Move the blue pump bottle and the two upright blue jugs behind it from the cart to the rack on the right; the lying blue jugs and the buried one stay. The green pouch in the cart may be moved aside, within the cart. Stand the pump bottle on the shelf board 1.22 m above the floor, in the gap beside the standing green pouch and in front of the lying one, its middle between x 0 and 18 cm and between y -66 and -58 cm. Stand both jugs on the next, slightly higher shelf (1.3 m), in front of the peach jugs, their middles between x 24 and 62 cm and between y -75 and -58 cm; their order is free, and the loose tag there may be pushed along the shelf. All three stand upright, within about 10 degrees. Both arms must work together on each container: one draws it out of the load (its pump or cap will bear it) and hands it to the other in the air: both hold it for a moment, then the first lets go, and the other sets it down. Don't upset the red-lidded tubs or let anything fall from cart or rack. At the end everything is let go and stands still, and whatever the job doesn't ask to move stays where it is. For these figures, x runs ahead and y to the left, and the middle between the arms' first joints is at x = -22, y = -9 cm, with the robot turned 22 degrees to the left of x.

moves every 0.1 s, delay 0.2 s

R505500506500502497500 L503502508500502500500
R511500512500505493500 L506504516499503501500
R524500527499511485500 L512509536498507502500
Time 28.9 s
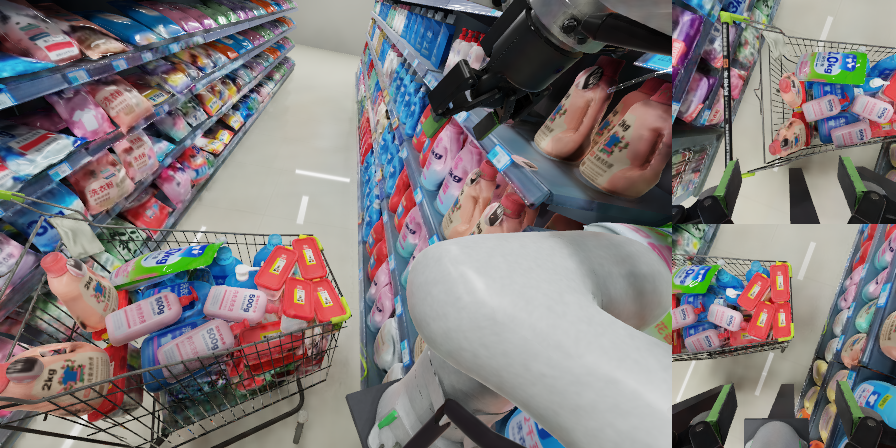C537 R550534360482588545594503533088e580524223 L384536330485589543594500533088e449489197

R536500540499517478500 L518513555498511502500
R543499549497519473500 L525520573496515502500
R547498552495519470500 L530526585495518502500
R541496548491513470500 L536536586494522503500
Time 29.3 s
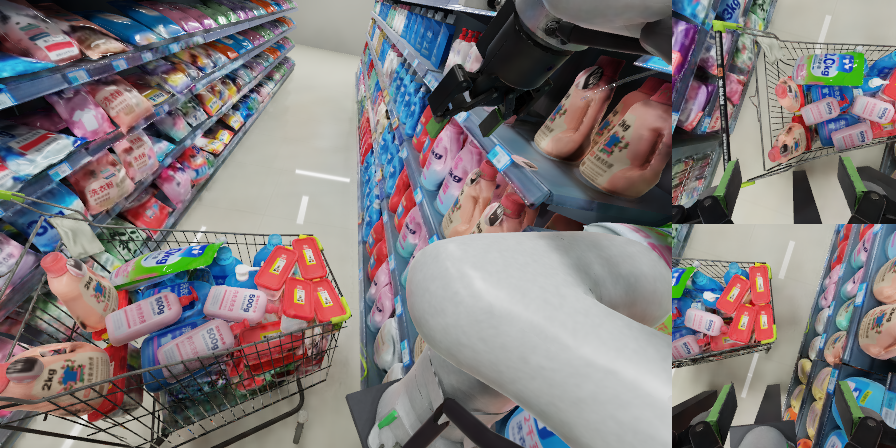C537 R555535366496588547596491525088e576517224 L387539338485589544596503527088e445485201

R534494544488507472500 L539545582493525503500
R521492536483497475500 L543558570492528504495
R511490529480489478500 L545566560493530504495
R504490522477483479500 L548571551493531504492
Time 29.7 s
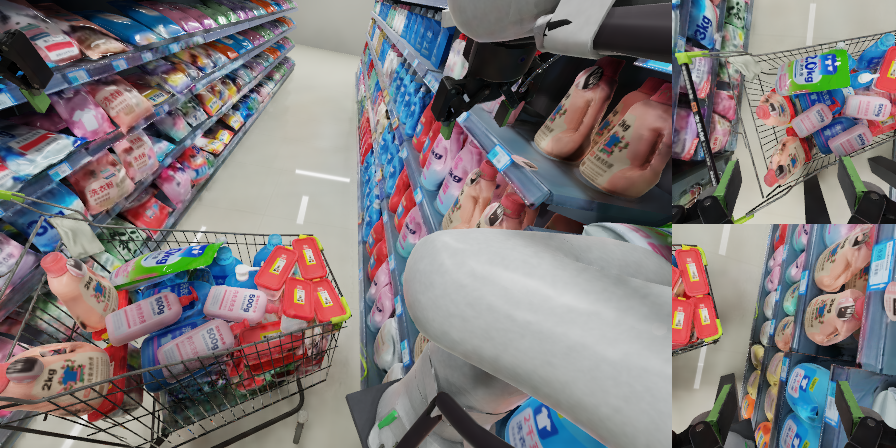C537 R565536376524588541593467516088e565498232 L397548358489590542599508509088e435472217

R502489516475479480500 L550574547493531504500
R498488514474477480500 L550575545493531505493
R496489513473476480500 L551575546494532505500
R495489513473476480500 L551577547494532505493
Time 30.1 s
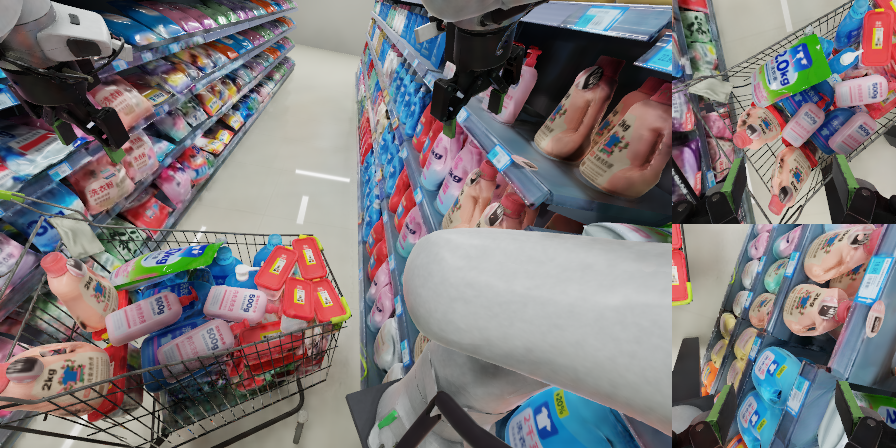C537 R568536383538588527582454535088e561483246 L411570372496593537597512478080e427464241

R496490514473476480500 L551579548494532505500
R496490515473476481500 L551580548493531505494
R496489515473476481500 L552581549493531505500
R496489515473476481500 L551581550494531506494
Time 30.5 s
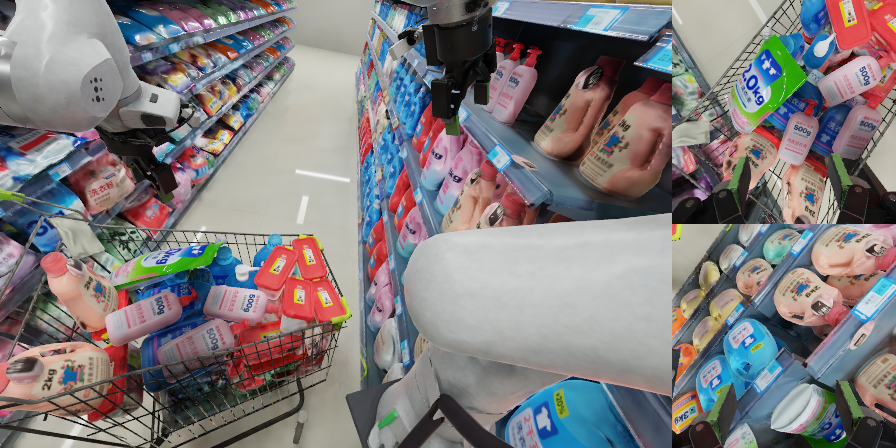C537 R567534385550585514558455568088e562474259 L428596383502596529581515444073e426467271

R496489514473476480500 L550581550495532506500
R495489514473476480500 L544579547495530506495
R495489514473476480500 L539577544496528505500
R495489514474477481500 L532574541496526505500
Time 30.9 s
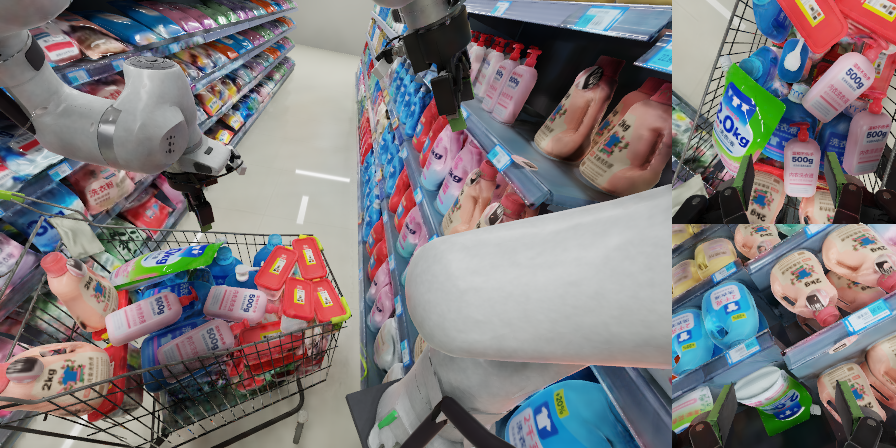C537 R566534388562578506531469590088e560469270 L444620394504598520560514421067e429479298

R496489514476479482500 L527571537497524505500
R496489512481483486500 L522568534497521504500
R497490510485487489500 L520565531497520504500
R498490507491492492500 L515551526497516503500
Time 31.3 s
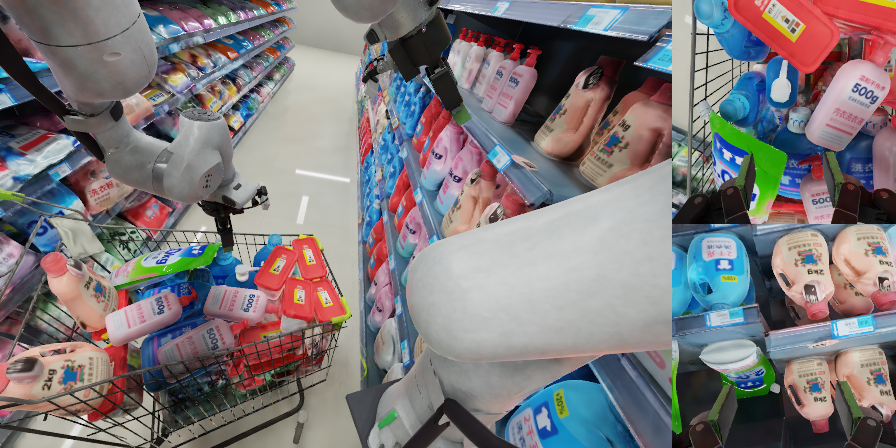C537 R565533390574568503505489599088e559466279 L454642403504599515538512408065e433496316

R500490506494495495500 L511539521498513503500
R500490505497497496500 L507521515498508502500
R500490504498498496500 L503508510499505502500
R500491504498499497500 L502499507499504502500
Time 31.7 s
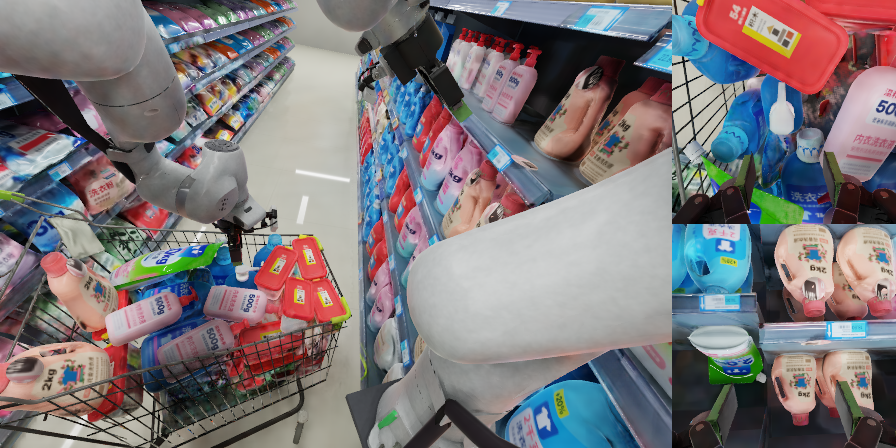C537 R564533391577564503497498600088e558465282 L459659409504599512524511404065e435511325

R500491504498499497500 L501496504499504502500
R499493504499499497500 L500496503499503502500
R499496504 L500497502499503501500
R499499502 L500497501
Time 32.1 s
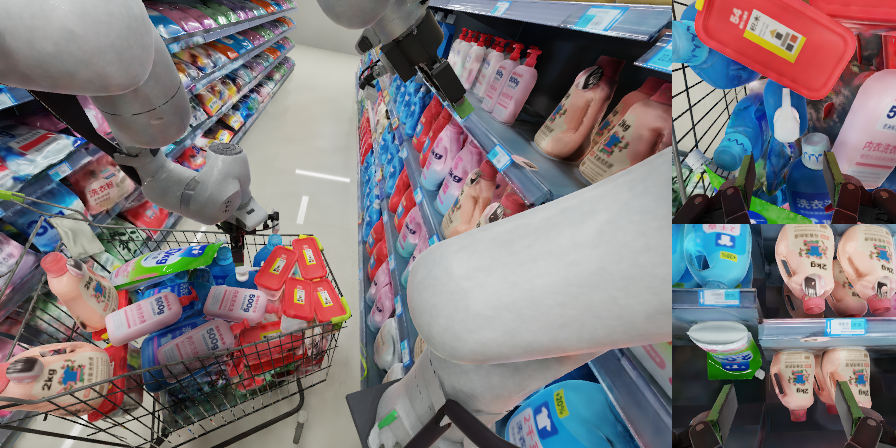C537 R564531392578563503496500600088e558465282 L459660410504599512523511403065e435514326

L500498500
hold
hold
hold
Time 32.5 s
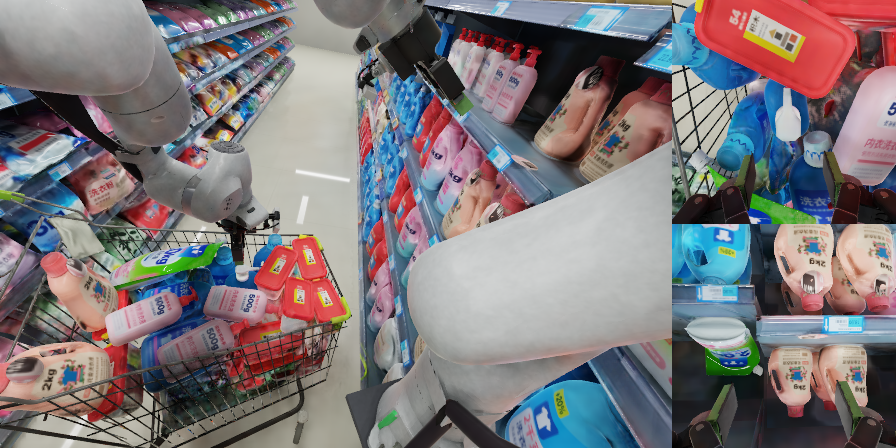C537 R564530393579561503496500600088e557465284 L459660411503599511520510403065e435514326

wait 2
L499508501
L499517502500499500500
L499534504501498500500
L500549507
L500555510502497500500
L501555513503498500500
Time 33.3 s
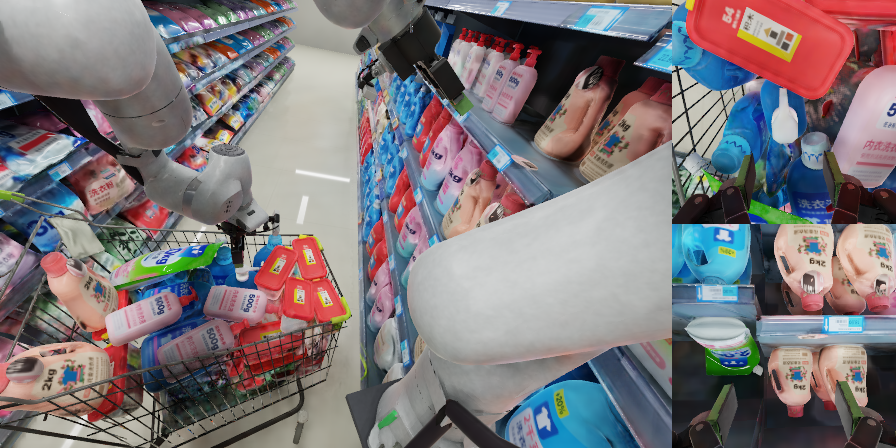C537 R564530393579561503496500600088e557465284 L459663410503599510520509402065e435516327

L501546514503498500500
L501537514503498501500
L501523513504498501500
L501513511504499501500
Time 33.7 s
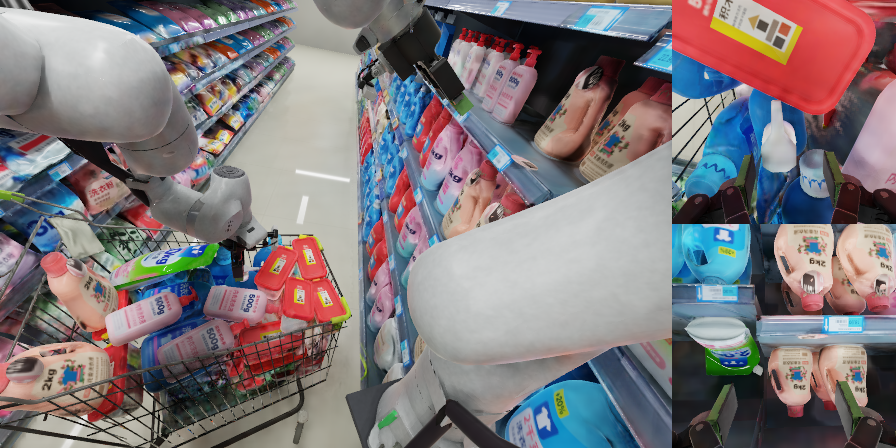C537 R564530393579561503496500600088e557465284 L459676410503600508521507402065e436526330

L501507509504499501500
L501504507503499501500
L501504506503499501500
L501505505503499501500
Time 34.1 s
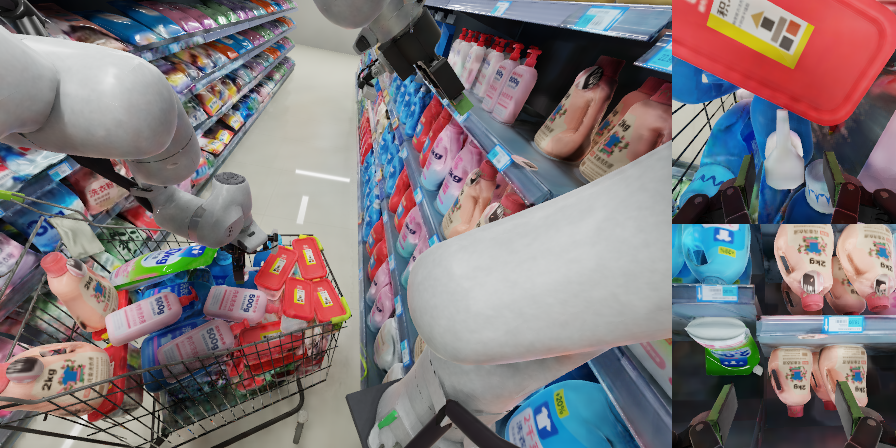C537 R564530393579561503496500600088e557465284 L459680412504600509521508403065e436532331

L501505504503499501500
L501505503
L500503502
hold
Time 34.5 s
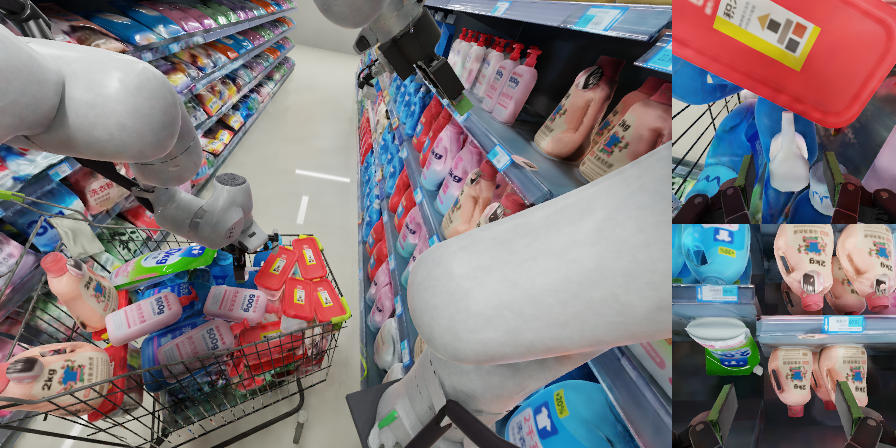C537 R564530393579561503496500600088e557465284 L459681413503599511521510403065e437532331

hold
hold
hold
hold
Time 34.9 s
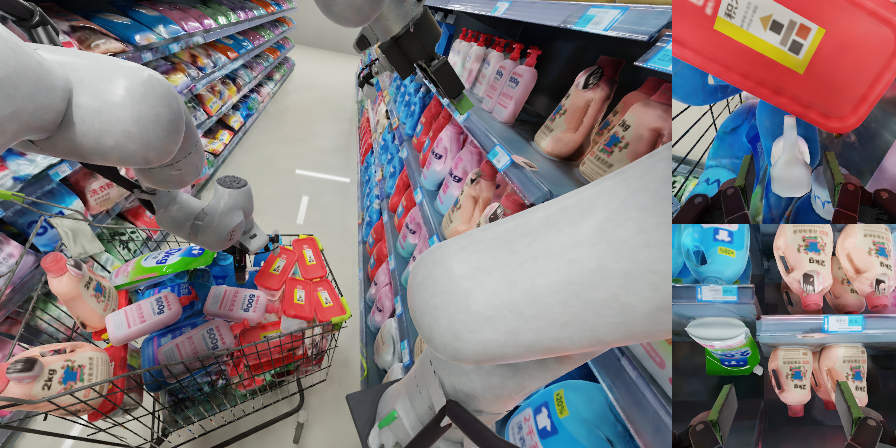C537 R564530392579561503496500600088e558465283 L459682414502599512522511403065e437533331

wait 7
R499503502500498500500 L500500498499500500460
R498507503501496499500 L500500499499500500460
R495515507502493498500 L500501499499500500460
R492521510504489497500 L500502499499500500460
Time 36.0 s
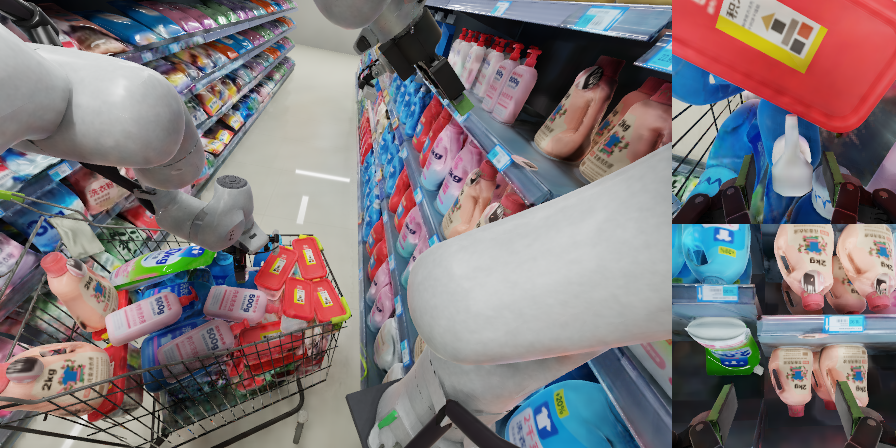C537 R564531392579561503496500600088e558465283 L459682414502599512522511403056e437533331

R490529513505486496500 L500502499499500500465
R488534514505483495500 L500502499499500500465
R487536514505482494500 L498495500499496499465
R486537514506482494500 L496487501499492499490
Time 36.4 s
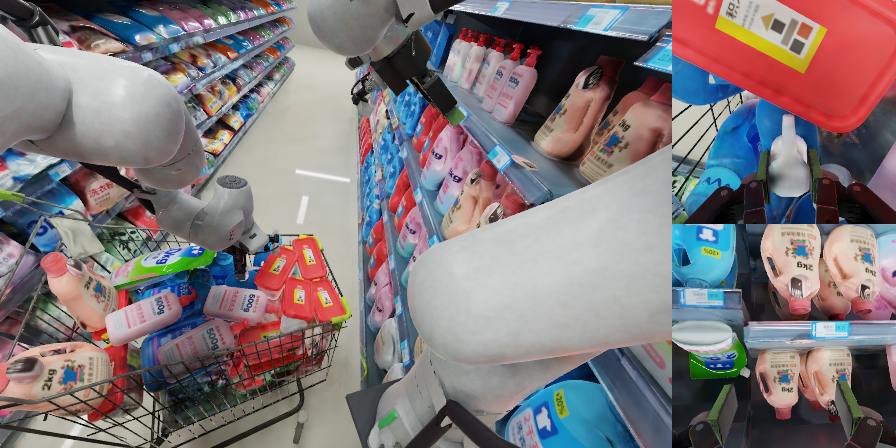C537 R563535395580559511488498599088e557465283 L459682414502599512522511403036e437533331

R485537514506482494500 L493474502499489499490
R485537514506481494500 L491460502499488498490
R484537515505481494500 L492440500499491499490
R484538515505482495500 L495422497499493499490
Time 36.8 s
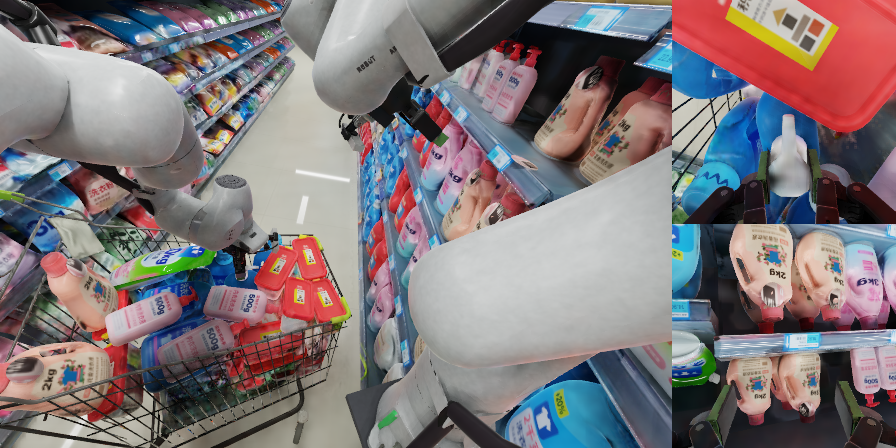C537 R559547399580551531468493594088e557465282 L458681414502599512528511405036e437532331

R482539515505482495500 L498407491499495499490
R480540516504483495500 L500398485499497499490
R477541515504483495500 L501395481
R475541515503483495500 L500396478
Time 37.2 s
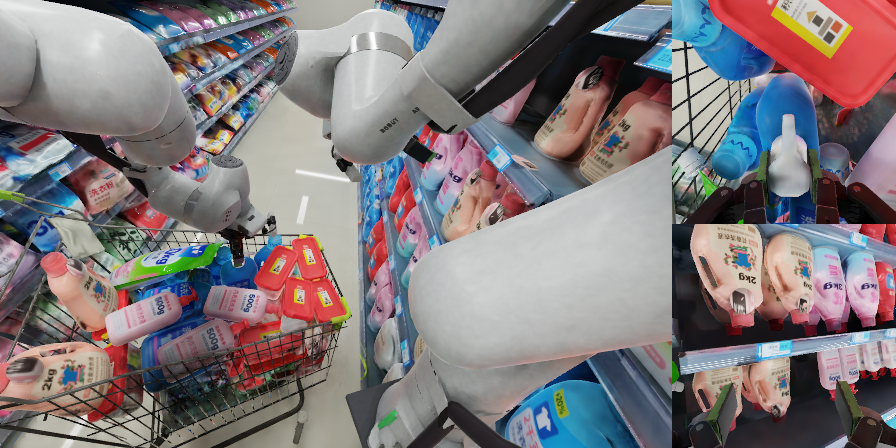C537 R555557403576542549450490586088e557465283 L456667416501599513534512407036e435521329

R472541513503483495500 L502398482498497498490
R470540511503483495500 L504401486498496498490
R467538508503483495500 L512403503496491498490
R464537505503483495500 L520405518494486498490
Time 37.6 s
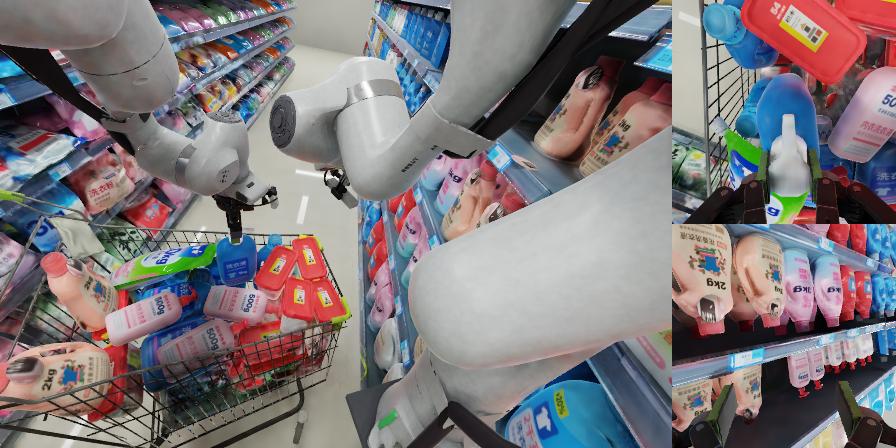C537 R550566406568534565434490575088e554464288 L455642413500599512535511407036e434503320

R461535502503483495500 L531408530493481498490
R460532500504484494500 L541411539494479497490
R458529498504484494500 L556418537495477497490
R456528496504484494500 L567426531496475496490
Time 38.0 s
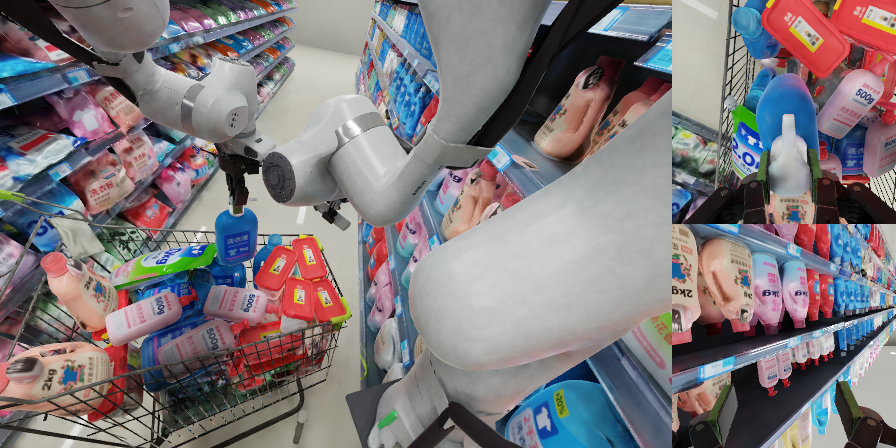C537 R541574407557527578421491561088e550464296 L457618416497600504548505412036e434493314

R454528494504484494500 L580436521498474496490
R453527493505484494500 L588444513499473496490
R452528492505484494500 L593448507500472496490
R452528491504484494500 L594448504500472496490
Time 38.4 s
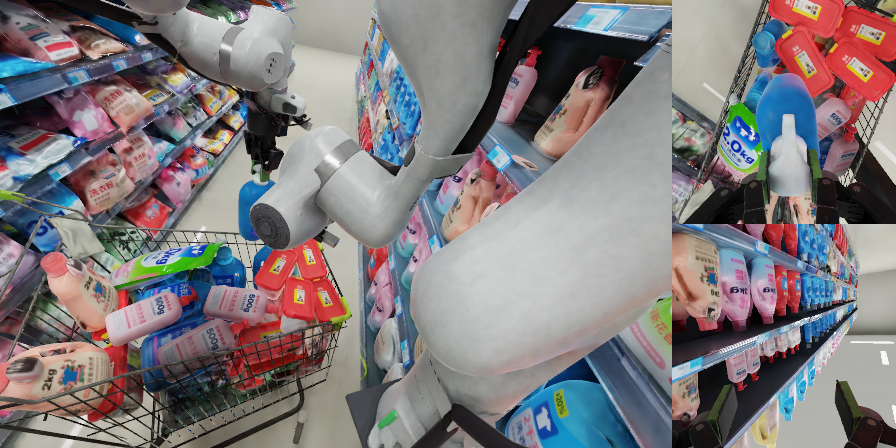C537 R529579405544519588411494545088e545465304 L473598423497600500569502428036e440495314

R456528492503485495500 L589448503500474496490
R460526493502487496500 L583449503501476496490
R469522496502491497500 L566457504501482496490
R475519498501494498500 L552465505501486496490
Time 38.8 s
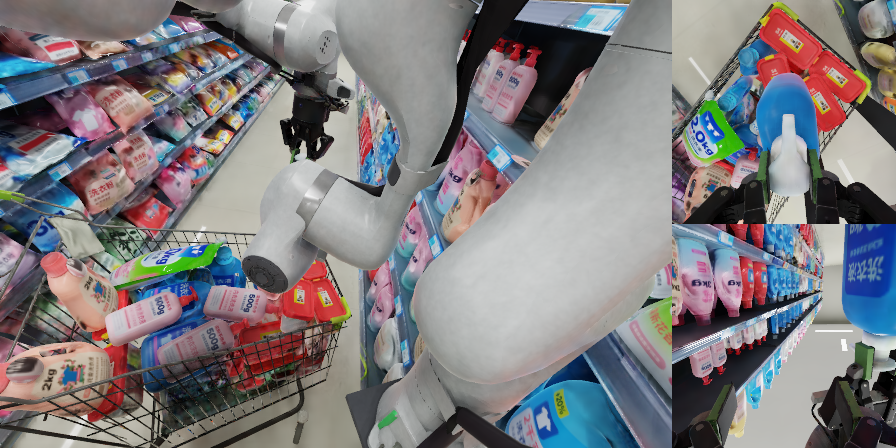C537 R516584401529511595404498529088e539467312 L498587422497600500587503451036e450500314

R483516500500497499500 L534474505500492496490
R488513502 L522480505500496496490
R492511502 L516483504499499496490
R493510502 L515483501500500496490
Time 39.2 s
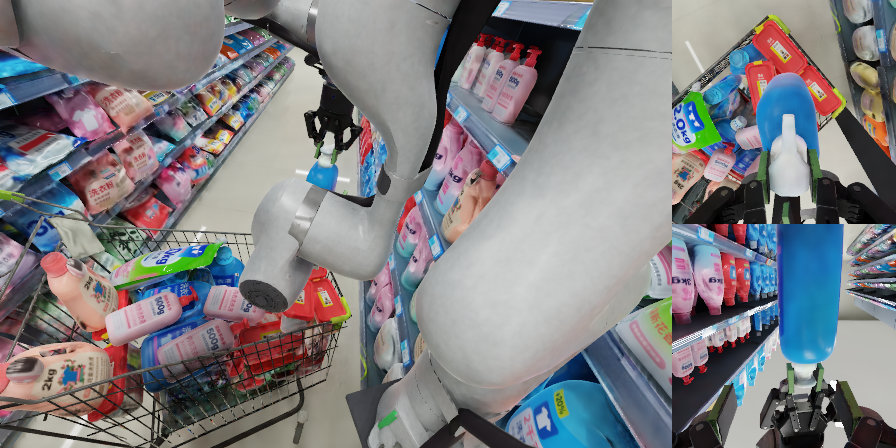C537 R510587400522508597402500522088e536469317 L510581422496600500594504465036e456506316

R494510502 L516482499500501496490
R494510502 L517481498500501495490
R495509502 L515482497500502496490
R497508502 L510487498
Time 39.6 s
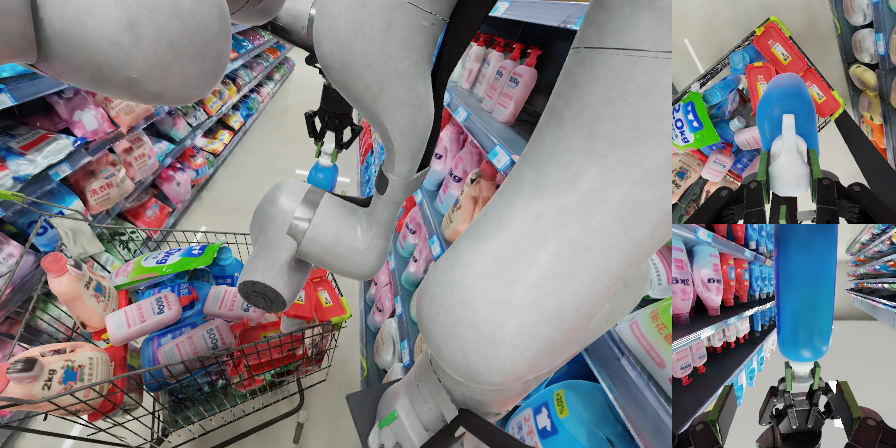C537 R510587400522509597402500522088e535470318 L510580423497600500594503466036e457508317

R499505502 L504494499
R500502501
L497503501
R501497500 L497503501
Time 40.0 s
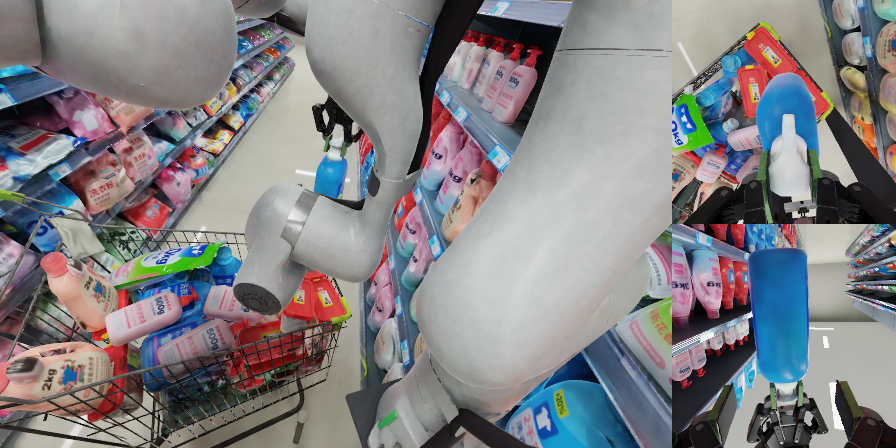C537 R508590401522509597402500522088e533471321 L514576422500600500594500466036e458508316

R501497500 L498503500
R501497500
R501497500
R501497500
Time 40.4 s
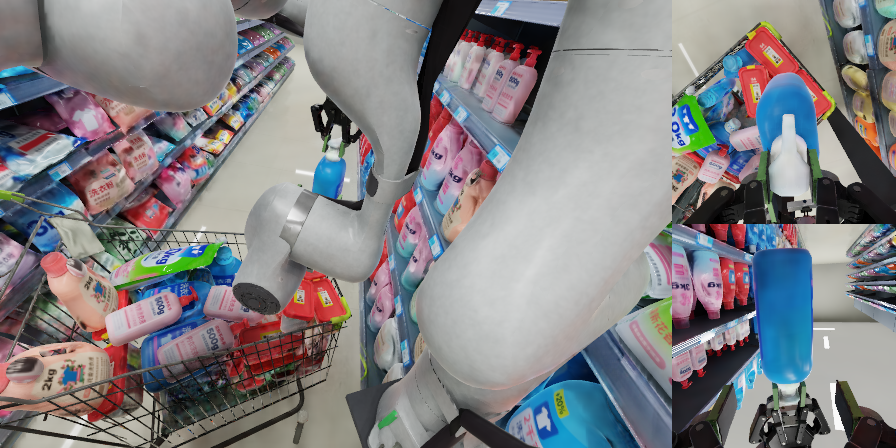C537 R508590401522509597403500522088e533471322 L513576423500600500594501465036e458508317

R501497499
R501497499
R501497499
R502497506
R503497513499500500500
R506498527
R509500538
R511503546497501500500
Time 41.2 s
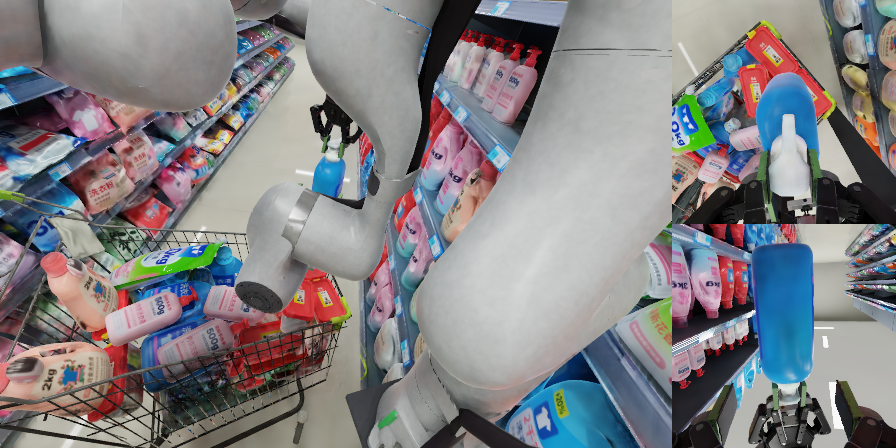C537 R508589403521509597402500521088e533471323 L513577423500600500594500465036e458508317

R514506550497502500500
R512508544496502499500
R510511538496502498500
R506513530496502497500
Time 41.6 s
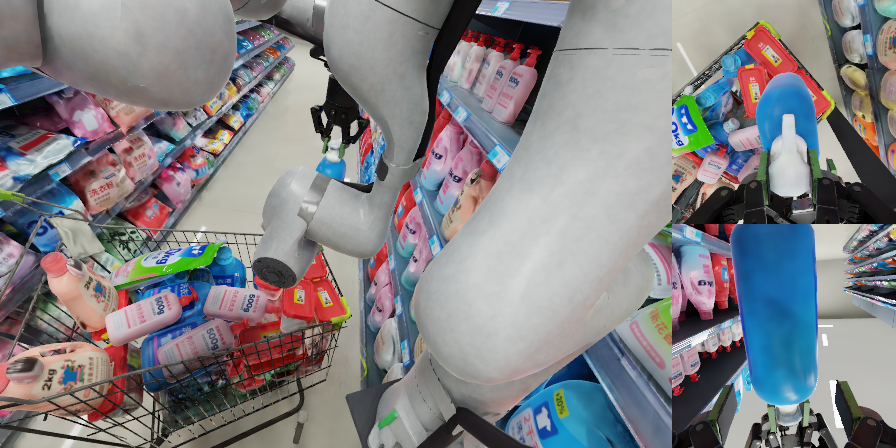C537 R511588413520508598402498521088e536472325 L513577423500600500594500465036e458508317

R504515525496502497500
R502516518496501497500
R502516513496501498500
R502515509496501498500
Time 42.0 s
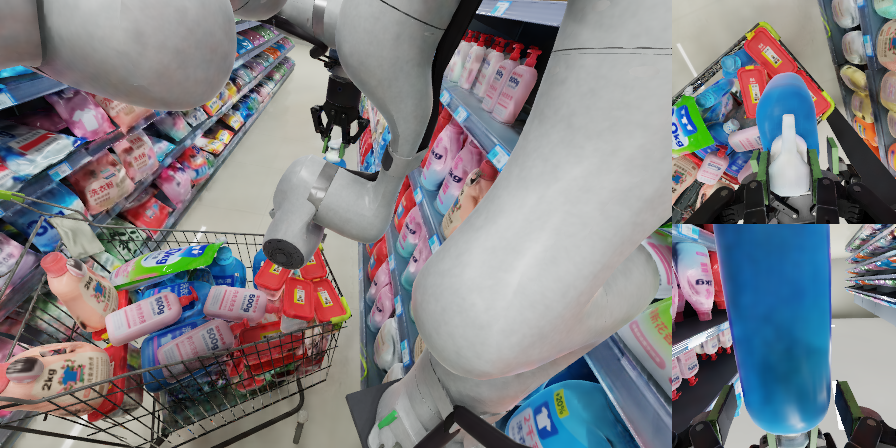C537 R513587422521508597402498521088e537472328 L514577423500600500594500465036e458508317

R501514507496501498500
R501513506496501498500
R501513506496501498500
R501511506497501498500
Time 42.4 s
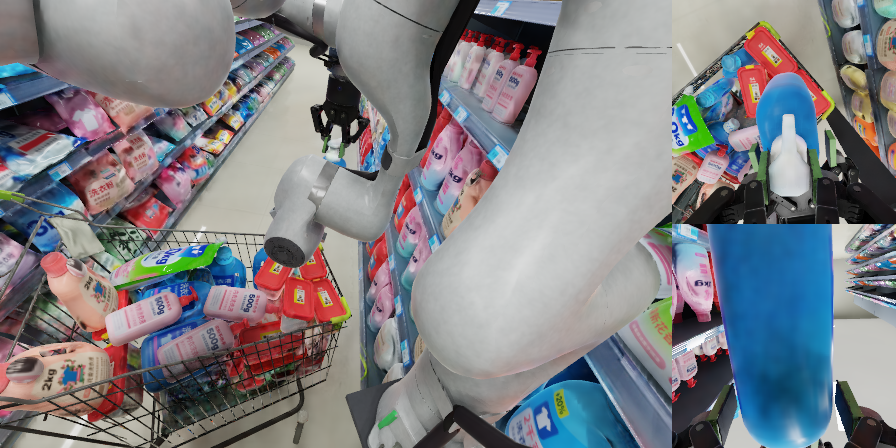C537 R514588424521509597402498521088e537473329 L513576423500600500594500465036e458508316

R500508504
R499505502
R498502499
R498499498
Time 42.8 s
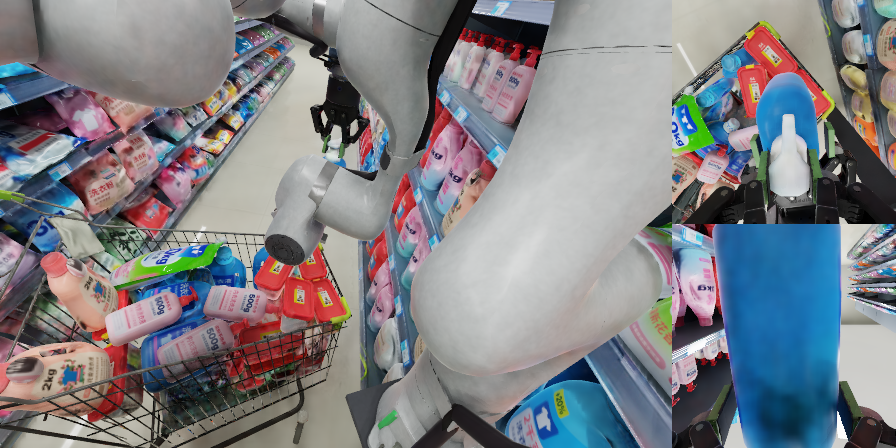C537 R514591425522511597403500522088e537474331 L513577422500600500594500465036e458508316

R500497498
R501497499
R502497499
R502497499
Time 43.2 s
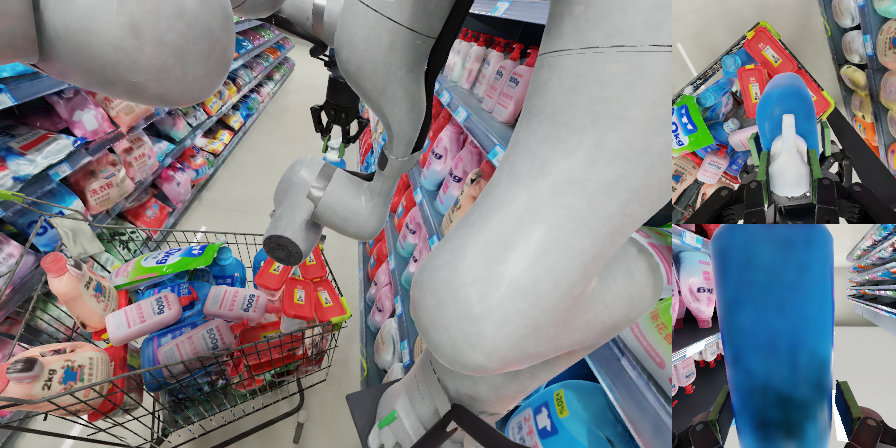C537 R514592425522512597402500522088e537474332 L513577422500600500594500465036e458508316

R501497499
R501497499
R501497499
R501497499
R501497499501500500460
R502497500501500500460
R502497500501500500460
R501498500500500500460
R501498500500500500460
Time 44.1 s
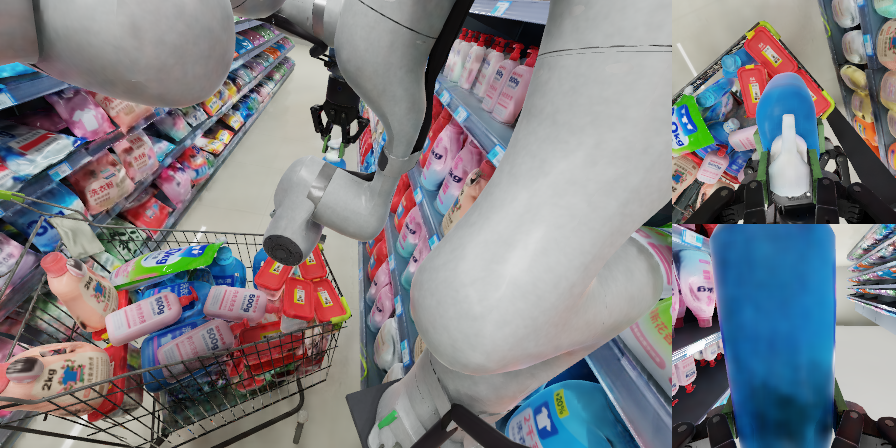C537 R514592426522511597403500522070e537474332 L513577423500600500594500465036e458508316

R501498500500500500460
R501498500500500500460
R501498500
R501498500
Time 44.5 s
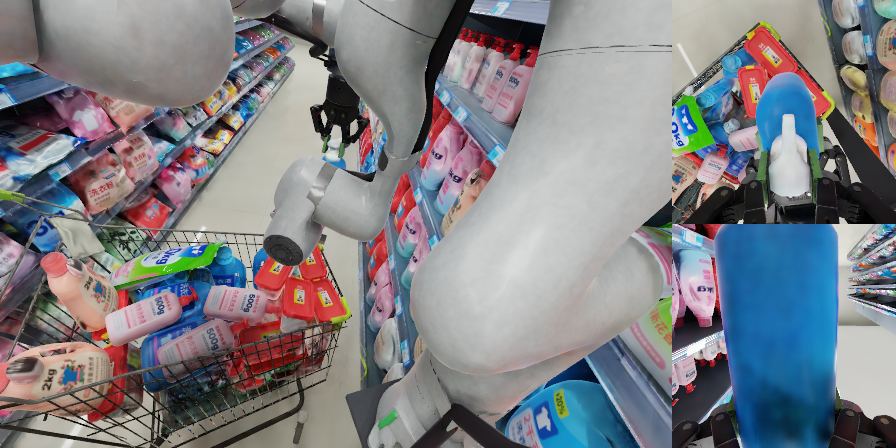C537 R514592426522511597403501522068e537474332 L513576423500600500594500465036e458508316

R501498500
R501498500
R501498500
R501498500
R501498500
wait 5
L500500500500500501527
L500500500500500501527
L500499500500500501527
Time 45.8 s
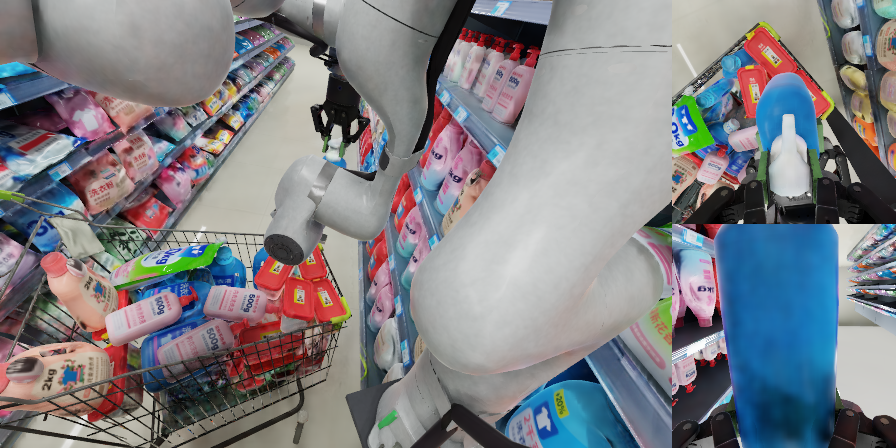C537 R514591425522511597403501522068e537474332 L514576423500600500594500465036e458508316

R500498501 L499500500499500501520
R498493503 L498497497498500501507
R497492504503500500490 L498492497
R497492504503500500490 L495481497498499502500
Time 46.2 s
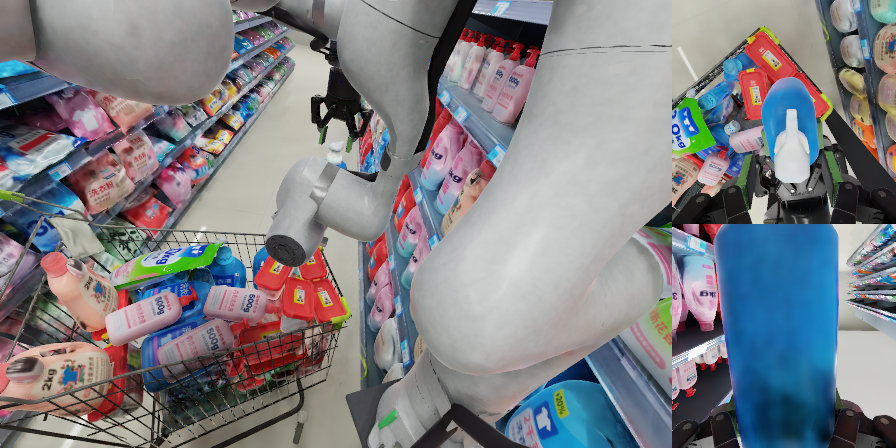C537 R515593425522514597403501522068e537474332 L514573423501600502594500465063e458507316

R497492504503500500490 L493471498499498502500
R505491503502503500490 L472481502501493503500
R505494501 L471495503501493503500
R514494499501505500490 L449509503502488504500
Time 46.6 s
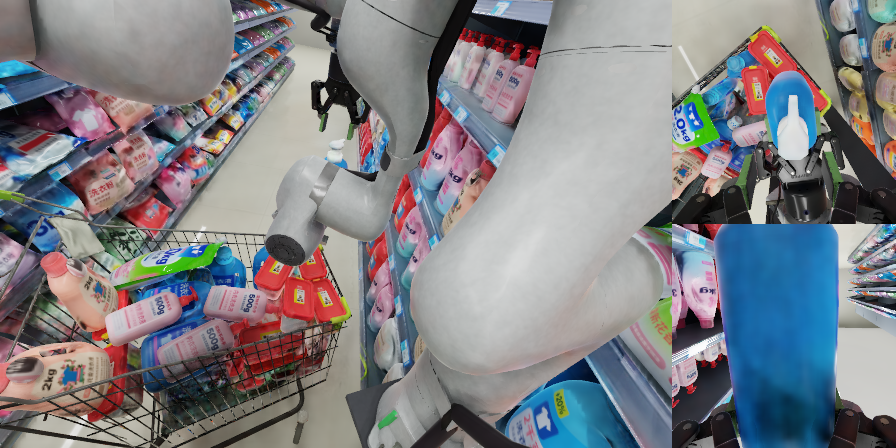C537 R515592425523512597403501523068e537474332 L513565423501600501594500465063e458507316

R535489496500511500490 L429521504505483505500
R556484494500517500490 L411528503507479506500
R577477491500523500490 L405539497507477506500
R590472487499527499490 L408548490506477506500
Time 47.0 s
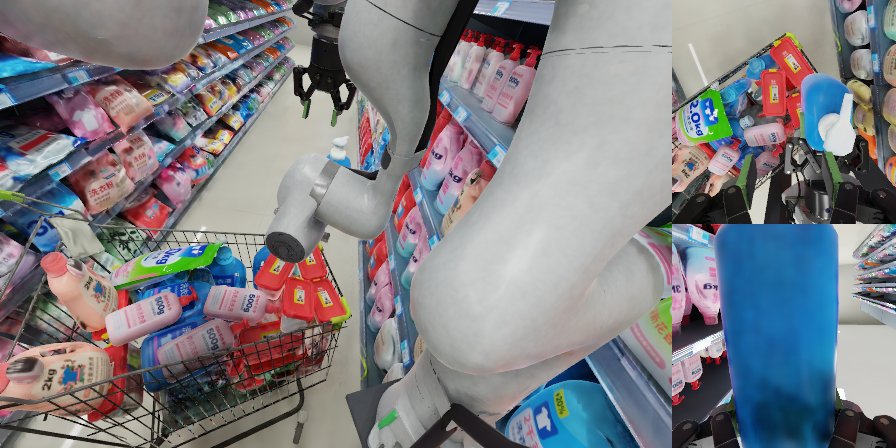C537 R518590426527510596404500527068e538473331 L499561428498600508597504476063e453500313

R595469484498529499490 L421564486506478506500
R595468481498529500490 L432577484507478506500
R588468477498530500490 L443591484507479505500
R581469473497531500490 L449598485507480505500
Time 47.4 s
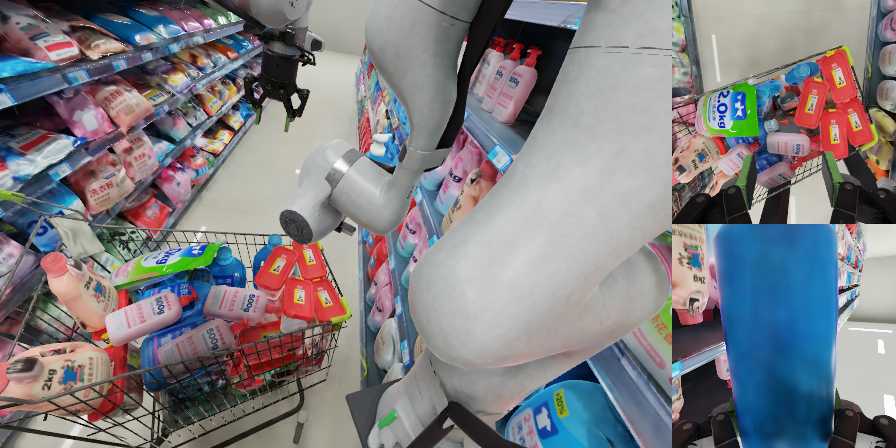C537 R544582425551509586414500551068e543470326 L473572431490598515599510500063e445490308

R570470468497532501490 L451600486507480505500
R561470464497532501490 L452600489508480505500
R551468460498533500490 L453601492508480505505
R544466458498535500490 L454602494508481506505
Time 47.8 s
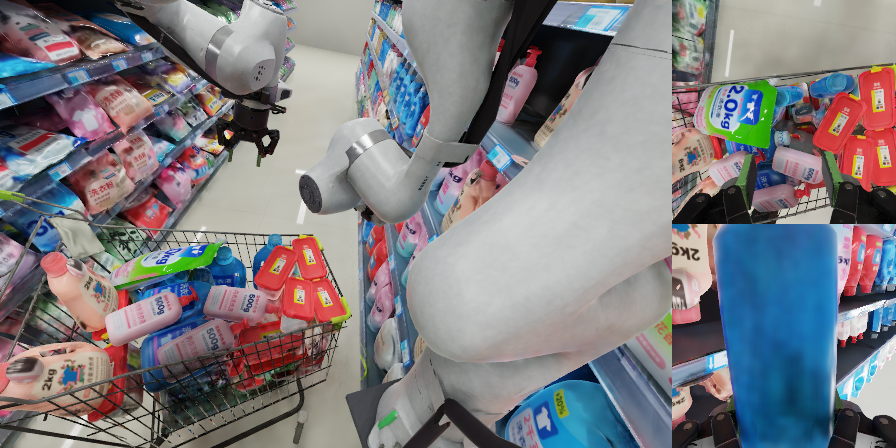C537 R566574420573509568432499573068e548467318 L459595429483597519597513518063e444489308

R536466455498537500490 L460598497509479506507
R531466454497538500490 L467594499510477507500
R528466453497538500490 L480582501511475508500
R526467452497538501490 L491572504512475509500
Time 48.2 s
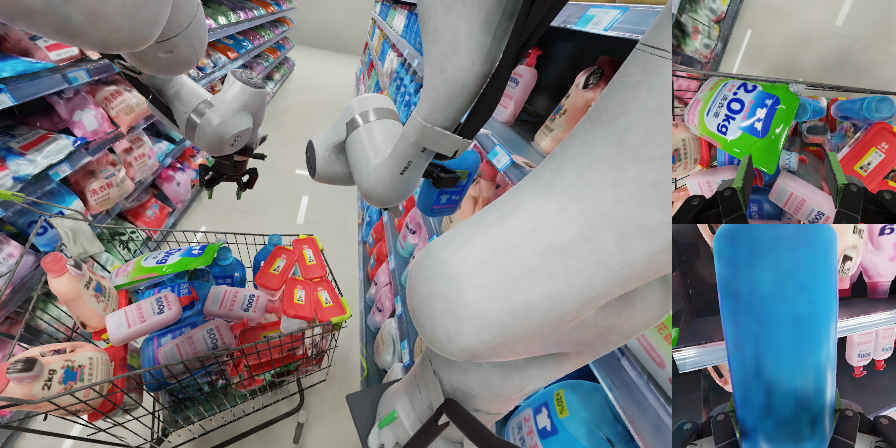C537 R583563404594509534466498594068e550465312 L444625427474594522589514542069e448499315

R524469450497539501490 L504561508514472510500
R521470448497540501490 L512555511515470510500
R516474446496539502490 L516553512516468510500
R511477446496539502490 L518553511515467511500
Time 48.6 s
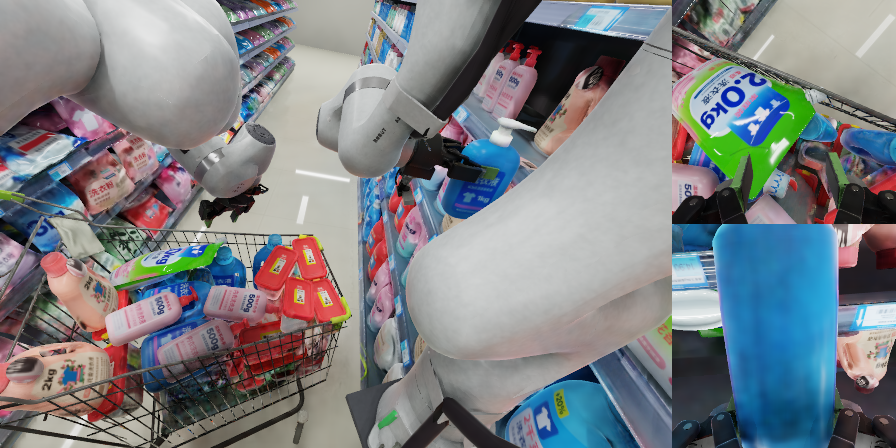C537 R591553389599509495505497600068e551465311 L442645425462589523573513567069e458515319

R506480445496538502490 L517552512515467511500
R503481444496539502490 L516551512515468510500
R501483446497538501490 L511544512512475508500
R499485448498537501490 L507538510510481507500
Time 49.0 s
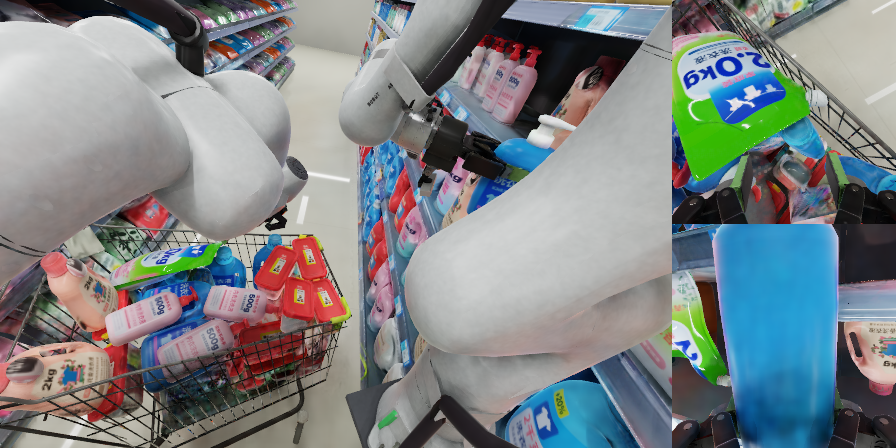C537 R596547373592510462539498592067e552465311 L449656426449583520548509587069e469531319

R498488460499530500490 L500527508506489505500
R496490470499523500490 L497519505503494503500
R495493484499514499490 L494513503502496501500
R493495492499508499490 L492510501501497501500
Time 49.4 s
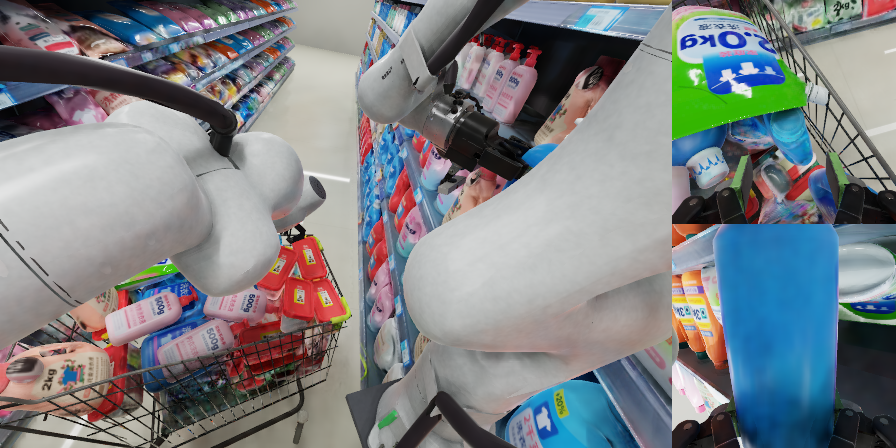C537 R598542355570511430571500571068e555465312 L454665429439577517528501596069e471549319

R492497498499505499490 L491510499
R491497499499504499490 L492511497
R492497500499503499490 L494511497
R492497500498503499490 L496509498
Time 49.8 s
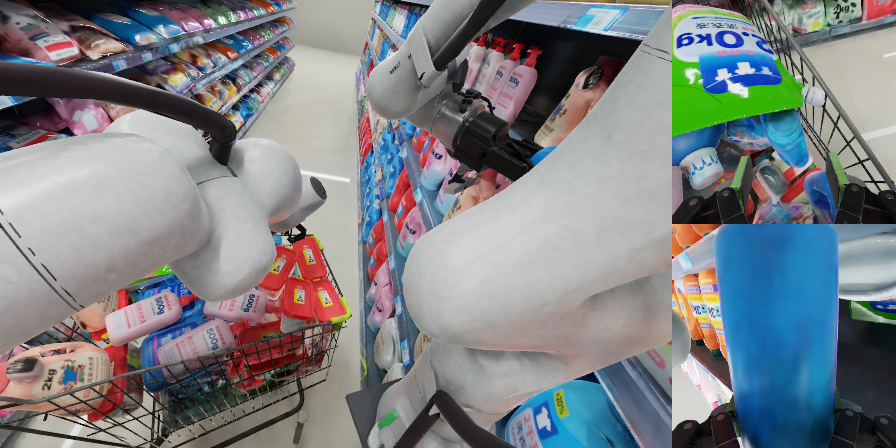C537 R599541352565511425575500566068e556465312 L453665430438577517526500597069e470552320

R493498501498503499490 L498505499
R495499502
R497501503 L501497501
R498502504 L501496500
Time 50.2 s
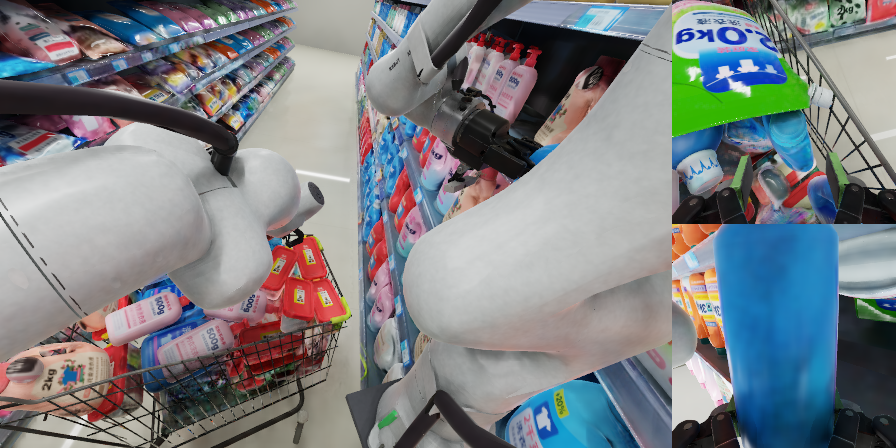C537 R597540351563511423577500564068e556465312 L452669429437576516525500597069e470555320

R499503503 L500497500
R499502503 L500498498
R499501502 L500499498
L500499498
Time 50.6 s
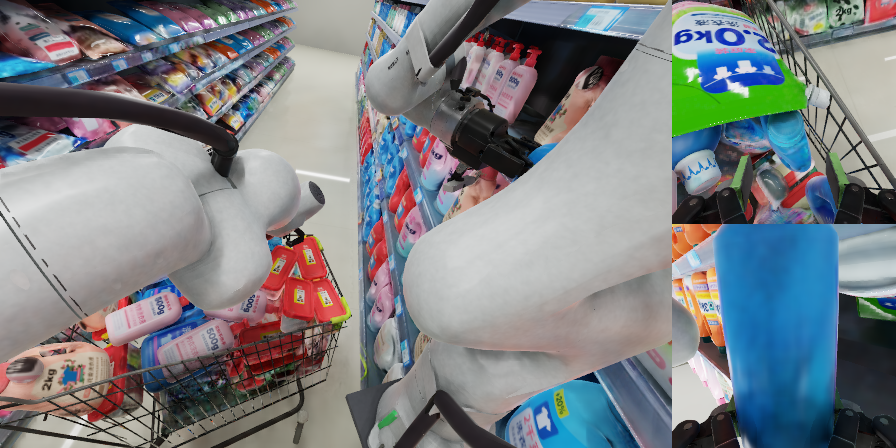C537 R597540352563510423577500563068e556465313 L452668430437576517525500597069e470555320

L500499498
L500499498
L500499498
L500499498
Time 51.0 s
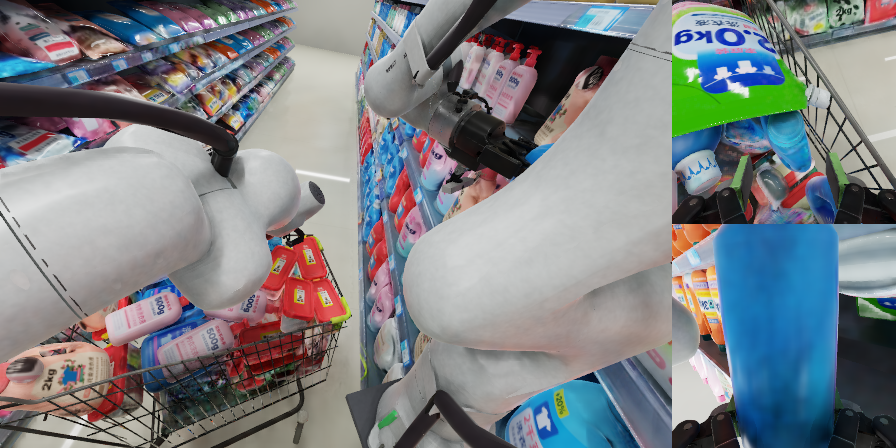C537 R597541352563509423578500563068e556466315 L452668430437576517525500597069e470555320

L500499498
L500499498
L500499498
L500499498
R507501495501499501490 L495506499
R515502491 L490513500
R528503484502499502490 L481526502
R541505477502499502490 L473537505
R551506473503498502490 L472542509
R556505472502497502490 L475544514501502498500
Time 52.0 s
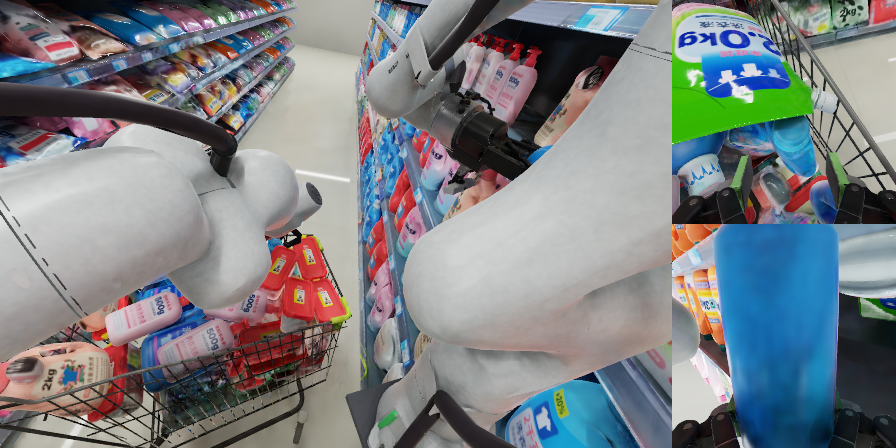C537 R598541351562509422579500562068e556465314 L449670428436576515524501597069e469556320

R556505472501496503490 L483539517502503498500
R554505473501495503490 L489533517502504498500
R548505477500495503490 L494526513502504498500e472529505
R543506480500495503490 L496522508501503499500e477522504
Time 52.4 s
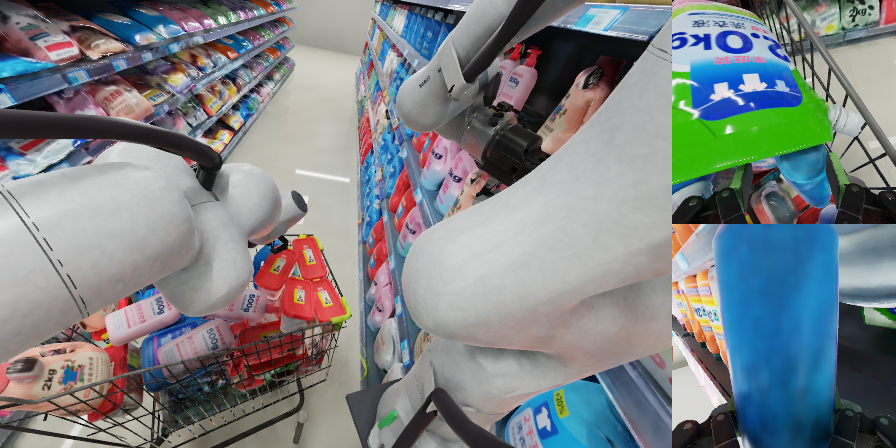C537 R611543344560510421580498560068e559464309 L441678429436576513522502598070e463562322

R532507486500495503490 L498517507501503499500
R523508492500494502490 L499511508
R516509496499494502490 L499508508502502501500
R513510499499494502490 L499508507502502501500
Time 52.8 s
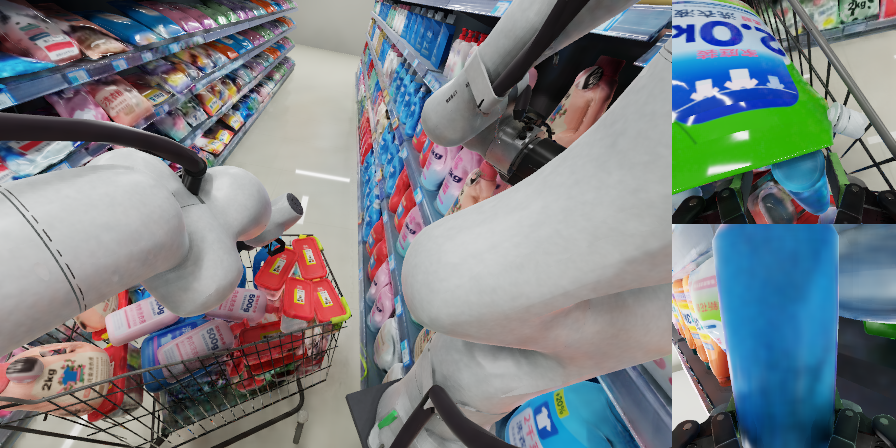C537 R620544338559511420580498560068e560464305 L440682430438577513523502597070e459565323

R512508500499495501490 L500507507
R512505500499495501490 L501504506
R512503501499495501490 L502501506
R512502501500495500490 L503497505
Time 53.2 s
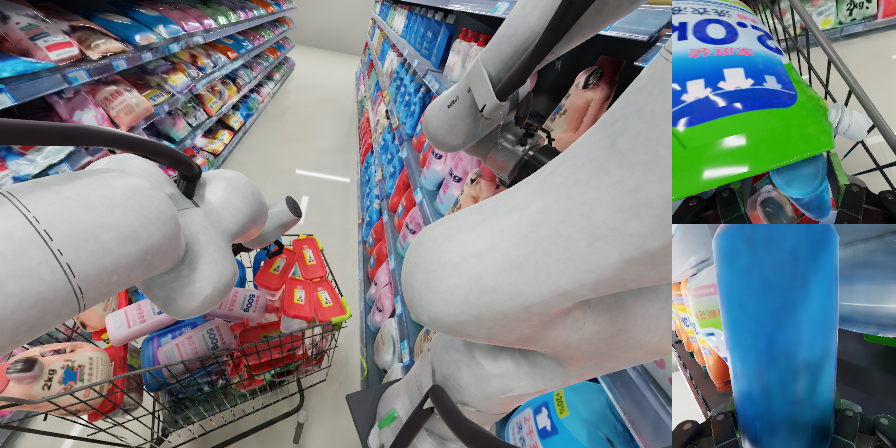C537 R621547337560512421580499560068e560464305 L439684430437577514524502597070e457568323

R512502501500496500490 L503495503
R512502501500496500490 L502496501
R510502500500496501490 L501497499
R507502499 L500498498
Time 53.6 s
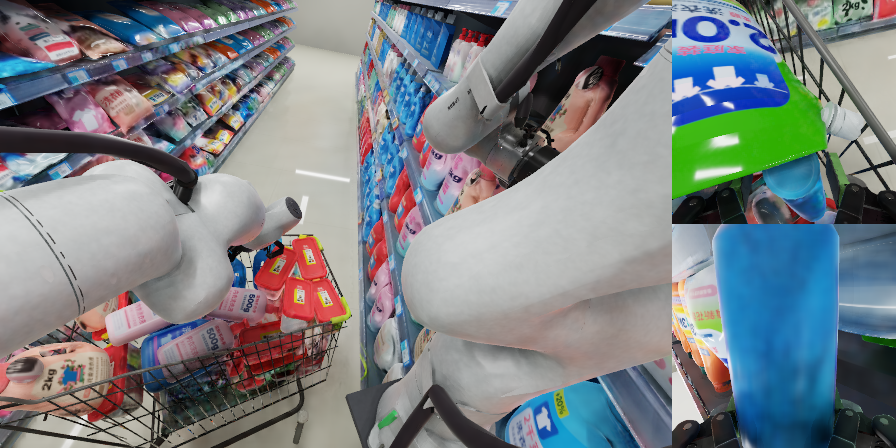C537 R622547337561511422579499561068e560464305 L439685432438577516525500597070e456570323

R504502499 L499498498
R503502499 L500498498
R502502499 L500498498
R502502500 L500498498
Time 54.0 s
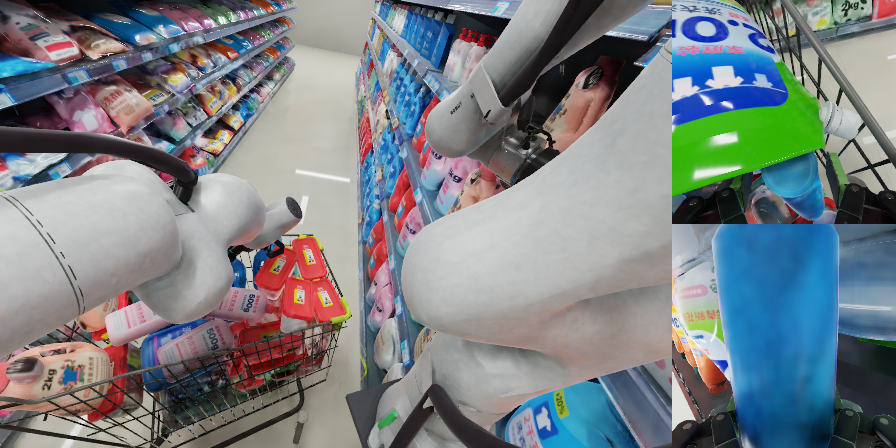C537 R623547338563511423578499563068e560464304 L439684432438577516525500597070e456570323

R501502500 L500498498
R501502500 L500498498
R500502501 L500499498
R500502501 L500499498
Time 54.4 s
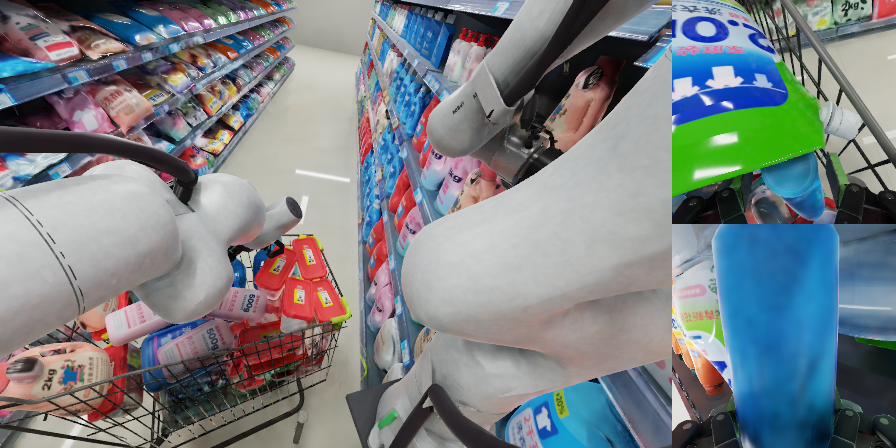C537 R624547337563512424577500564068e560464303 L439684432438577516525500597070e456570323

R500502501 L500499498
R500502501
R500502501
R500502501
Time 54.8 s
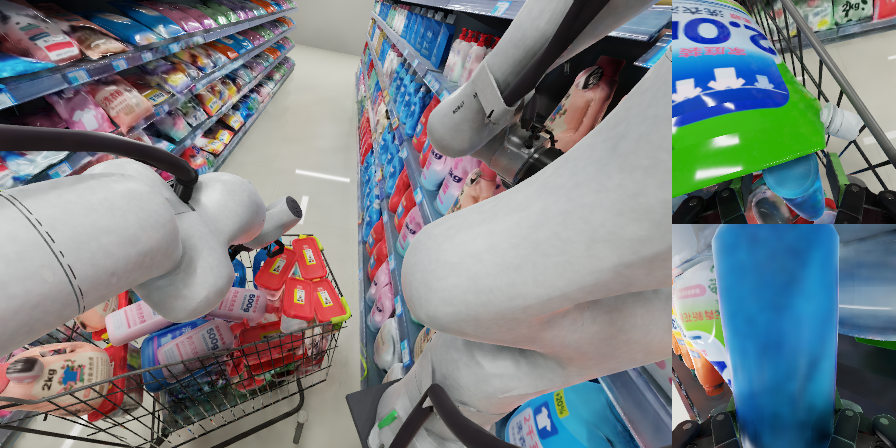C537 R624547337563512424577500564068e560464302 L439684432438577516525500597070e456569323

R500502501
R500502501
R500502501
R500502501500500500520 L499501501500500500460
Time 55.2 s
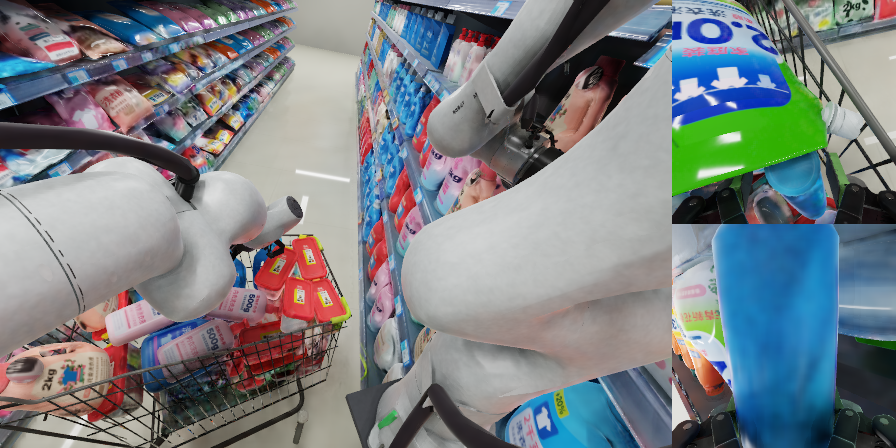C537 R624547337563512424577500564068e560464302 L439684432438577515525501597070e457569323

R499502502500500500520 L499502501500500500460
R499502502500500500520 L499502501500500500460
R498501502499501500515 L498503501500500500460
R491500504 L498503501500500500460
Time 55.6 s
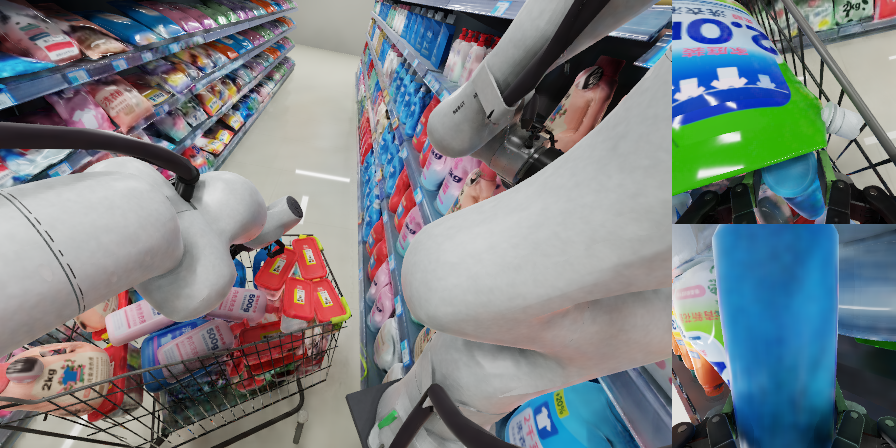C537 R624547337564512424577500564079e560464302 L439684432438577515525501597054e457569323

R484499508 L497504501500500500460
R478499514 L501498498500499500490
R473499517 L505491495500497500490
R470499520499503500500 L512483490500493500490e507479503
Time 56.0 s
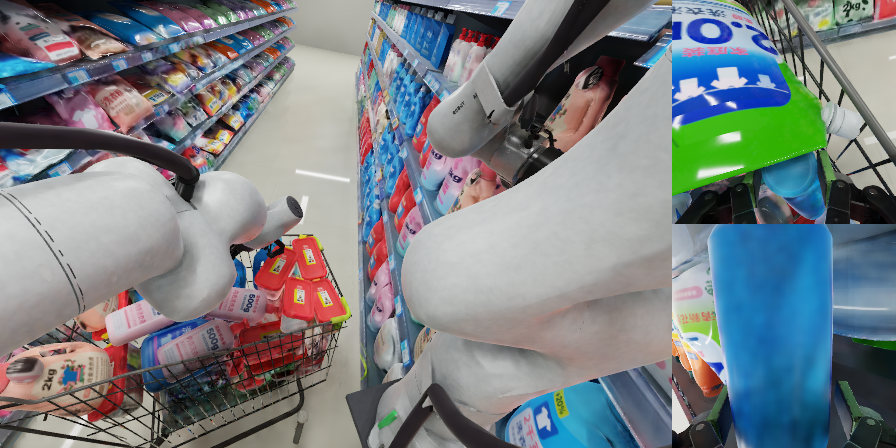C537 R624548338564512425576500565087e560464302 L439684432438577515525501597054e457569323

R468499522498504500500 L518475485500489500490e510474502
R467499523498505500500 L525466482500483499490
R467499523498506500500 L527457483500479499490
R466499523498506500500 L527450482500476500490
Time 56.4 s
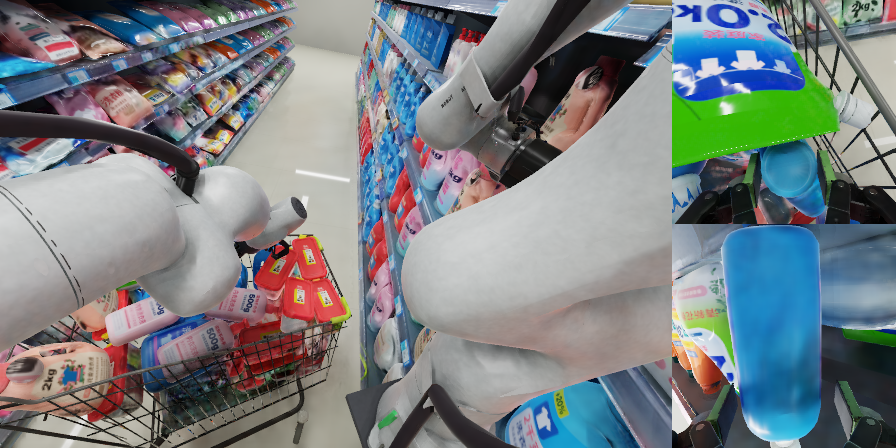C537 R620547344567513427574499567087e559464305 L443683428438577511517499598054e458566323

R466500523498506499500 L530449481500475500490
R466500523497505499500 L528446484500478499490
R466500523498505499500 L524443489500482498490
R467501523498506499500 L514430498501489498490
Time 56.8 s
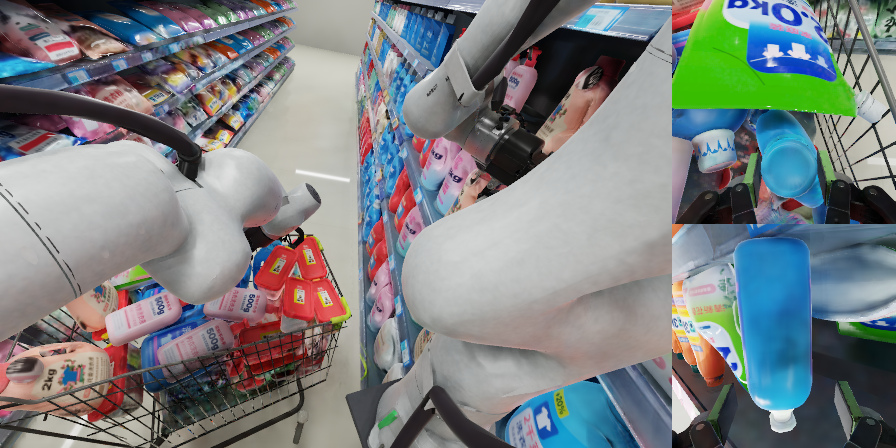C537 R615546350567514427574500567087e558465310 L451673421437577497494499600054e461560324

R468501522498506499500 L505416503502493498490
R471502521498506499500 L498405502501496499490
R474503520498506499500 L494398499501496499490
R475504520498506499500 L493400498501499500490
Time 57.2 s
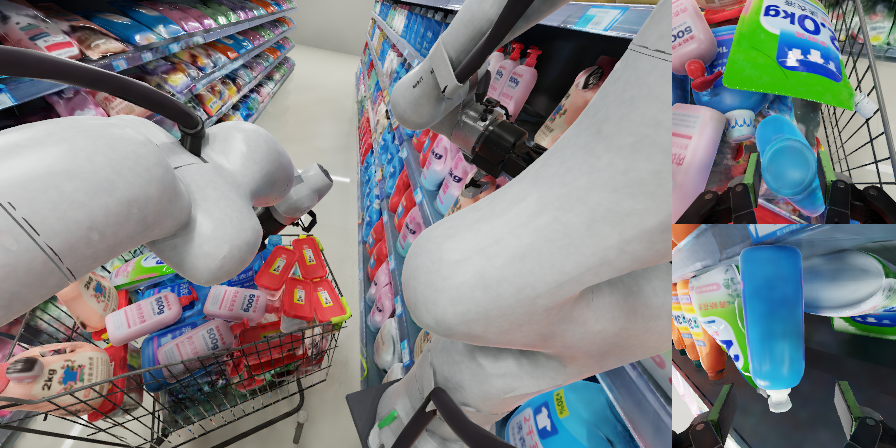C537 R611545357567514427574500567087e558466315 L457659420439579492484498599054e464550323

R476504520498506499500 L493404498500502500490
R476504520498506499500 L492420504499514501490
R476504520498506499500 L492434510499524501490
R475504520498506499500 L493448517500533501490
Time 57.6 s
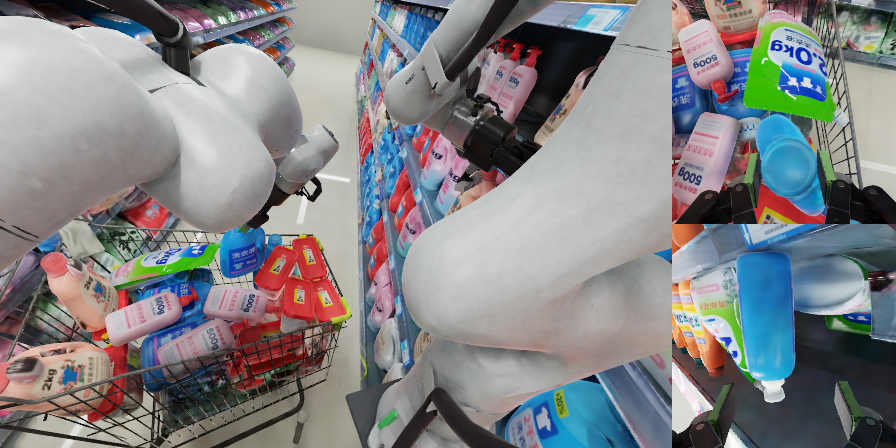C537 R609545362567514427574500567087e557467320 L458638420441580492482496598054e466532321

R475504520498506499500 L494455521501537501490
R475505519498505499500 L494457523501540501490
R475505519498505499500 L493455524501540501490e485448480
R476506517498504500500 L493452525501541501490e480450482
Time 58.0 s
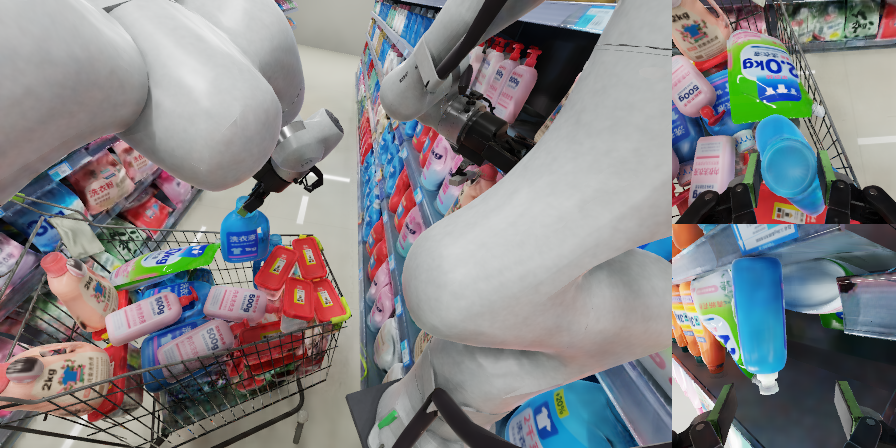C537 R608545369567513427574499567087e557469326 L459625424441580511514497599054e467515315

R476506516498503500500 L494450526501541500490
R476507517498501500500 L496450527501541499490
R476508518498499500500 L496450529501540499490
R475514522498491499500 L495449530502540499490
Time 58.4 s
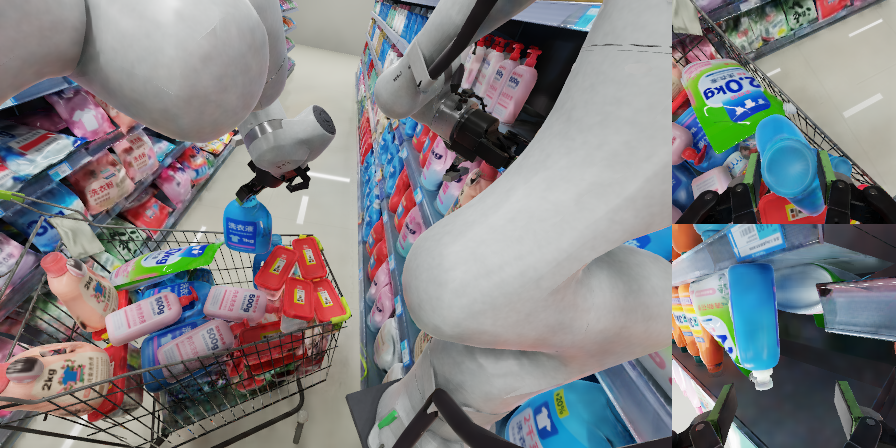C537 R606546374568513427573499568087e556470330 L460619429450580533553498585054e464505311

R475519526498483499500 L495449532502540499490
R476525532498473498500 L496448533503541499490
R477529532497467498500 L496447535503541499490
R477531530497463497500 L497445536504541499490
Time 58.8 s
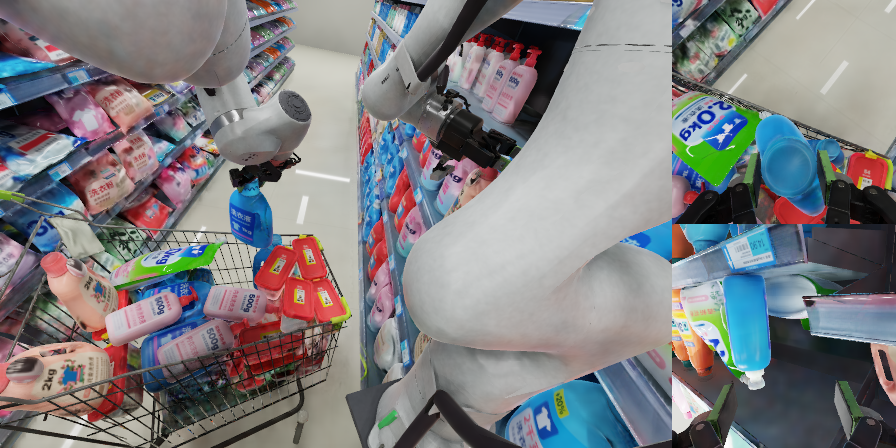C537 R602550381575514436565499576087e554471332 L461613433468582548583499556054e456497310

R478530528498462498500 L497444536505540499490
R480529526499462498500 L504441533506539498490
R481526523500463499500 L510440529507537498490
R482524521502463499500 L526438520507534497490
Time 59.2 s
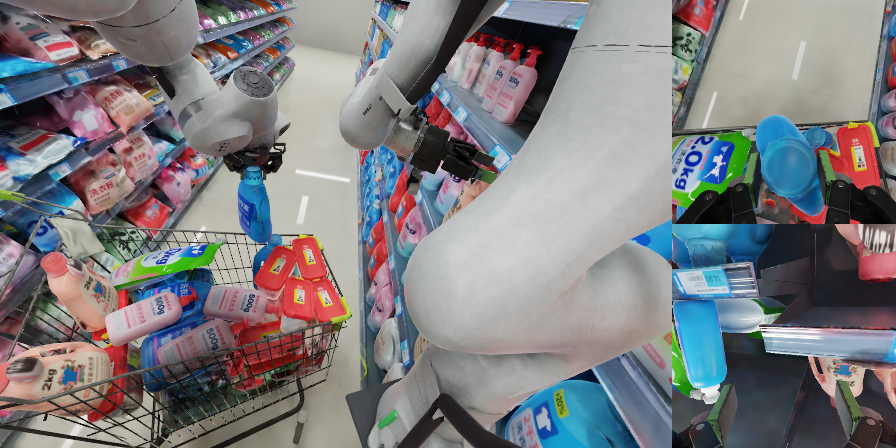C537 R597559394594512469531500595087e551471331 L463608438492583555599499517054e443493312

R482524520503463499500 L539437513507531497490
R479524518503463499500 L554436503506529496490
R475525516503463500500 L563437497505527497490
R463525509503464500500 L566437493505525497490
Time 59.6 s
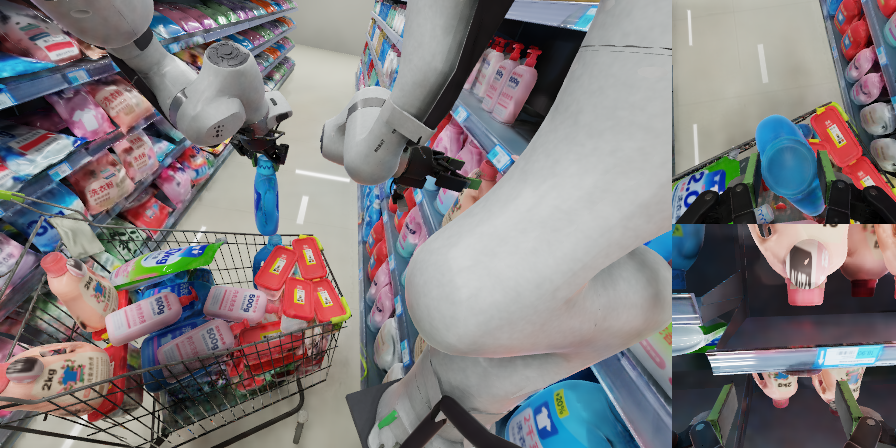C537 R593568405599511509491502600087e549470327 L474599438514583554598498478054e428492313

R453525503503465501500 L565437493505524497490
R435525494503466501500 L557439496505522497490
R422526487504467501500 L550441501505520497490
R411525482504467501500 L533448510505514496490
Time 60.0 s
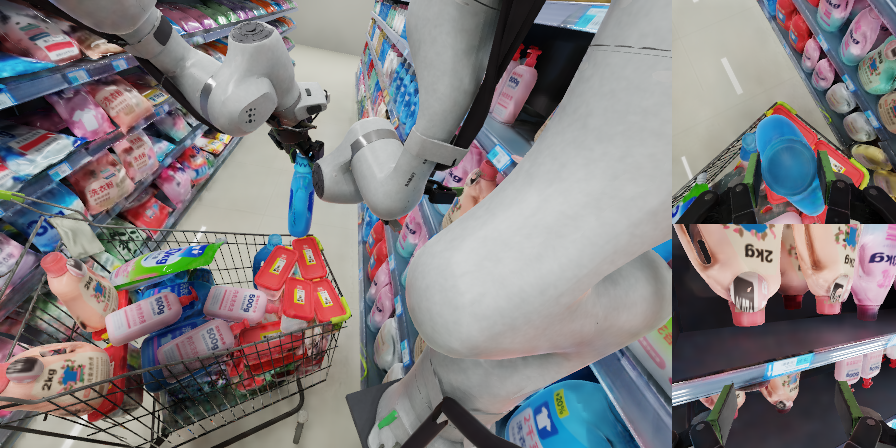C537 R582578412588511546454503589087e548469324 L501589429531583547586497449054e425490311

R405526480504468502500 L520454519504509495490
R405523480504469501500 L504461528504503494490
R407520482504471501500 L494466534504499494490e495504504
R410513484504472501500 L488468537504497493490e495504504
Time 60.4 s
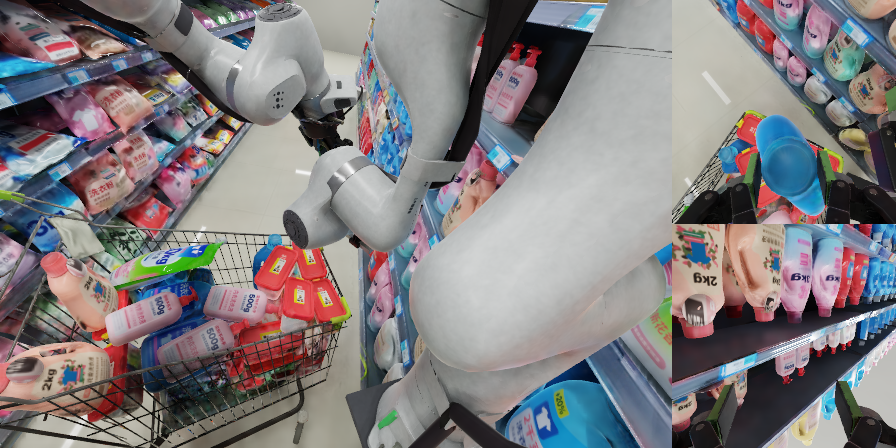C537 R559585409570511571428502570087e543469322 L515582421538584540575498434054e425489310

R412507485504474501500 L487469537504496493490
R420501486504476501500 L488469537504496494490
R425498487504479502500 L489468537505496494490
R439498490503483502500 L494469532504496494490
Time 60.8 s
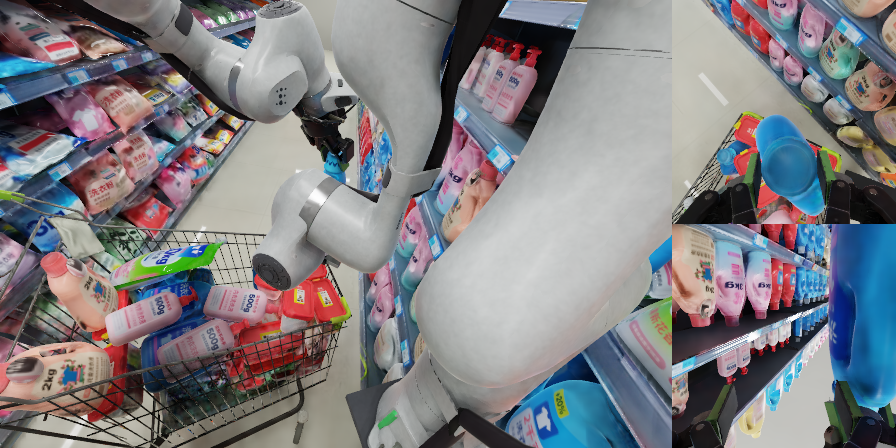C537 R527589404541511591409503541087e537470321 L516581421539584538573498432054e424489310

R455498492503488502500 L497475525504497495490
R474500495502494502500 L499483516503498497490
R487501498502498502500 L500492508
R493501499 L501499502
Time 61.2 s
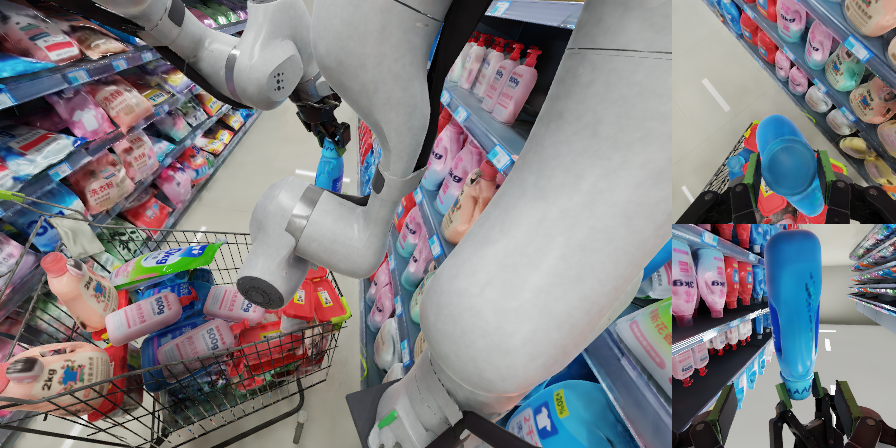C537 R510588401523510597403502522087e534470319 L514575428541581542575497434054e424489311

R495501499 L502502499
R495501499 L501502499
R495501499
R497502499
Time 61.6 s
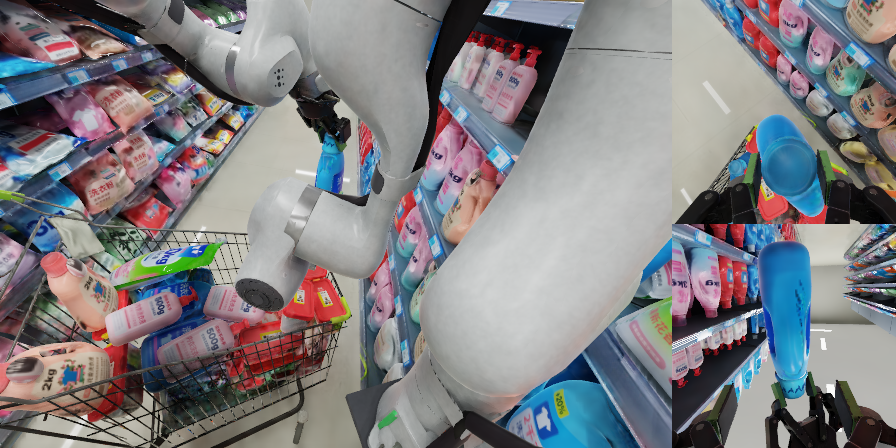C537 R508588401521510597402502521087e534470318 L514574430541580543575496434054e424490311

R499502500 L499498500
R502503500
R503503500
R504502500
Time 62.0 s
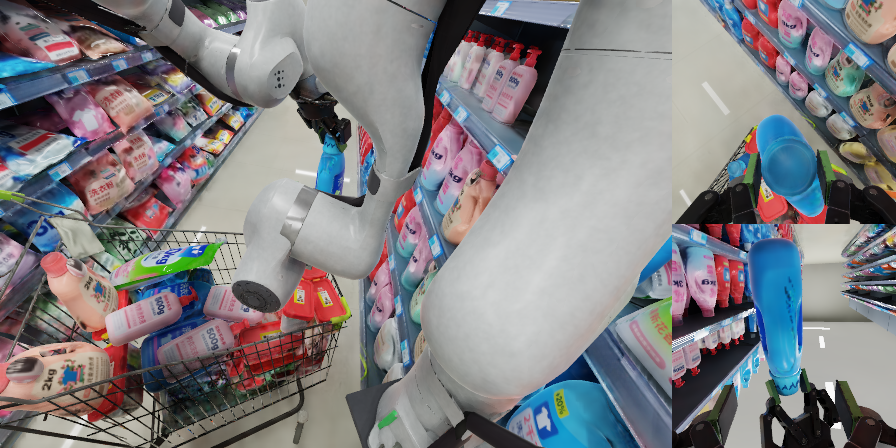C537 R506588401520509598402501520087e533470319 L514574430542580543575496434054e424490311

R503500499
R502499499
R502498498
R501498499
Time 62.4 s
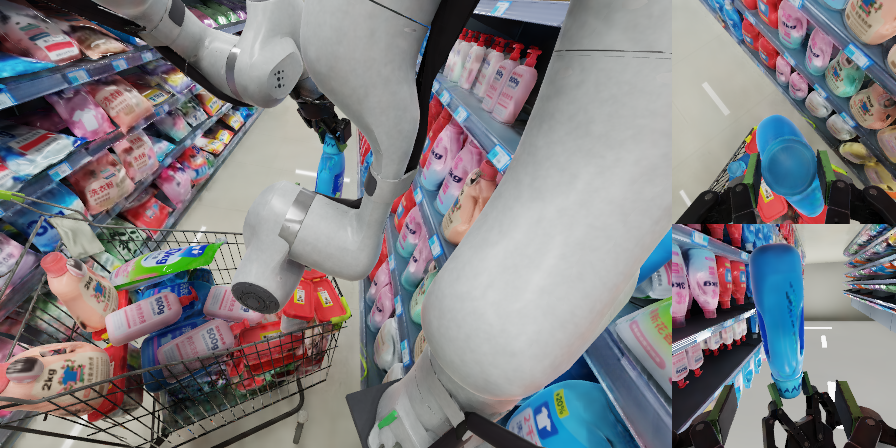C537 R507589401521509597402500521087e532471320 L514574430542580543575496434054e424490311

R501498499
R500498499
R500498500
R501499508500502499500
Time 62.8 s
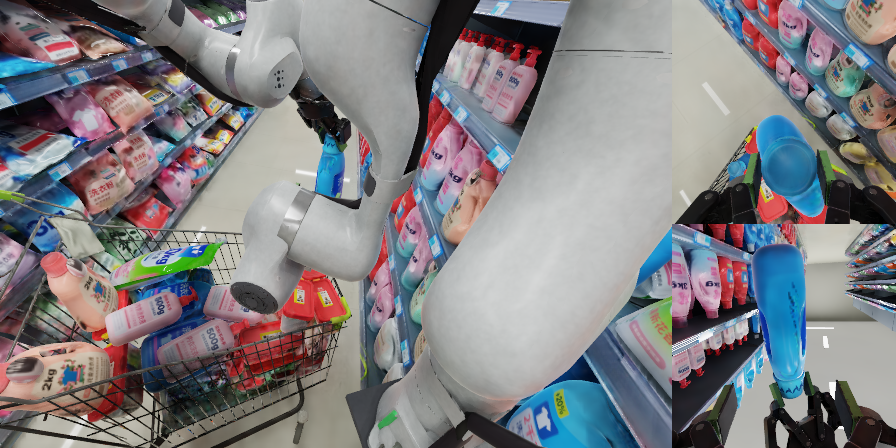C537 R507589401522509597402500522087e532471320 L514574430542580543575496434054e424490311

R503500517500503498500
R506502531500505496500
R508506542499506494500
R510510552499505494500
R511513559498502495500
R511514557498500496500
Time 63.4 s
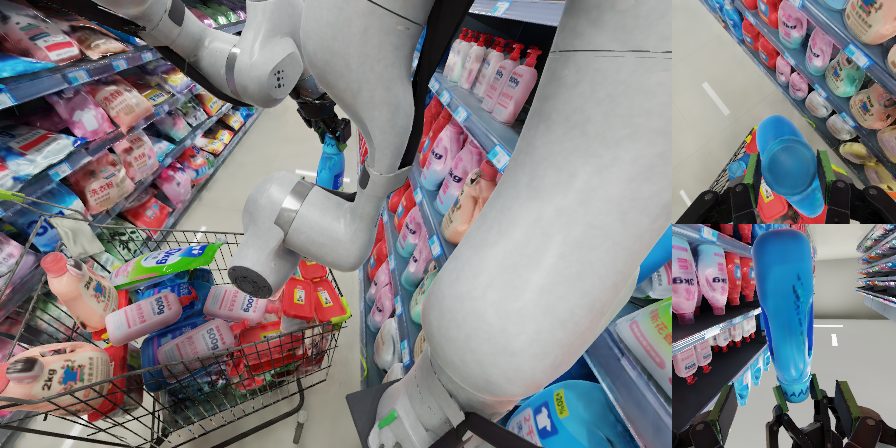C537 R509587406527508596404500527087e532472322 L514574430542580543575496434054e424490311

R511514551497498496500
R507513541497498497500
R504511533497497497500
R500509522497497497500
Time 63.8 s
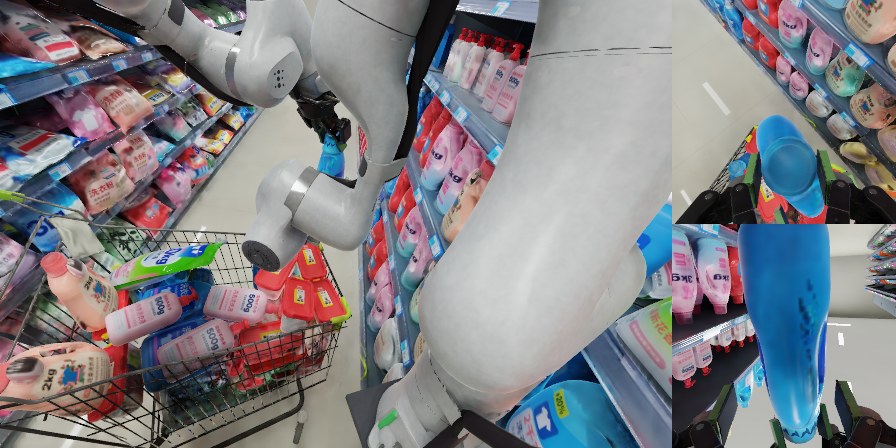C537 R513588421531506595405501531087e532475330 L514573429542580543575497434054e424490311

R498509515497496497500
R497508510497496497500
R497508508497496497500
R498507508497497497500
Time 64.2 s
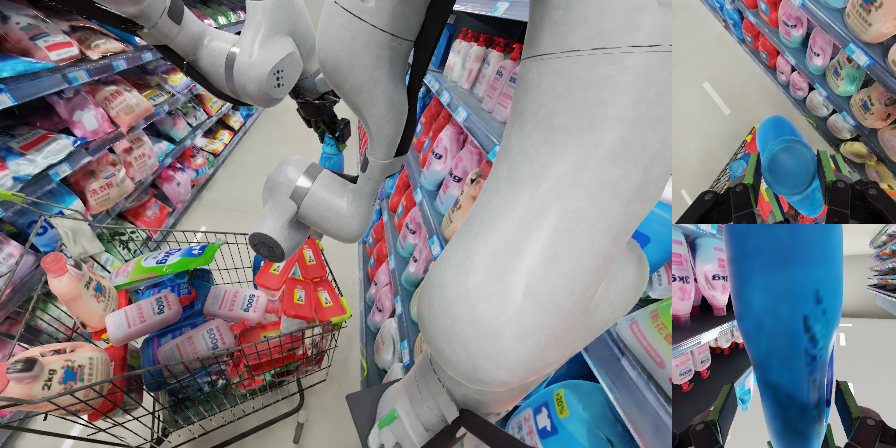C537 R515589427531506595405501531087e532476333 L514573429541580543575497434054e424490311

R498507508497497497500
R499506507497497498500
R499504505498498499500
R499502503
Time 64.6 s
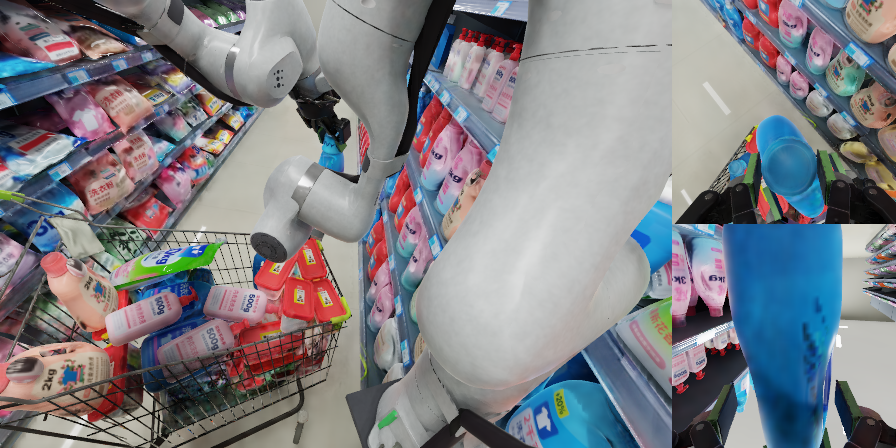C537 R514590427530507595405503530087e533476334 L514574429541580543575497434054e424490311

hold
hold
hold
hold
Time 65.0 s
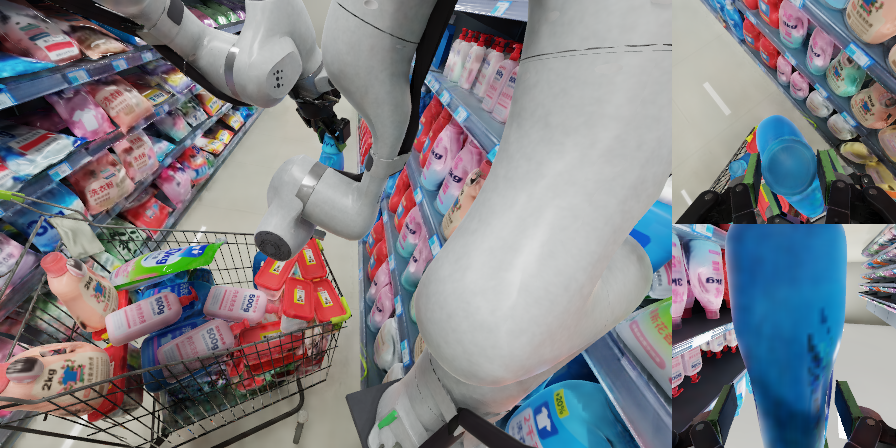C537 R515591429529508596404505528087e533477335 L513573430541580544575497434054e424490311

R499500500500500500460
R500500500500500500460
R501500501500500500460
R502500501500501500460
R504500501500501500460
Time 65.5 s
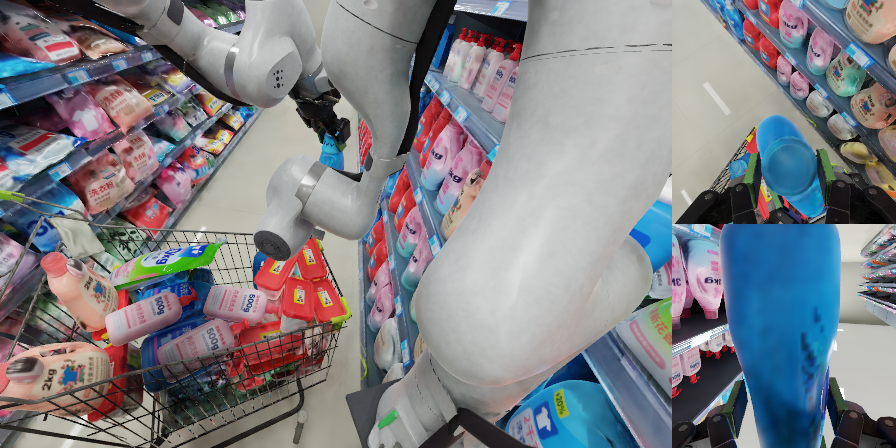C537 R514591429528508596404505528072e533477335 L513573430541580544575497434054e424490311

R504500501500501500460
R504500501500501500460
R504500501
R504500501
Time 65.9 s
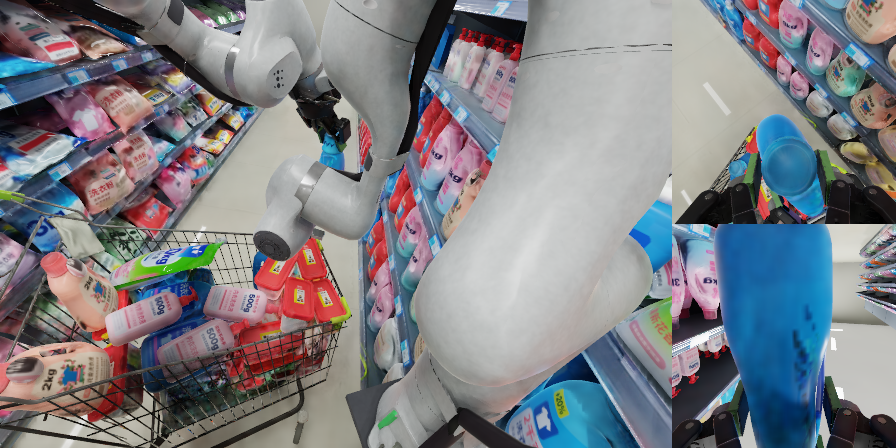C537 R514591429528508596404504527066e533477335 L514573430542580544575497434054e424490311

R504500501
R503500501
R503500501
R503500501
R503500501
R502500501
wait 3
L499500500499500500521
L499500500499500500521
L498499500499500500521
R501498500 L498500499499500500515
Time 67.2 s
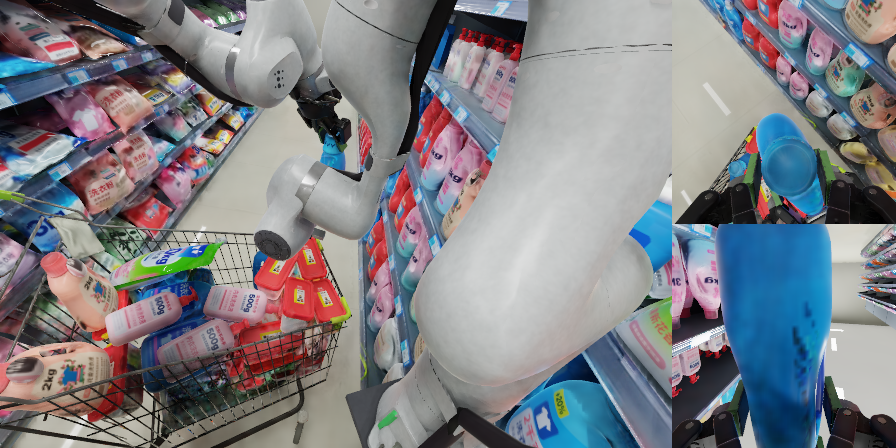C537 R514592429528508596404505528066e533477335 L514573429542580544575497434056e424489311

R495487501504499500490 L494502491
R490479501506498500490 L491502484497501500500
R489477500506498500490 L480496477496501500500
R491480498505498500490 L470490470495501501500
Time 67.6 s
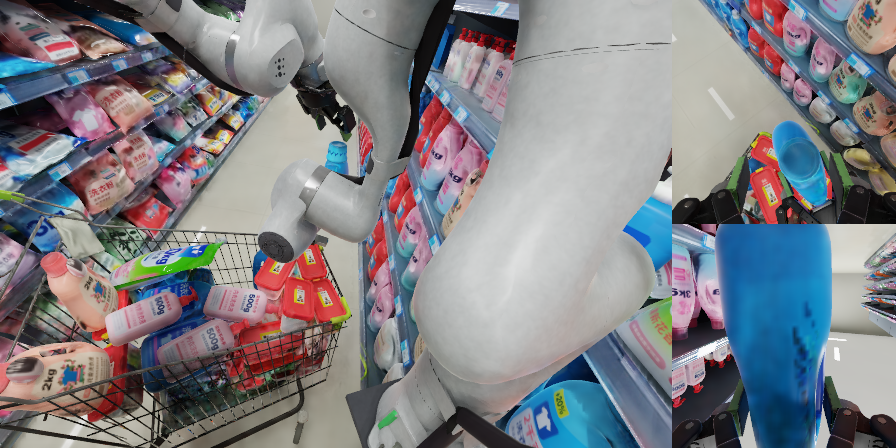C537 R517597429530512595405506530066e533478337 L514566431542578547576498435074e423488309

R502483497503499500490 L445501475495498503500
R514484499501501500490 L425513481495495504500
R538480503500504500490 L410529489495491504500
R559477507500506500490 L405538493495489503500
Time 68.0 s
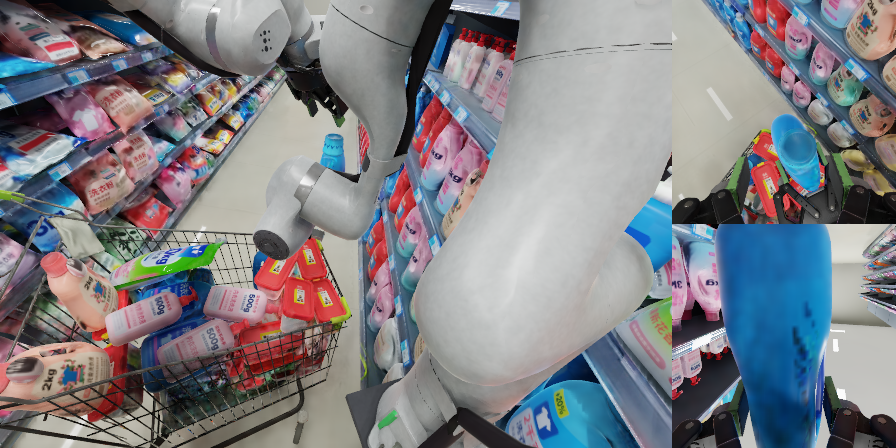C537 R514592431529508595404505529066e533478336 L505558429542577548578496438074e419483303

R576467512499509501490 L420551497496488502500
R584459516498511502490 L437561499497486501500
R580445519498513502490 L463580501497484501500
R572434521497514501490 L484593503496482501500
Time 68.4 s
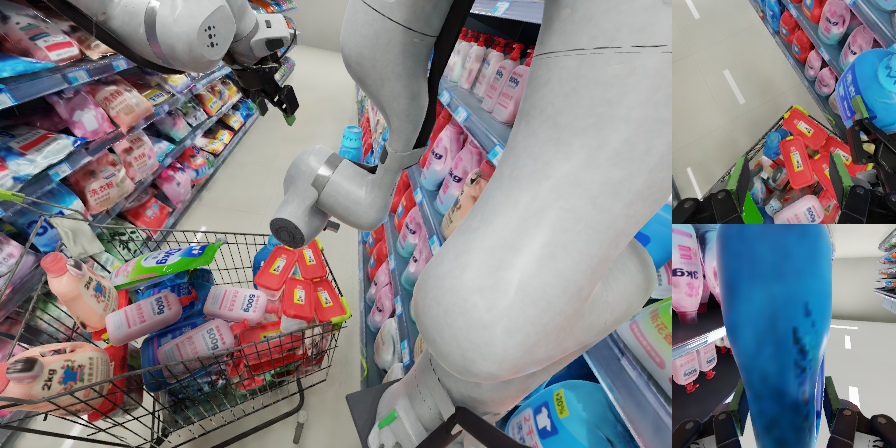C537 R528586434536507593407503536066e538474332 L477565430532580551587497450074e414479298

R562426523497514500490 L503604504496482501500
R541445515497510500490 L513584503497489500500
R539445517497512500490 L517593506497489501500e552539542
R541445520496514501490 L514604511497486501500e562552545
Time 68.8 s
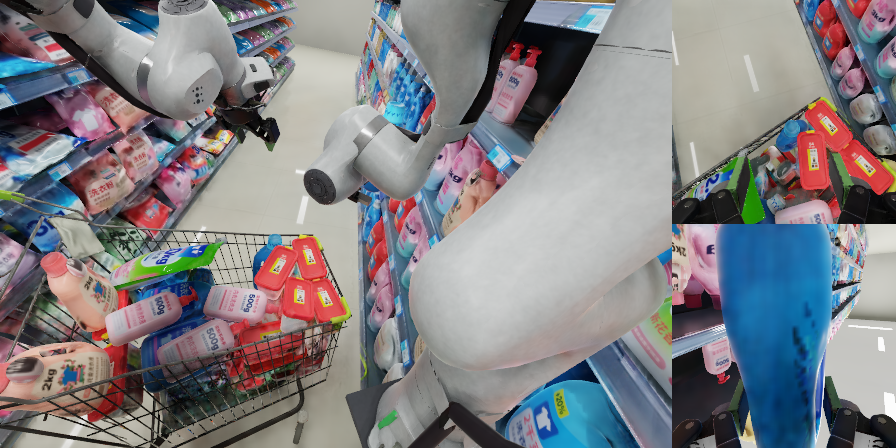C537 R548571441548507587412501548066e547468322 L467583432521581555595497468074e419482302

R548438527495517501490 L512620515497483503500e575567548
R554429533496518502490 L516630515497482504495
R557424536496518502490 L520632516497483504495
R559431534496516502490 L520625516497483504495
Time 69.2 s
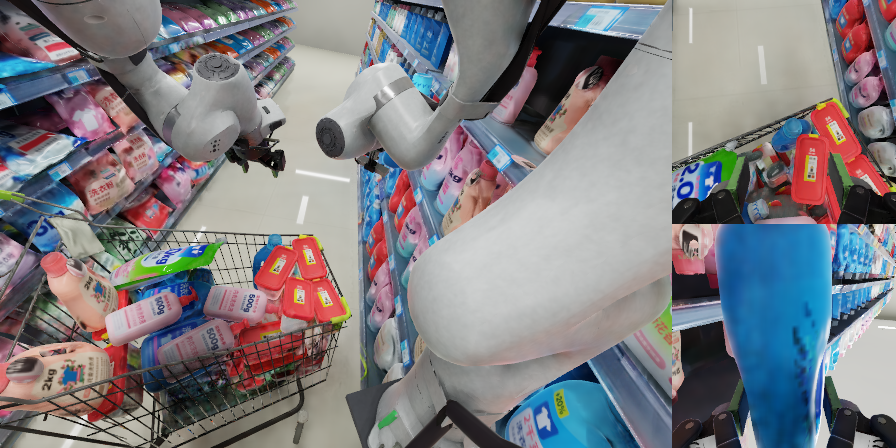C537 R560553445560508580420500560066e552465313 L470603434512582556599495487074e434489310

R559440531496515501490 L517617515498484505500
R560456527496512501490 L514607514498484505500
R560468524496511501490 L512601511497484506500
R549481521496507501490 L509585508497487506500
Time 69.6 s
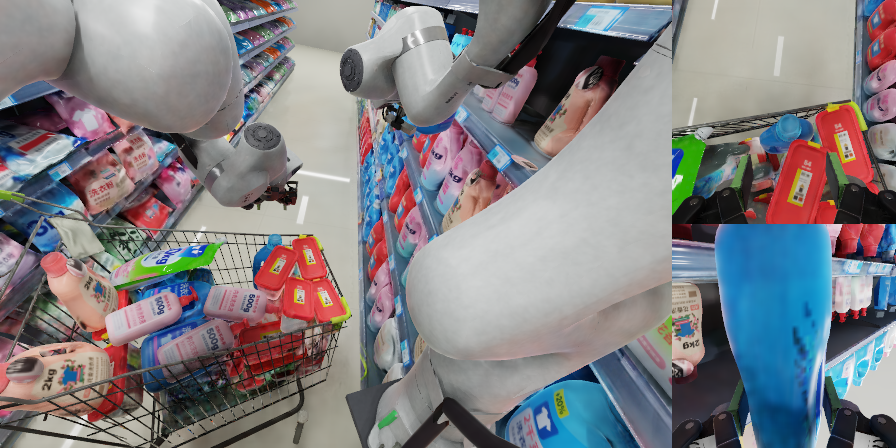C537 R577531453574509567433498574065e555465310 L477632438500584555599494509069e455511319

R538488520496505501490 L505572505497491507500
R521496519496502500490 L499554501498496506500
R509500518496500500490 L493540498498499506500
R502503518496499500490 L490532495498501506500
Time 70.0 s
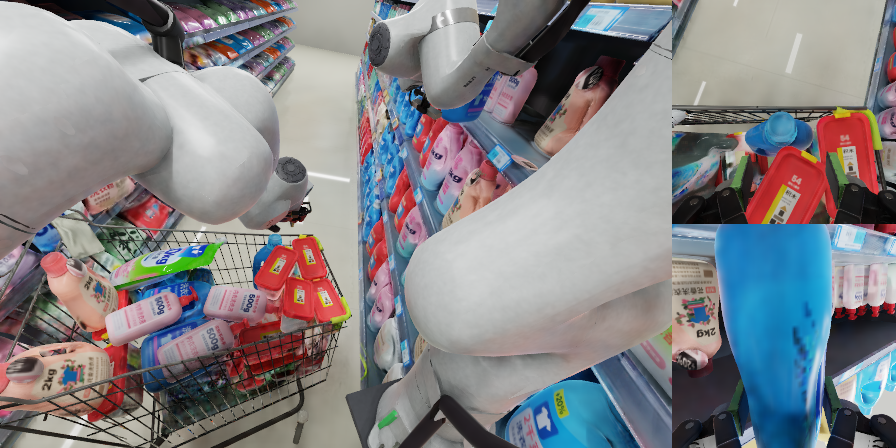C537 R595521455581510558442497582065e557465310 L483653442490585552596495527069e465531321

R500504518496499500490 L488529492497502506500
R500503518496499499490 L489530489497502506500
R500503519496499499490 L489531488496502506500e507519498
R501502517497499499490 L491529489497502505500
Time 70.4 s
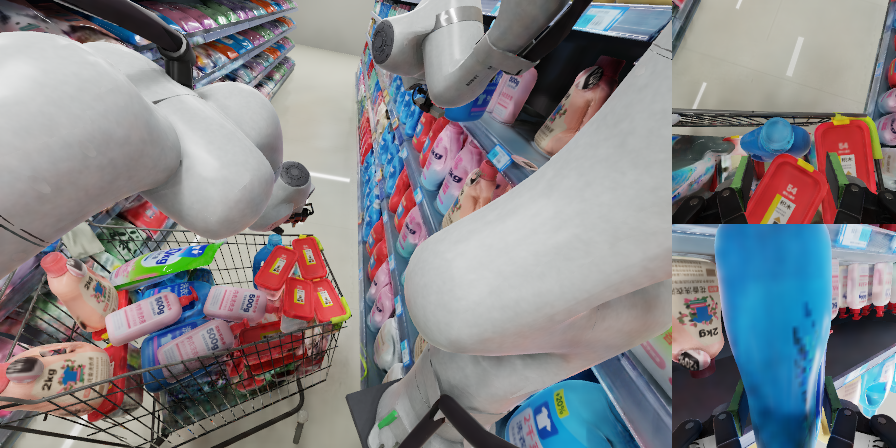C537 R596521455581511557443497582065e558465310 L484654444489584554596494528069e466535322

R502501514 L495521493498503505500
R502500508 L499512497499503503500
R501499503 L500502501
R500498499 L499496502
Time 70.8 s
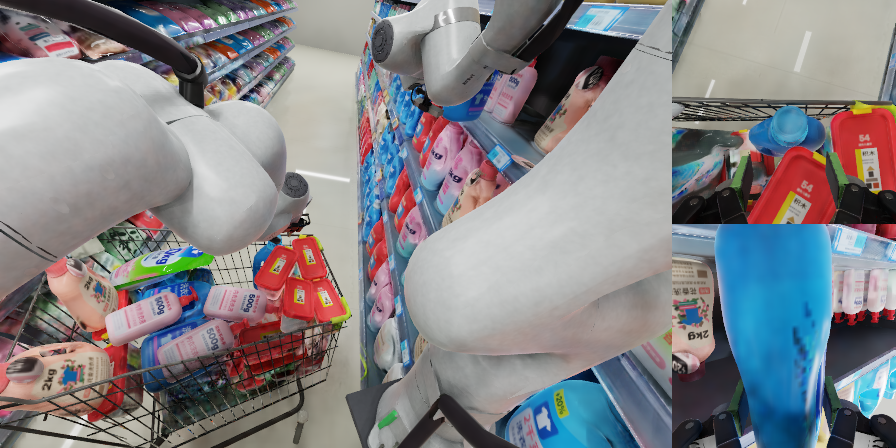C537 R596522459581512557442500582065e557465314 L481662441486585551596500528069e468539321

R499498496 L498495501
R499498496 L498496499
R499498496 L499498498
R500498496 L500498497
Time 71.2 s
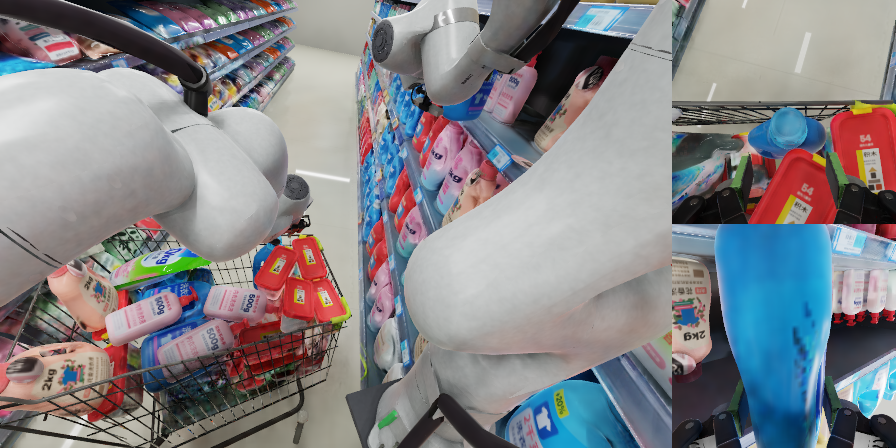C537 R596522460581512557442500582065e557466315 L481662441486584552597501526069e468540321

R500498496 L500499497
R501498496 L500499497
R501498496 L500499497
R500498496 L499499497
R500499496 L499500497
R500500496 L499500497
R500501496 L499500497
R500501497 L500500498
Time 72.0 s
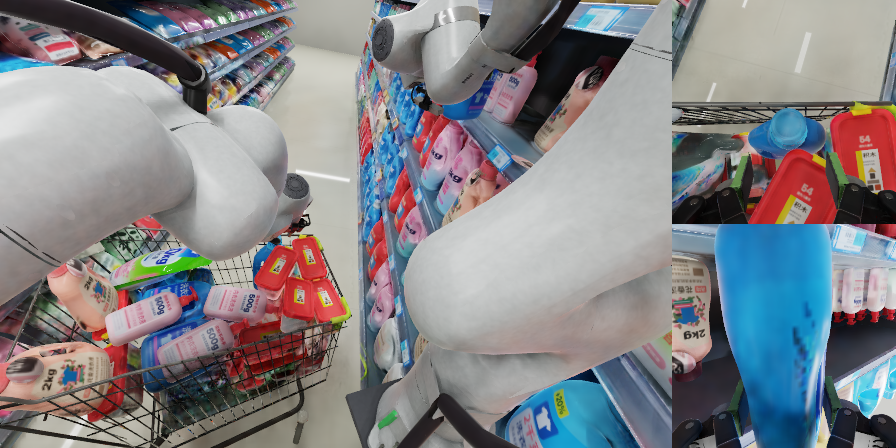C537 R596522460581512557442500582065e557466315 L481662442486585551596500526069e468540321

hold
hold
hold
hold
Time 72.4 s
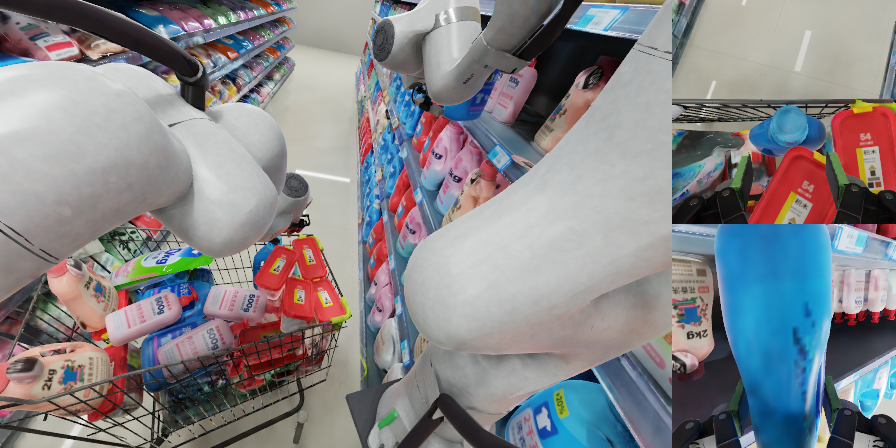C537 R596522459581512557442500582065e557465314 L481662441486585551596500526069e468539321

hold
R508500503 L499508504
R516500506 L498516508
R531501510 L496529515
R543500515 L496542524
R551499520 L497546529
R554498525502498497490 L499547531
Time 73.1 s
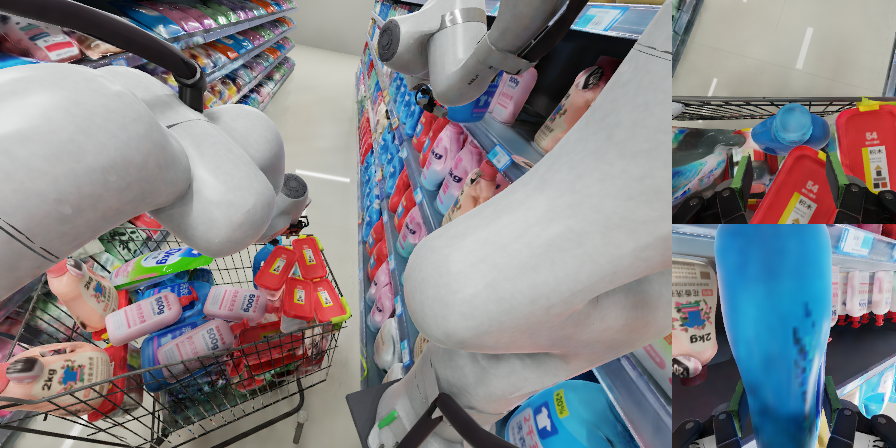C537 R599523459581513557443500582065e558465314 L480663440485586549596501527069e467540322

R552500528502498496490 L502540528503501499500
R550504531502498497490 L504533525503501499500
R548508533503499498490 L507523519503501499500
R547509535503498498490 L504517513
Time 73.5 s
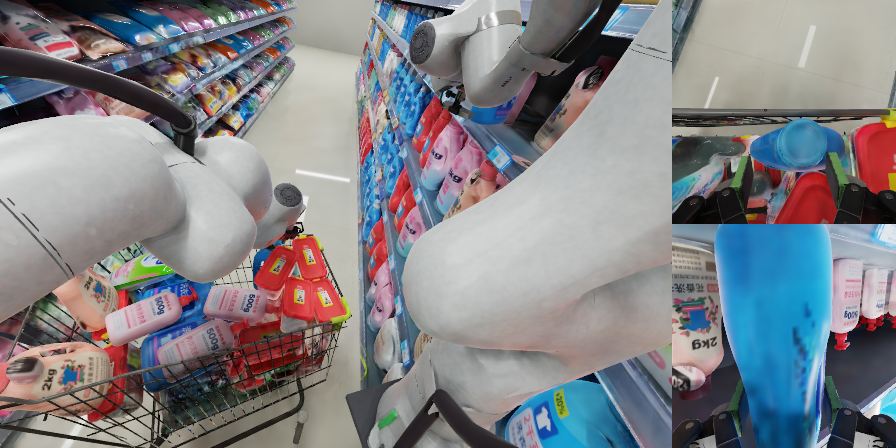C537 R617521460582513556443501582065e560466315 L477675446485586549596501527069e461555324

R544510534503498498490 L504513508
R541510532503498499490 L504510506
R529512528503498499490 L504508504
R518513524504498499490 L505506504
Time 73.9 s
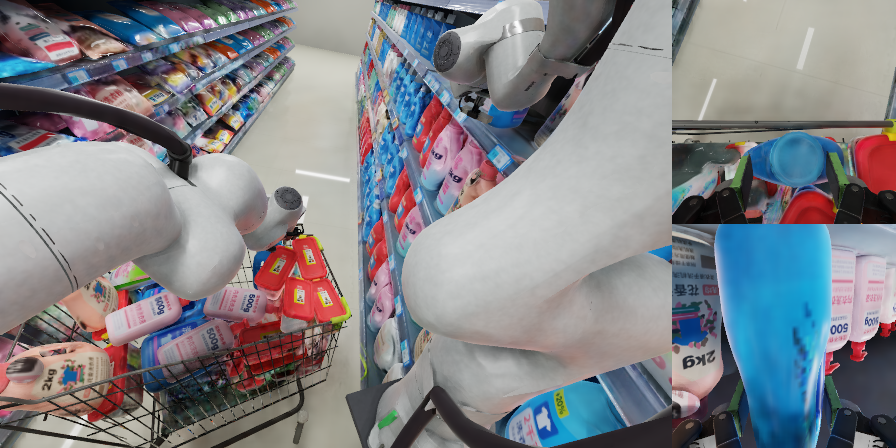C537 R630523464582513556443502582065e562467321 L477678449485586549596501527069e458563324

R508514521504498499490 L505502505
R503516519504498499490 L504498506
R502512518503498499490 L504494506
R502508517503498499490 L504493505
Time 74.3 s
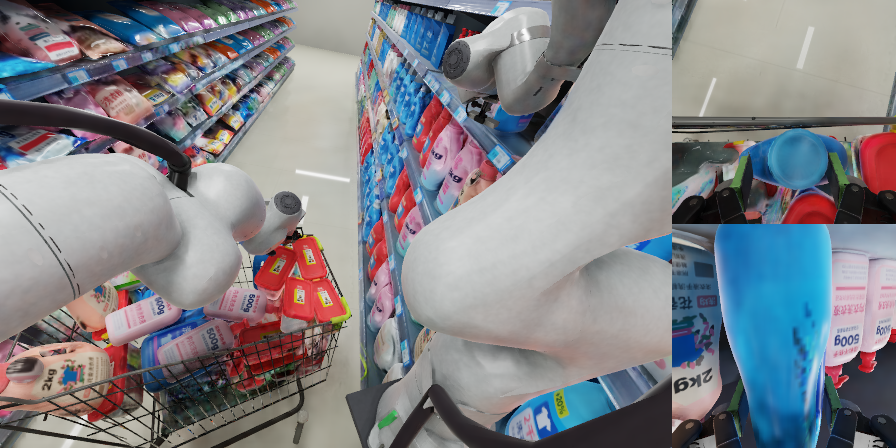C537 R636525466582513556443502582065e564469325 L477681449485586549596501527069e457566324

R502505516503498499490 L503494503
R502505515503498499490 L501497500
R502505515503498499490
R502505515503498499490 L499500498
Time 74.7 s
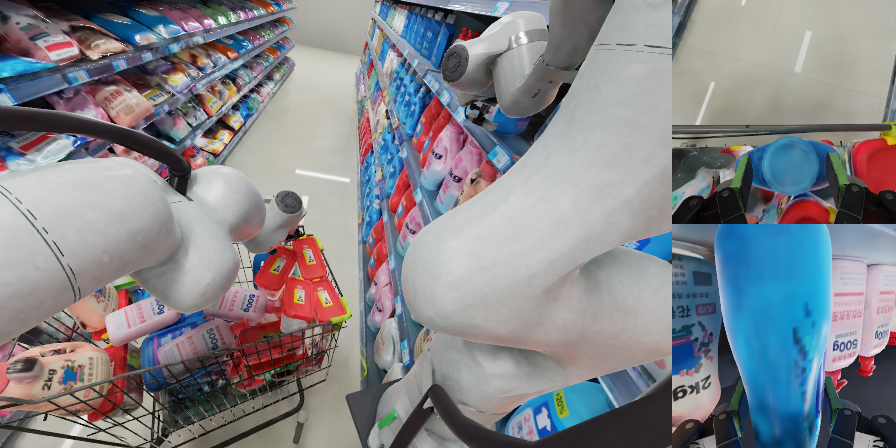C537 R636527466582513556443502582065e564469327 L478680451486585551596500526069e457567324

R502504514503499499490 L499500498
R503505511 L499500498
R502505506 L499500498
R501504502 L499500498
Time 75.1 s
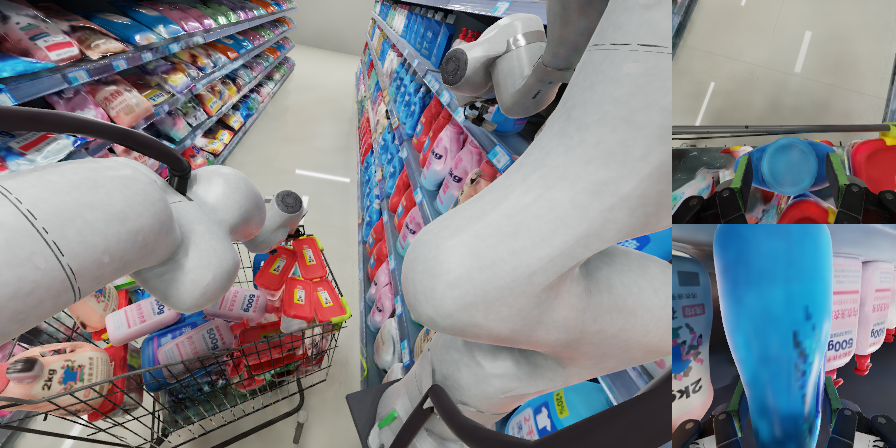C537 R636527469581511557442501582066e564470328 L478679451486585551596500526069e457567324

R499504499 L499500498
R498504497
R498504497
R498504497
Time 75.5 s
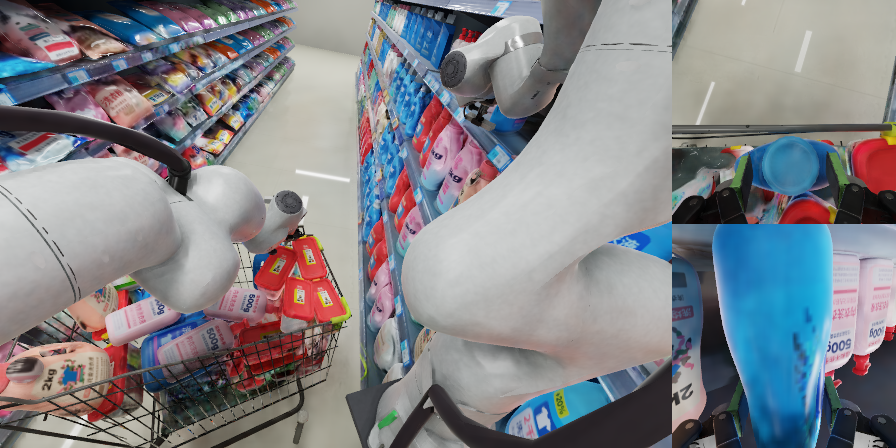C537 R637527471581510558442500581065e564471331 L478680451486585551596500527069e457567324

R498504497 L501498499
R499504496 L501498500
R499504496 L501498500
R499504496
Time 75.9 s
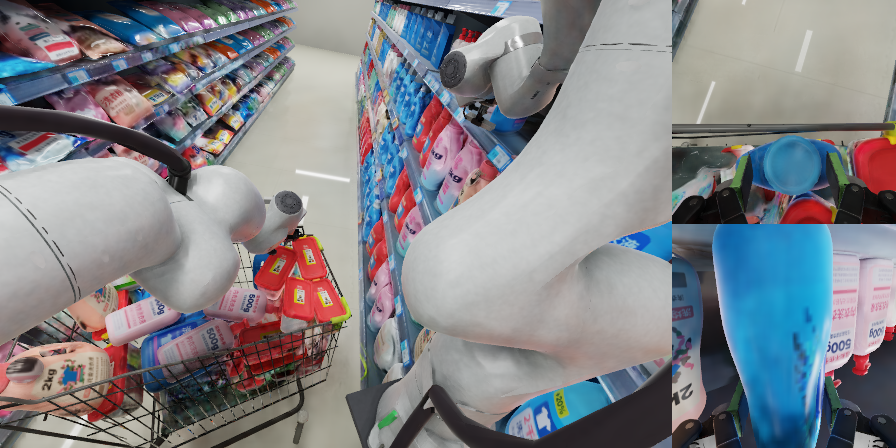C537 R636527471581510558442500581065e564471331 L478680451486585551596500527069e457567324

R499504496
R499504496
R499504496
R499504497
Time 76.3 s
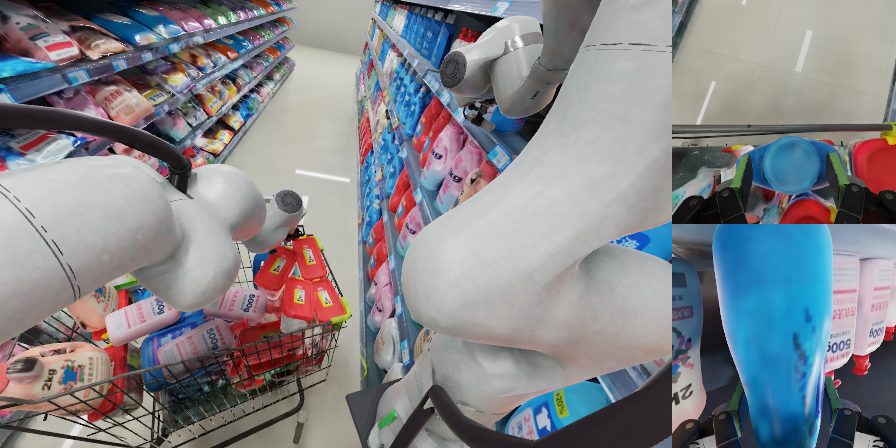C537 R636527471581510558442500581065e564471331 L478679451486585551596500527069e457567324

R499504497
R499504497
R498504496500500501523 L500501500500500500460
R498504496499500501523 L500501501500500500460
R497504496499500501523 L500501501500500500460
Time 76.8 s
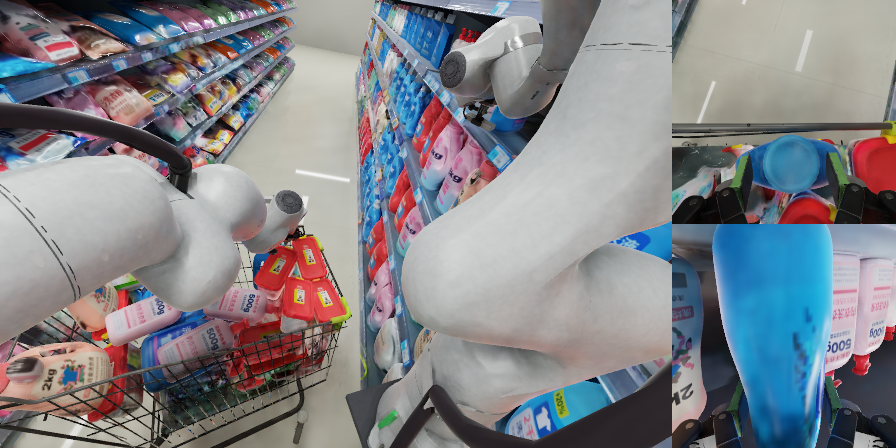C537 R636527471581510558442500582065e564471331 L478679450485585551596501527069e457566324

R497503497499500501517 L498503501500500500460
R495499495500500500505 L498503501500500500460
R493495493 L498504502500500500460
R485494487 L494498500
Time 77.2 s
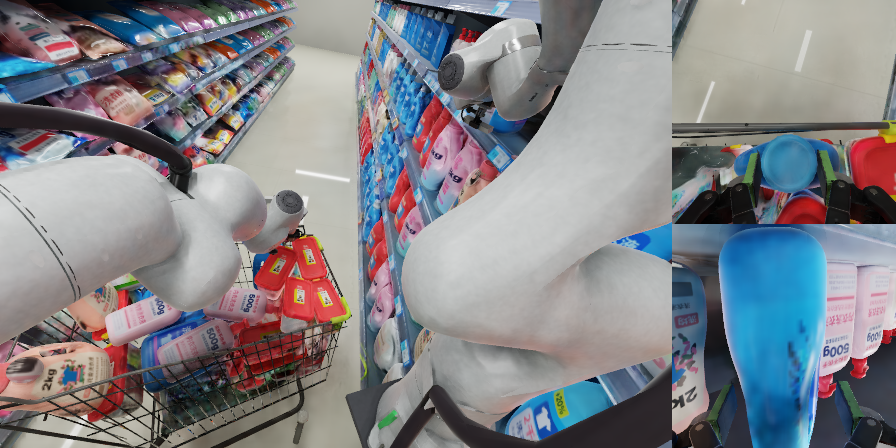C537 R635529470581511558442501581088e563470330 L479679450486585551596500527054e457566324

R478493482 L489491499
R473492477 L480482497
R470492474 L471473494
R470492472 L463464492
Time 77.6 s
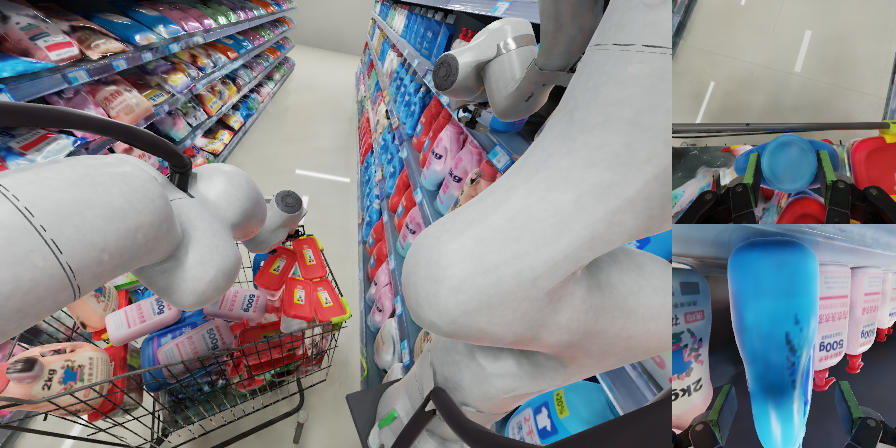C537 R630529467581510558441501581088e562469327 L478679450486585551596500527054e457565324

R470493471 L456456491
R471494471 L453449491499501504490
R471495472 L453445491499502505490
R468500472 L459436492499503506490
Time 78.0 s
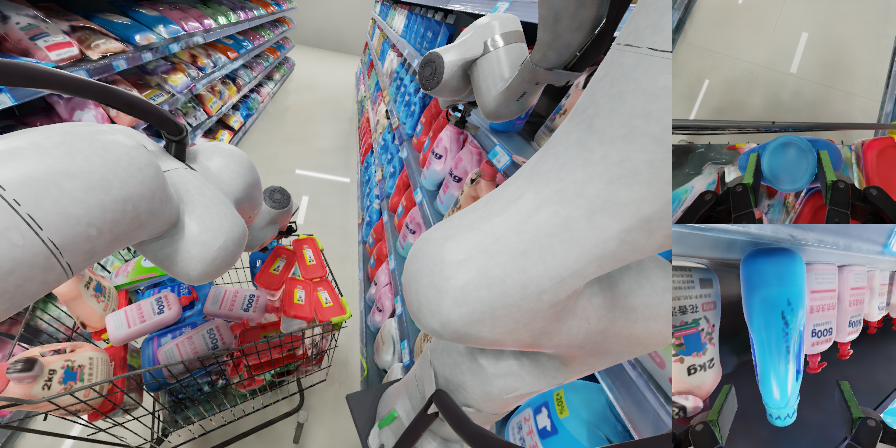C537 R620528461580509559440500580088e561467319 L473674448488585552596495529054e458555326

R464504472498501501500 L466427493499504506490
R458509471 L480415498502503504490
R453512469498500501500 L496403502504504502490
R451516468499499500500 L505397503505504502490
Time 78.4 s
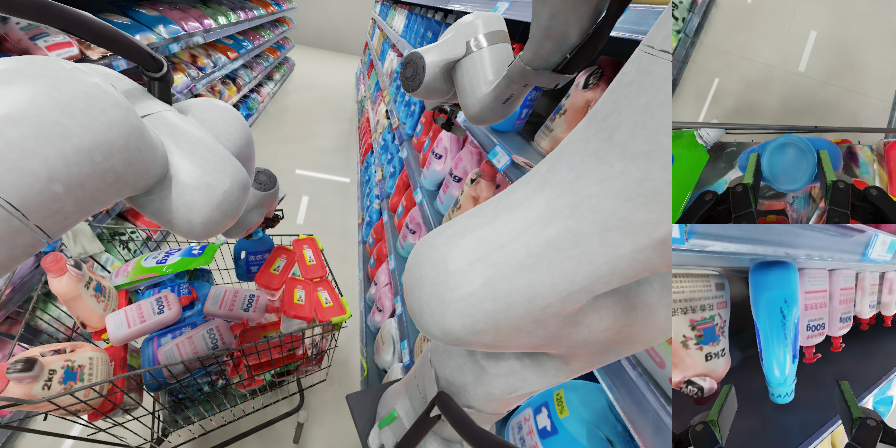C537 R609529454580510560440499580088e560465312 L461662445485585550595500530054e458539326

R451518467499498500500 L507396503505504502490
R454523466500498501500 L507401502505509502490
R456527466500497502500 L507406502505514502490
R457532467501496502500 L509413504505524502490
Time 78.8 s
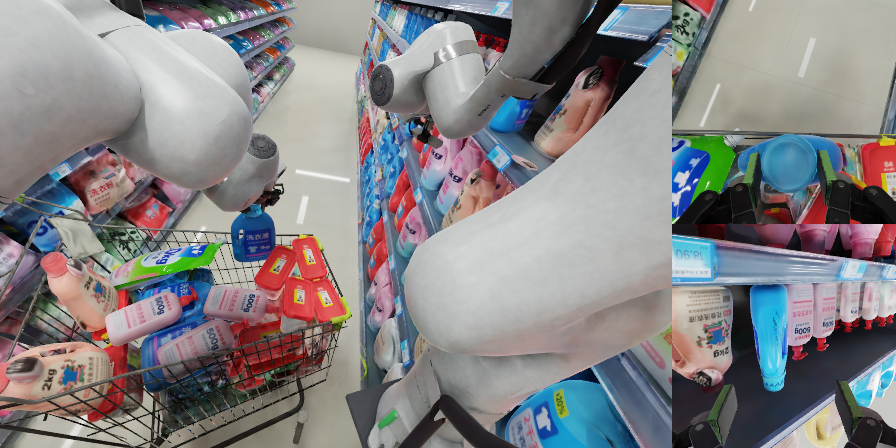C537 R593536445578510562437501578088e558464306 L461640446485584552596499529054e458521322

R459535468501496501500 L513417506506532501490
R459537468500495501500 L518419509507538499490
R459539468500495501500 L519417512509540498490
R459540470500495501500 L520417512510541498490
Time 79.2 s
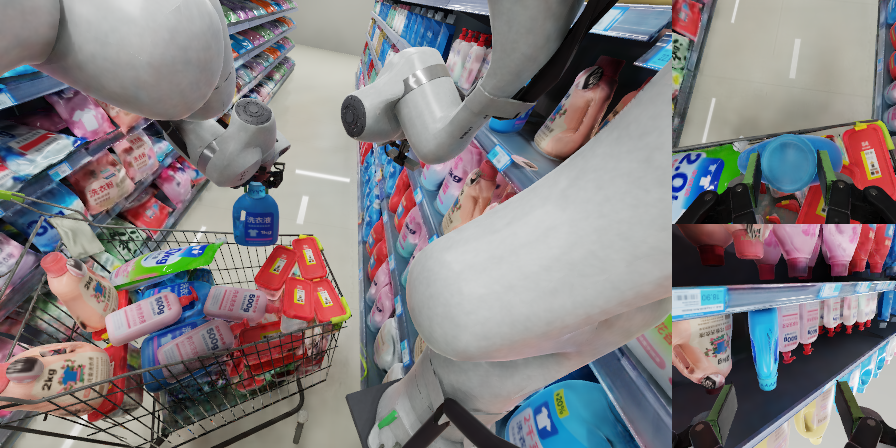C537 R578547436573510568432501573088e556464304 L465622444494584555600501509054e451506318

R459541471500495501500 L522419512511541498490
R458543473500495501500 L525426508511540498490
R457546474500495501500 L528434505510539499490
R457549476500495501500 L531441503509538499490
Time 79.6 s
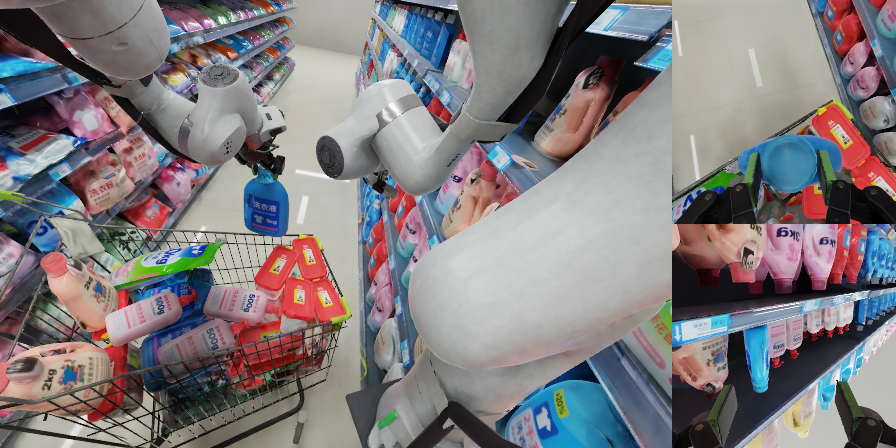C537 R565559425567510574426500567088e554464304 L472607442520582553595498468054e429498318

R456551476500496501500 L533447504508537498490
R455551477499495500500 L534450507508537496490
R453551477499495500500 L533450510508536495490
R450546478499493500500 L531449516508535494490
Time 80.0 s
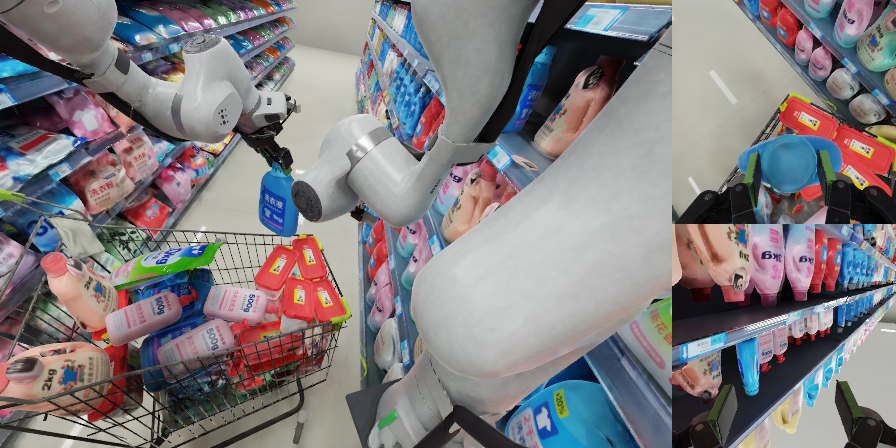C537 R553571416560509580420500560088e549465309 L484598434540583540573498432054e411498316

R448542479499492500500 L529447519508534493490
R444533482499489501500 L528446521507533492490
R441526484499487501500 L527446521506533492490
R439518487499485501500 L526447520506532492490
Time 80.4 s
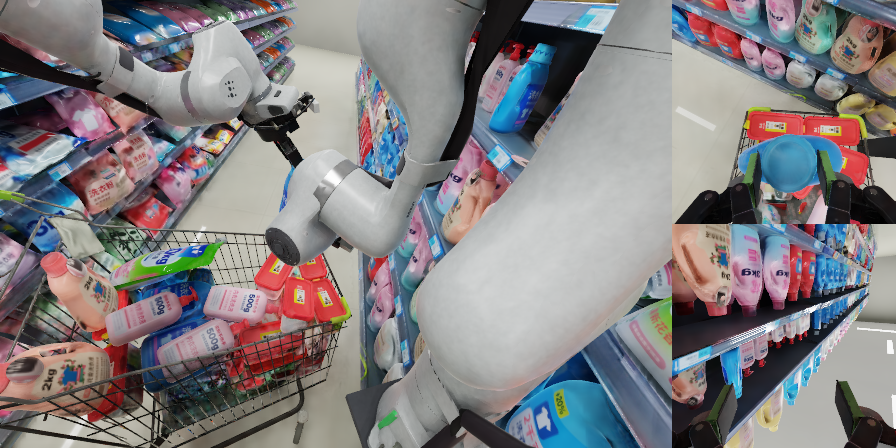C537 R538583408550509586413500550088e541468317 L497593427553582520539497408054e404505319

R437512490500483501500 L527448520505532492490
R442508493500484500500 L526451520504529492490
R448507496500485500500 L524454520503527492490
R460508498500489500500 L517459523503519492490
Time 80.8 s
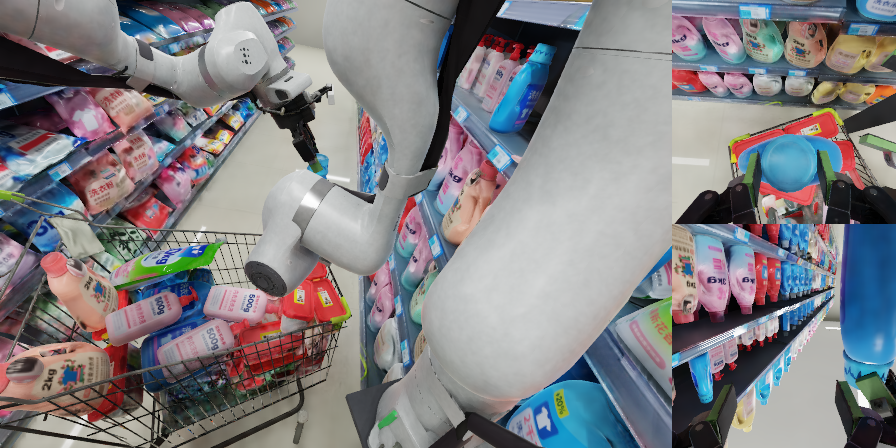C537 R521587403535509593406500535088e536469318 L508585422557582497500497400054e407513324

R469508499499492500500 L509464525502513491490
R480509501499495501500 L499470527502505491490
R486509502499497501500 L491474527501500492490
R490509503 L486476527501497492490
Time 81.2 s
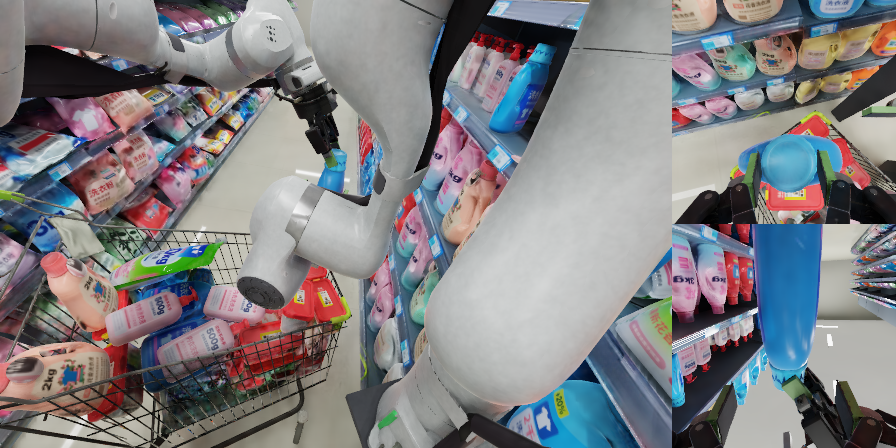C537 R511586401524508597403500524088e534470317 L517580420555582484475498403054e417518328

R492509503 L484476525501496493490
R492509503 L485475524501495493490
R492509503 L486474523501495493490
R493509503 L487476521501496494490
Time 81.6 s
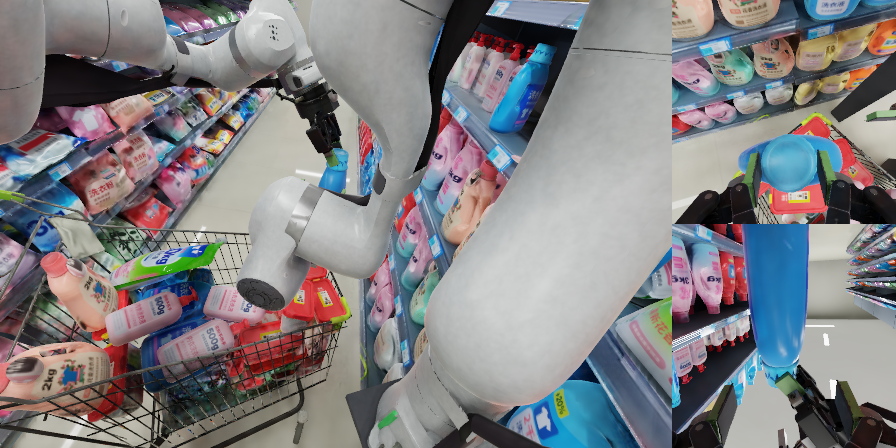C537 R509586401522508597402500522088e534470317 L518580421556581482472498404054e420521329

R494507504 L489482517501496495490
R496504504 L492490511500498497490
R499501504 L498497504
R501500503 L502501499
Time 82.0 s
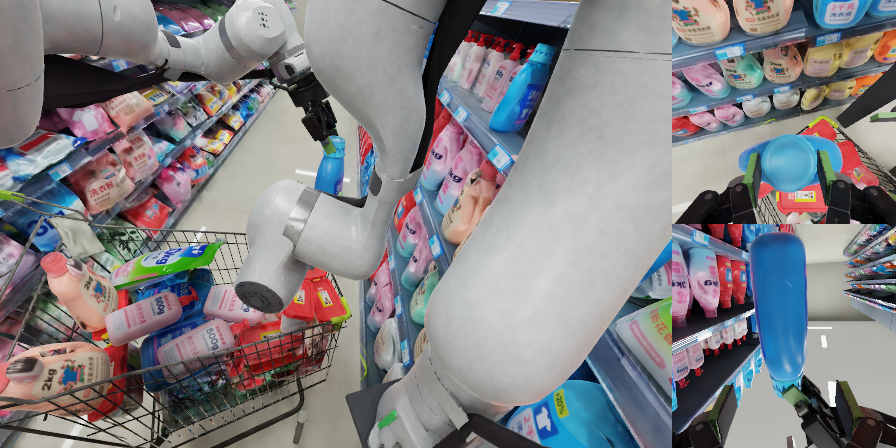C537 R508588401521509597402500521088e533470318 L514574426560578484475500403054e419522329

R502499502 L505501497
R502498500 L505500498
R501498499 L504499499
R501498499 L502499500
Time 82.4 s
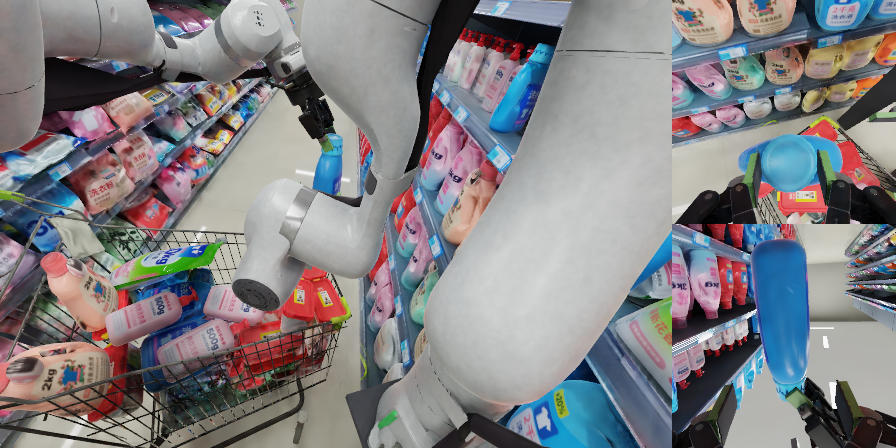C537 R507589402521509597402500522088e532471320 L513574427561577484475500403054e419523330

R501498499
R501498499 L498499501
R501498499 L498499502
R501498499 L498499501
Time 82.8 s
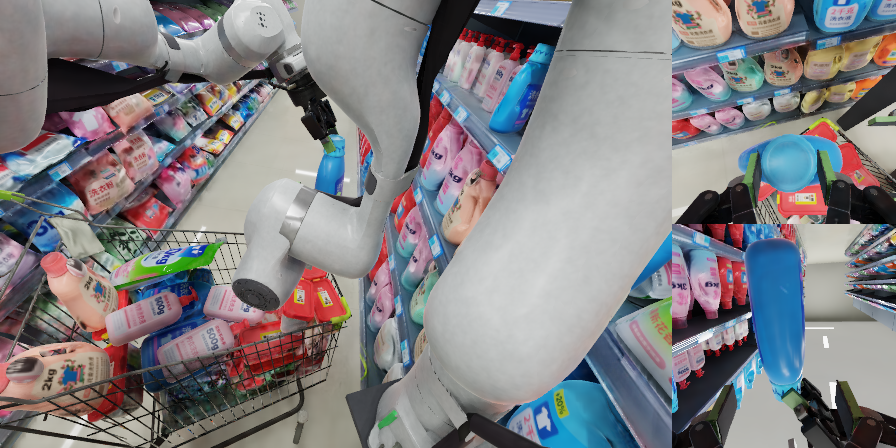C537 R507589402522509597402500522088e532471320 L515574426562577484475500403054e420523330

R501498499
R501498499
R501498499
R503499507498501499500
R506499514496502498500
R509501528494503498500
R511503540492503497500
R512503549494503498500
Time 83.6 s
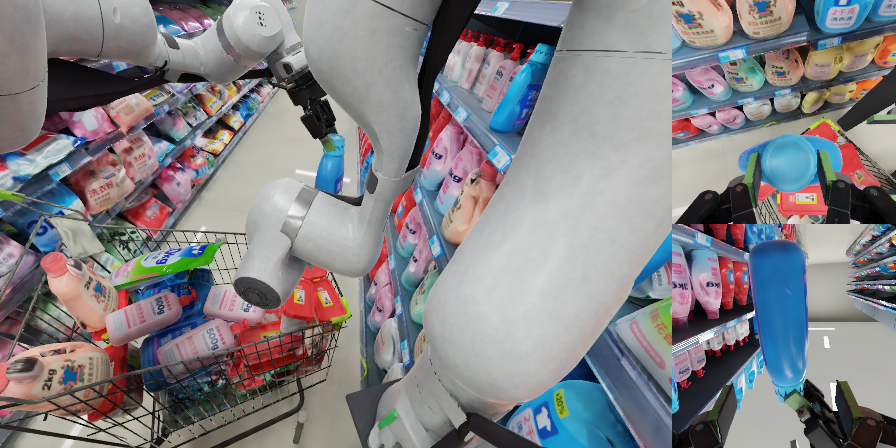C537 R508589403522510597403500522088e533471320 L514574427562577484475500403054e420523330

R512503553495502498500
R510505547497501499500
R507509541497501499500
R504512533497501499500
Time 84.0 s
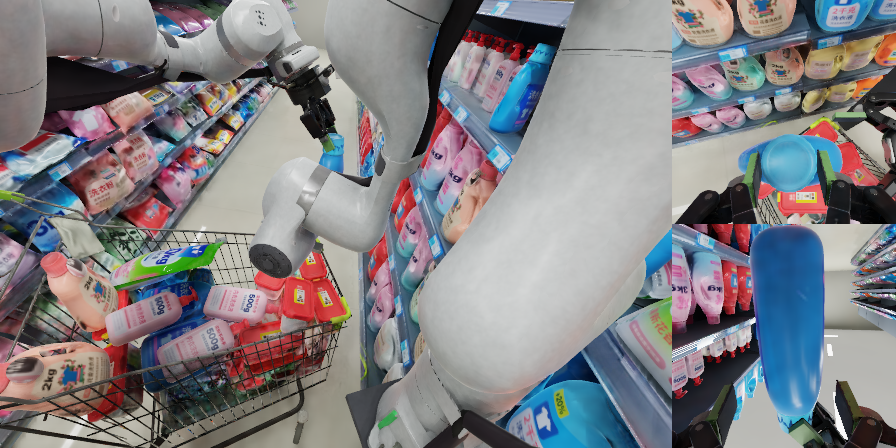C537 R512589414524513596403502524088e536471323 L514574427561577484475500403054e420522330

R501514528497500498500
R499514520497500498500
R498513514497500498500
R497511509497500498500
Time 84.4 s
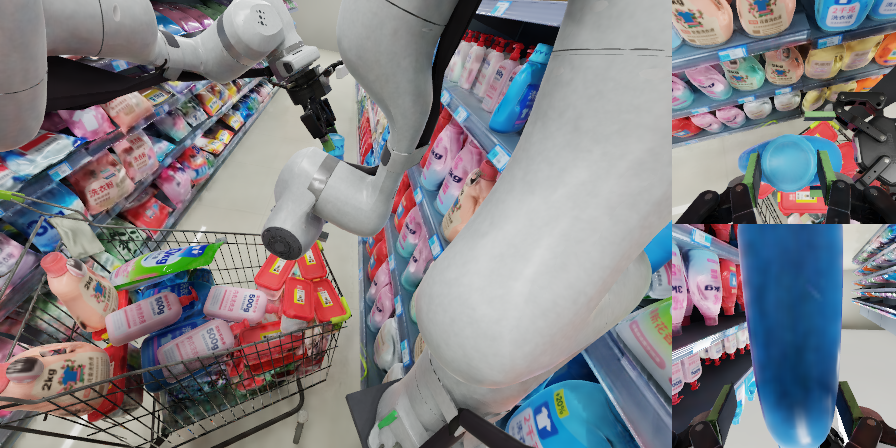C537 R515589424525513596403501525088e537472327 L514574427561577484475500403054e420522329

R496510507497500499500
R497508507497500499500
R497508507497500499500
R498507506
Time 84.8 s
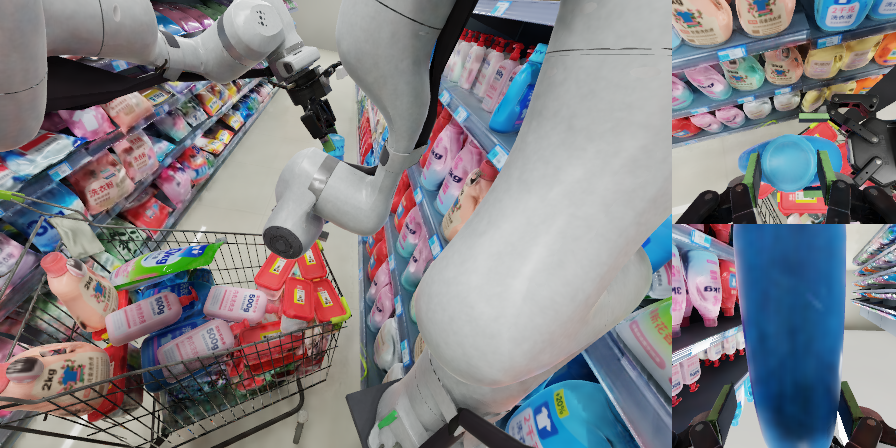C537 R515590426525513596403502525088e537473329 L514574426561578484475500403054e420522329

R499506505
R499504502
R499502500
hold
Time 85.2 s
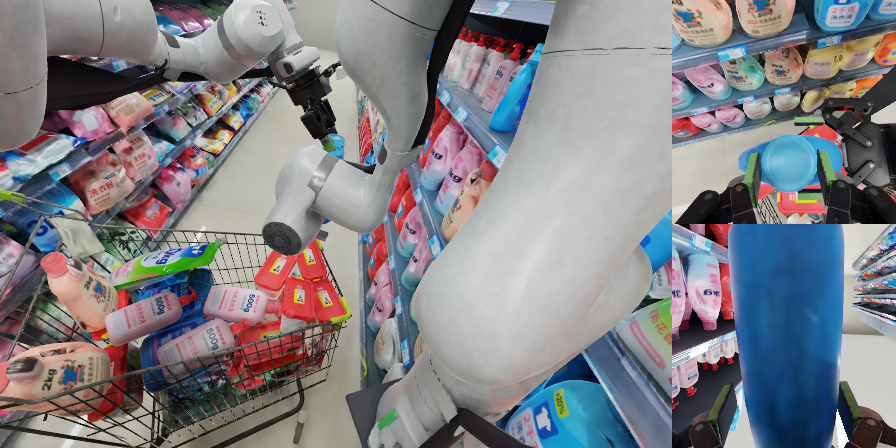C537 R515592427525515596403503525088e536473330 L514574426561578484475500403054e420522329

R499498499
R499498499
R499498499
R499498499
R499498499
R499498499
R499498499
R500498499
R500498499
R501498499
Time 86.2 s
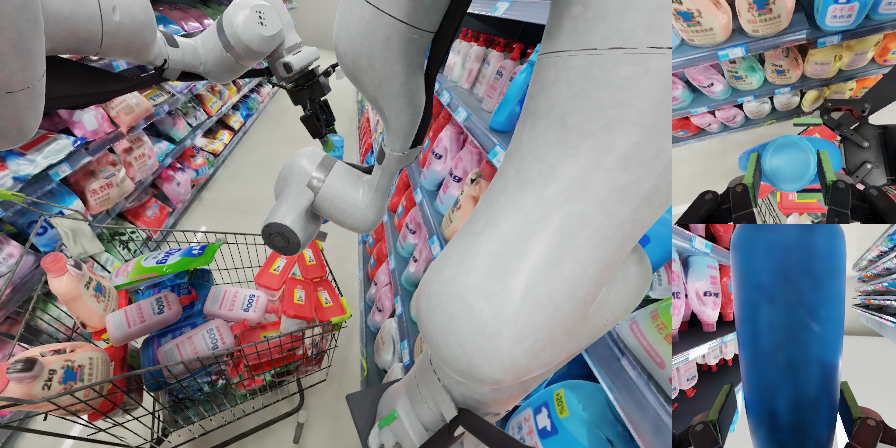C537 R515593427525516596403503525088e536474331 L514574426561578484475500403054e419522329

R501498500500500500460
R501498500500500500460
R501498501500500500460
R502498501500500500460
R503498501500501500460
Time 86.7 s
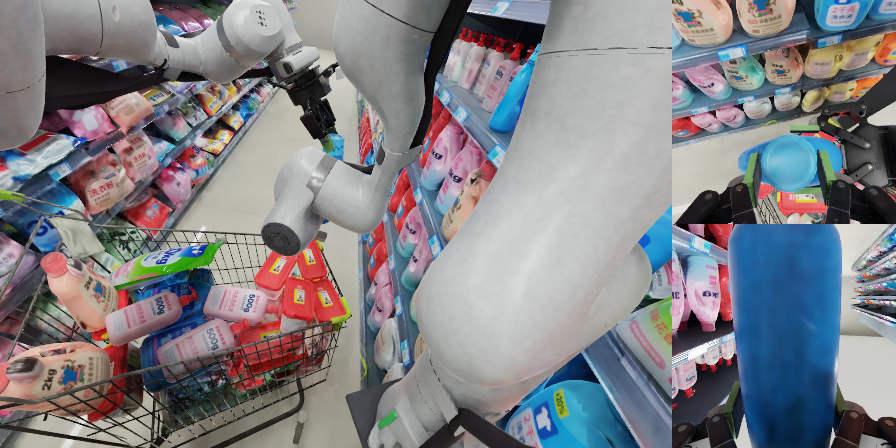C537 R514593427525516596403503524069e536474331 L514574426561577484475500403054e419522329

R503498501500501500460
R503498501500501500460
R503498501
R503498501
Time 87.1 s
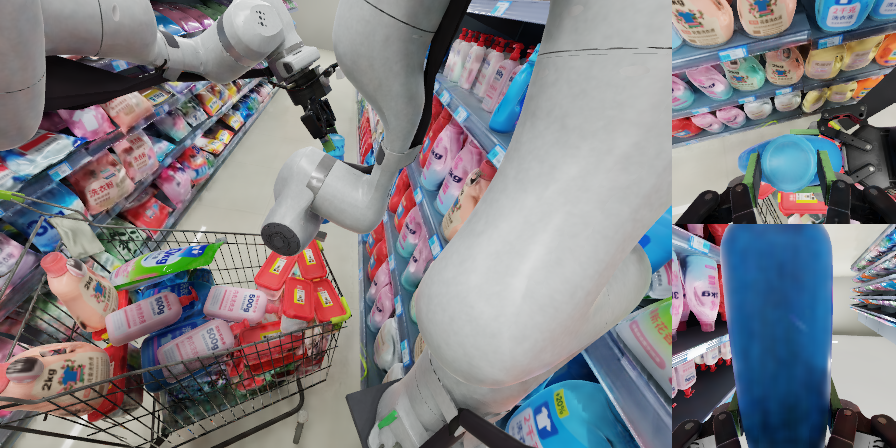C537 R514593427524516596403503524066e536474330 L514574427561577484475500403054e419522329

R503498501
R503499501
R503499501
R503499501
R503499501
R503499501
R502499501 L499501499
R502499501 L499501499
R502499500 L499502499
R502500500 L499502499
R502500500 L499502499
R502500500 L499502499
R502500500 L499502499
R502500500 L498501499500500501521
R502500500 L498501499500500501521
R502500500 L498500500500500501521
R501498501 L497501500500500501515
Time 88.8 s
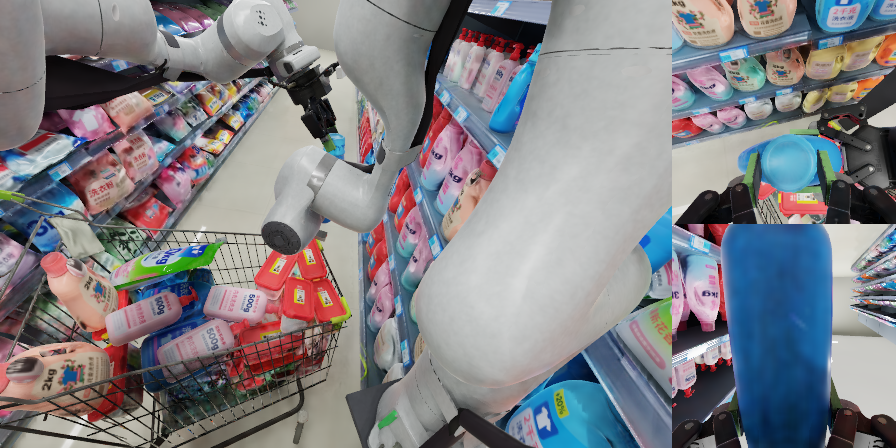C537 R514592428525516596403504524066e536474330 L515573427562577485475501403054e419522329

R495493501503499499490 L493502503
R490491501504498499490 L490501504
R489491500504498499490 L482492507
R490492500503498500490 L474483509
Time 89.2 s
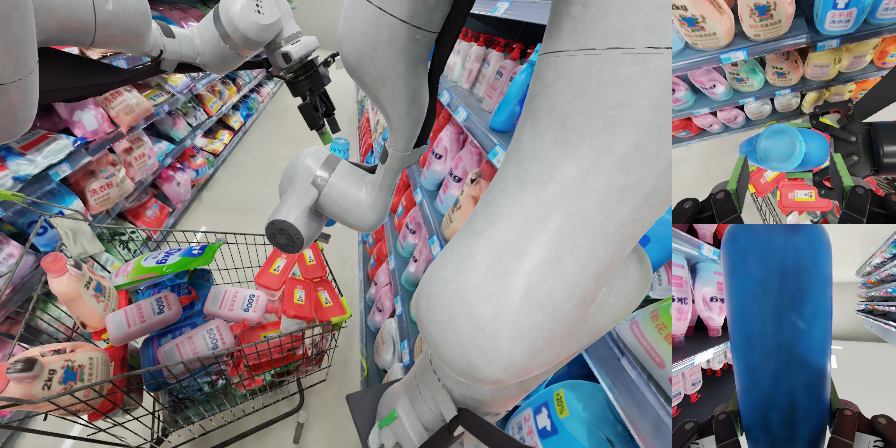C537 R517594428527518595404504526066e536474331 L513569426561577484475500403075e419520329

R501491502502499500490 L460481507
R512491504501501500490 L449482503
R533484509501503500490 L439487498
R551478512501506500490 L433492494
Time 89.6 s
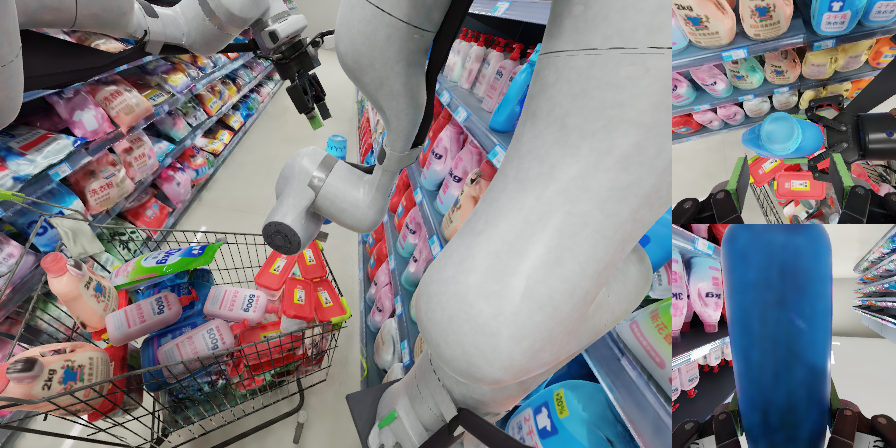C537 R516593428526516595403504526066e536474330 L505560427561577484476499403075e415517327

R568464514502508500490 L436497491
R577454512501509500490 L441500490
R574439505501511500490 L457504492502502500500
R568427499500512500490 L470507494502502500500
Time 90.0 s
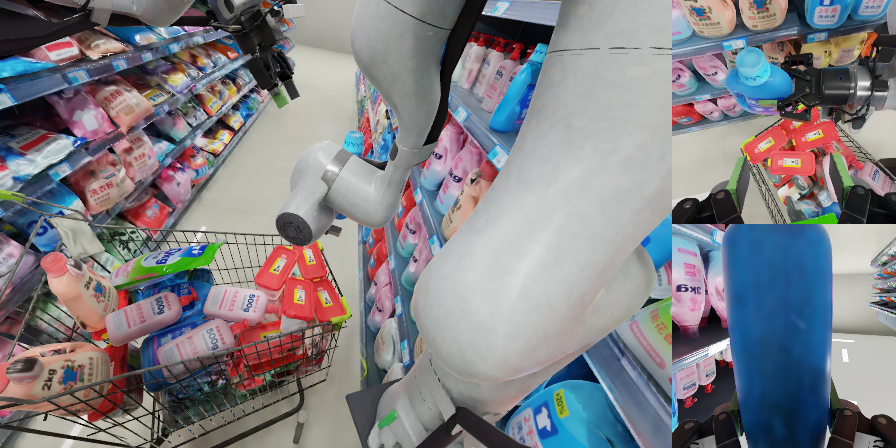C537 R529589432534514593406503534066e540472329 L484552425562577484477498403075e405512323

R560417493501513501490 L486511498502502500500
R556413488501515501490 L496514500502503500500
R554412486501516501490 L502515503502503500500
R553413486501517501490 L503514504503502500500
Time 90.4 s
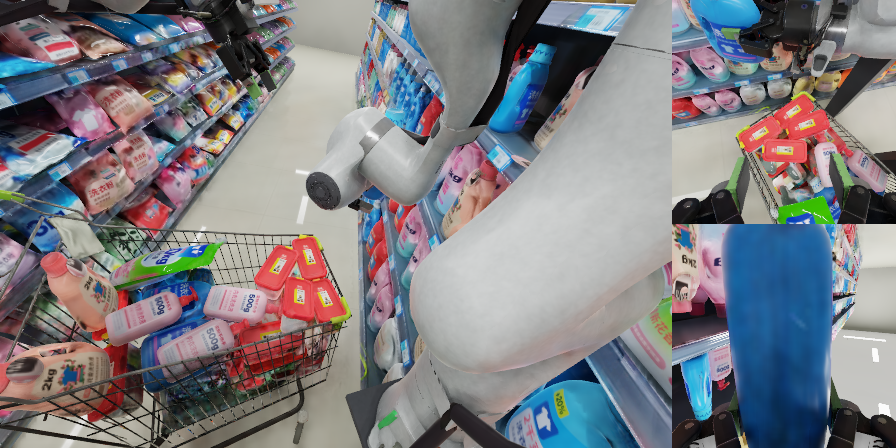C537 R549570435548512587412503548066e550466315 L474549422562577484478498403075e398509319

R554415488500517502490 L502513505503502500500e503500501
R554417491501516502490 L501513506503502500500
R554425497501514502490 L500512507
R555432503501513502490 L500509508
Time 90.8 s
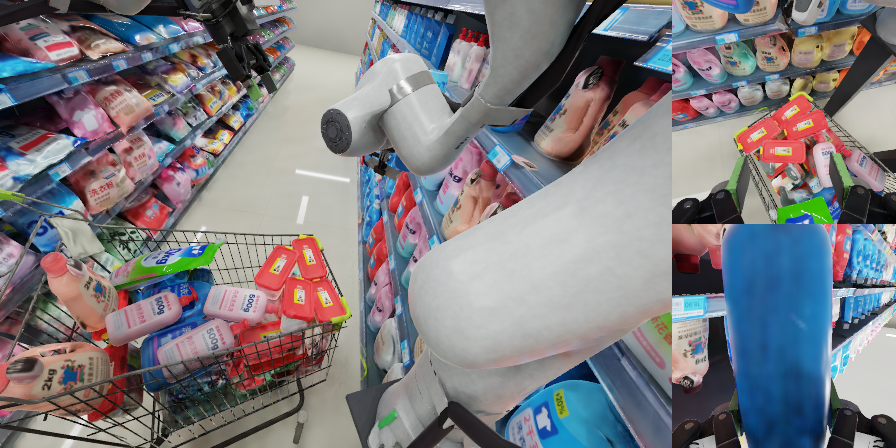C537 R566546431565511575424502565066e557464296 L474550421561577483476498403075e398508319

R556447509500510501490 L502505506
R557458514500509501490 L502501504
R546470515500506501490 L502499502
R534477515500503500490 L500499501
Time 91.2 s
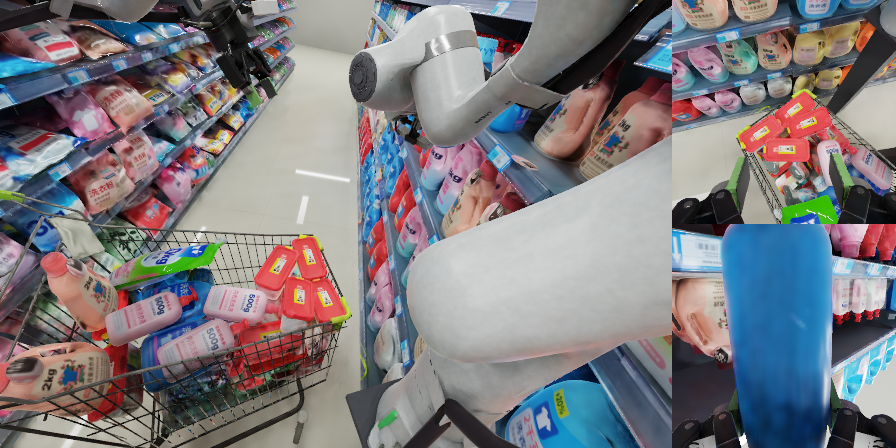C537 R581530429575511565434501576066e561465287 L474553423561577484475500403075e398509319

R517482515
R505486515
R499488515500496499490
R497488515500496499490
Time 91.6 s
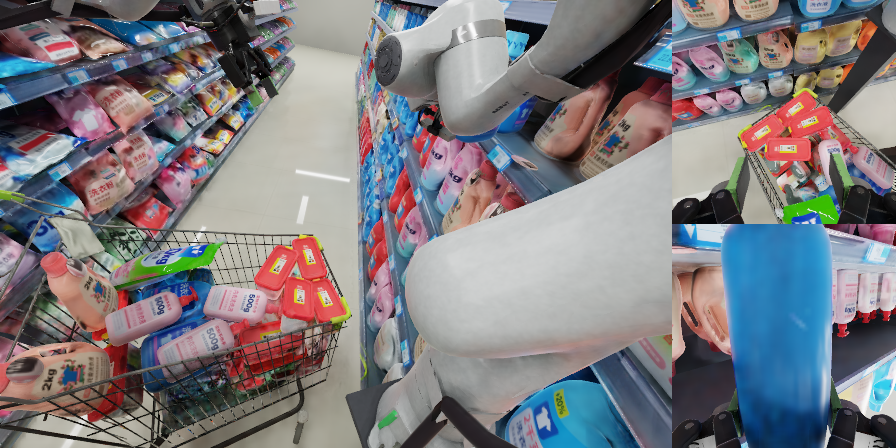C537 R595525429581512558442500581066e562465286 L474553423561578485475500403075e399508319

R498488515500496499490
R498487515500497499490
R499488513500497499490
R500491510
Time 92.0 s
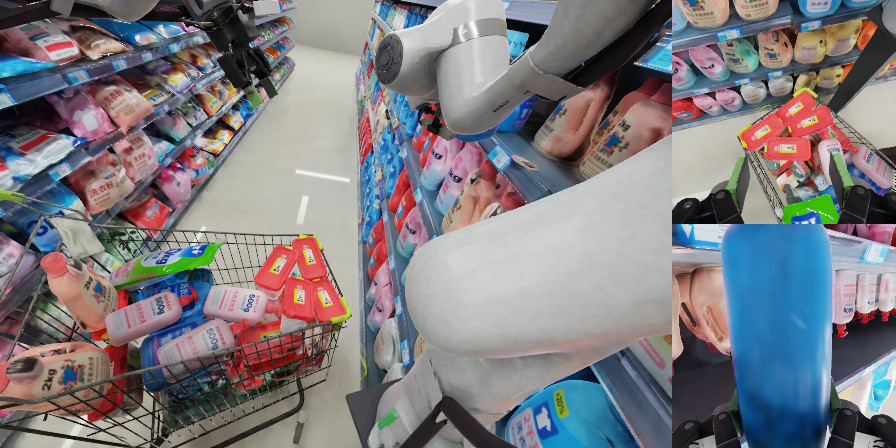C537 R595524430580512559441499581066e562465286 L474553423561578485475500403075e399508319

R501497507
R501501504
R500503503
R500503502
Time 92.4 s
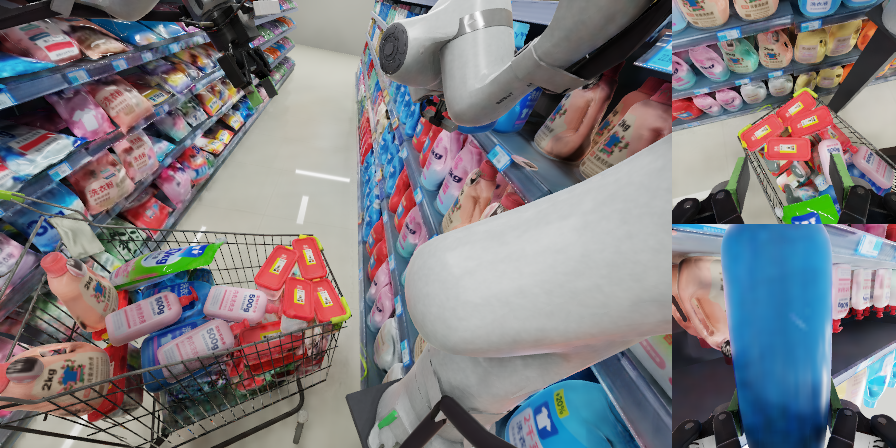C537 R595521433579512560439500579066e562465286 L474553423561578485475500403075e399508319

R499502501
hold
hold
hold
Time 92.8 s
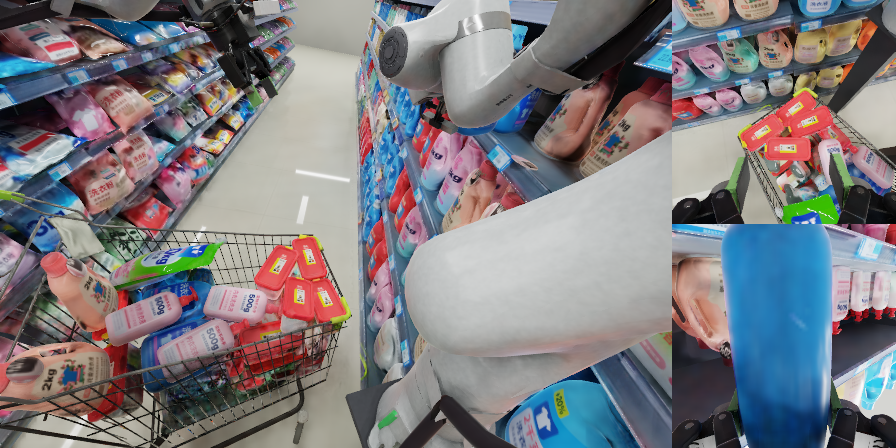C537 R595522433579512560439501579066e562465287 L474553423561578485475500403075e399508319

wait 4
R509501502
R518501504
R534503507
R546505509
R553506512
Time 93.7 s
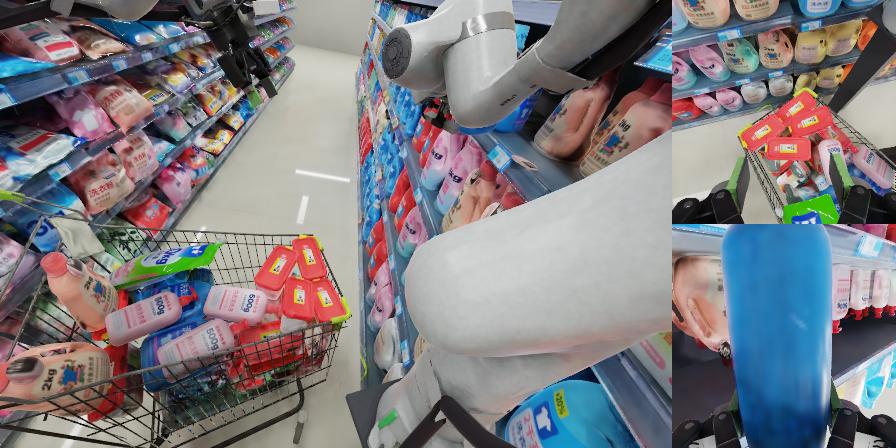C537 R597522434578511561439500579066e562465287 L474553423561578485475500403075e399508319

R555507513
R552508515
R549508516
R545508516
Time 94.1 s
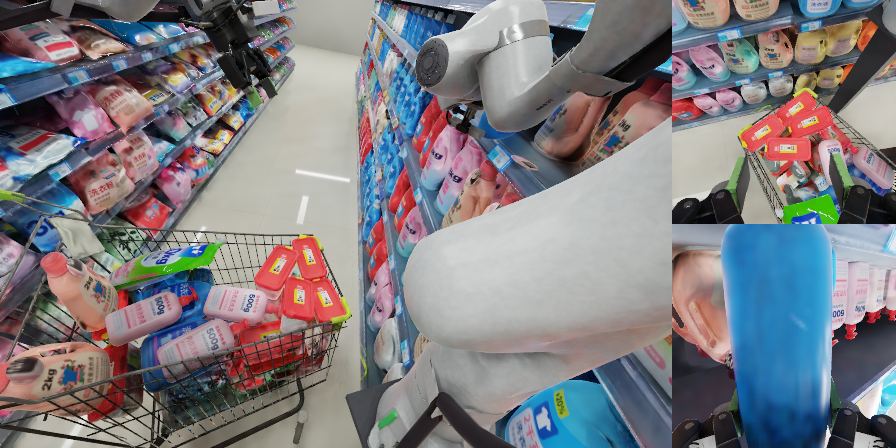C537 R613523436579511561439500579066e563464290 L474553423561578485475500403075e399508319

R542508516
R529509513
R517510510
R506512507
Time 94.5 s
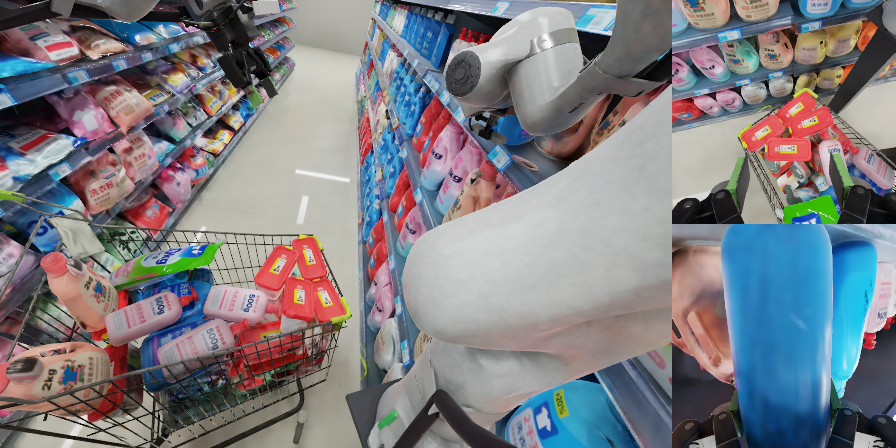C537 R627525439579511560439501579066e564464296 L474553423561578485475500403075e399508319

R499513505
R498509503
R498508502
R498508501
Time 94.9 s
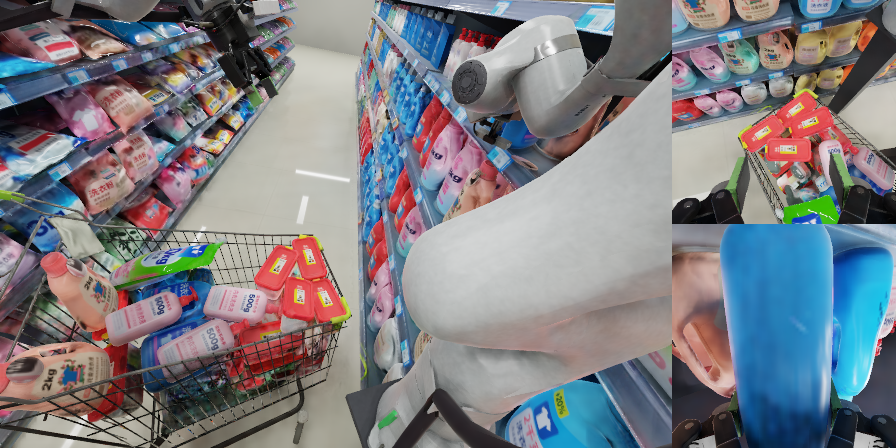C537 R631527441579511561439501579066e564464300 L474553423561578485475500403075e399509319

R498508501
R498508501
R498508501
R498508501
R498508501
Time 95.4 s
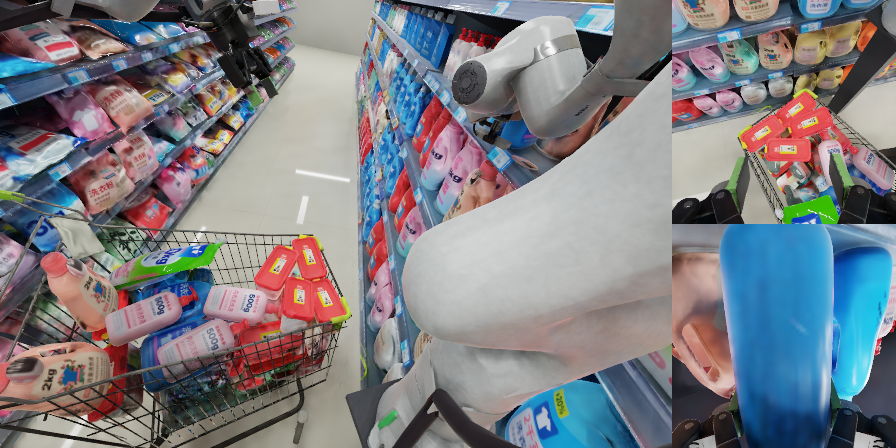C537 R631527441579510561439501579066e564464300 L474553423561578484475500403075e399509319

R498507500
R498507500
R498507499
R498507499
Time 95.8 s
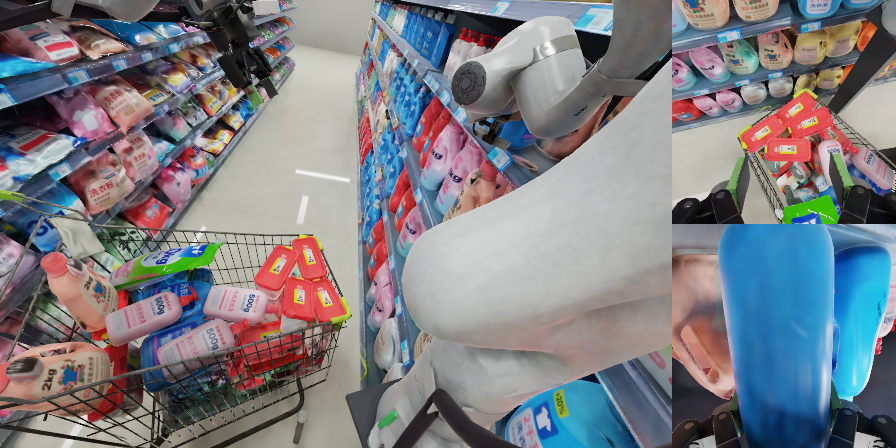C537 R631528441579510561439500579066e564464301 L474553423561578484475500403075e399509319

R498507499
R497507499499500501522
R497507498499500501522
R497507498499500501522
R497507497499500501517
R495504489499501501505
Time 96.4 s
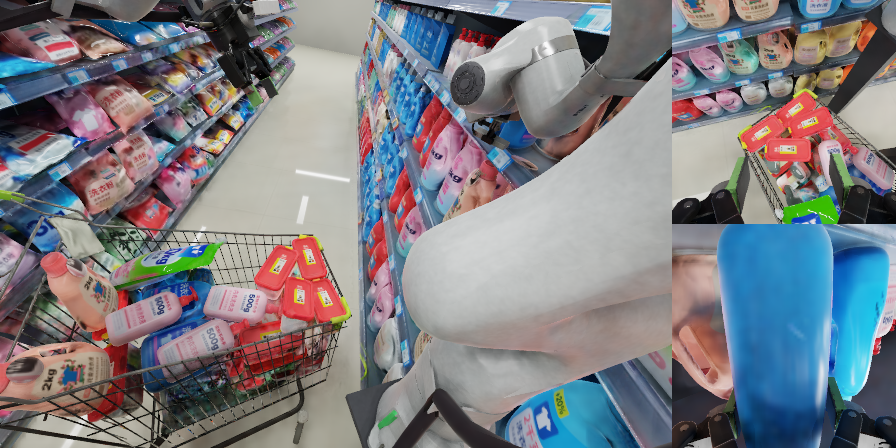C537 R630528442579510561439500579077e564464301 L474553423561578484475500403075e399509319

R491501483
R479498473
R469495463
R460492455
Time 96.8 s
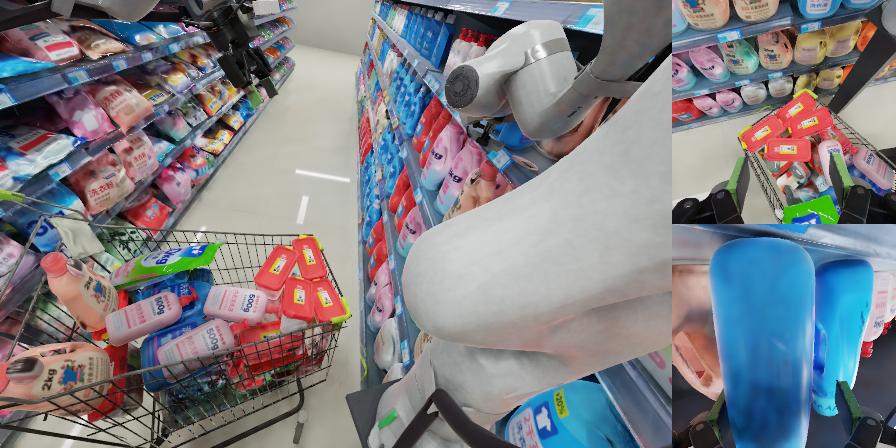C537 R627530442578511562438501578088e564464301 L474553423561578484475500403075e399509319

R456490450
R455488449
R456489449
R452489457
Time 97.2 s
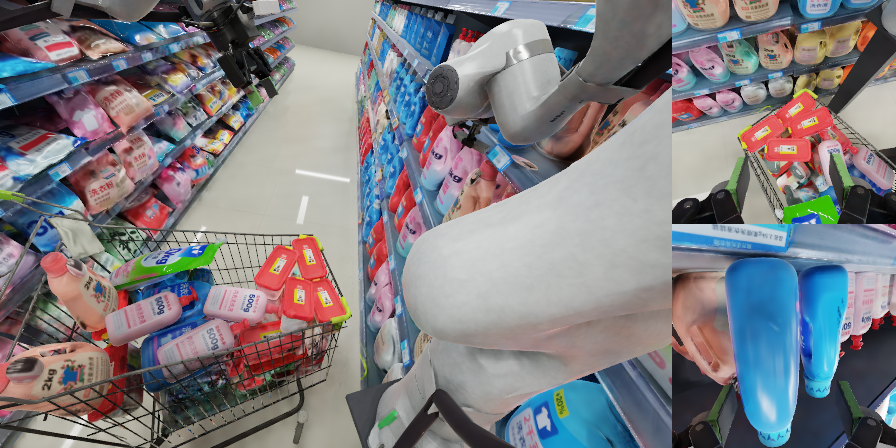C537 R616530436578510562438499578088e562464294 L474553423561578484475500403075e399509319

R447490464498502500500
R455492472498502500500
R465493477497502500500
R484496481497502500500
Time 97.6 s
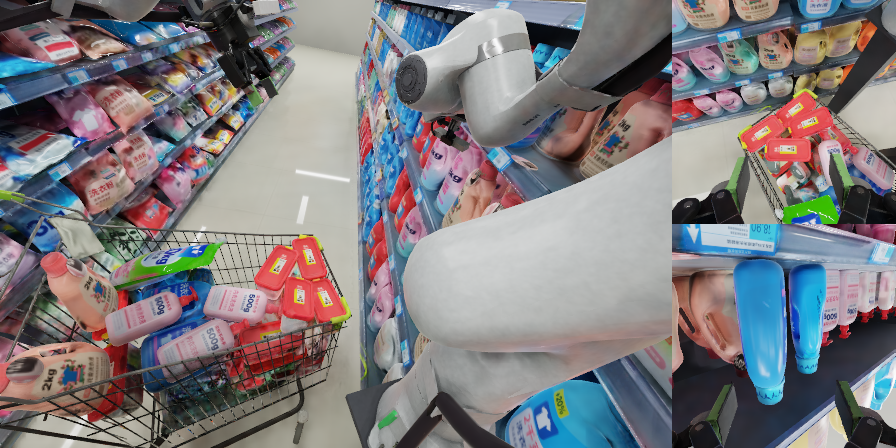C537 R600527428578510562438498578088e561465284 L474553423561578484475500403075e399509319

R497496482497502500500
R504497483497503500500
R505497483497503500500
R505497483497503501500
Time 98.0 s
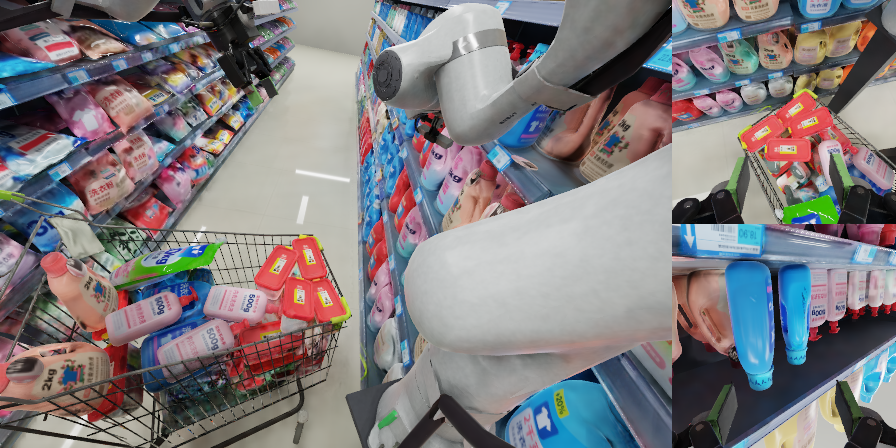C537 R592527427577509563437498578088e561465282 L474553423561578484475500403075e399509319

R504497484497502501500
R503496486497501500500
R502496489
R502497493
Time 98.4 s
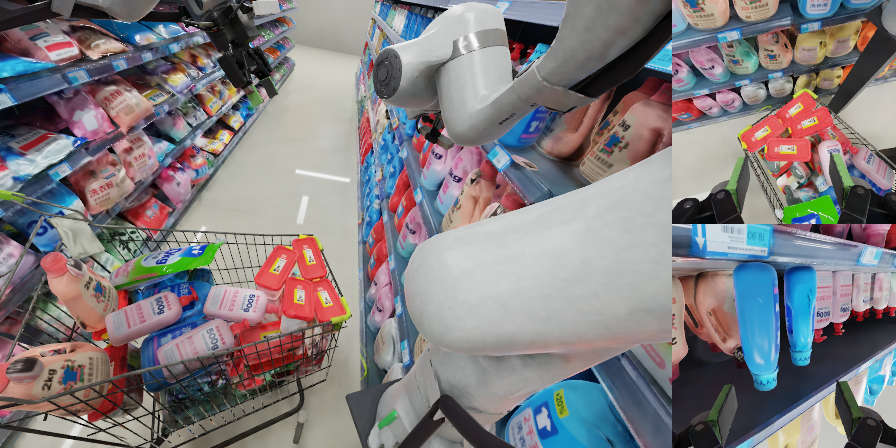C537 R593527426579510561439499579088e561465282 L474553423561578484475500403075e399509319

R501499497
hold
R500501503
R500501503
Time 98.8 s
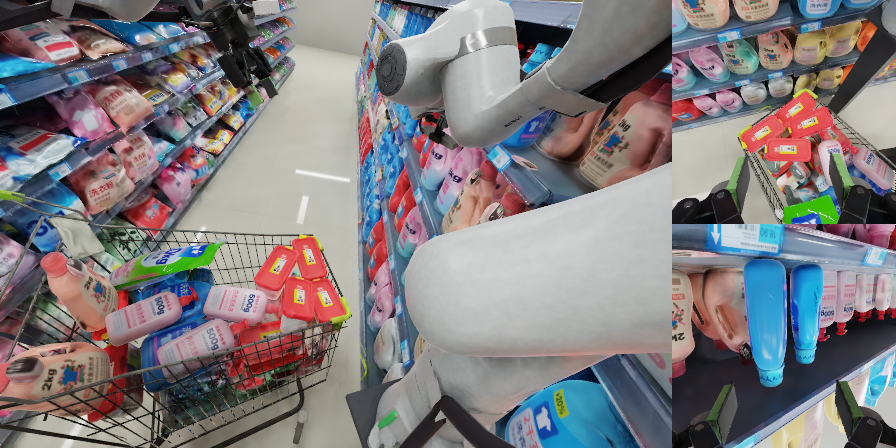C537 R593526422579511561439500579088e563467277 L474553423561578484475500403075e399509319

R500501503
R500501503
R500501503
R500501503
R500501503
R500501503
R500501503
R500501503
R500501503
R500501503
R500501503
R500500503
R500499503
R500499502
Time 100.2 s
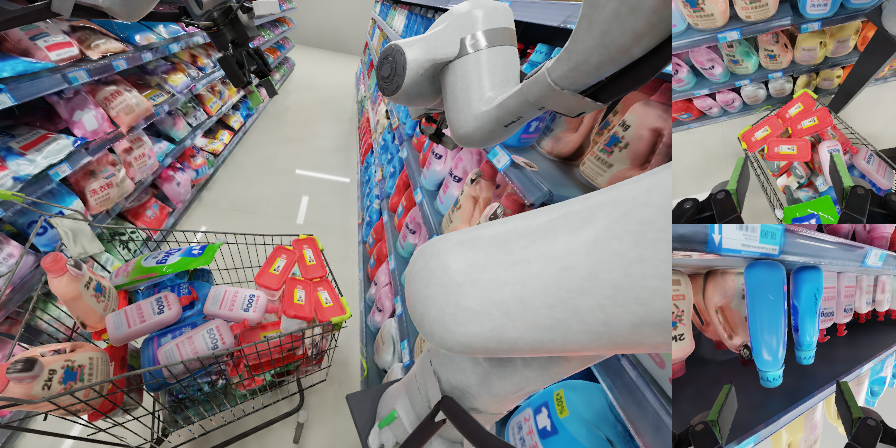C537 R593526422579511561439501579088e563467277 L474553423561578484475500403075e399509319

hold
hold
hold
hold
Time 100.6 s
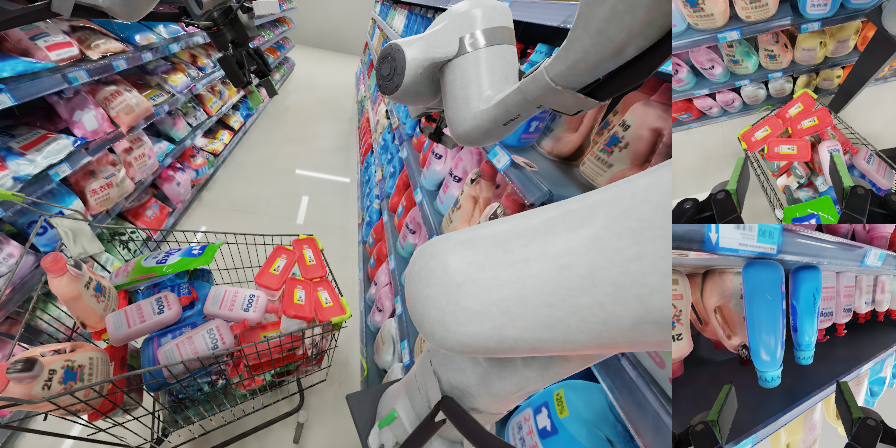C537 R593526423579511561439501579088e563466278 L474553423561578484475500403075e399509319

done
